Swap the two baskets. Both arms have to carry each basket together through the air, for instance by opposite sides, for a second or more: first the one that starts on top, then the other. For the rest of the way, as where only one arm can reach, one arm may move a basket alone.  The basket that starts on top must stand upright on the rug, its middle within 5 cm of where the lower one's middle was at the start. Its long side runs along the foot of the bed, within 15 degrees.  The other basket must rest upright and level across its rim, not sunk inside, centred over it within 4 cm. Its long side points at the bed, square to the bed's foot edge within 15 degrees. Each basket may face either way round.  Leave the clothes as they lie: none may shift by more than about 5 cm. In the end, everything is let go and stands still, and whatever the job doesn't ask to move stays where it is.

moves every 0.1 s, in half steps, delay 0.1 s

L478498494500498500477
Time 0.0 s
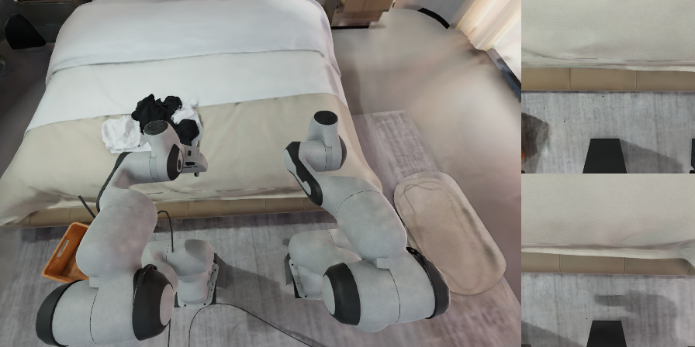C563 R549715364502600499600499508078e558627251 L426717353502600496600498508079e433627242

L459496490500498500477
L412496475500488500493
L373494461499480502509
L341500444500456504500
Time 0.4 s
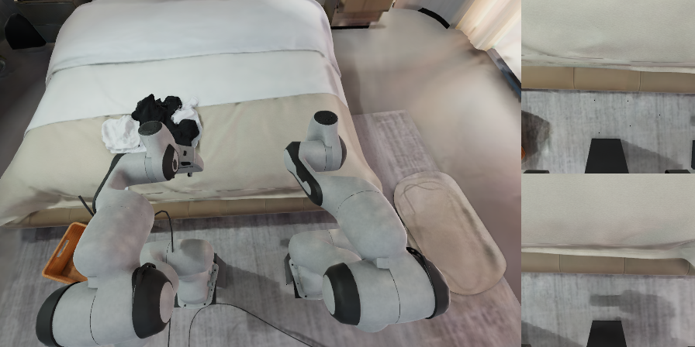C563 R549715364502600499600499508078e558627251 L419717353503600496599498512055e434627242

L325504430500436504500
L331514422499414506500
L341524420497396507500
L354536424497386507500
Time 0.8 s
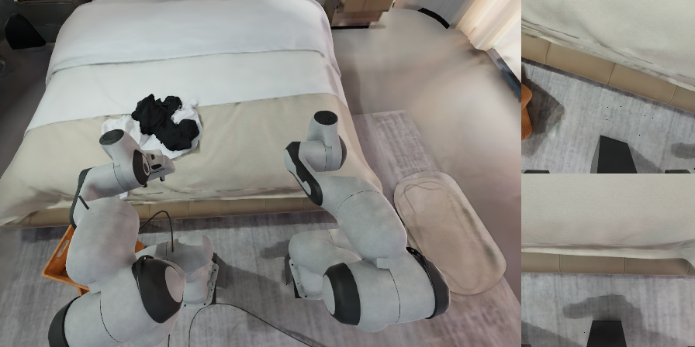C563 R549715364502600499600499508078e558627251 L393717344503600497590498544055e438627242

L361550429495382506500
L364562433493380506500
L364572433491378505500
L364580431488376503500
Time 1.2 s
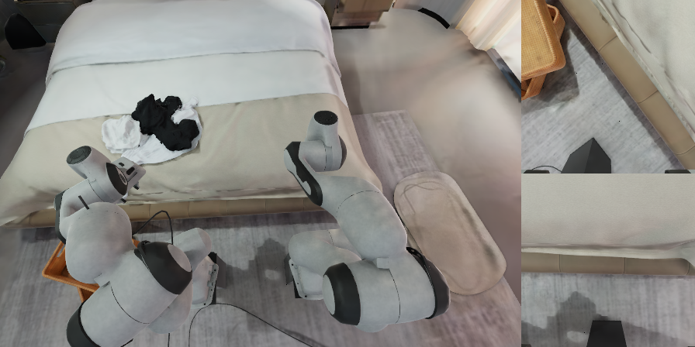C563 R549715364502600499600499508078e558627251 L370723332503600499540500592055e442625250

L364582431487376500500
L364582431487378500500
L364584431487378499500
L367590430488378497500
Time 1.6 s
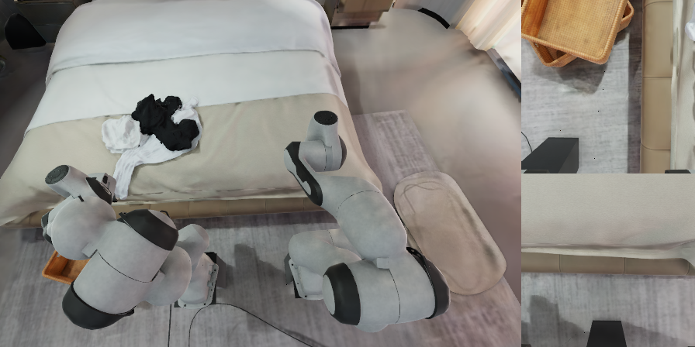C563 R549715364502600499600499508078e558627251 L354732322503600498484503599055e436622262

L369594431489376495500
L373598431492376494500
L375602431492376494500
L380606431493376492500
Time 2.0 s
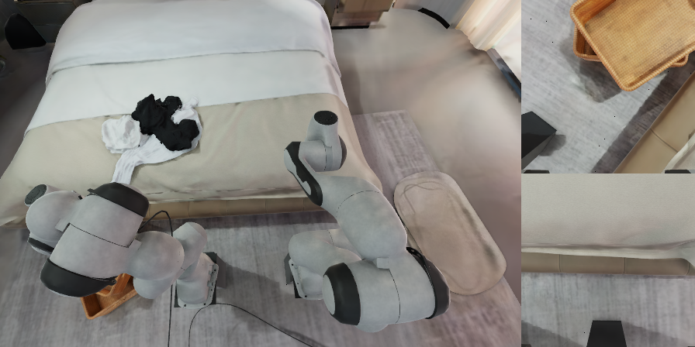C563 R549715364502600499600499508078e558627251 L336743310506600498428506570055e420622274

L381608429493376492500
L383612428494376493500
L382614426494376493500
L385616425495376491500
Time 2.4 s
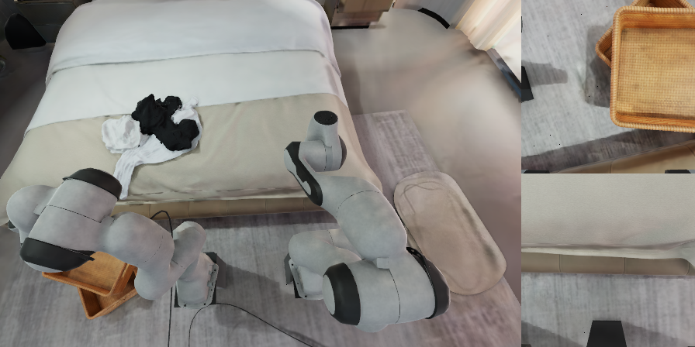C563 R549715364502600499600499508078e558627251 L318759298511599503401511504055e399629286

L388618424495376491500
L388620424497376492500
L389622425497376492500
L387628419499380493500
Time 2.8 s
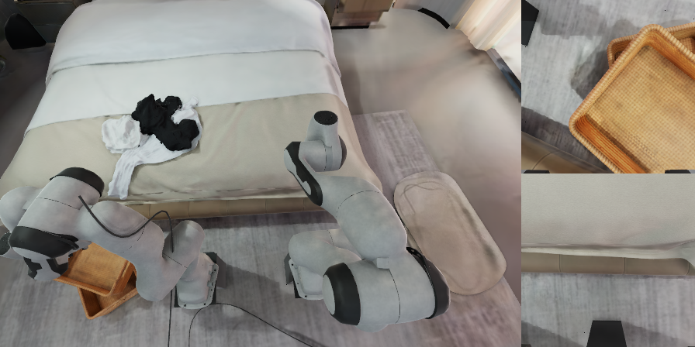C563 R549715364502600499600499508078e558627251 L305772288511599509415514450055e383639291

L386634417501384494500
L384642411503400495500
L383648411503416495500
L385652414504440495500
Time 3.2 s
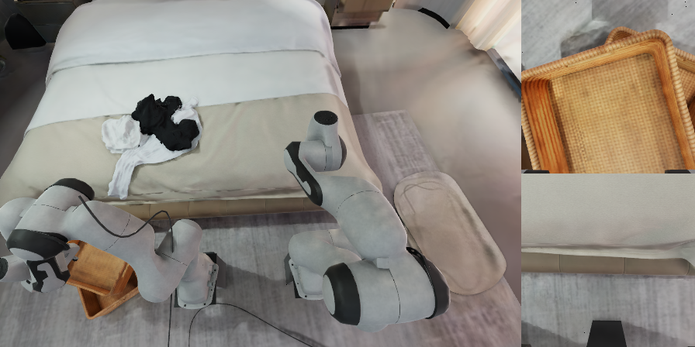C563 R549715364502600499600499508078e558627251 L288792272505599514460515409055e365659291

L387652419504460495500
L399638432505476498500
L410622443505486498500
L428596460504492500500
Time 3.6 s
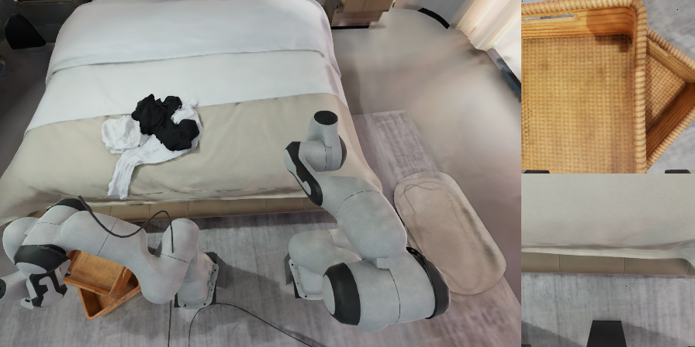C563 R549715364502600499600499508078e558627251 L275811259504599515475515404055e354680285

L442574473504494500500
L460546491504496500500
L476526500505496498500
L487514505505496498500
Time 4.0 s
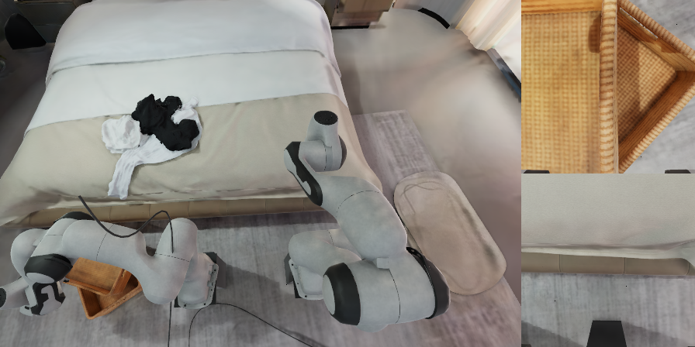C563 R549715364502600499600499508078e558627251 L269819255504599515475516404055e351692281

L491508505505496498500
L497506503503496497500
L497508501503496497500
L498510499
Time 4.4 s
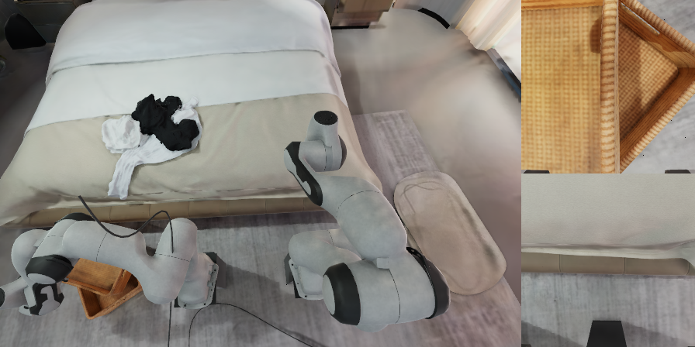C563 R549715364502600499600499508078e558627251 L268819256504599516476517404055e350693281

L498510499
L500508500
hold
hold
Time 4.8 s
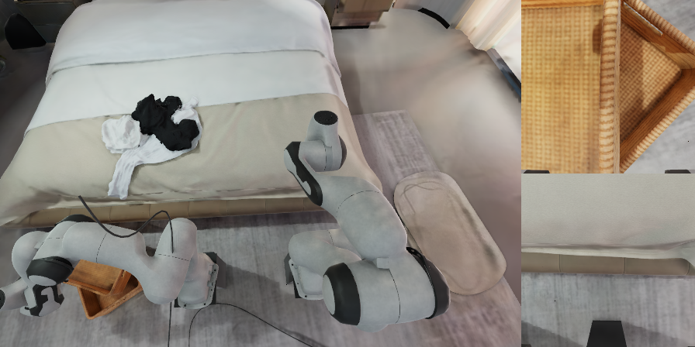C563 R549715364502600499600499508078e558627251 L268820255505598517477518404055e350694280

L499496502
L499496502
hold
hold
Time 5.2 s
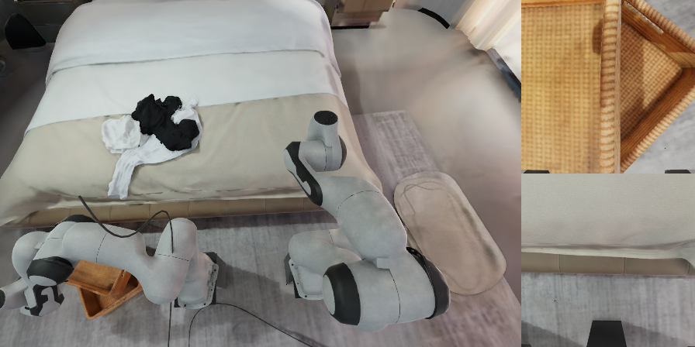C563 R549715364502600499600499508078e558627251 L267820256504598517477518404055e350695280

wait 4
L503520503
L504540506
L505578509
L502610510
L498620510
L493620506497498505500
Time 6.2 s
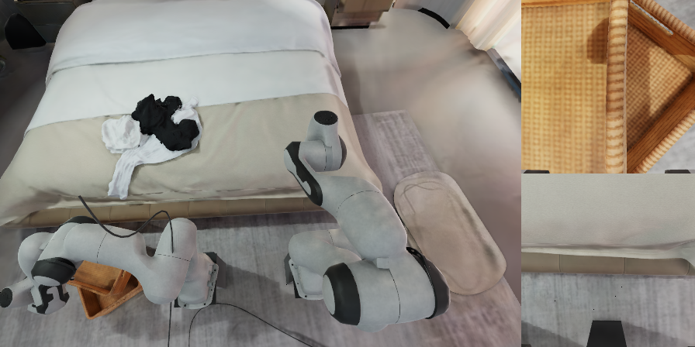C563 R549715364502600499600499508078e558627251 L270831258507598518477519405055e350702280

L488598503498498508500
L482574501498498508500
L479544497499498506500
L479520497499498506500
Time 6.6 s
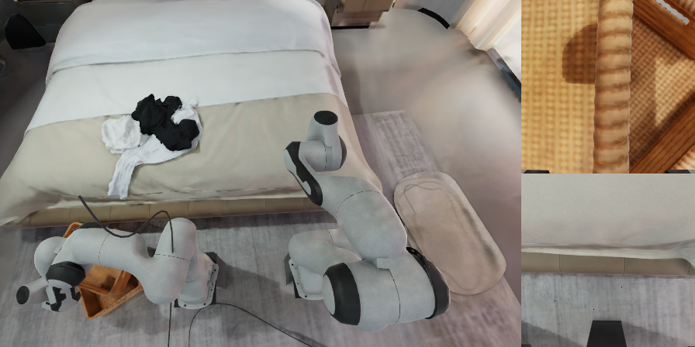C563 R549715364502600499600499508078e558627251 L271843259507598517477518404055e350713279

L482508496499500506500
L486502496
L489504495
L492506494
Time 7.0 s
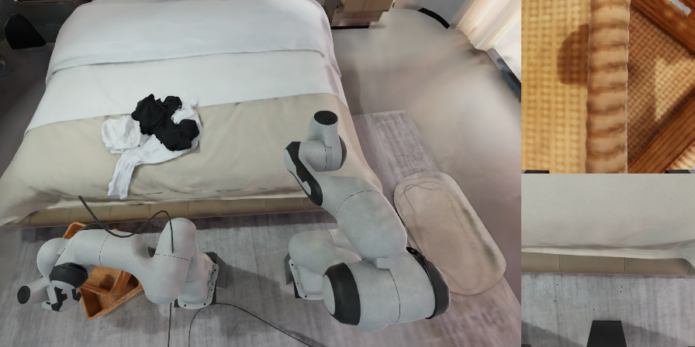C563 R549715364502600499600499508078e558627251 L269844260506598517477518404055e351716278

L494506493
L497506497
L499506497
hold
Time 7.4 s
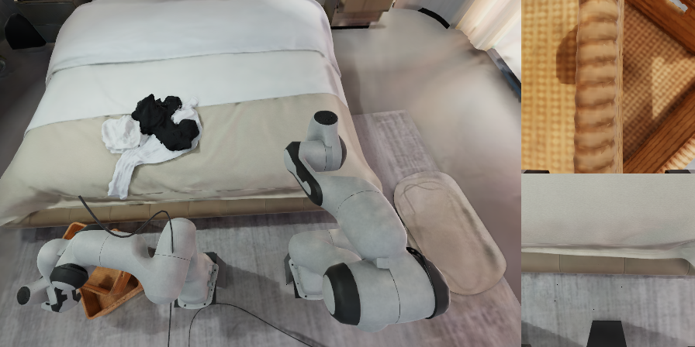C563 R549715364502600499600499508078e558627251 L269844259505599517477517404055e351716278

hold
hold
hold
hold
R500500500500500500477 L499498502502500501460
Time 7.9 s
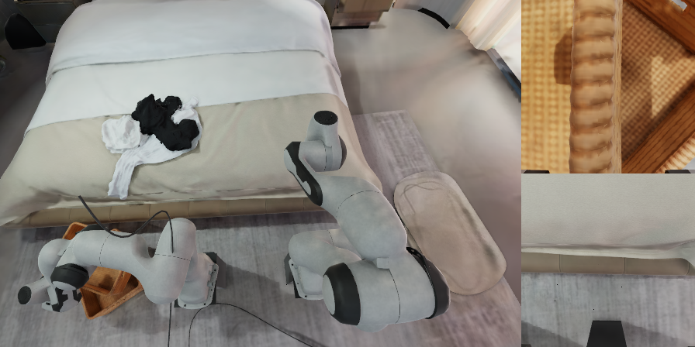C563 R549715364502600499600499508078e558627251 L269845259504599516477517404055e351717278

R500500500500500500477 L499498502502500501460
R500500500500500500491 L500498500502500501463
R500500500500500500510 L500498500502500501485
L502498501502498501492
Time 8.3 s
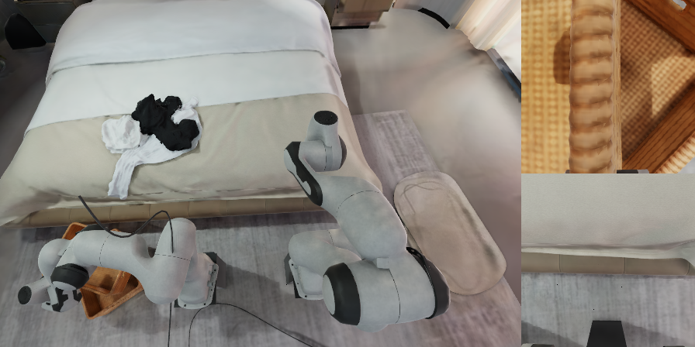C563 R549715364502600499600499508055e558627251 L269845259504599516476517404009e351717277

L501498503503498499492
L501498503503498499492
hold
L501496503
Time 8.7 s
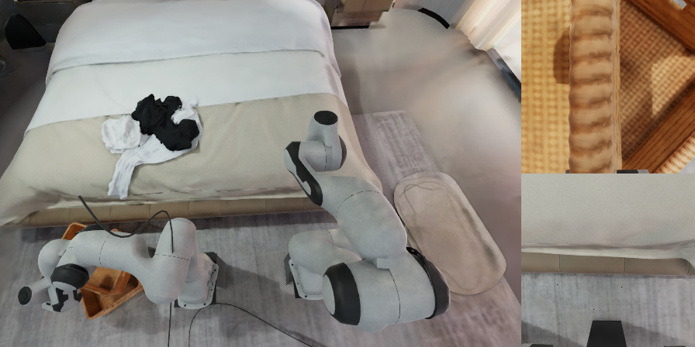C563 R549715364502600499600499508055e558627251 L269845259504598517477517404009e351716278

L499496502
L500480509
L501464516
L505436527
L508408535
L511372529
L515346520
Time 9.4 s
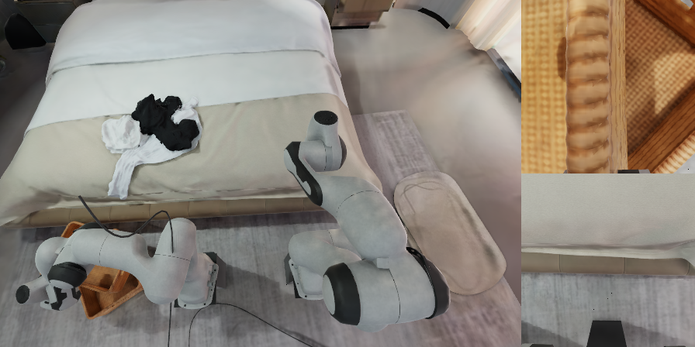C563 R549715364502600499600499508055e558627251 L268840261503598518478518404010e350712279

L526316510503502497490
L538294504507502494490
L555282510512502492490
L570276515516502490490
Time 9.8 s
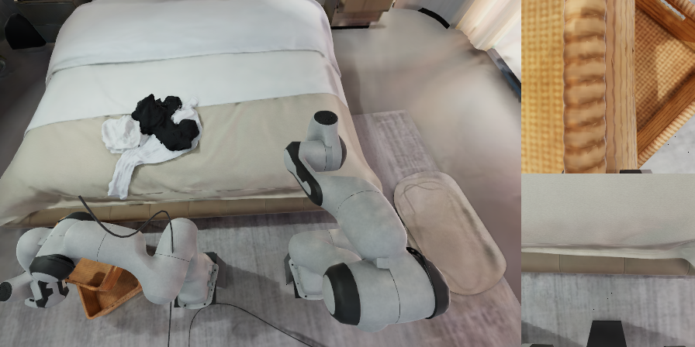C563 R549715364502600499600499508055e558627251 L266818263502598519478519404012e351692282

L584280523518502490490
L594284530518504490490
L606294538513504491490
L612300543508504493490
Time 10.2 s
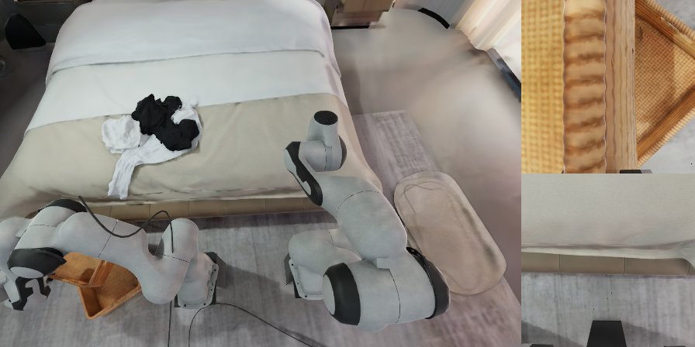C563 R549715364502600499600499508055e558627251 L273785267504596529478529407012e361664284

L632318552503504493490
L650332561499502493490
R480498500 L672354571500500491490
R461496499 L684370574499500493490
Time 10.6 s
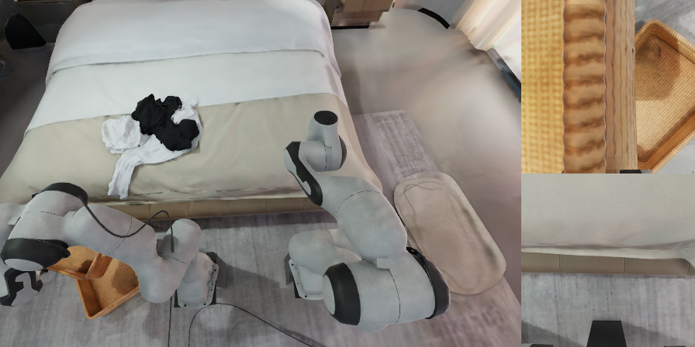C563 R549715364502600499600499508055e558627251 L285765275505595530476531408012e375645286

R416490496500500504500 L675388583500518496490
R376484496498502508500 L664400589501534498490
R340480492498502514500 L646412603500554500490
R321478492496502518500 L632420609500566500490
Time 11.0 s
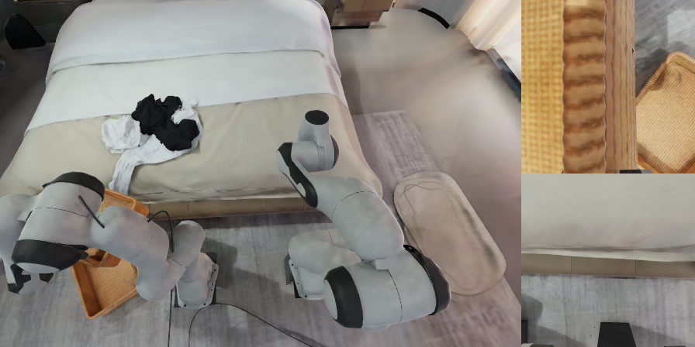C563 R535713364498600501600502509055e559627251 L310749290512595529463531413012e397629283

R312480492494502522500 L627432620500572500490
R309482498494502523500 L627440627500576500490
R309486502493504525500 L628448628500576500490
R308488506493504525500 L632454625500576500490
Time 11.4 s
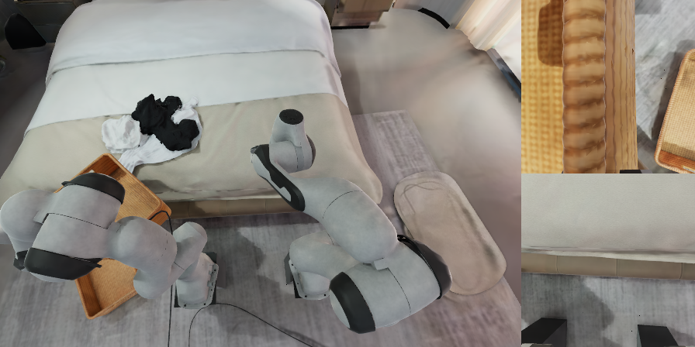C563 R511708361488599501599512510055e560626254 L324742309520595523437531429012e409624280

R307490508493504525500 L635458622501572498490
R305490507494504523500 L634462619500572500490
R310492507494504523500 L634466615498568499490
R314492507493504521500 L634470610498566499490
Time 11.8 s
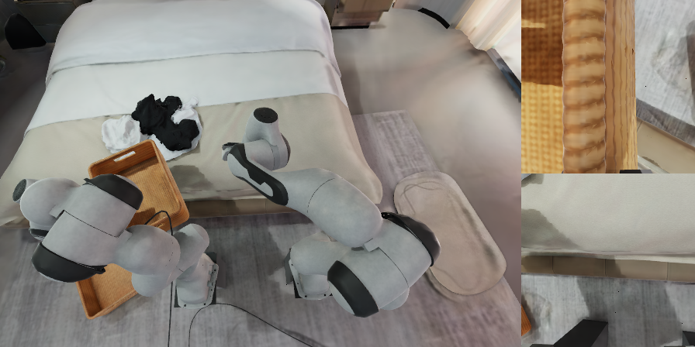C563 R480704360474597500596525509055e557623264 L345737334528595514413531461012e417622279

R338494507492504516500 L627472596498558499490
R357496509492502512500 L618476583497552501490
R389498511493502510500 L603478559497540501490
R413500508495504506500 L590480539497528501490
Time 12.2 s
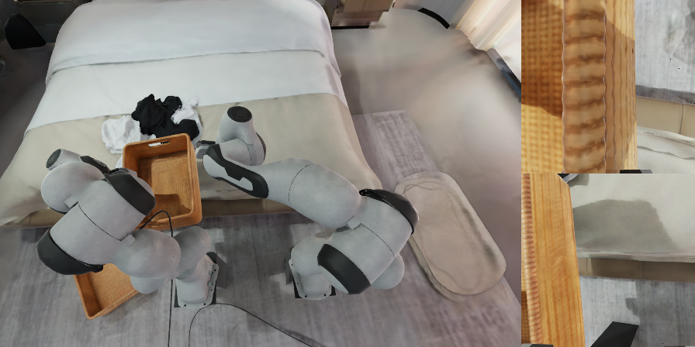C563 R461702360469595499595531509055e553621273 L361736351531595507406531484012e421622280

R443504509496504505500 L571480517497518501490
R464506506497504503500 L557480504498508499490
R478506505 L539480492
R485506504 L524482487
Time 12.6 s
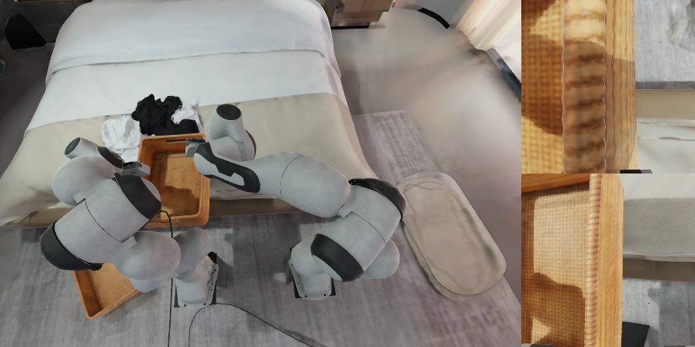C563 R454702361467595498594533509055e550621278 L371735357531595503405531494012e423621281

R486506502 L516482483
R486506502 L514484484
R486506502 L513484486
R488506501 L513484486
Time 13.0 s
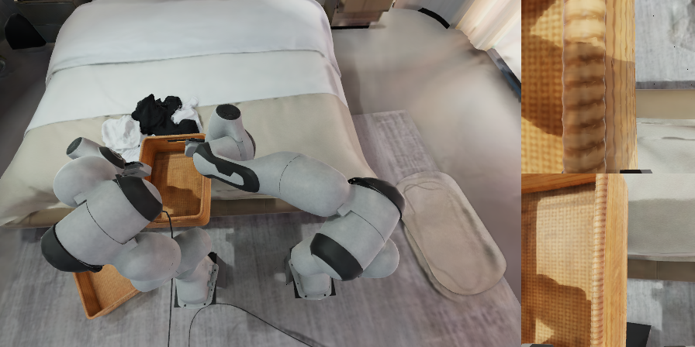C563 R453702361467594498594533508055e549621279 L372735357531595503405531495012e424621280

R493504501 L510484487
L509488491
L503492493
L500498496
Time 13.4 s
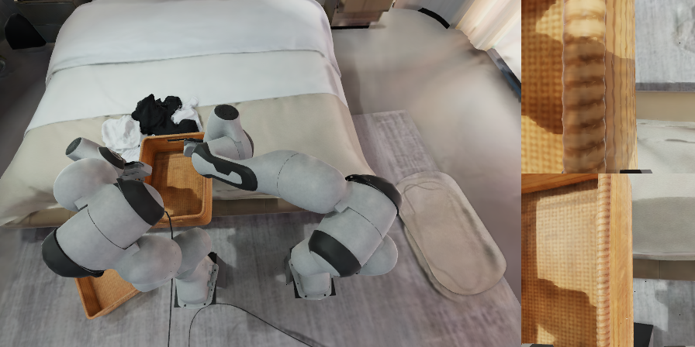C563 R452703361467594498594533507055e548621280 L374733356532595504405532493012e425621277

L497504497
L494506499
L496504500
L497504503
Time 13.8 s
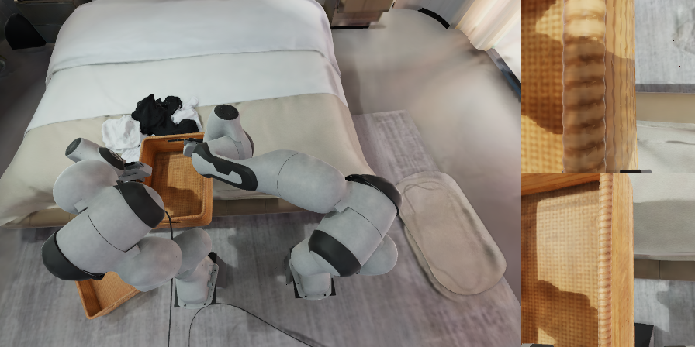C563 R452703361467594498594533507055e548621280 L374733355531595503405531493012e426621276

L497504503
L497504503
L497504503
L497504503
L497504503
R495516502 L497504503
R488532503499500497500 L497504503
R472566507499500493500 L496502505
R459600512500500487500 L496500505
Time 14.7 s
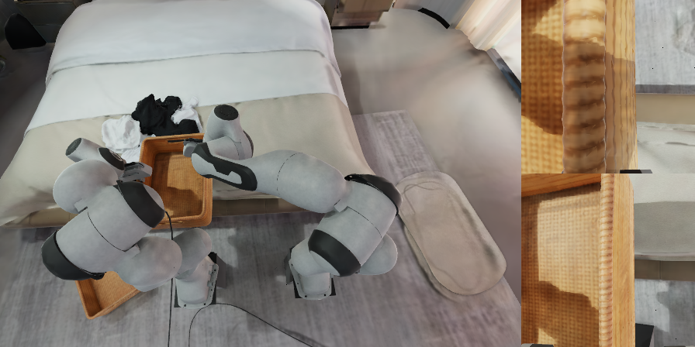C563 R451704361467594498594533507055e547621283 L374733355531595503405532493012e425621277

R455622512501498483500 L496500505
R454630514501498483500 L496498505
R461616513499498488500 L497498503
R465598513499498493500
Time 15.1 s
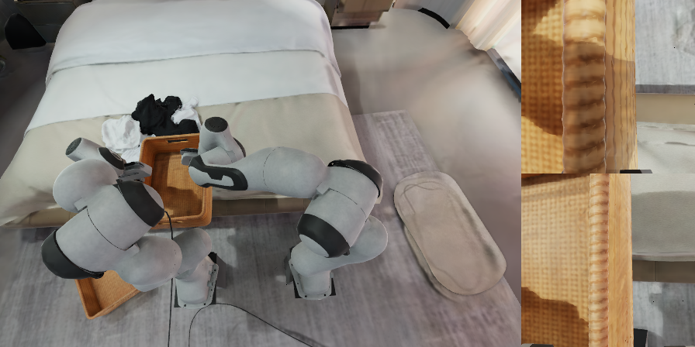C563 R446722361474597498596526506055e541623292 L374733355531595503405531493012e425621277

R474572512
R479552512
R484530510
R488516508
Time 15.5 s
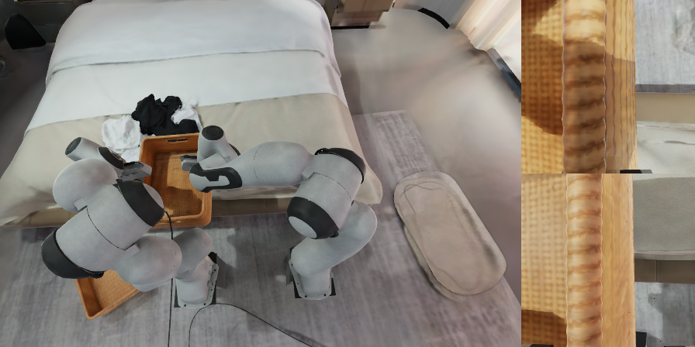C563 R443731362475597497597525506055e537625299 L374733355531595503405531493012e425621277

R490508507
R492506507
R494506508
R495508506
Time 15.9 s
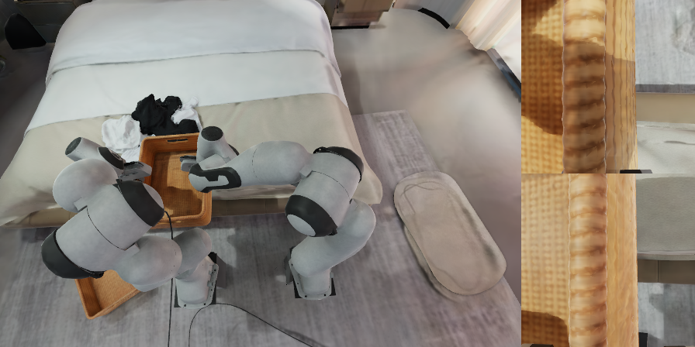C563 R443731362475597498597525506055e537625300 L374733355531595503405531493012e425621277

R495508506
R496508505
R496506505
R498502504
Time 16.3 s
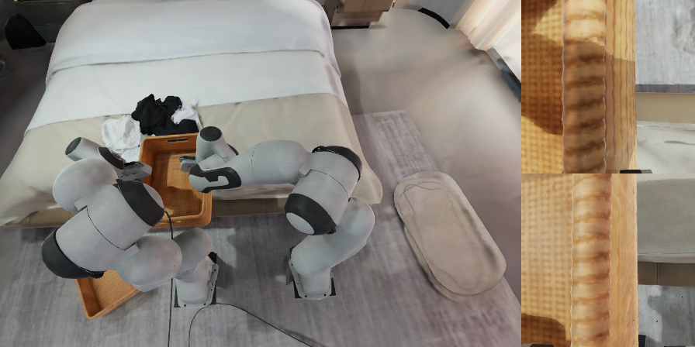C563 R442732362476597498597524507055e536625301 L374733355531595503405531493012e425621277

hold
hold
hold
R503498499
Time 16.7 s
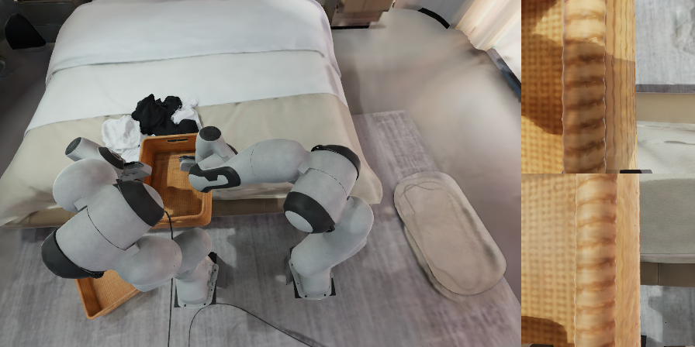C563 R442732363476597498597525507055e536626302 L374733355531595503405531493012e425621277

R503498499
R503498499
R503498499
R503498499
R503498499
R503498499500500500460
R501498498500500500460
R501498498500500500462
R501498498500500500483
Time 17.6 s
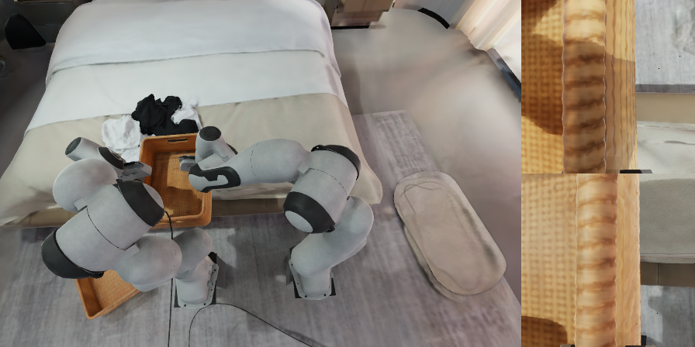C563 R442732363476597498597524507014e536626302 L374733355531595503405531493012e425621277

R501498498500500500489
R500498500500500500489
R486498498500500500489 L487500499499502502490
R470498497 L470500497
R443498496 L443500496
R418500495 L418502495498500504490
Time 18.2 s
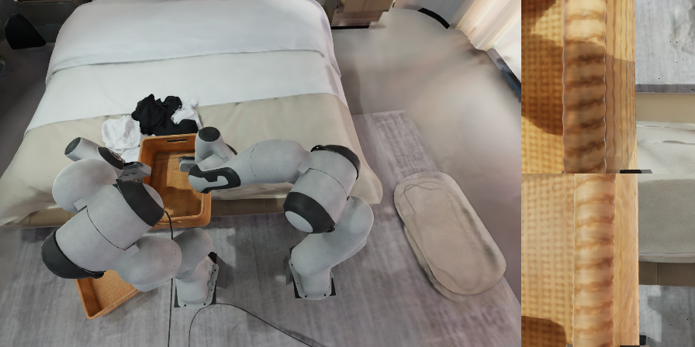C563 R441732362476597498597524507011e535626303 L372733355531595503405531493012e425621278

R400504498 L401504494
R391508498 L392506496496500505490
R388510499 L391508498496500505490
R389508502 L392510501496502505490
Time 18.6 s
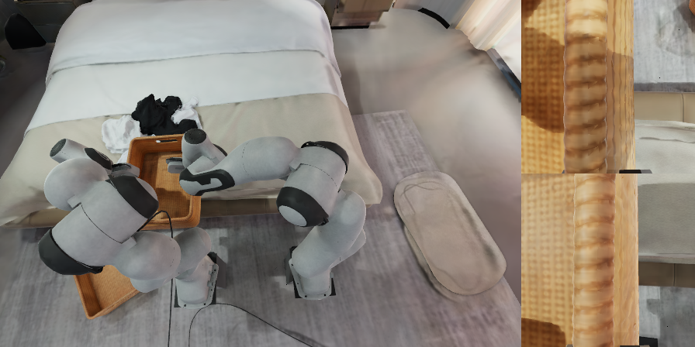C563 R426732360475597499597525507011e530629308 L358732353528596504404528493011e421622281

R391508503 L394510502496502505490
R393506503 L394508502496502505490
R393506503 L394508502496502505490
R393506503 L394508502
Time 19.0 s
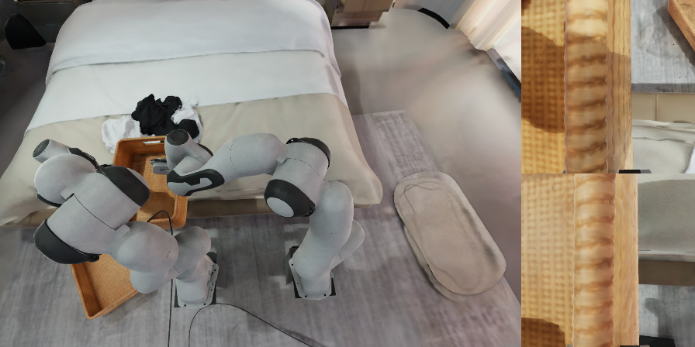C563 R414732359475597499597525507011e523634313 L345732352525597504404525493011e415623286

R393506503 L395508502497502503490
R395508502 L396508501497502503490
R410508505 L411508503
R425508505 L426508503497502503490
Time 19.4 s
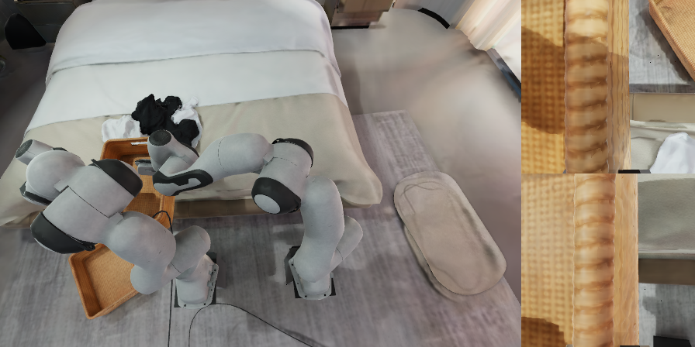C563 R400732358475597498596525507011e515640317 L331732351523597503403523493011e409626292

R450506508 L453508507
R472504509 L472506507
R485502509 L486504507
R490500507 L493502506
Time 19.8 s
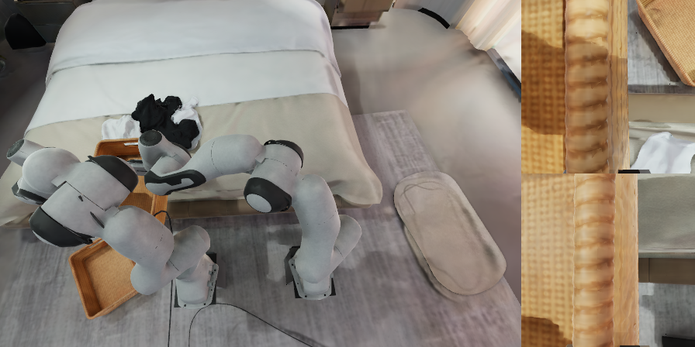C563 R393733358474597497596526507011e510645319 L324733351522598502403522493010e405628295

R493500506 L494502504
R494502504 L495502502
R494502504 L497504503
R497504503 L497504501
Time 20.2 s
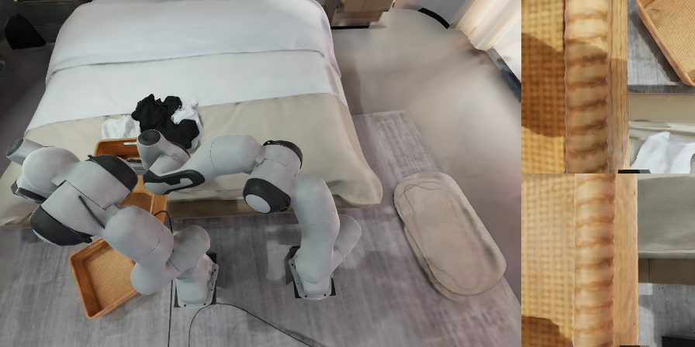C563 R392733359475597497597525507011e510645319 L324733351522598502403522493010e405628296

R497502503
hold
hold
hold
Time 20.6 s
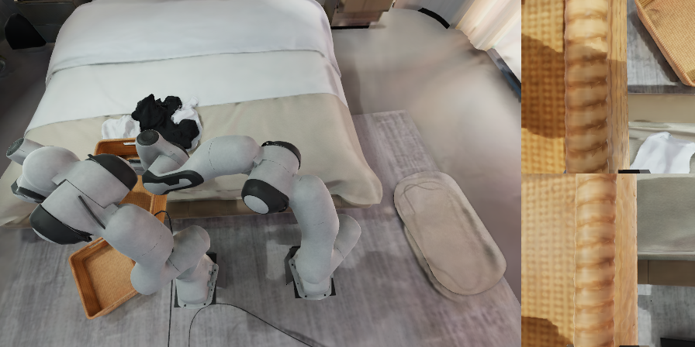C563 R392733359476597498597524507011e509646319 L323733352522598502403522493010e404629296

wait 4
R502498501501500503540
R502498501501500503540
R504476500499500502540
R508460497500500500530 L503498499
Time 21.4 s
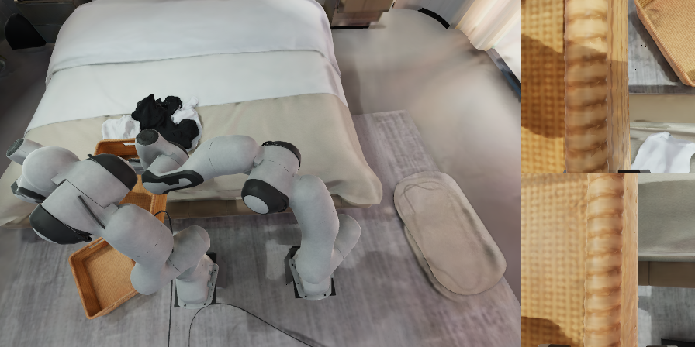C563 R391732360475597499597525507056e509645318 L323733352522598501403522493011e404629296

R515418496500500500512 L503496499
R521380492498500499507 L504496500
R537366491 L504496500
R552366489494500499500 L504496500
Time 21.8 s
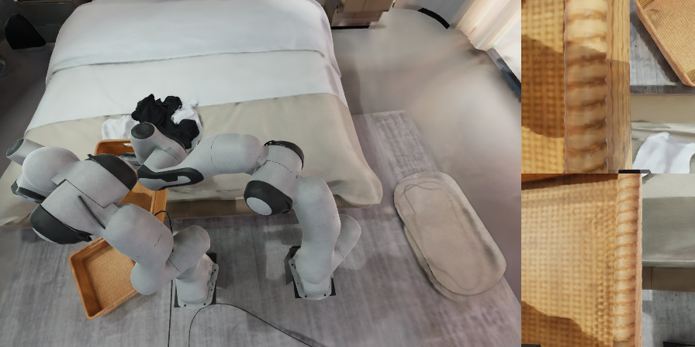C563 R391718361475597502596525508068e513641316 L323733352522598501403522493011e404629296

R596398487491500500500 L496500485
R634428487490498502500 L488502468
R679470485491498505500 L472514436500504500490
R711498483491498505500 L460524411500508500490
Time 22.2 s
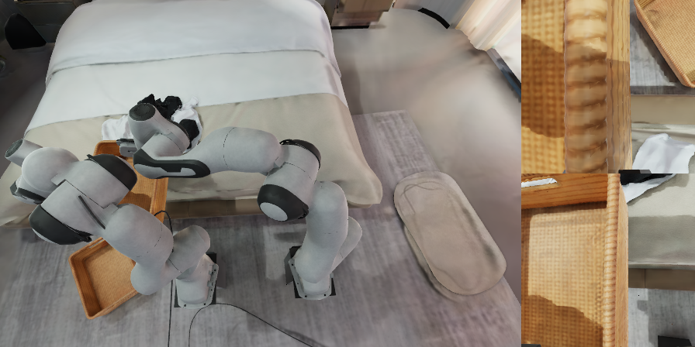C563 R404701363473596500596527508068e523633308 L322734349522598501403522494011e403629296

R724516478495500506500 L448546384500520500490
R725526476498502508500 L440568367500530500490
R701528474499502506500 L443594357499542502490
R678528477501504507500 L448612355499548502490
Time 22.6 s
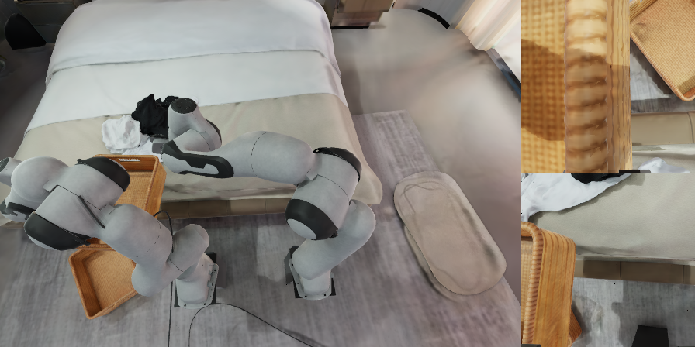C563 R433702363471596497595529509068e538624295 L314740329523597499403523507011e399630294

R635522479499504506500 L461626356497552501490
R603520482499504506500 L472632359497554501490
R565518484499502506500 L483634360497554501490
R538518484 L491634362497554501490
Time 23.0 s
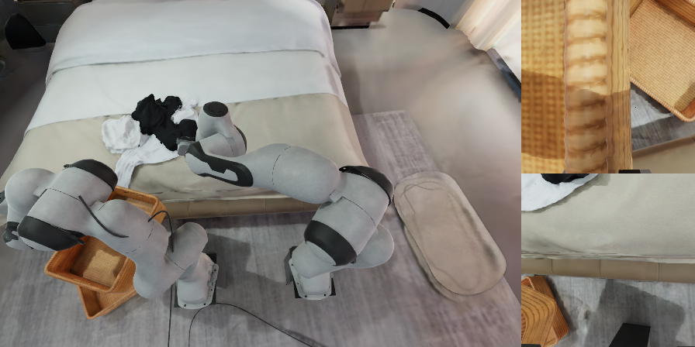C563 R448702363471596498595530508068e546621285 L309756309522597494407523531011e392634295

R522516486 L501634359497554501490
R515516487497502505500 L507634360497554503490
R512514488497502505500 L514634359497552503490
R512514488497502505500 L520634362497552501490
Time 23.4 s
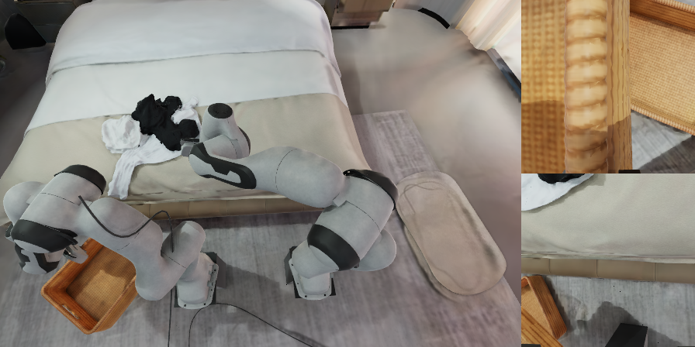C563 R450703362470595498595530508068e548621283 L309779284518598488421522558011e380643294

R513512491 L525636364497550501490
R512506492 L527636365497550501490
R506500496 L522636361497542501490
R501498498 L517634358499534502490
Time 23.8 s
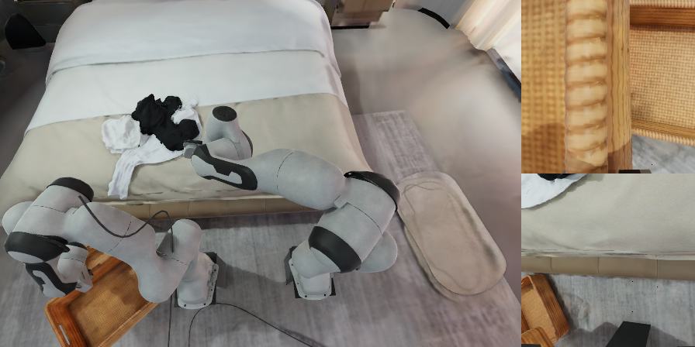C563 R452705361468595497595532507068e549621282 L314798262515597483438522575011e368653288

L503630354499522502490
R496500500 L490630350499512502490
R496502500 L478628347498506504490
L475630345500504504490
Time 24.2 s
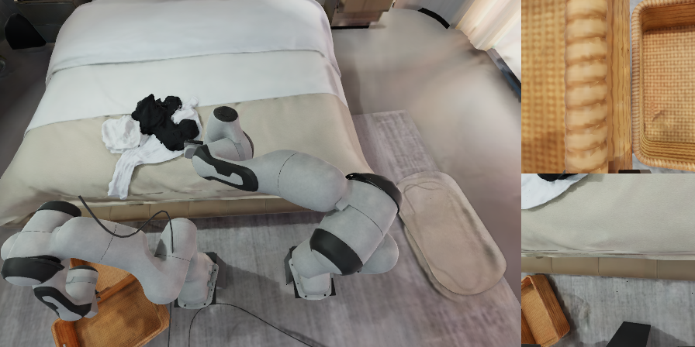C563 R452704361468595498594532507068e549621281 L317814243515597483444522580011e359666277

L475630343499504506490
L476632341501504507490
L478634342501504507490
L480638343501502507490
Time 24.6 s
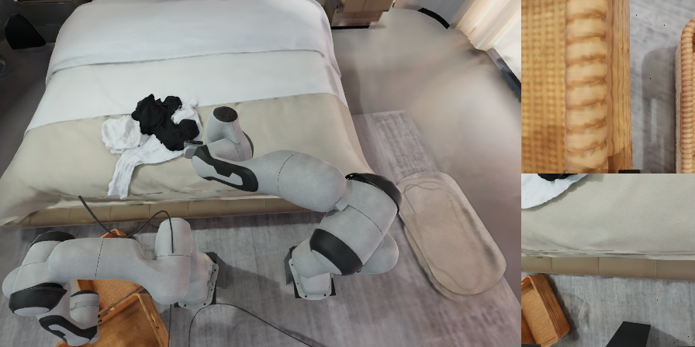C563 R452704360468595498594532507068e549621281 L315831219514598484445521581011e353683260

L481642355501502507490
L480646367502502505490
L482646401
L480644429
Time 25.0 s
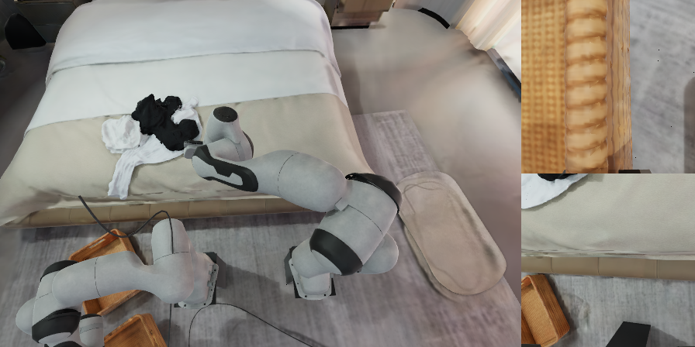C563 R452704360468595498594532507068e549621281 L315851195512598487444518581011e356706243

L478632468
L477620494497504503490
L474596508497504503490
L474576512
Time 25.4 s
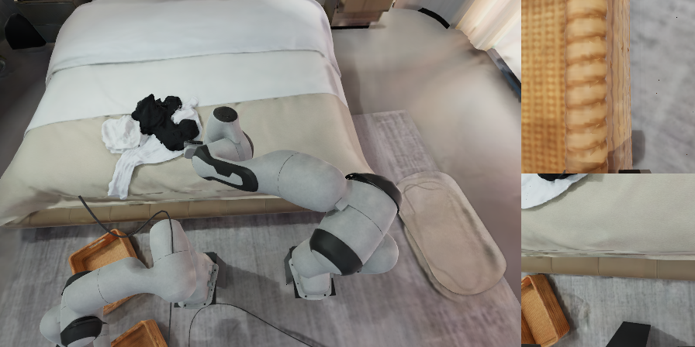C563 R452704360468595498594532507068e549621281 L314868192511599487445517582011e360724240

L480548506
L485528500
L490516498
L495512497
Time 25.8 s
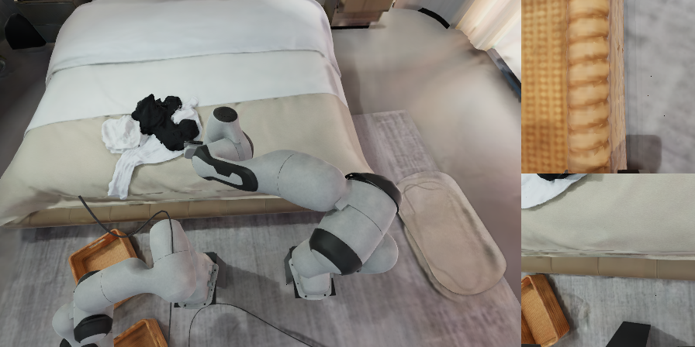C563 R452705361468595498595532507068e549621281 L312872193511599487445516582010e362732241

L499512497
L501512498
L501512498
L501510498
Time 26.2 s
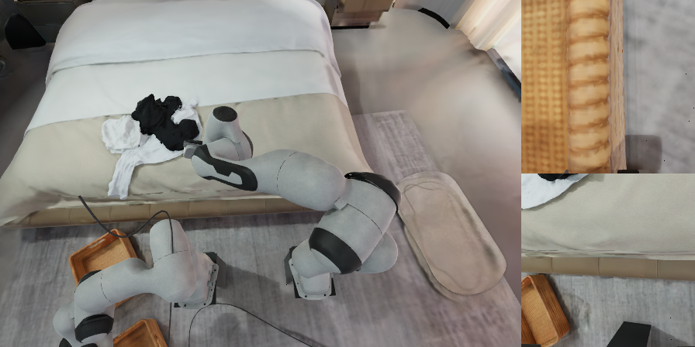C563 R452705361468595498594532507068e549621281 L311873193510599487445516582010e363733241

L503508497
L503504499
hold
hold
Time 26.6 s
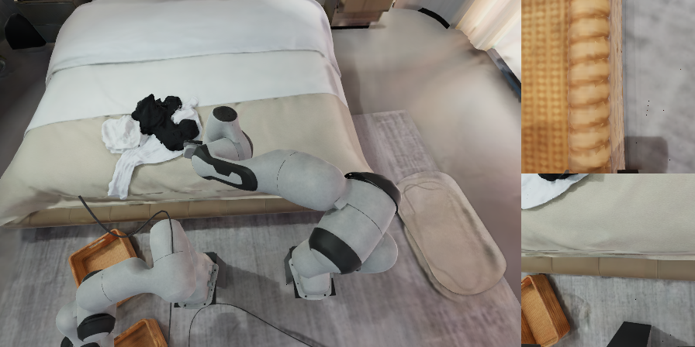C563 R452705361468595498594532507068e549621282 L311874193511598486444518581009e363734241

L498496499
L498496499
L498496499
L498496499
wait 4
L500496500500502500540
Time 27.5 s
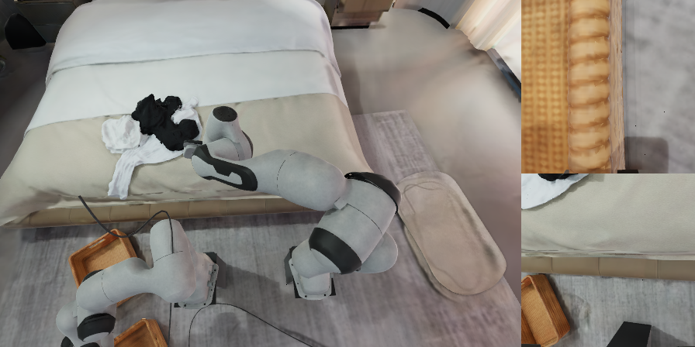C563 R452705361468595498594532507068e549621282 L311874192510598485444518581009e363734241

L502496501500502500540
L501476503500500500540
L505458509503500499518
L510422518
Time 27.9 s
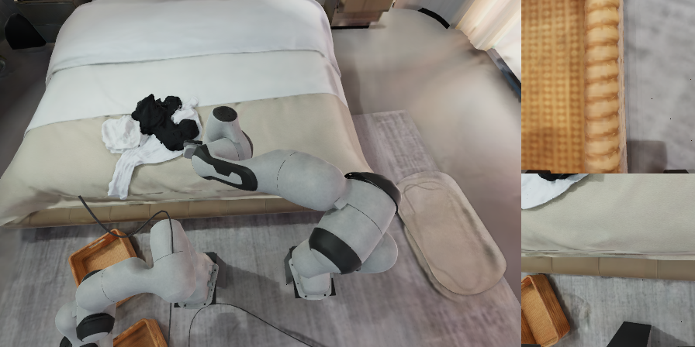C563 R452705361468595498594532507068e549621282 L309872191508598484445518581055e362731242

L512388526504498495500
L516378565505502494500
L520380604505506494500
L525410655505530494500
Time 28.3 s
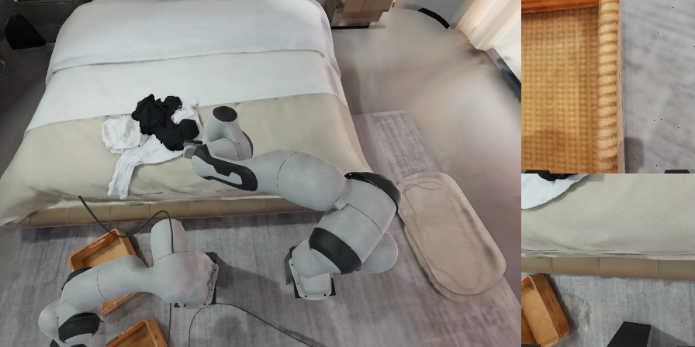C563 R452705361468595498594532507068e549621282 L307857195507598483446518582055e357717245

L534442690505552494500
L537474706505576494500
L539492707505590494500
L534500698505596494500
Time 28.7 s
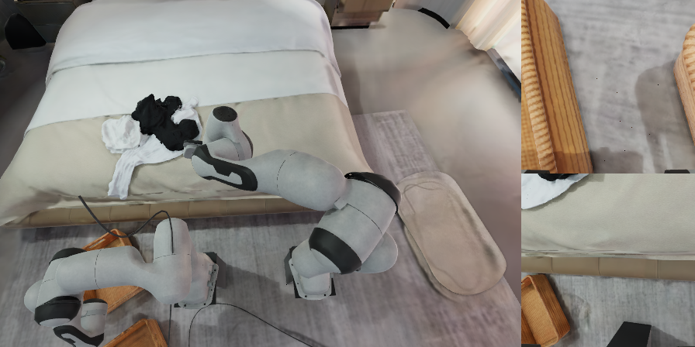C563 R452705361468595498594532507068e549621282 L307850219503598481470519593055e351704257

L529502690504600495500
L523500685503600495500
L520500681503602495500
L517500678500602496500
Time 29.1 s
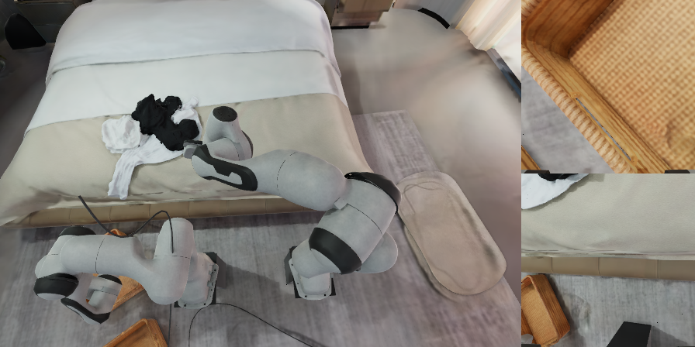C563 R452705361468595498594532507068e549621282 L309851254494598484527518595055e350702276

L514498674497602497500
L513500667497592497500
L512502664497584497500
L510506641497558497500
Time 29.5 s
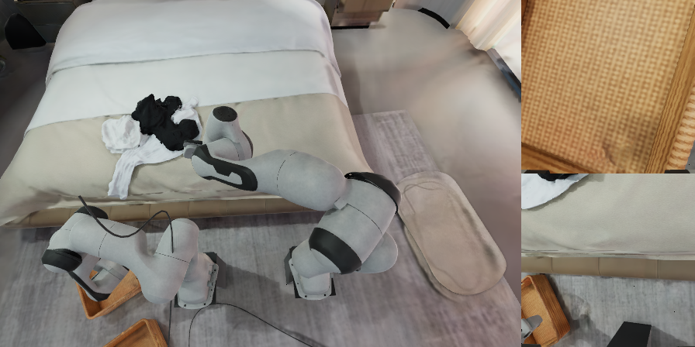C563 R452705361468595498594532507068e549621282 L310851279488598488565517574055e351702291

L508506621496538498500
L503506585498520499500
L497508560498510499500
L495508526
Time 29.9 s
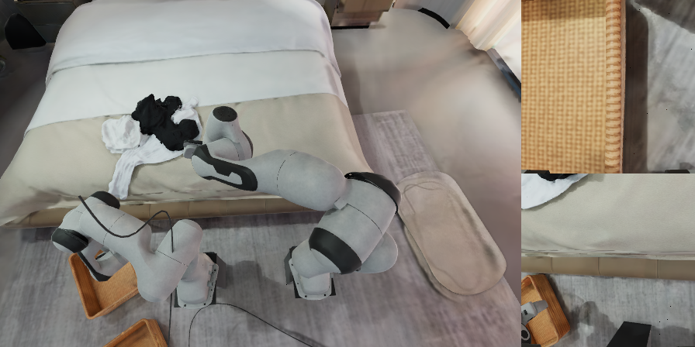C563 R452705361468595498594532507068e549621282 L312851300485598491579517558055e355702304

L493510506
L495510496497496497500
L496510494497496497500
L496510494497496497500
L496510494497496497500
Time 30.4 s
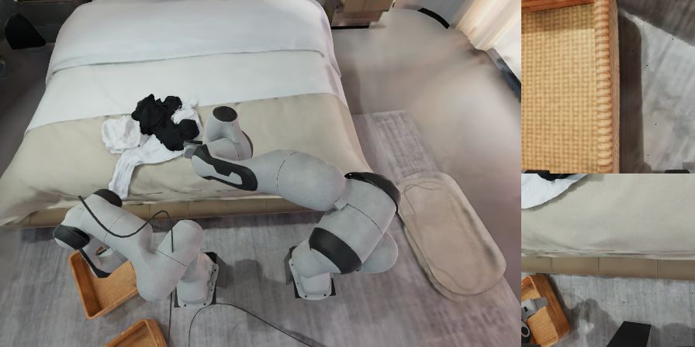C563 R452705361468595498594532507068e549621282 L312851302485598491580518557055e356702306

L495510496
L498510499
L499508502
L501508503
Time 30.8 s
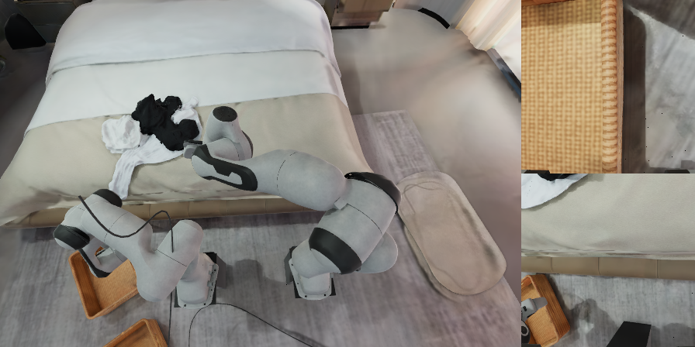C563 R452705361468595498594532507068e549621282 L311851301486598489579518558055e356702306

L503508503
L502508501
L500506500
hold
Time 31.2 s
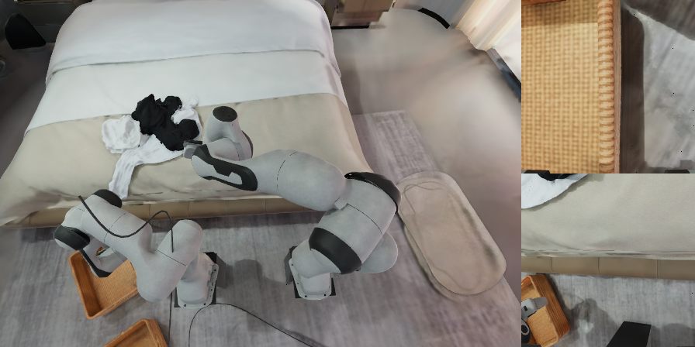C563 R452705361468595498594532507068e549621282 L312852302486599489580517558055e356703305

hold
hold
hold
hold
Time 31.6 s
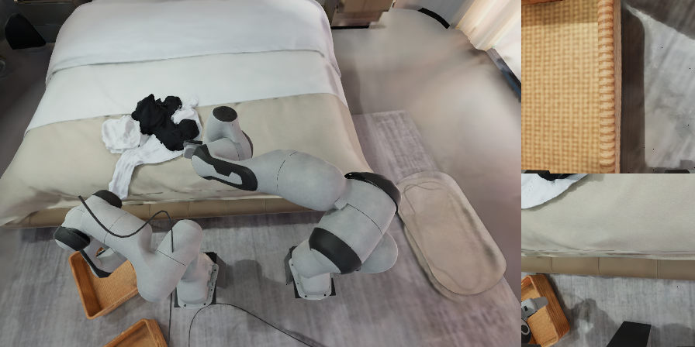C563 R452705361468595498594532507068e549621282 L311852302486599490580517558055e356704305

L499520497
L495542496
L491578491
L486608487
L484618486
L482616487
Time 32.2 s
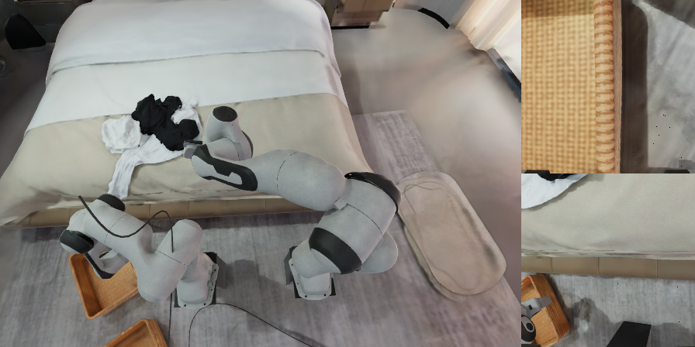C563 R452705361468595498594532507068e549621282 L311863300487599489580517558055e356714303

L482594492
L480572495
L482542501
L483520503
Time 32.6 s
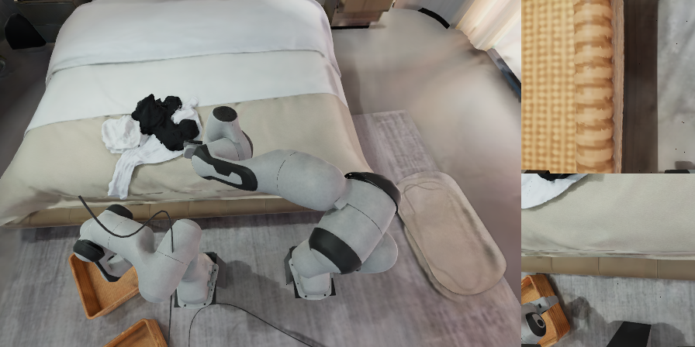C563 R452705361468595498594532507068e549621282 L310875298487599490580517558055e357726299

L488506503
L490500502
L495498502
L497500501
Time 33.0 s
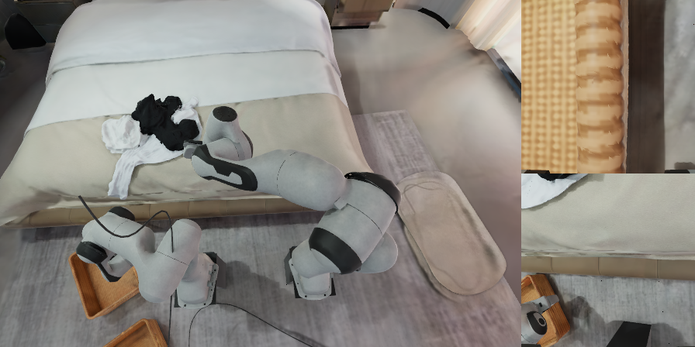C563 R452705361468595498594532507068e549621282 L308876299486598490579517558055e358728299

hold
hold
hold
hold
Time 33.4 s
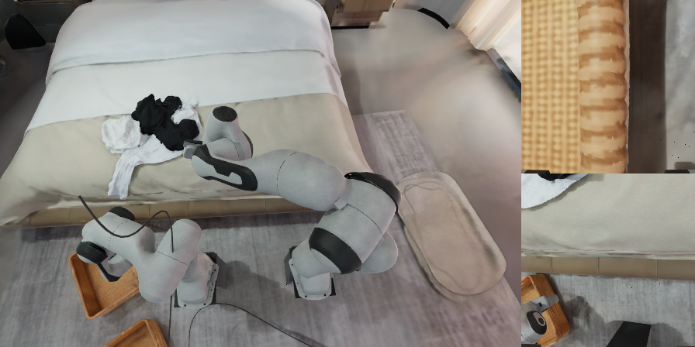C563 R452705361468595498594532507068e549621282 L308876299486598490580517558055e358728299

L500500500500500500460
L500500500500500500460
L500500500500500500463
L500500500500500500484
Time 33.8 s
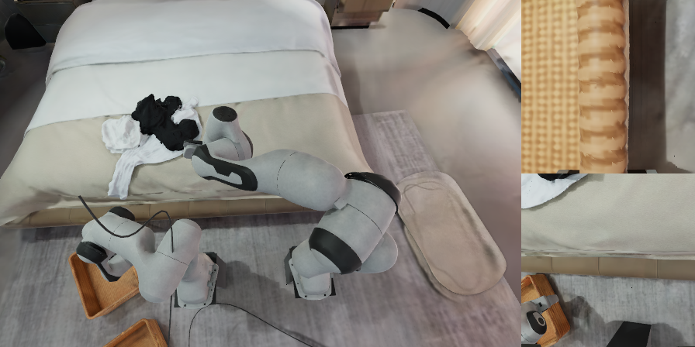C563 R452705361468595498594532507068e549621282 L308876299486598490580517558010e358728298

L500500500500498500491
L500500500500498500490
L500500500500498500490
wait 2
L495482496
L488466492
L484434488
L477402483
L482354487499500502490
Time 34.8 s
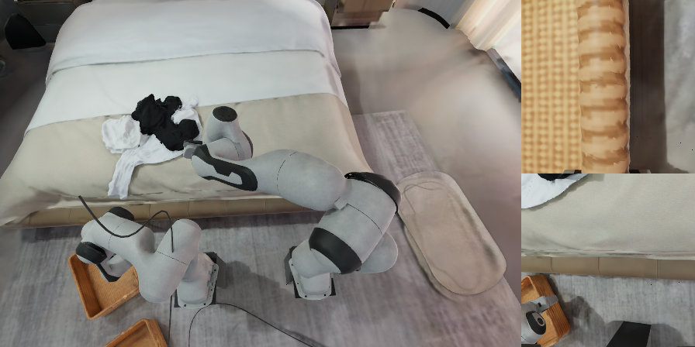C563 R452705361468595498594532507068e549621282 L307875298486598490579517559011e357726298

L491318491
L504284500496504505490
L516262503492506507490
L525252507489506510490
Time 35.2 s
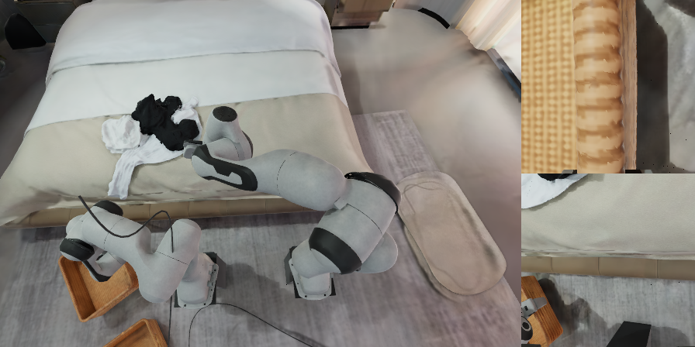C563 R452705361468595498594532507068e549621282 L303854298484598489578519560012e355706301

L533248509488504512490
L532250512490500513490
L531254514492494512490
L516262523494482508490
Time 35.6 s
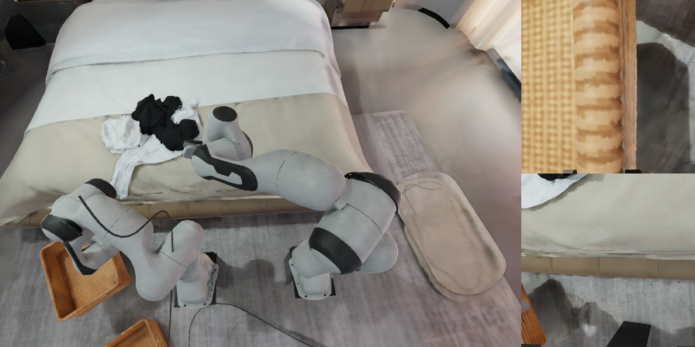C563 R452705361468595498594532507068e549621282 L303826300479597484579526556012e361682309

L504268528497472505490
L485276542498458504490
L472284551501448503490
L458296558501440503490
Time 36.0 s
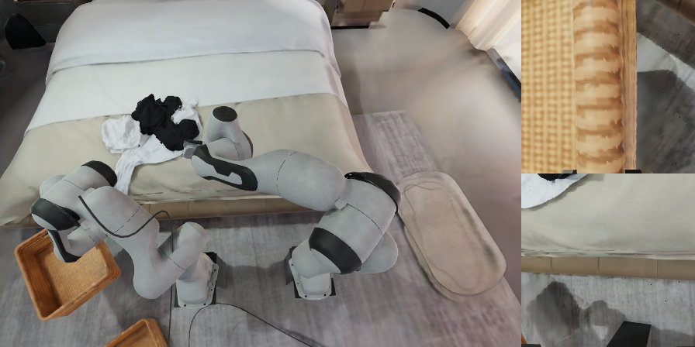C563 R452705361468595498594532507068e549621282 L299793307481596478568529568012e375657310

L446306561503436503490
L428318561502436505490
L415326560499436506490
L403334559497436505490
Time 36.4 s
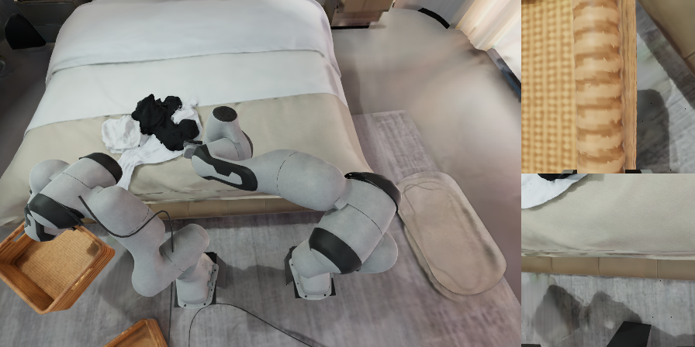C563 R452705361468595498594532507068e549621281 L291766318490596474542527586012e384645309

L393340561497436507490
L380358568495438506490
L369378574492440507490
L364424580490446507490
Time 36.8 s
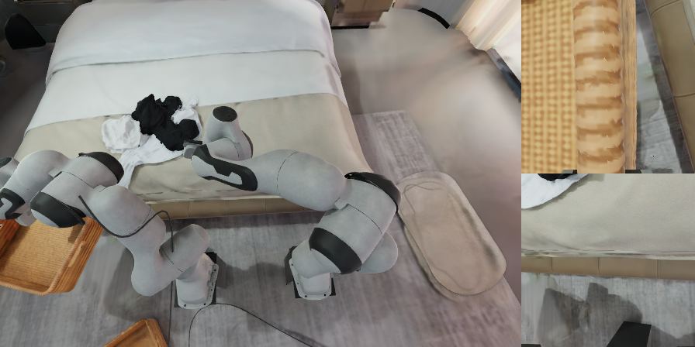C563 R452705361468595498594532507068e549621281 L279746327499597474516525595012e384647310

L364462580490452507490
L393494556489466506490
L420508560489466506490
L445506567490460507490
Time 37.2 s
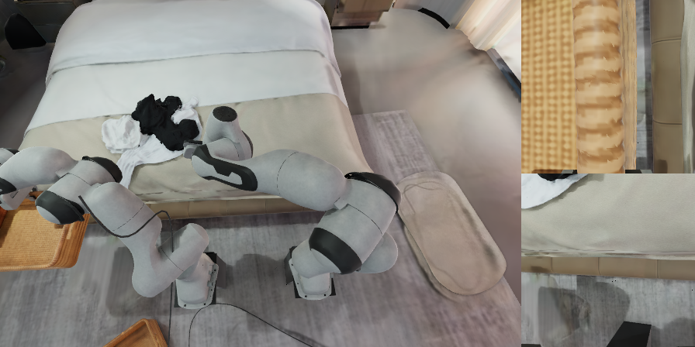C563 R452705361468595498594532507068e549621281 L265739339505596474495526596012e374662315

L483490576491444505490
L514478579492434507490
L549470565490422507490e509510519
L578468547490414507490
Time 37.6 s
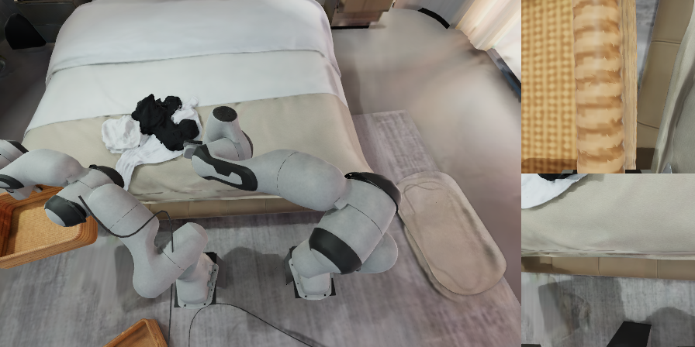C563 R452705361468595498594532507068e549621281 L264743351513596475469528591012e367676317

L605464520491408505490
L628460495492406503490
L651456468493404501490
L668456450495404502490
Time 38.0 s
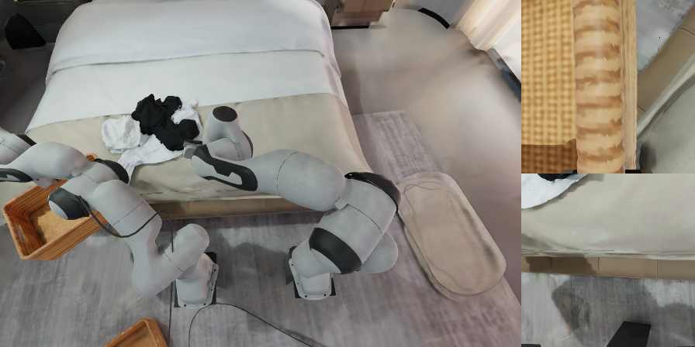C563 R452705361468595498594532507068e549621281 L277743359522596481433529568012e373670320

L689460435497406501490
L703464428498408499490
L716470428501414498490
L723474431503420497490
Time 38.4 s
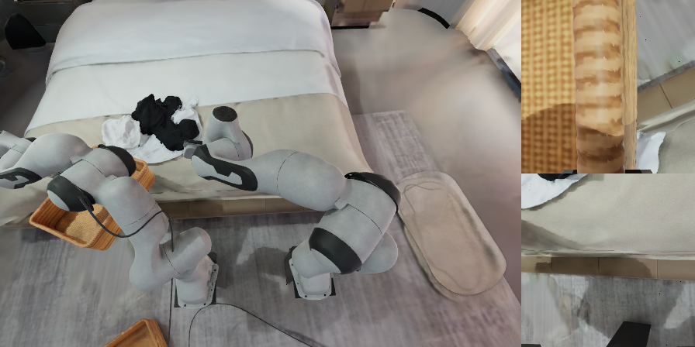C563 R452705361468595498594532507068e549621281 L301740354528596490408529525012e391647317

L729476447505434498490
L733476462507446499490
L730476483504464500490
L726474496504480500490
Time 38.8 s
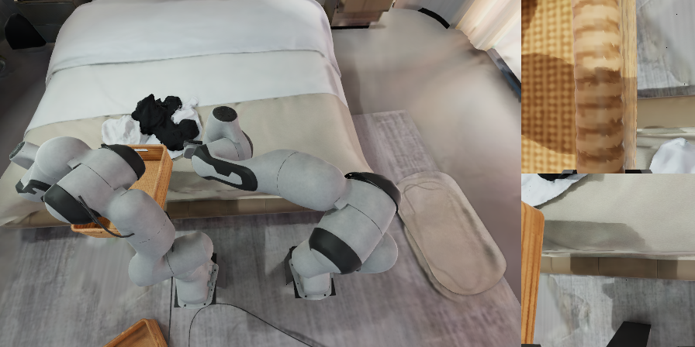C563 R452705361468595498594532507068e549621281 L327739351530596498404530499012e406632305

L708474503504490500490
L686476507505494503490
L655478503505496503490
L630480500
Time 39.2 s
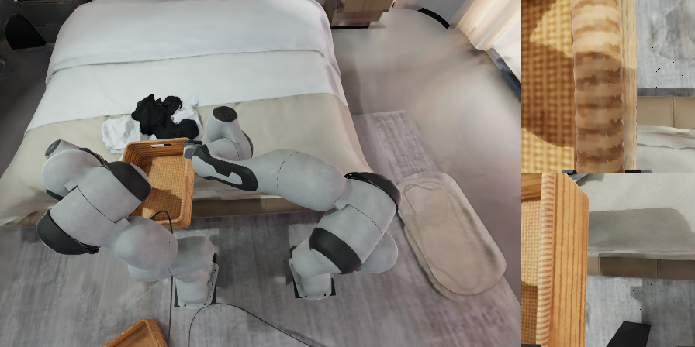C563 R452705361468595498595532507068e549621281 L359738355531595500405530494012e416623287

L599482495
L576484493
L547486489
L528486487
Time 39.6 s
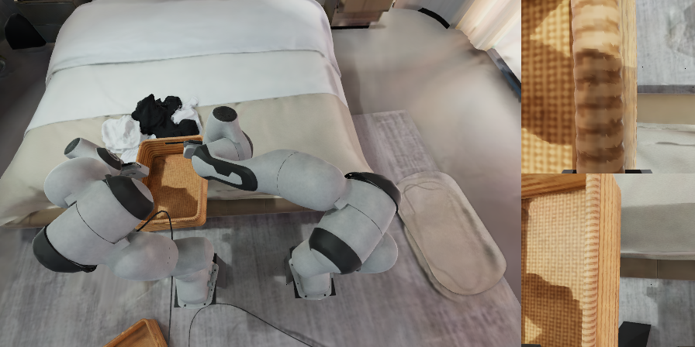C563 R452705361468595498595532507068e549621281 L371737356531595501405531494012e419622280

L517486488
L512486488
L512488488
L512488488
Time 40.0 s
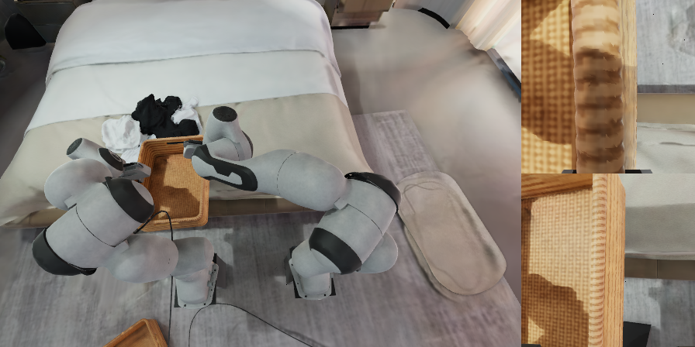C563 R452705361468595498595532507068e549621281 L371737356530595501405530494012e420622278

L513486491
L511486494
L508490497
L503494499
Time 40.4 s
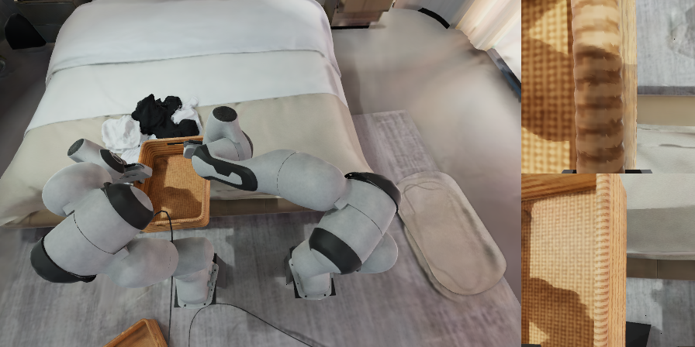C563 R452705361468595498595532507068e549621281 L373735355529596502405529493012e420621275

hold
L495504502
L493506501
L493506501
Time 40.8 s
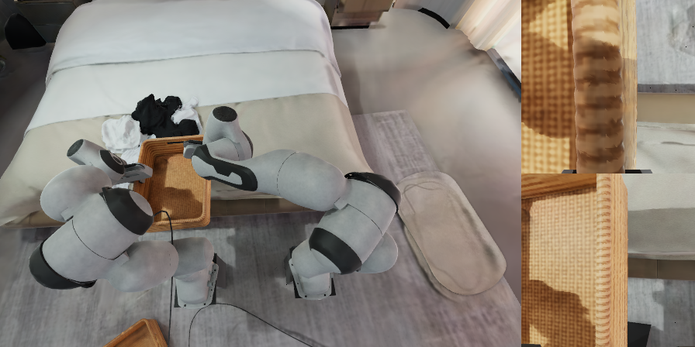C563 R452705361468595498595532507068e549621281 L373735354529596503405530493012e420621273

L495506502
L495506502
L497504503
L497504503
L495504502
L495504502
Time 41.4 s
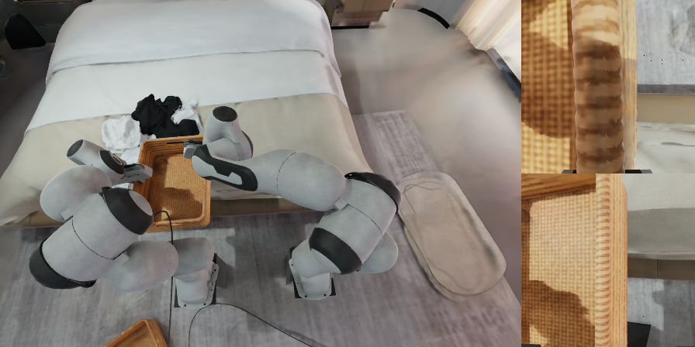C563 R452705361468595498595532507068e549621281 L373735354529596503405530493012e420621273

L497502503
R494516499 L497498503
R485532500501500498500 L497496503
R471564500501500494500 L498496504
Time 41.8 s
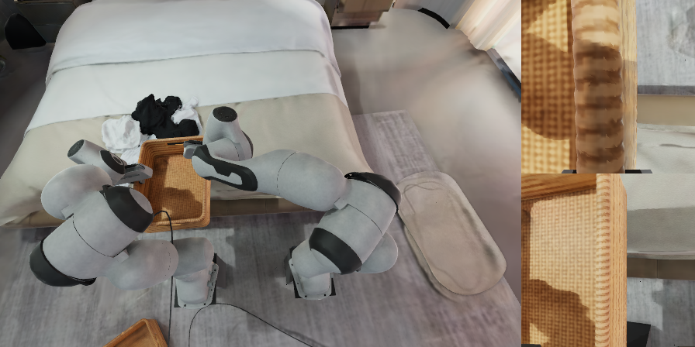C563 R452705360469595497595532507068e548621282 L373736354529596503405529493012e420621274

R455594501502500492500
R446614504502498492500
R442624506499498493500
R447614509
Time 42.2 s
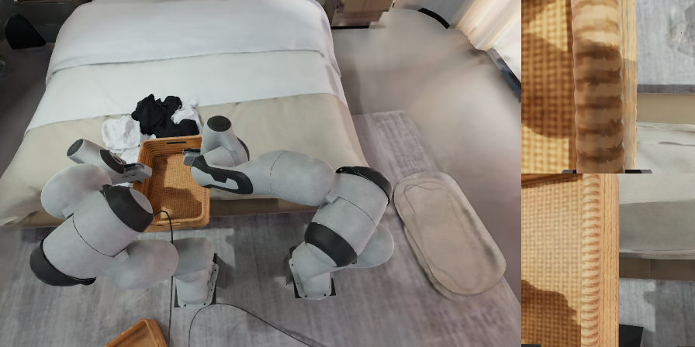C563 R449715359474597499596526508068e545622286 L372735355529596503405529493012e420621274

R453600511
R459576512
R462556511
R467534509
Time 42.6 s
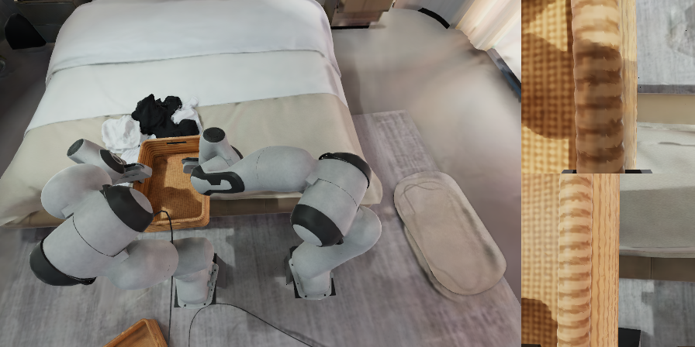C563 R446730359476597498597524508068e539624296 L373735355529596503405529493012e420621274

R472518509
R473510510
R475506511
R475506511
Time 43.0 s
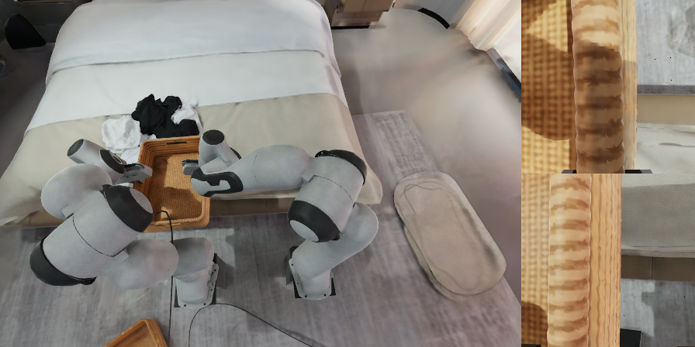C563 R445732359476597498597524508068e537624298 L373735355529596502405529493012e420621274

R476508509
R479510508
R485510509
R492508507
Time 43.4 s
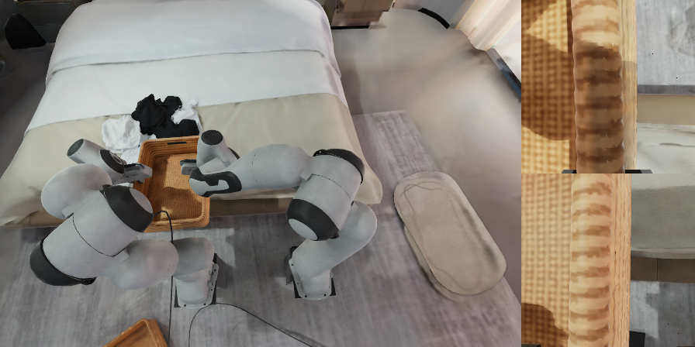C563 R443732359475597498596525508068e537625299 L373735355529596502405529493012e420621274

R498504508
R502498505
R504496502
R503496497
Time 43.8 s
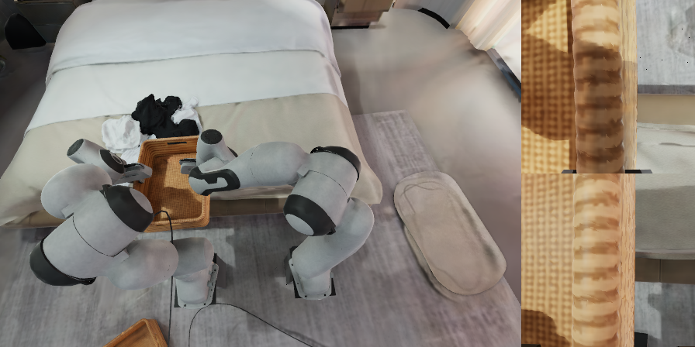C563 R442733360474597497596526508068e536625301 L373735355529596502405529493012e420621274

R504496495
R504496495
R503496497
R505496498
R505496498
R505496498
R503496497500500500460
R503496497500500500460
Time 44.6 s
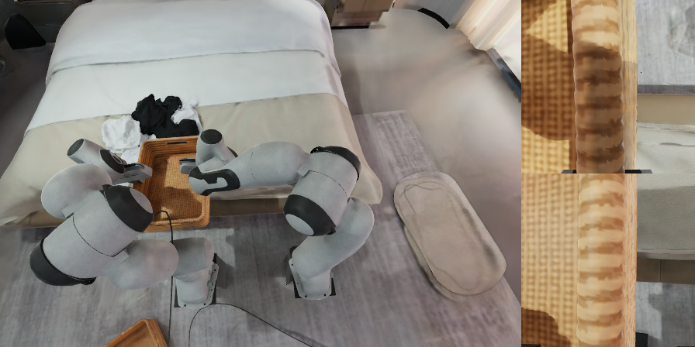C563 R441733360474597498596526508052e536625301 L373735355529596502405529493012e420621274

R503498497500500500460
R503498497500500500470
R502500496500500500488
R500498496500500500488
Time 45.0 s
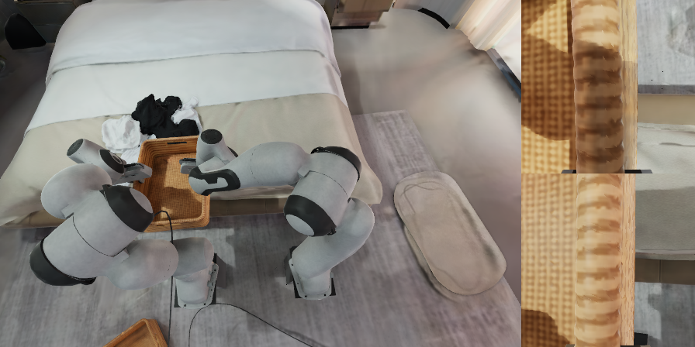C563 R442733360474597498596526508012e536625300 L373735355529596502405529493012e420621274

R500498496500500500488
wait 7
L498500499500500500540
L498498499500500500540
L496478498500500500540
R495492506 L495462496497500501527
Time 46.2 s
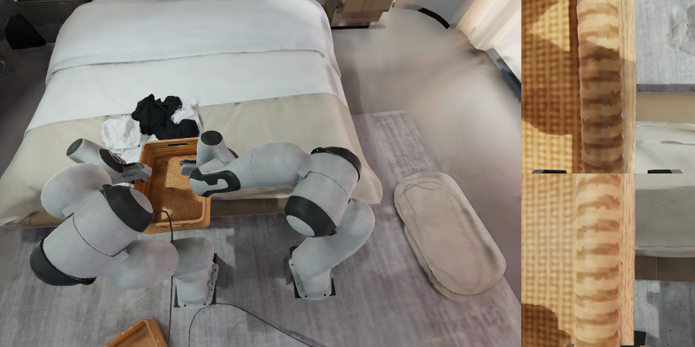C563 R442734359476597497597525508012e536625300 L373734355530595503405530493047e420621274

R494486513 L490420493497500501509
R493486515 L485386489498500504505
R494490513 L467378472
R495494511 L453386454497500507500
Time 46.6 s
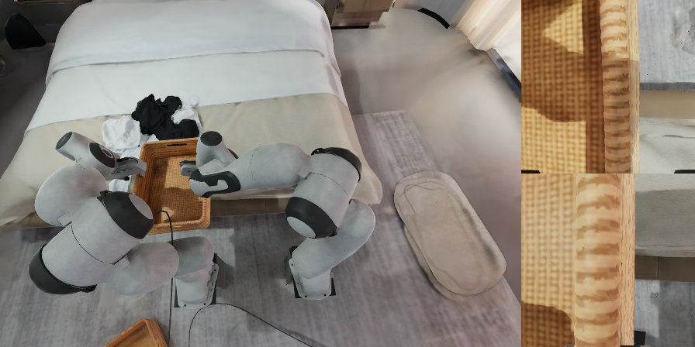C563 R442733359475597498596525508012e536625299 L371723356532595504406532494064e421621270

R498500510 L429442421497504507500
R499504506 L408492398495508506500
R500504504 L395550379495520506500
R499506502 L389586367492530507500
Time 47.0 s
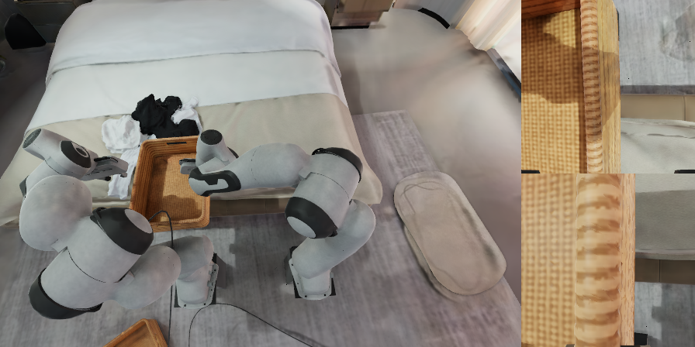C563 R442732360475597498596526508012e536625299 L361711346531595505405531496064e423622262

R497506501 L394610363491546509500
R497506501 L398624363491558511500
R497506501 L409634363492568512500
R497506501 L416638362494576513500
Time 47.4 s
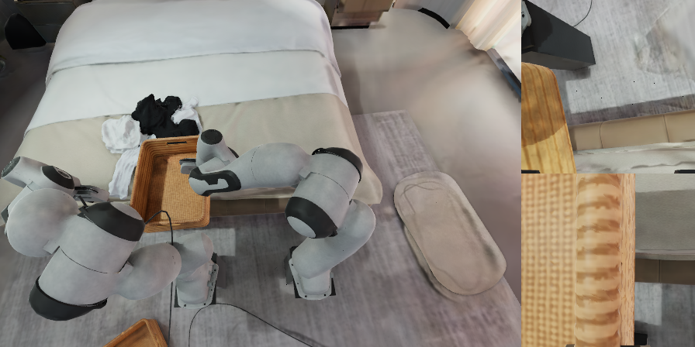C563 R442732360475597498596526508012e536625299 L345723325529596500406529517064e420622264

R497504501 L428640359494580513500
R497504501 L439640355494584513500
L454640351494584513500
L464640349494586513500
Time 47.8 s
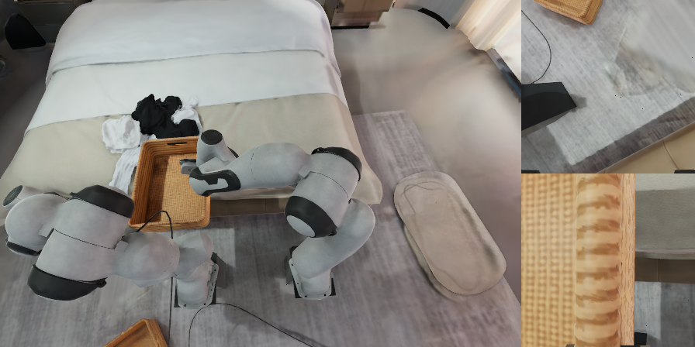C563 R442733360475597498596525508012e536625300 L333743302521597492421522557064e413623274

L478642347495586511500
L489644347495586511500
L502646349496584509500
L510646350495584506500
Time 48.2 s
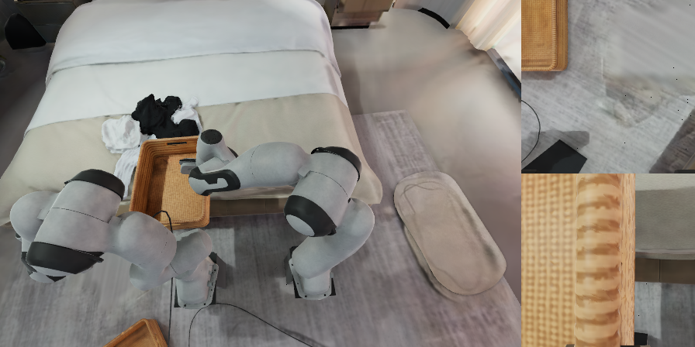C563 R442733360475597498596526508012e536625300 L330762280510599489450514586064e403627284

L521648353494584504500
L530648358497584503500
L540646360499584502500
L546644363502584501500e360598369
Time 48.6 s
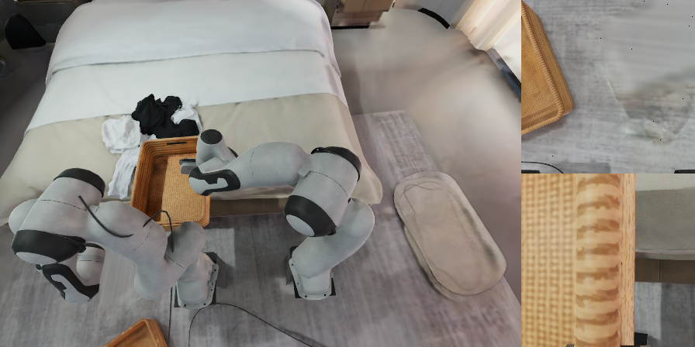C563 R442733360475597498596526508012e536625300 L333782258502599486488514598064e386636283

L554644364504586502500e376608335
L559648367506590501500e393622316
L566652372507588499500
L564652380508586497500
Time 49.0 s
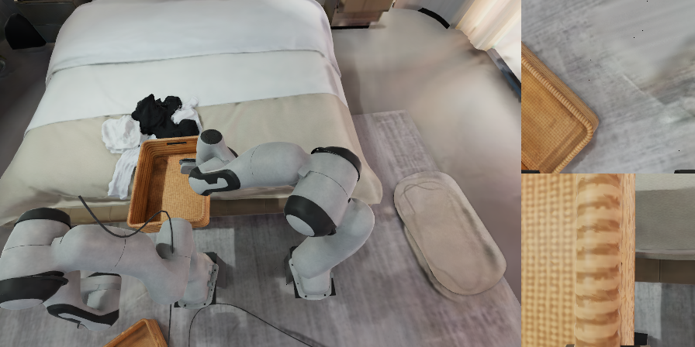C563 R442733360475597498596526508012e536625300 L341798238498599488525512596064e372648264

L563652392508586497500e456652339
L561652401507584499500e478654347
L567650403509578500500e497656353
L575650400508570502500
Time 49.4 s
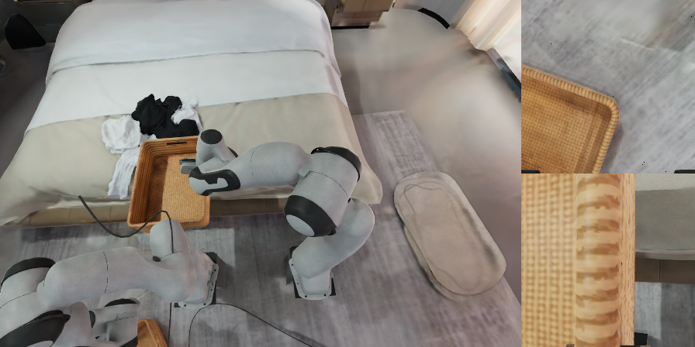C563 R442733360475597498596526508012e536625300 L354819217498600493565507576064e368668237

L578646397505554503500
L582640399504544502500
L571624418503532503500
L561610434503524503500
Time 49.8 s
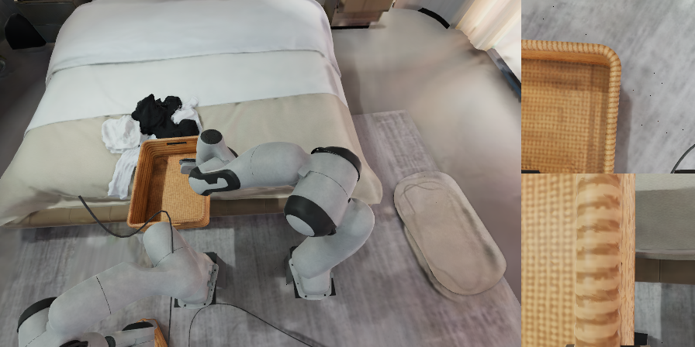C563 R442733360475597498596526508012e536625300 L366836202498600496578504563064e372684220

L543584454500518504500
L532566469500514504500
L516544490500512504500e517546482
L505526503500512504500
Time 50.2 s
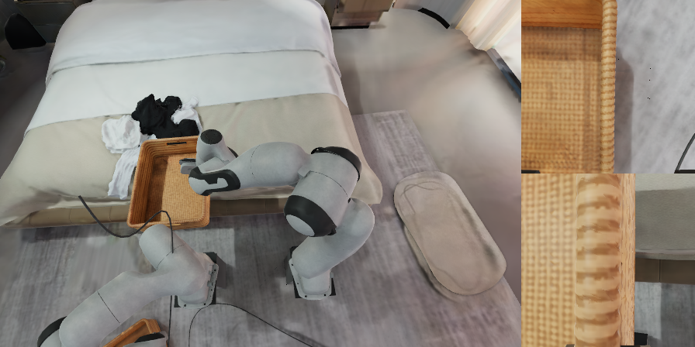C563 R442733360475597498596526508012e536625300 L374848191497600496580504559064e379696211

L499516511503510503500
L498512514503508503500
L500510515501508503500
L502510514501508503500
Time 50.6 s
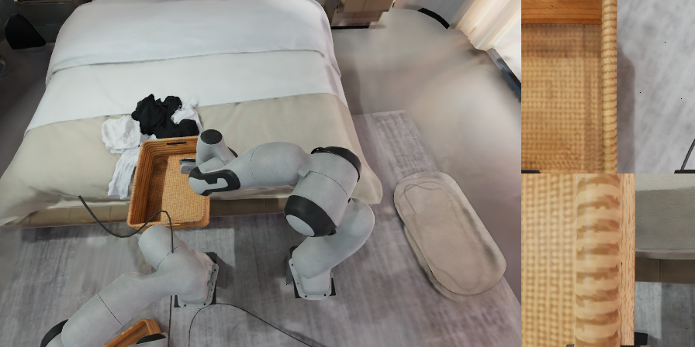C563 R442733360474597498596526508012e536625300 L374848191497600496581505558064e381698210

L502510514501506503500
L501508512
L500506509
L498502504
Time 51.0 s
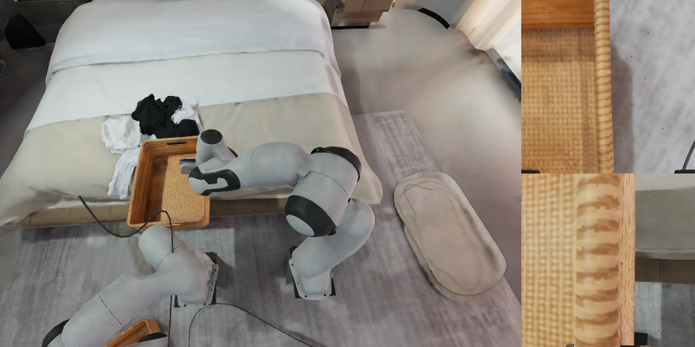C563 R442733360474597498596526508012e536625300 L374850193495600497583505556064e381699210

hold
L497498497
hold
hold
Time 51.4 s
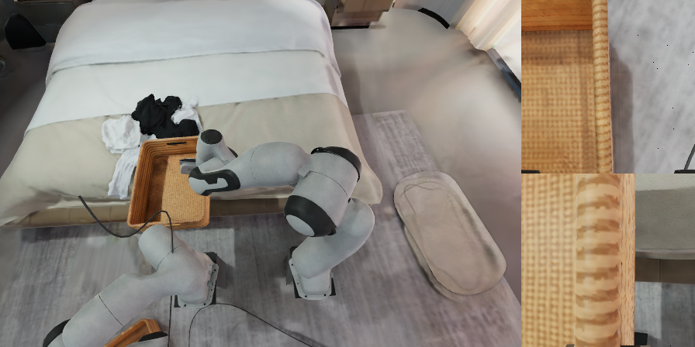C563 R442733360475597498596526508012e536625300 L374850193495600497583506556064e380700210

hold
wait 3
L501520498
L499542497
L495580496501498498500
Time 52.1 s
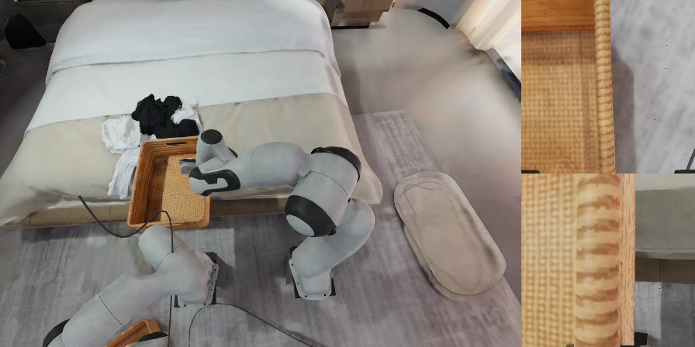C563 R442733360475597498596526508012e536625300 L373851193495600497583506555064e380702210

L494614495
L489624495
L486624496502492501500
L487602494501492503500
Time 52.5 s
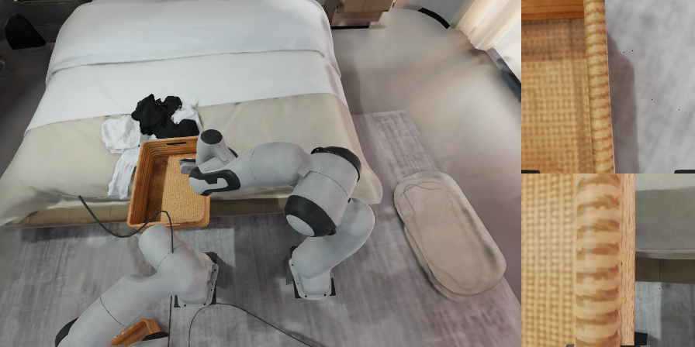C563 R442733360475597498596526508012e536625300 L373862193496600497584505554064e381711210

L489580491501490503500
L490550489499490502500
L492528488500490500500
L493514490500492500500
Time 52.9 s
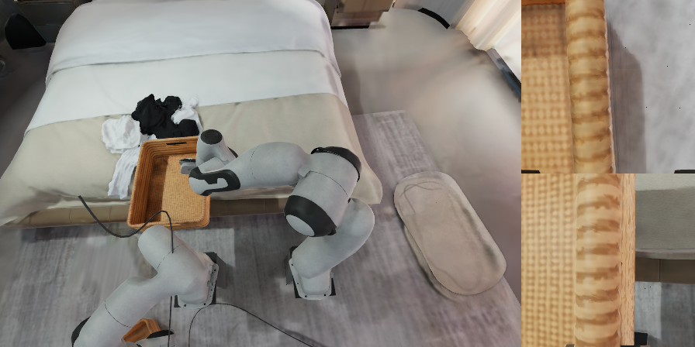C563 R442733360475597498596526508012e536625300 L372874192495600497584506554064e383723211

L494506493501492498500
L495504496503492499500
L496504498503492499500
L498504499502492501500
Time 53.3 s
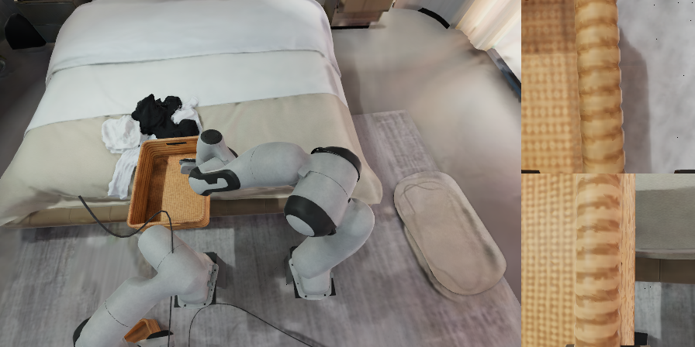C563 R442733360475597498596526508012e536625300 L372874192496600497584506555064e384723211

hold
hold
hold
hold
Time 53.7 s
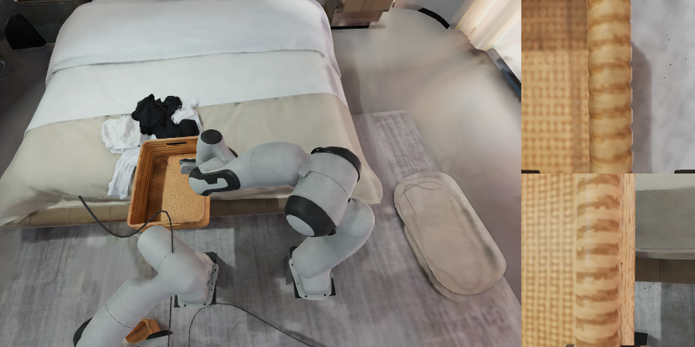C563 R442733360475597498596526508012e536625300 L372875191495600497582506557064e385724210

L499500502500502500460
L499500502500502500460
L500500500500502500460
L500500500500502500474
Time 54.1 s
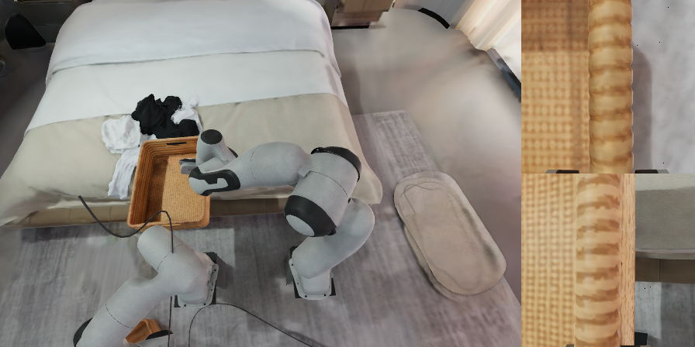C563 R442733360475597498596526508012e536625300 L372875192495600497582505558008e385724210

L500500500500502500492
L498500499500502500492
L498500499500502500492
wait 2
L495482496
L492466494
L482434487
L472402480
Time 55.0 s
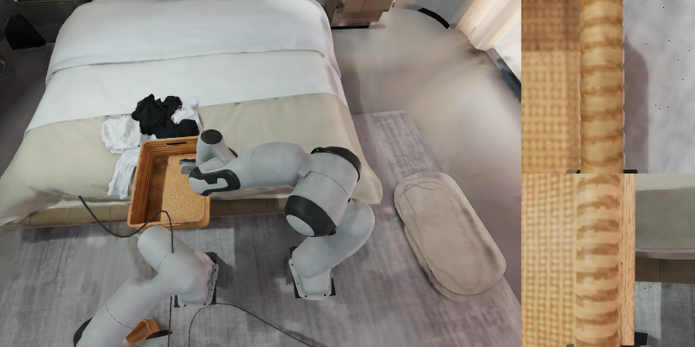C563 R442733360475597498596526508012e536625300 L371874191495600497582505557008e384721210

L458364472
L451336468
L446332479
L446340493
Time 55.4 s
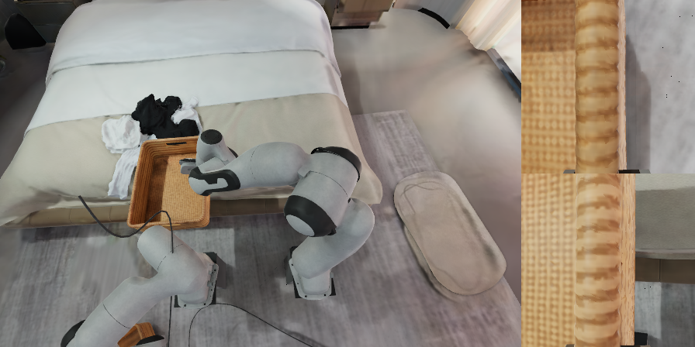C563 R442733360475597498596526508012e536625300 L365863186495600496582506557011e383712209

L456364519503500499489
L466386541504500502489
L467400575502500501488
L465406600502500501490
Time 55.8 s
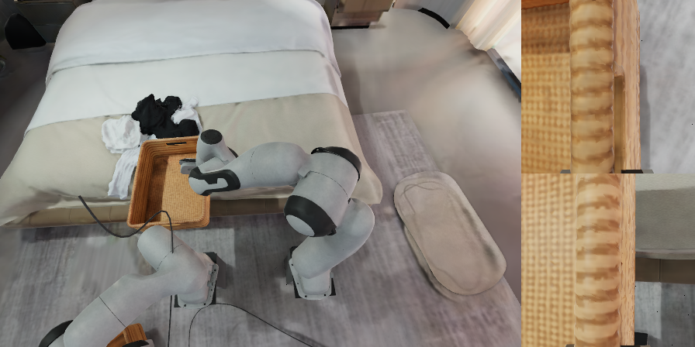C563 R442733360475597498596526508012e536625300 L357846187496600497583505555013e380695211

L450412633499508502490
L439414652498514504490
L432426667497522503490
L430438670497526503490
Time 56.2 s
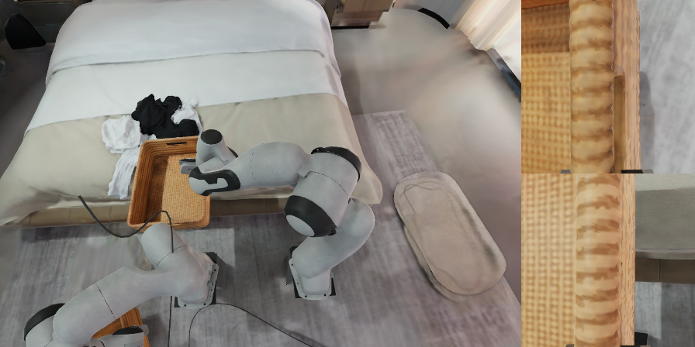C563 R442733360475597498596526508012e536625300 L348840208497600500588503547013e370689223

L428446670497528503490
L427452662496530505490
L423456656495530506490
L422456651495530506490
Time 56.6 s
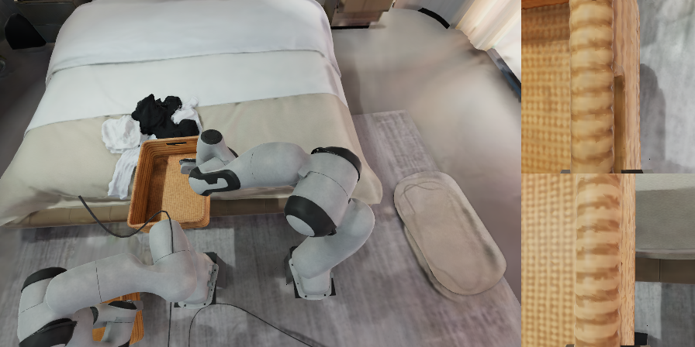C563 R442733360475597498596526508012e536625300 L336839236498600500596502528013e358686244

L418460649497528507490
L413466649497528505490
L416482640497522505490
L416496629498514504490
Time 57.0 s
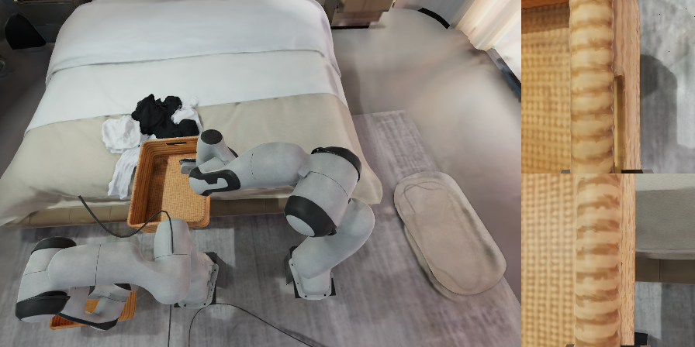C563 R442733360475597498596526508012e536625300 L327838257497600500599503511013e352686260

L429512606497504505490
L440528587
L462544564499494506490
L479554550500494504490
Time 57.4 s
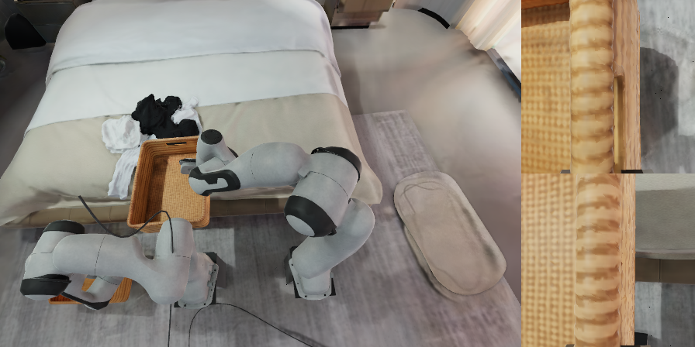C563 R442733360475597498596526508012e536625300 L317840275497600500600503504013e351689272

L506574536500492504490
L524590529500492504490
L535604520499492506490
L538614513500494509490
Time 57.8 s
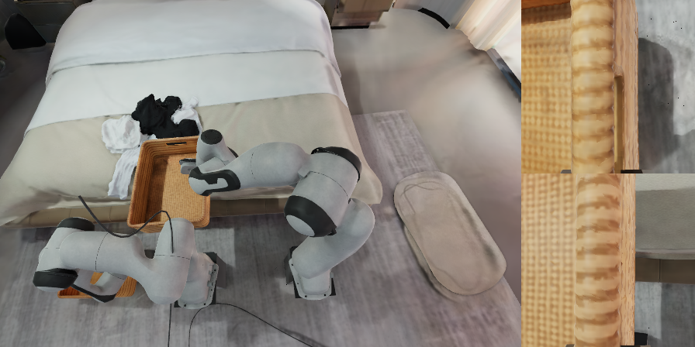C563 R442733360475597498596526508012e536625300 L321854282498600500600502504012e350702278

L531610505498494508490
L522600501498496508490
L509576500498496508491
L498556499498496508492
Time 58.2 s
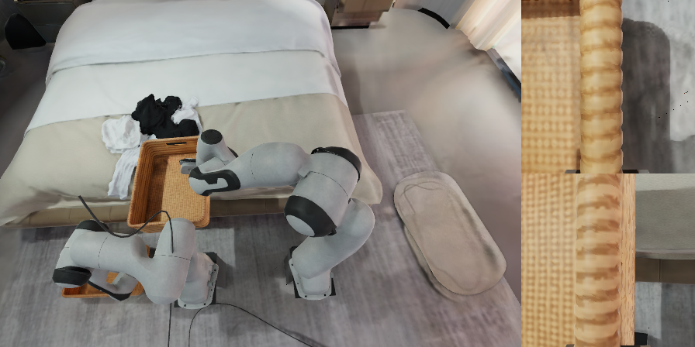C563 R442733360475597498596526508012e536625300 L328869283498600501600501505009e351715280

L489528499498496508492
L483508499497496507493
L484498497497496507493
L484498497496496505492
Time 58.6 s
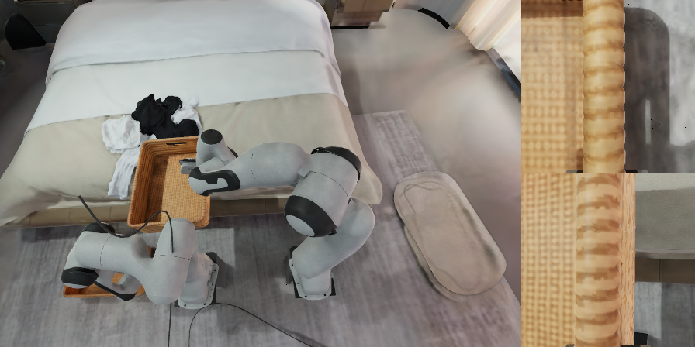C563 R442733360475597498596526508012e536625300 L329874283497600501600503505008e352722280

L486500498496496505492
L488500497496496505493
L488500497496496505493
L490500498496496505493
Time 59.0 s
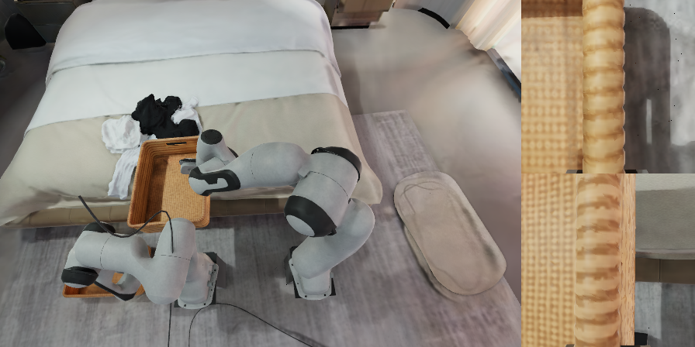C563 R442733360475597498596526508012e536625300 L328874283496600500600504505008e352722281

L493498497
L495498497
L497498497
L500498496
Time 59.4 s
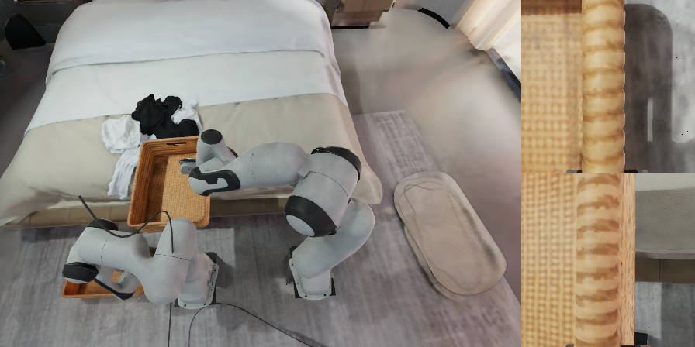C563 R442733360475597498596526508012e536625300 L327874283495600499600505506008e352722283

L500498496
hold
hold
hold
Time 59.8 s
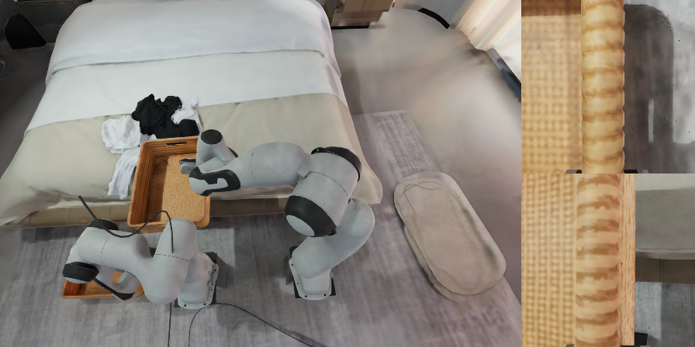C563 R442733360475597498596526508012e536625300 L327874283494600499600506506008e352722283

hold
L503498499503500499540
L503498499503500499540
L504478500501500498540
L507460503502502496529
L510414507500502496512
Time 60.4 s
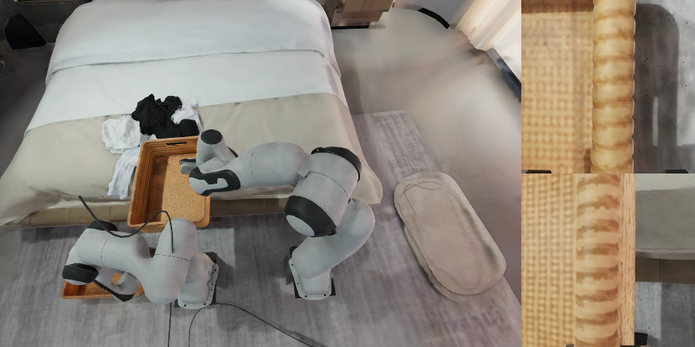C563 R442733360475597498596526508012e536625300 L326873281493600499599507508056e352721282

L514372509500504496506
L518326508499504493500
L524294509497504492500
L532276512498506490500
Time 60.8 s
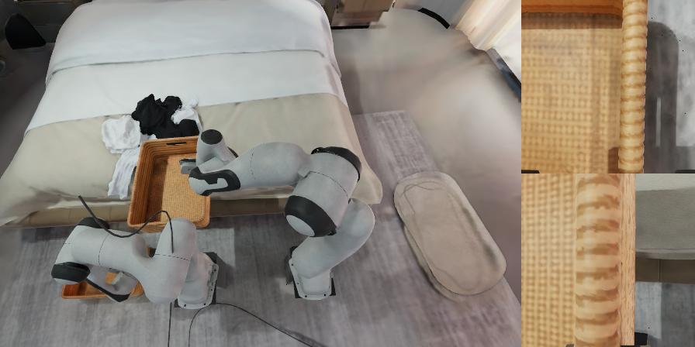C563 R442733360475597498596526508012e536625300 L324860282491600501599509510065e351709282

L538270518498508490500
L544272520498508490500
L547278522497508488500
L547282526495508487500
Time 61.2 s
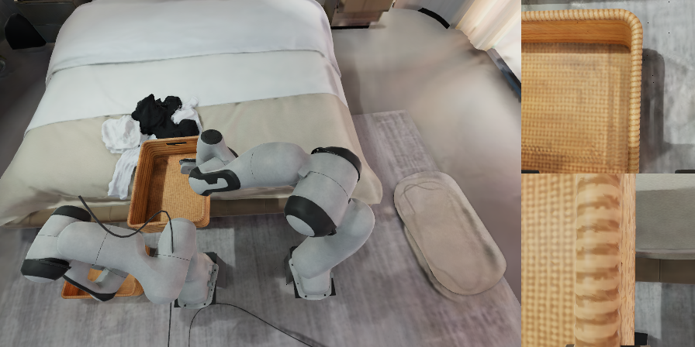C563 R442733360475597498596526508012e536625300 L322830283490599501599510510065e354680282

L549284532496506489500
L552288540498486490500
L555292543499466493500
L558308542498434495500
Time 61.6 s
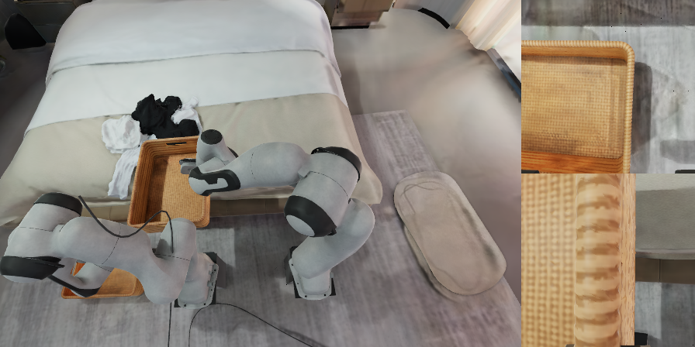C563 R442733360475597498596526508012e536625300 L323797288491600500598509517065e371650281

L559324540497410497500
L561344544496392498500
L563358549496386500500
L564368552496382500500
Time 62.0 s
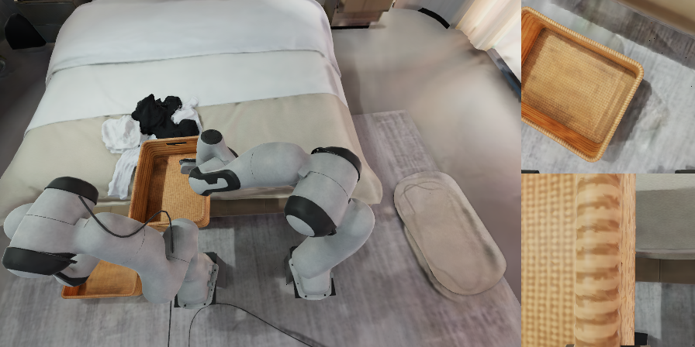C563 R442733360475597498596526508012e536625300 L326773293490599494576511564065e392632282

L562374551496380500500
L563376549495380497500
L564376547490378498500
L563378549488380497500
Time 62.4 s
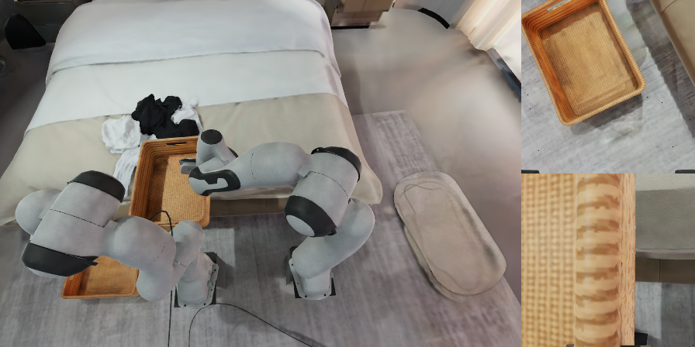C563 R442733360475597498596526508012e536625300 L331756301496599488520512597065e410624280

L562380557488382497500
L562390566489382495500
L566398572492382494500
L570406578491380491500
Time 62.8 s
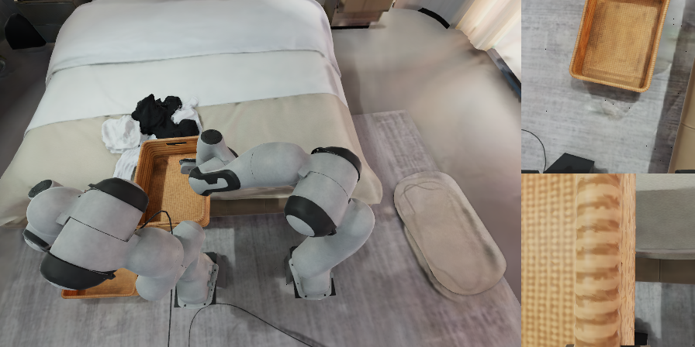C563 R442733360475597498596526508012e536625300 L338739311506599485457516589065e423621276

L571412581492380490500
L575420585492380488500
L576424588493382486500e534500483
L585430597495388487500e534500483
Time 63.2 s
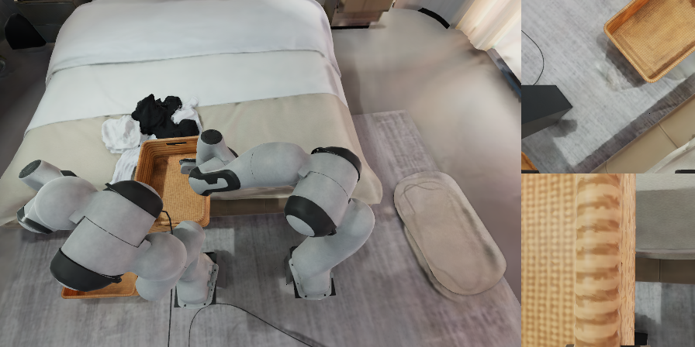C563 R442733360475597498596526508012e536625300 L346726325518598492412519544065e429621275

L594432607495392487500
L600442612496420489500
L604450614495446491500
L600478599497474492500
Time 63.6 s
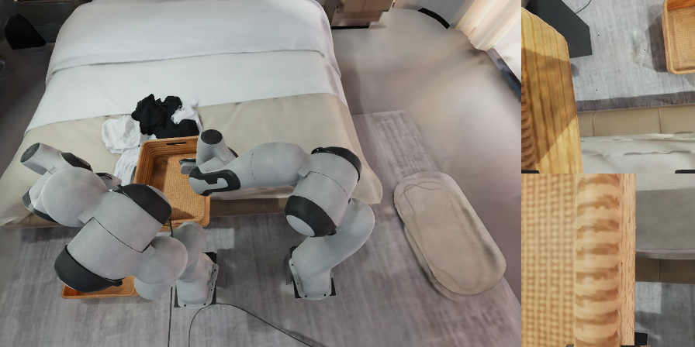C563 R442733360475597498596526508012e536625300 L356718343523597503403523497065e432621274

L594504583496490494500
L579546549496498494500
L563580525495500496500
L551600508495500496500
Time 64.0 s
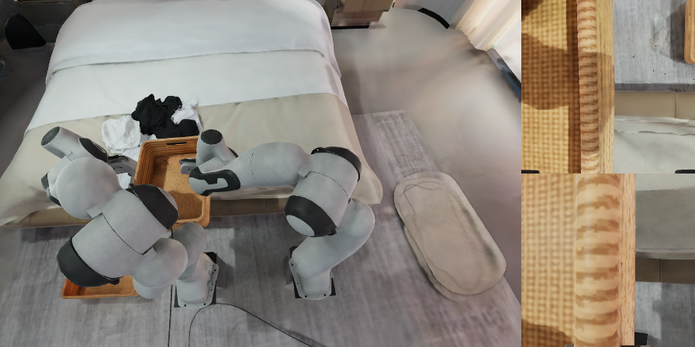C563 R442733360475597498596526508012e536625300 L365718353523597504403524492065e433621275

L547606499495500496500
L540588499495502496500
L538568500495502496500
L533542500497504497500
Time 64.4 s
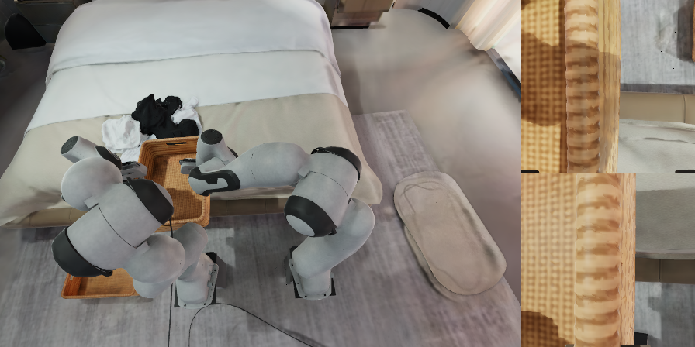C563 R442733360475597498596526508012e536625300 L369731354524597504403524491065e430621278

L529524500
L527512499
L525508498
L525508498
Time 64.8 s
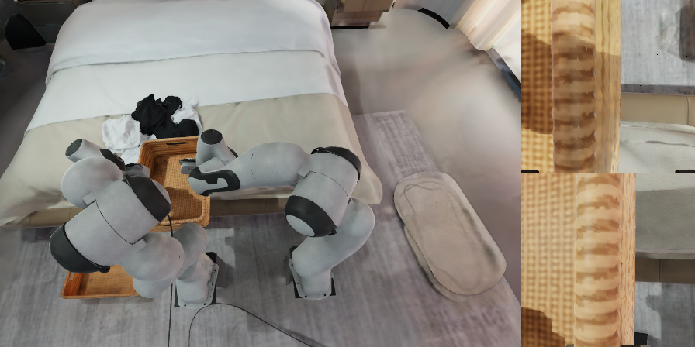C563 R442733360475597498596526508012e536625300 L370734354524597503403524491065e428621280

L523508497
L517504497
L508500497
L502498496
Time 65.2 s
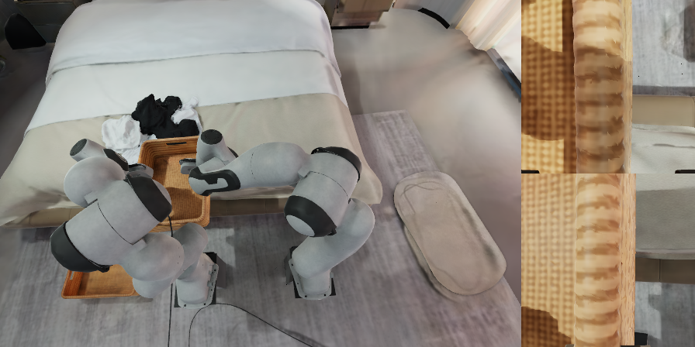C563 R442733360475597498596526508012e536625300 L373736354525597502404526492065e428621280

L499496497
L499496497
L499496497
L499496497
L499496497
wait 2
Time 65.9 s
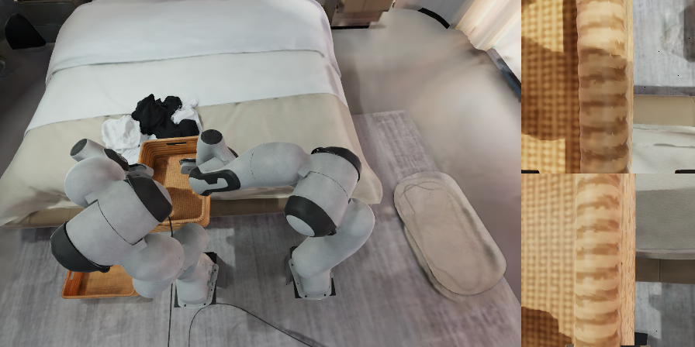C563 R442733360475597498596526508012e536625300 L373736354525597502404525492065e429621280

hold
hold
hold
L498500499500500500460
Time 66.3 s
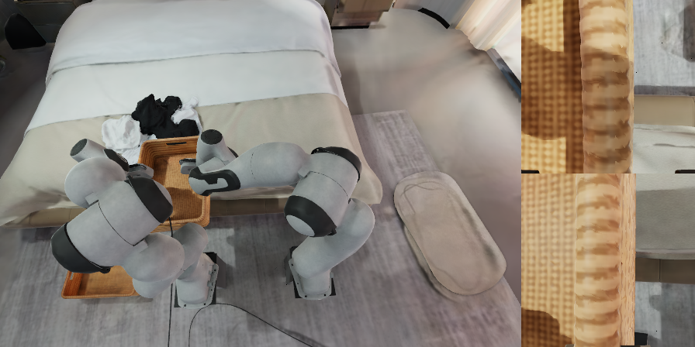C563 R442733360475597498596526508012e536625300 L373735354525597502404525492065e429621280

L498500499500500500460
L498500499500500500460
L498500499500500500474
L500500500499498497490
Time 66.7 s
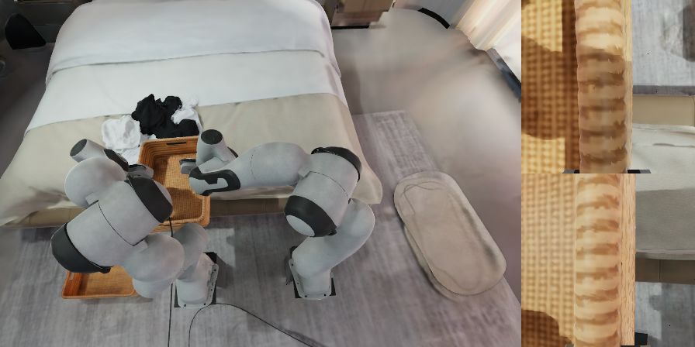C563 R442733360474597498596526508012e536625300 L373735354525597502403525493011e429621280

L500500500499498497490
R484502497 L485500500498498499490
R469502497 L470500497
R443504496 L444500496
R418508495 L419500498
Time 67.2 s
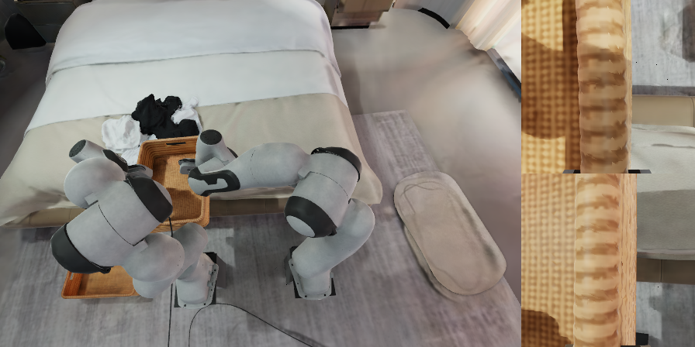C563 R441732359474597498596526508012e535625300 L372735353525597503404525492011e429621280

R400514498 L401500500497500501490
R387522501 L390504504
R386528504 L387508507494502499490
R385532506 L386512509494502499490
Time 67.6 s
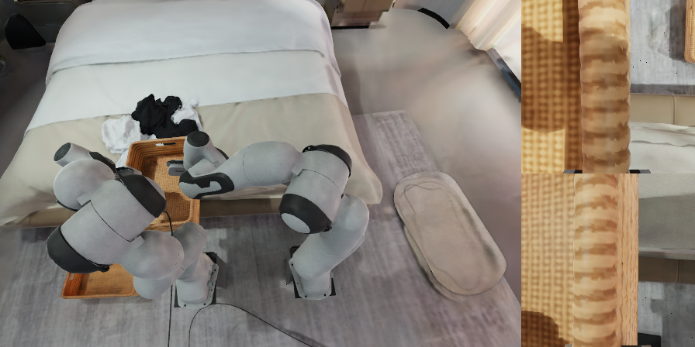C563 R427730357473596499596527509012e530628304 L358734350523597505403523491010e424622282

R387532507 L387512512494502499490
R388532508496502494490 L389512512492502498490
R388530508496502494490 L389510511493502497490
R389530506497502492490 L389510511493502497490
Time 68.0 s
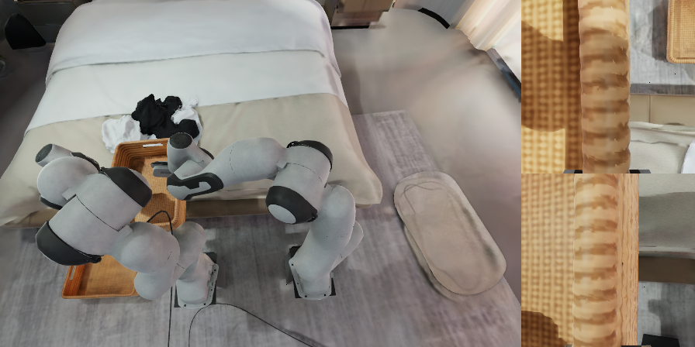C563 R412731356471596499595529509012e523633310 L343734349522597505403522491010e415623286

R391530507497502492490 L392510510495502497490
R394532506499502493490 L394510510494502499490
R409534506499502493490 L409510511494502499490
R423534509499502493490 L423508513492502498490
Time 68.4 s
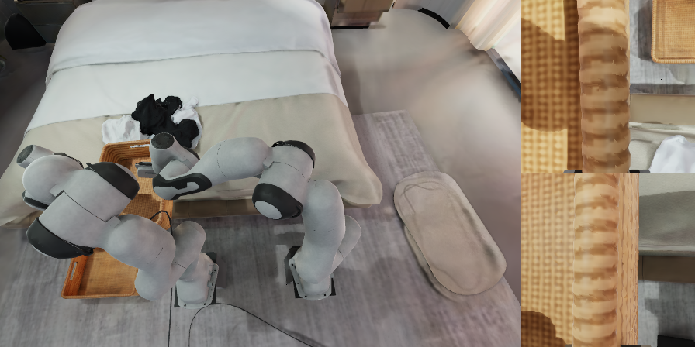C563 R400732355471596498595529509012e516638314 L331734349521598505403522491010e408626289

R449532510500502491490 L449508514493504497490
R471530511500502491490 L471508515493504497490
R484528510500502491490 L484506515495502497490
R491528509500502491490 L491504514495502497490
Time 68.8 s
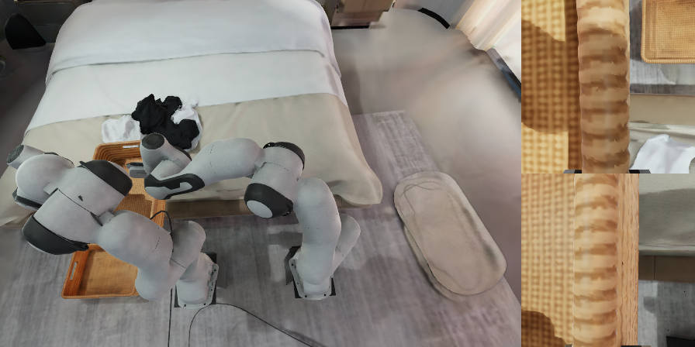C563 R393732355471596497595529509012e511643315 L324735349521598505403522492010e403628291

R492526507502502492490 L492504512495502497490
R492526507502502492490 L492504512495502497490
R492526507501502494490 L492504512494502499490
R495524506 L495502511
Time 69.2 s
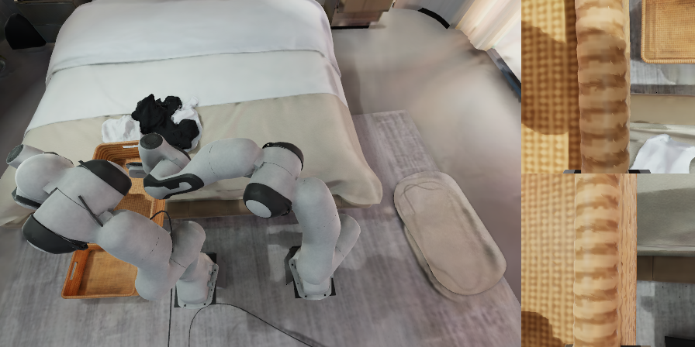C563 R393733356473596498596527508012e510643316 L323735349522598504403522492010e402628292

R497518505 L498502508
R500508504
L503496499
R503494499 L503496497
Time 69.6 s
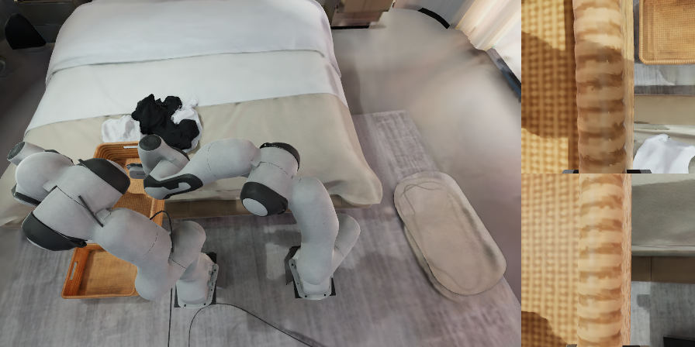C563 R392737356475597497596526507011e508646317 L322736351522598502403522493011e401629293

R503492499 L505496498
R503494497 L506498496
R503494497 L505498498
R503494497 L505498498
R503494497 L505498498
R503494497 L505498498
R503494497 L505498498
R503492497500500500540 L505498498
R503492497500500500540 L505498498
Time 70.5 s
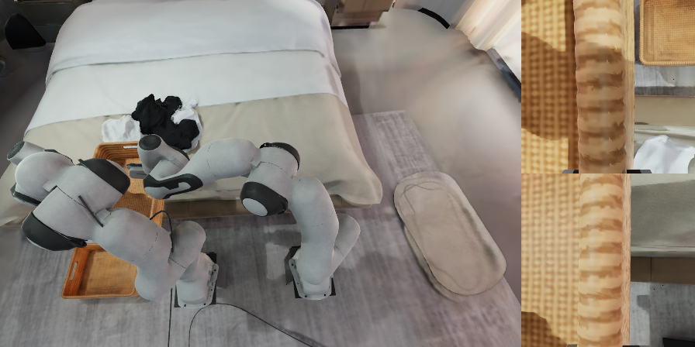C563 R392736357475597498596526508013e508646317 L322736351522598502403522492011e401629293

R505474498500500500540 L503500497
R511464501499500497530 L500498496
R517432501497500497512 L494494495
R522402501497500497507 L494494495
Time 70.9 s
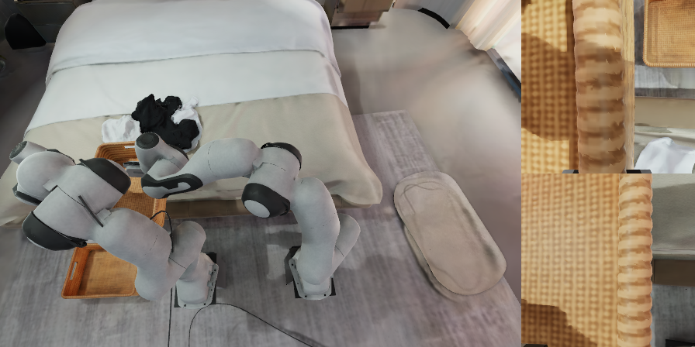C563 R391730356473596499596527509064e510643316 L324736351523597501403523490011e401629293

R528388502 L494496495
R534386503495502497500 L494498495
R564408505492502498500 L486502478502504501490
R590432506490502498500 L477506463502506501490
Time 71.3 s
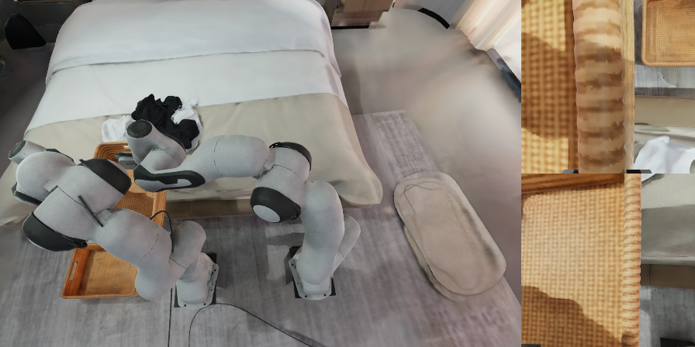C563 R394712356474597502596526510068e516637311 L323735351522598501403522491011e402629293

R628462509489500499500 L465508451502520501490
R660482508490500498500 L456510447500532500490
R666500504492500498500 L458510463501552498490
R659508499493500497500 L462512482499566497490
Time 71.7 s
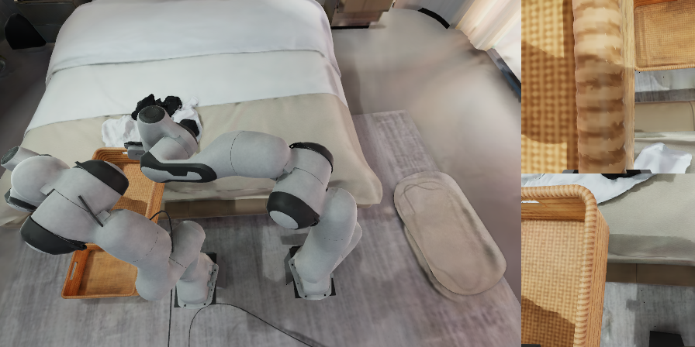C563 R409702359474597501596526509068e526630305 L319736343521598500402521502011e401629292

R626512494 L469516501499578497490
R596516492 L474520514497586497490
R558516494495500502500 L484524515495592496490
R531516495494500504500 L495524511496594494490
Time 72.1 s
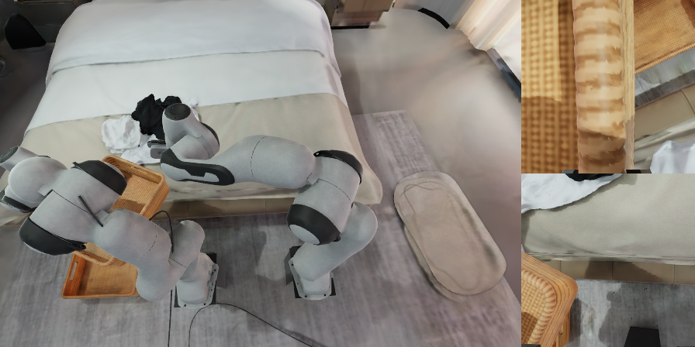C563 R428701359477597500597523509068e537624296 L316736340517598491413520546011e400629292

R514516498494500504500 L506526501496594494490
R505516503493500506500 L515524491497594497490
R505516504493500506500 L527526475497594497490
R505514504493500506500 L536526464498594499490
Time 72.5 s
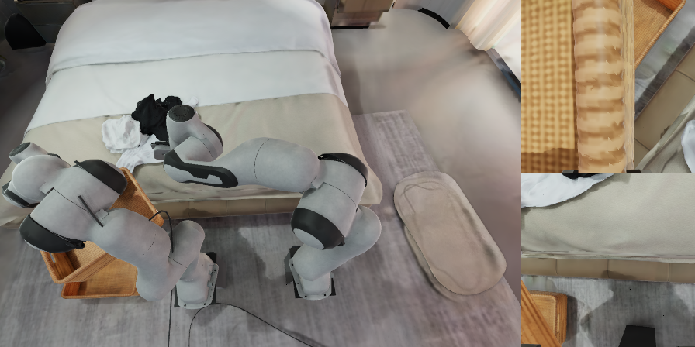C563 R429701358476597499597524509068e538623294 L317739339513598482446522582011e400629292

R504514506 L545522446500594500490
R502510505 L551518433499596502490
R499504502 L553516419501596503490
R496502500 L553516410501596503490
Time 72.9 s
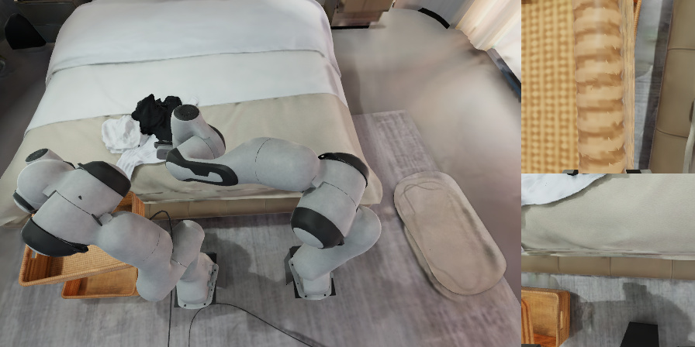C563 R430703359475597498596526508068e539623294 L323744330503597478492523597011e405627289

R496500498 L549520399501594503490
R496500500 L543522392501594503490
R496500500 L528526387501594503490
R496500500 L518530385501594503490
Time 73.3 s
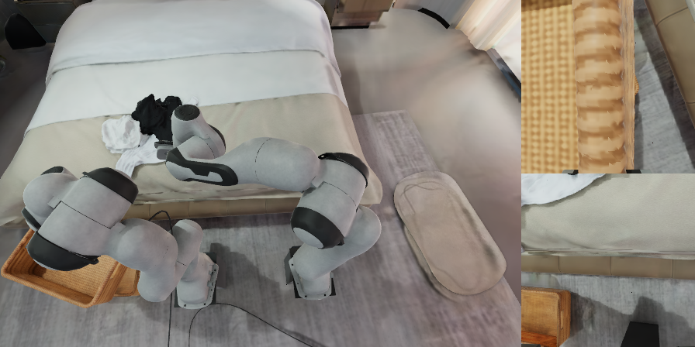C563 R430703359474597498596526508068e539623294 L330748314493598479540522589011e412623282

R496500500 L501536393502594505490
R496500500 L488542402502594505490
R496500500 L476552414503594503490
R496500500 L466562421503594503490
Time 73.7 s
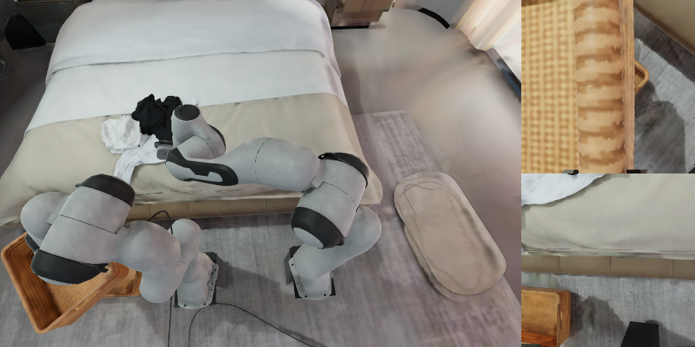C563 R430703359474597498596526508068e539623294 L331754299485598484573521564011e413623278

R496500500 L452584423503594503490
R496500500 L442606420503592503490
R496500500 L432636438501572503490
R496500500 L423656456502552501490
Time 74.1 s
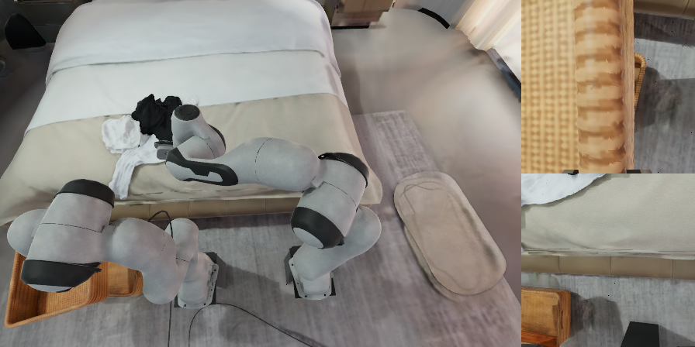C563 R430703359474597498596526508068e538623294 L328766284479598495596521519011e399628276

L413682484502530501490
L406700503502518501490
L412714510502512501490
L422722512500508500490
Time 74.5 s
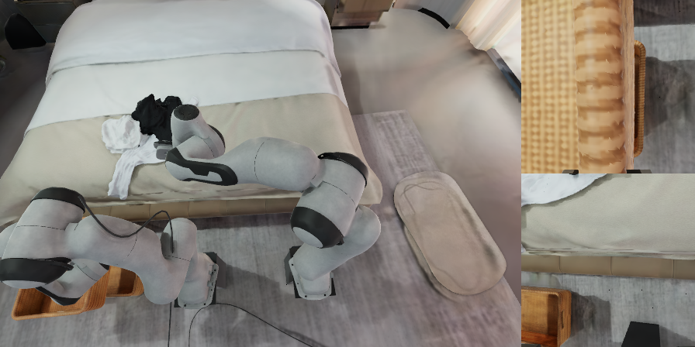C563 R430703359474597497596526508068e538623295 L322786281481598498598519508011e378642278

L433722511
L441716508501500503490
L450696503e418694526
L457676502502498505490e440678516
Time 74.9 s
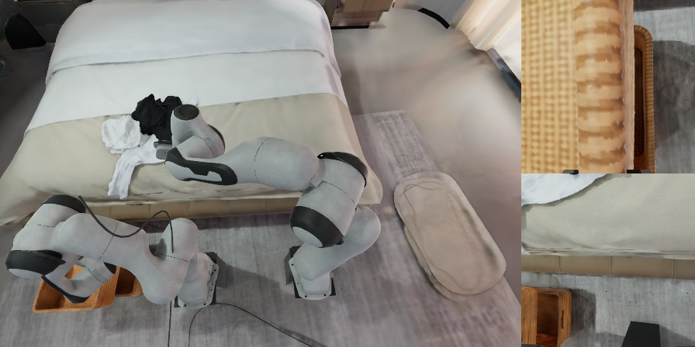C563 R430703359474597497596526508068e538624295 L316819282486599498599515506011e358670285

L470646504503500508490
L478622505503500508490
L485594504503498508490
L491576505503498508490
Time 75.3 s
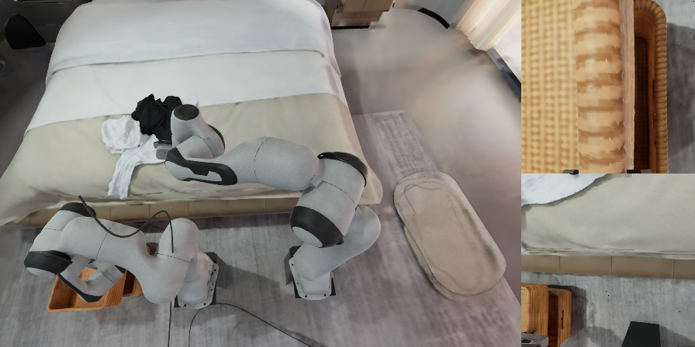C563 R430703359474597497596526508068e538624295 L315838282486599498599514505011e352688286

L490550507503498508490
L489534506503498508490
L489524506503498508490
L489520504501498507490
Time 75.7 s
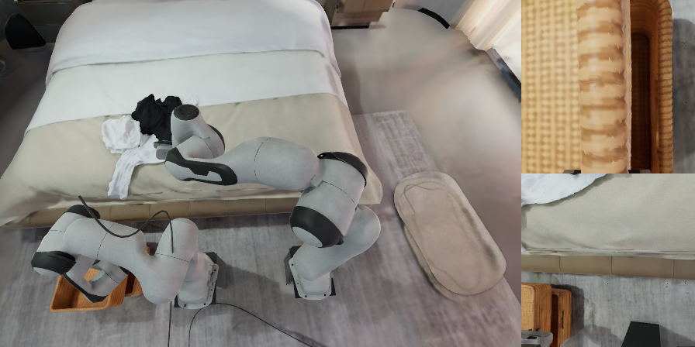C563 R430703359474597497596526508068e538624295 L315842282486599498599515505011e351693287

L491520505501498507490
L491520505501498507490
L494520504502500505490
L496516500
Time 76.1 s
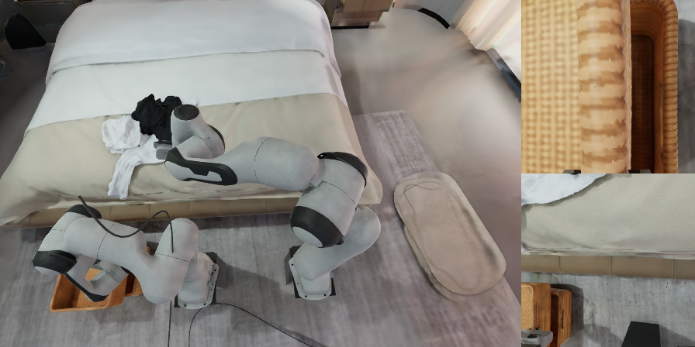C563 R430703359474597497596526508068e538624295 L314842283484599499598516506011e351694287

L497510497
L497504497
hold
L499498497
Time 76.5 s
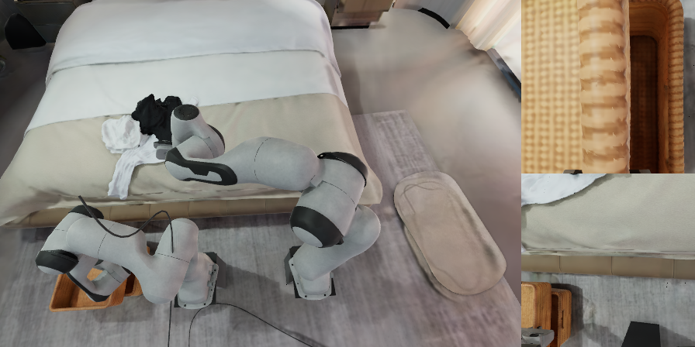C563 R430703359474597497596526508068e538624295 L314844283482598499598518506010e351697288

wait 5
L503496499500500500540
L503496499500500500540
L504482500498500499539
L511468501499500497518
L514434502
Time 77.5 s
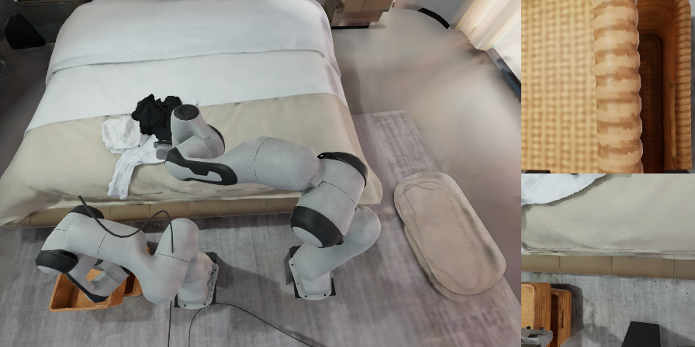C563 R430703359474597497596526508068e538624295 L312843282481598499598519506055e351695288

L523404502
L530376501
L537358502499500493500
L541364501500502491500
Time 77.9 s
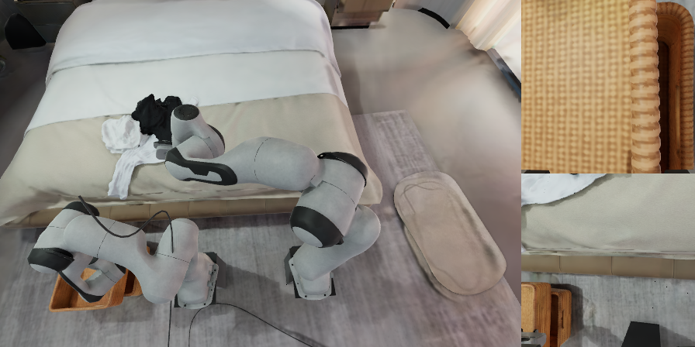C563 R430703359474597497596526508068e538624295 L310832283479598499597521507055e352687288

L545376499498502490500
L545406499498502490500
L543430498498502490500
L539460496498502490500
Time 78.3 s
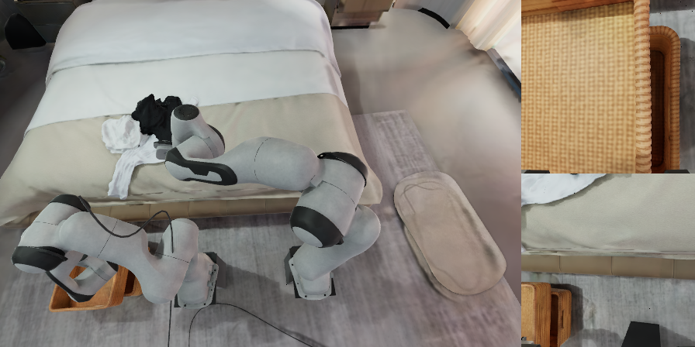C563 R430703359474597497596526508068e538624295 L311815283478598499597522507055e357670287

L537482497498504490500
L532494497500504491500
L530500496500504491500
L526500497499504493500
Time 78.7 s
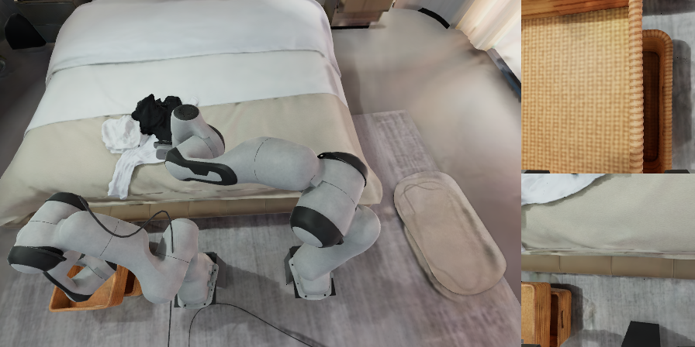C563 R430703359474597497596526508068e538624295 L313812283479598499598521507055e359666286

L526500497499504493500
L521498497501502494500
L514496498
L504494500
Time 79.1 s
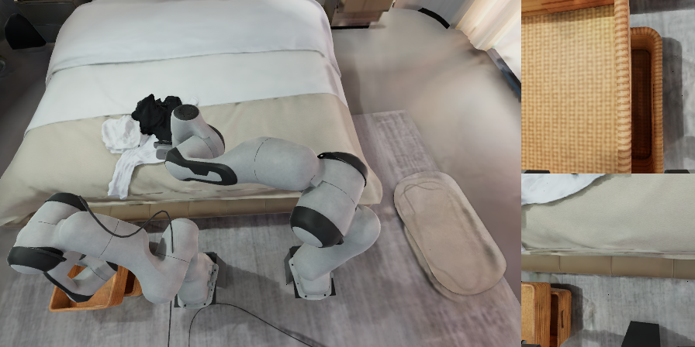C563 R430703359474597497596526508068e538624295 L315812283482598499598518506055e359666286

L501494503
L499496506
L499500506
L500502504
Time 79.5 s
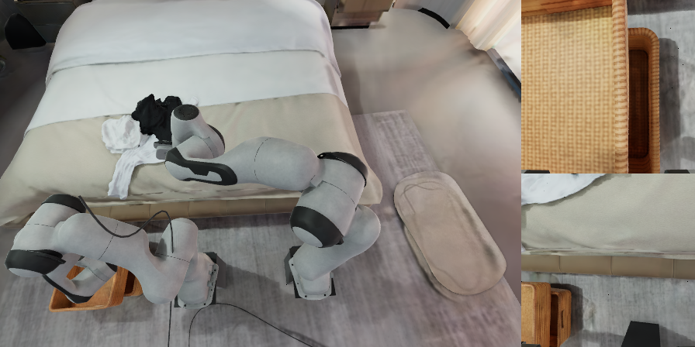C563 R430703359474597497596526508068e538624295 L316811283483598499598517506055e360664284

L500504500
L499504497
L499504497
L499504497
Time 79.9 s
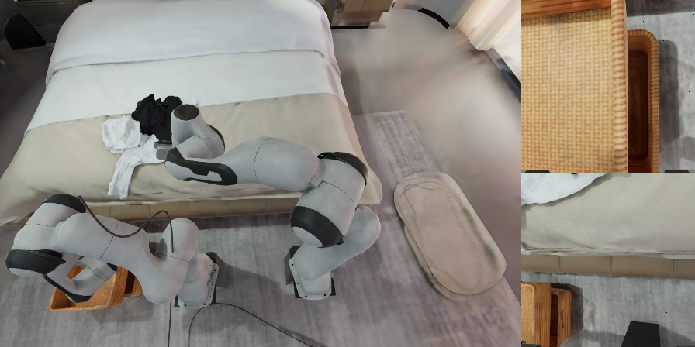C563 R430703359474597497596526508068e538624295 L316811283483599499598517506055e360664284

hold
hold
hold
hold
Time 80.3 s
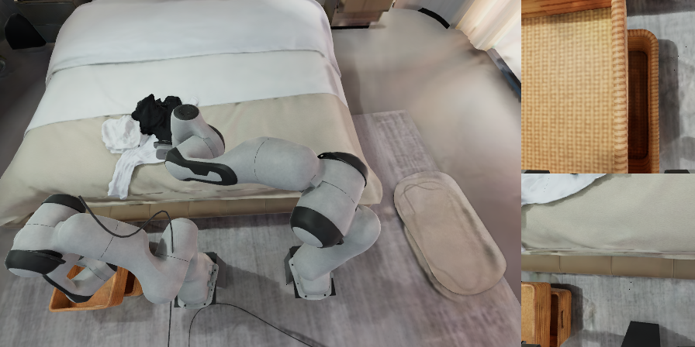C563 R430703359474597497596526508068e538624295 L316811283483599499598517506055e360664284

hold
hold
hold
hold
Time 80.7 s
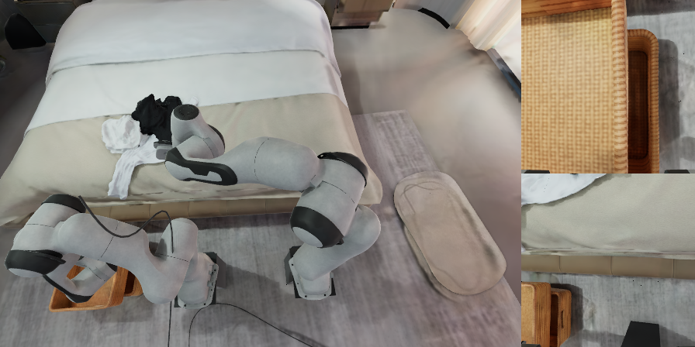C563 R430703359474597497596526508068e538624295 L316811283483599499598517506055e360664284

hold
hold
hold
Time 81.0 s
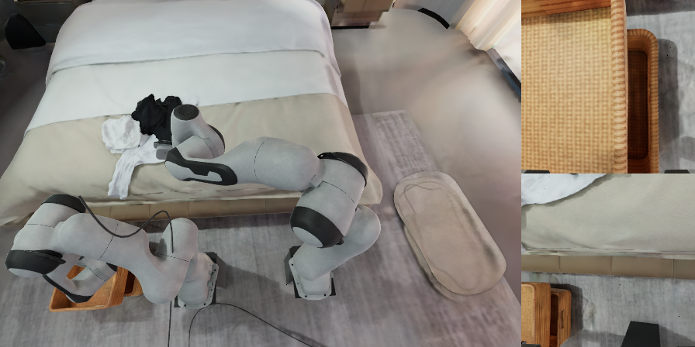C563 R430703359474597497596526508068e538624295 L316811283483599499598517506055e360664284

hold
hold
L496500500
done
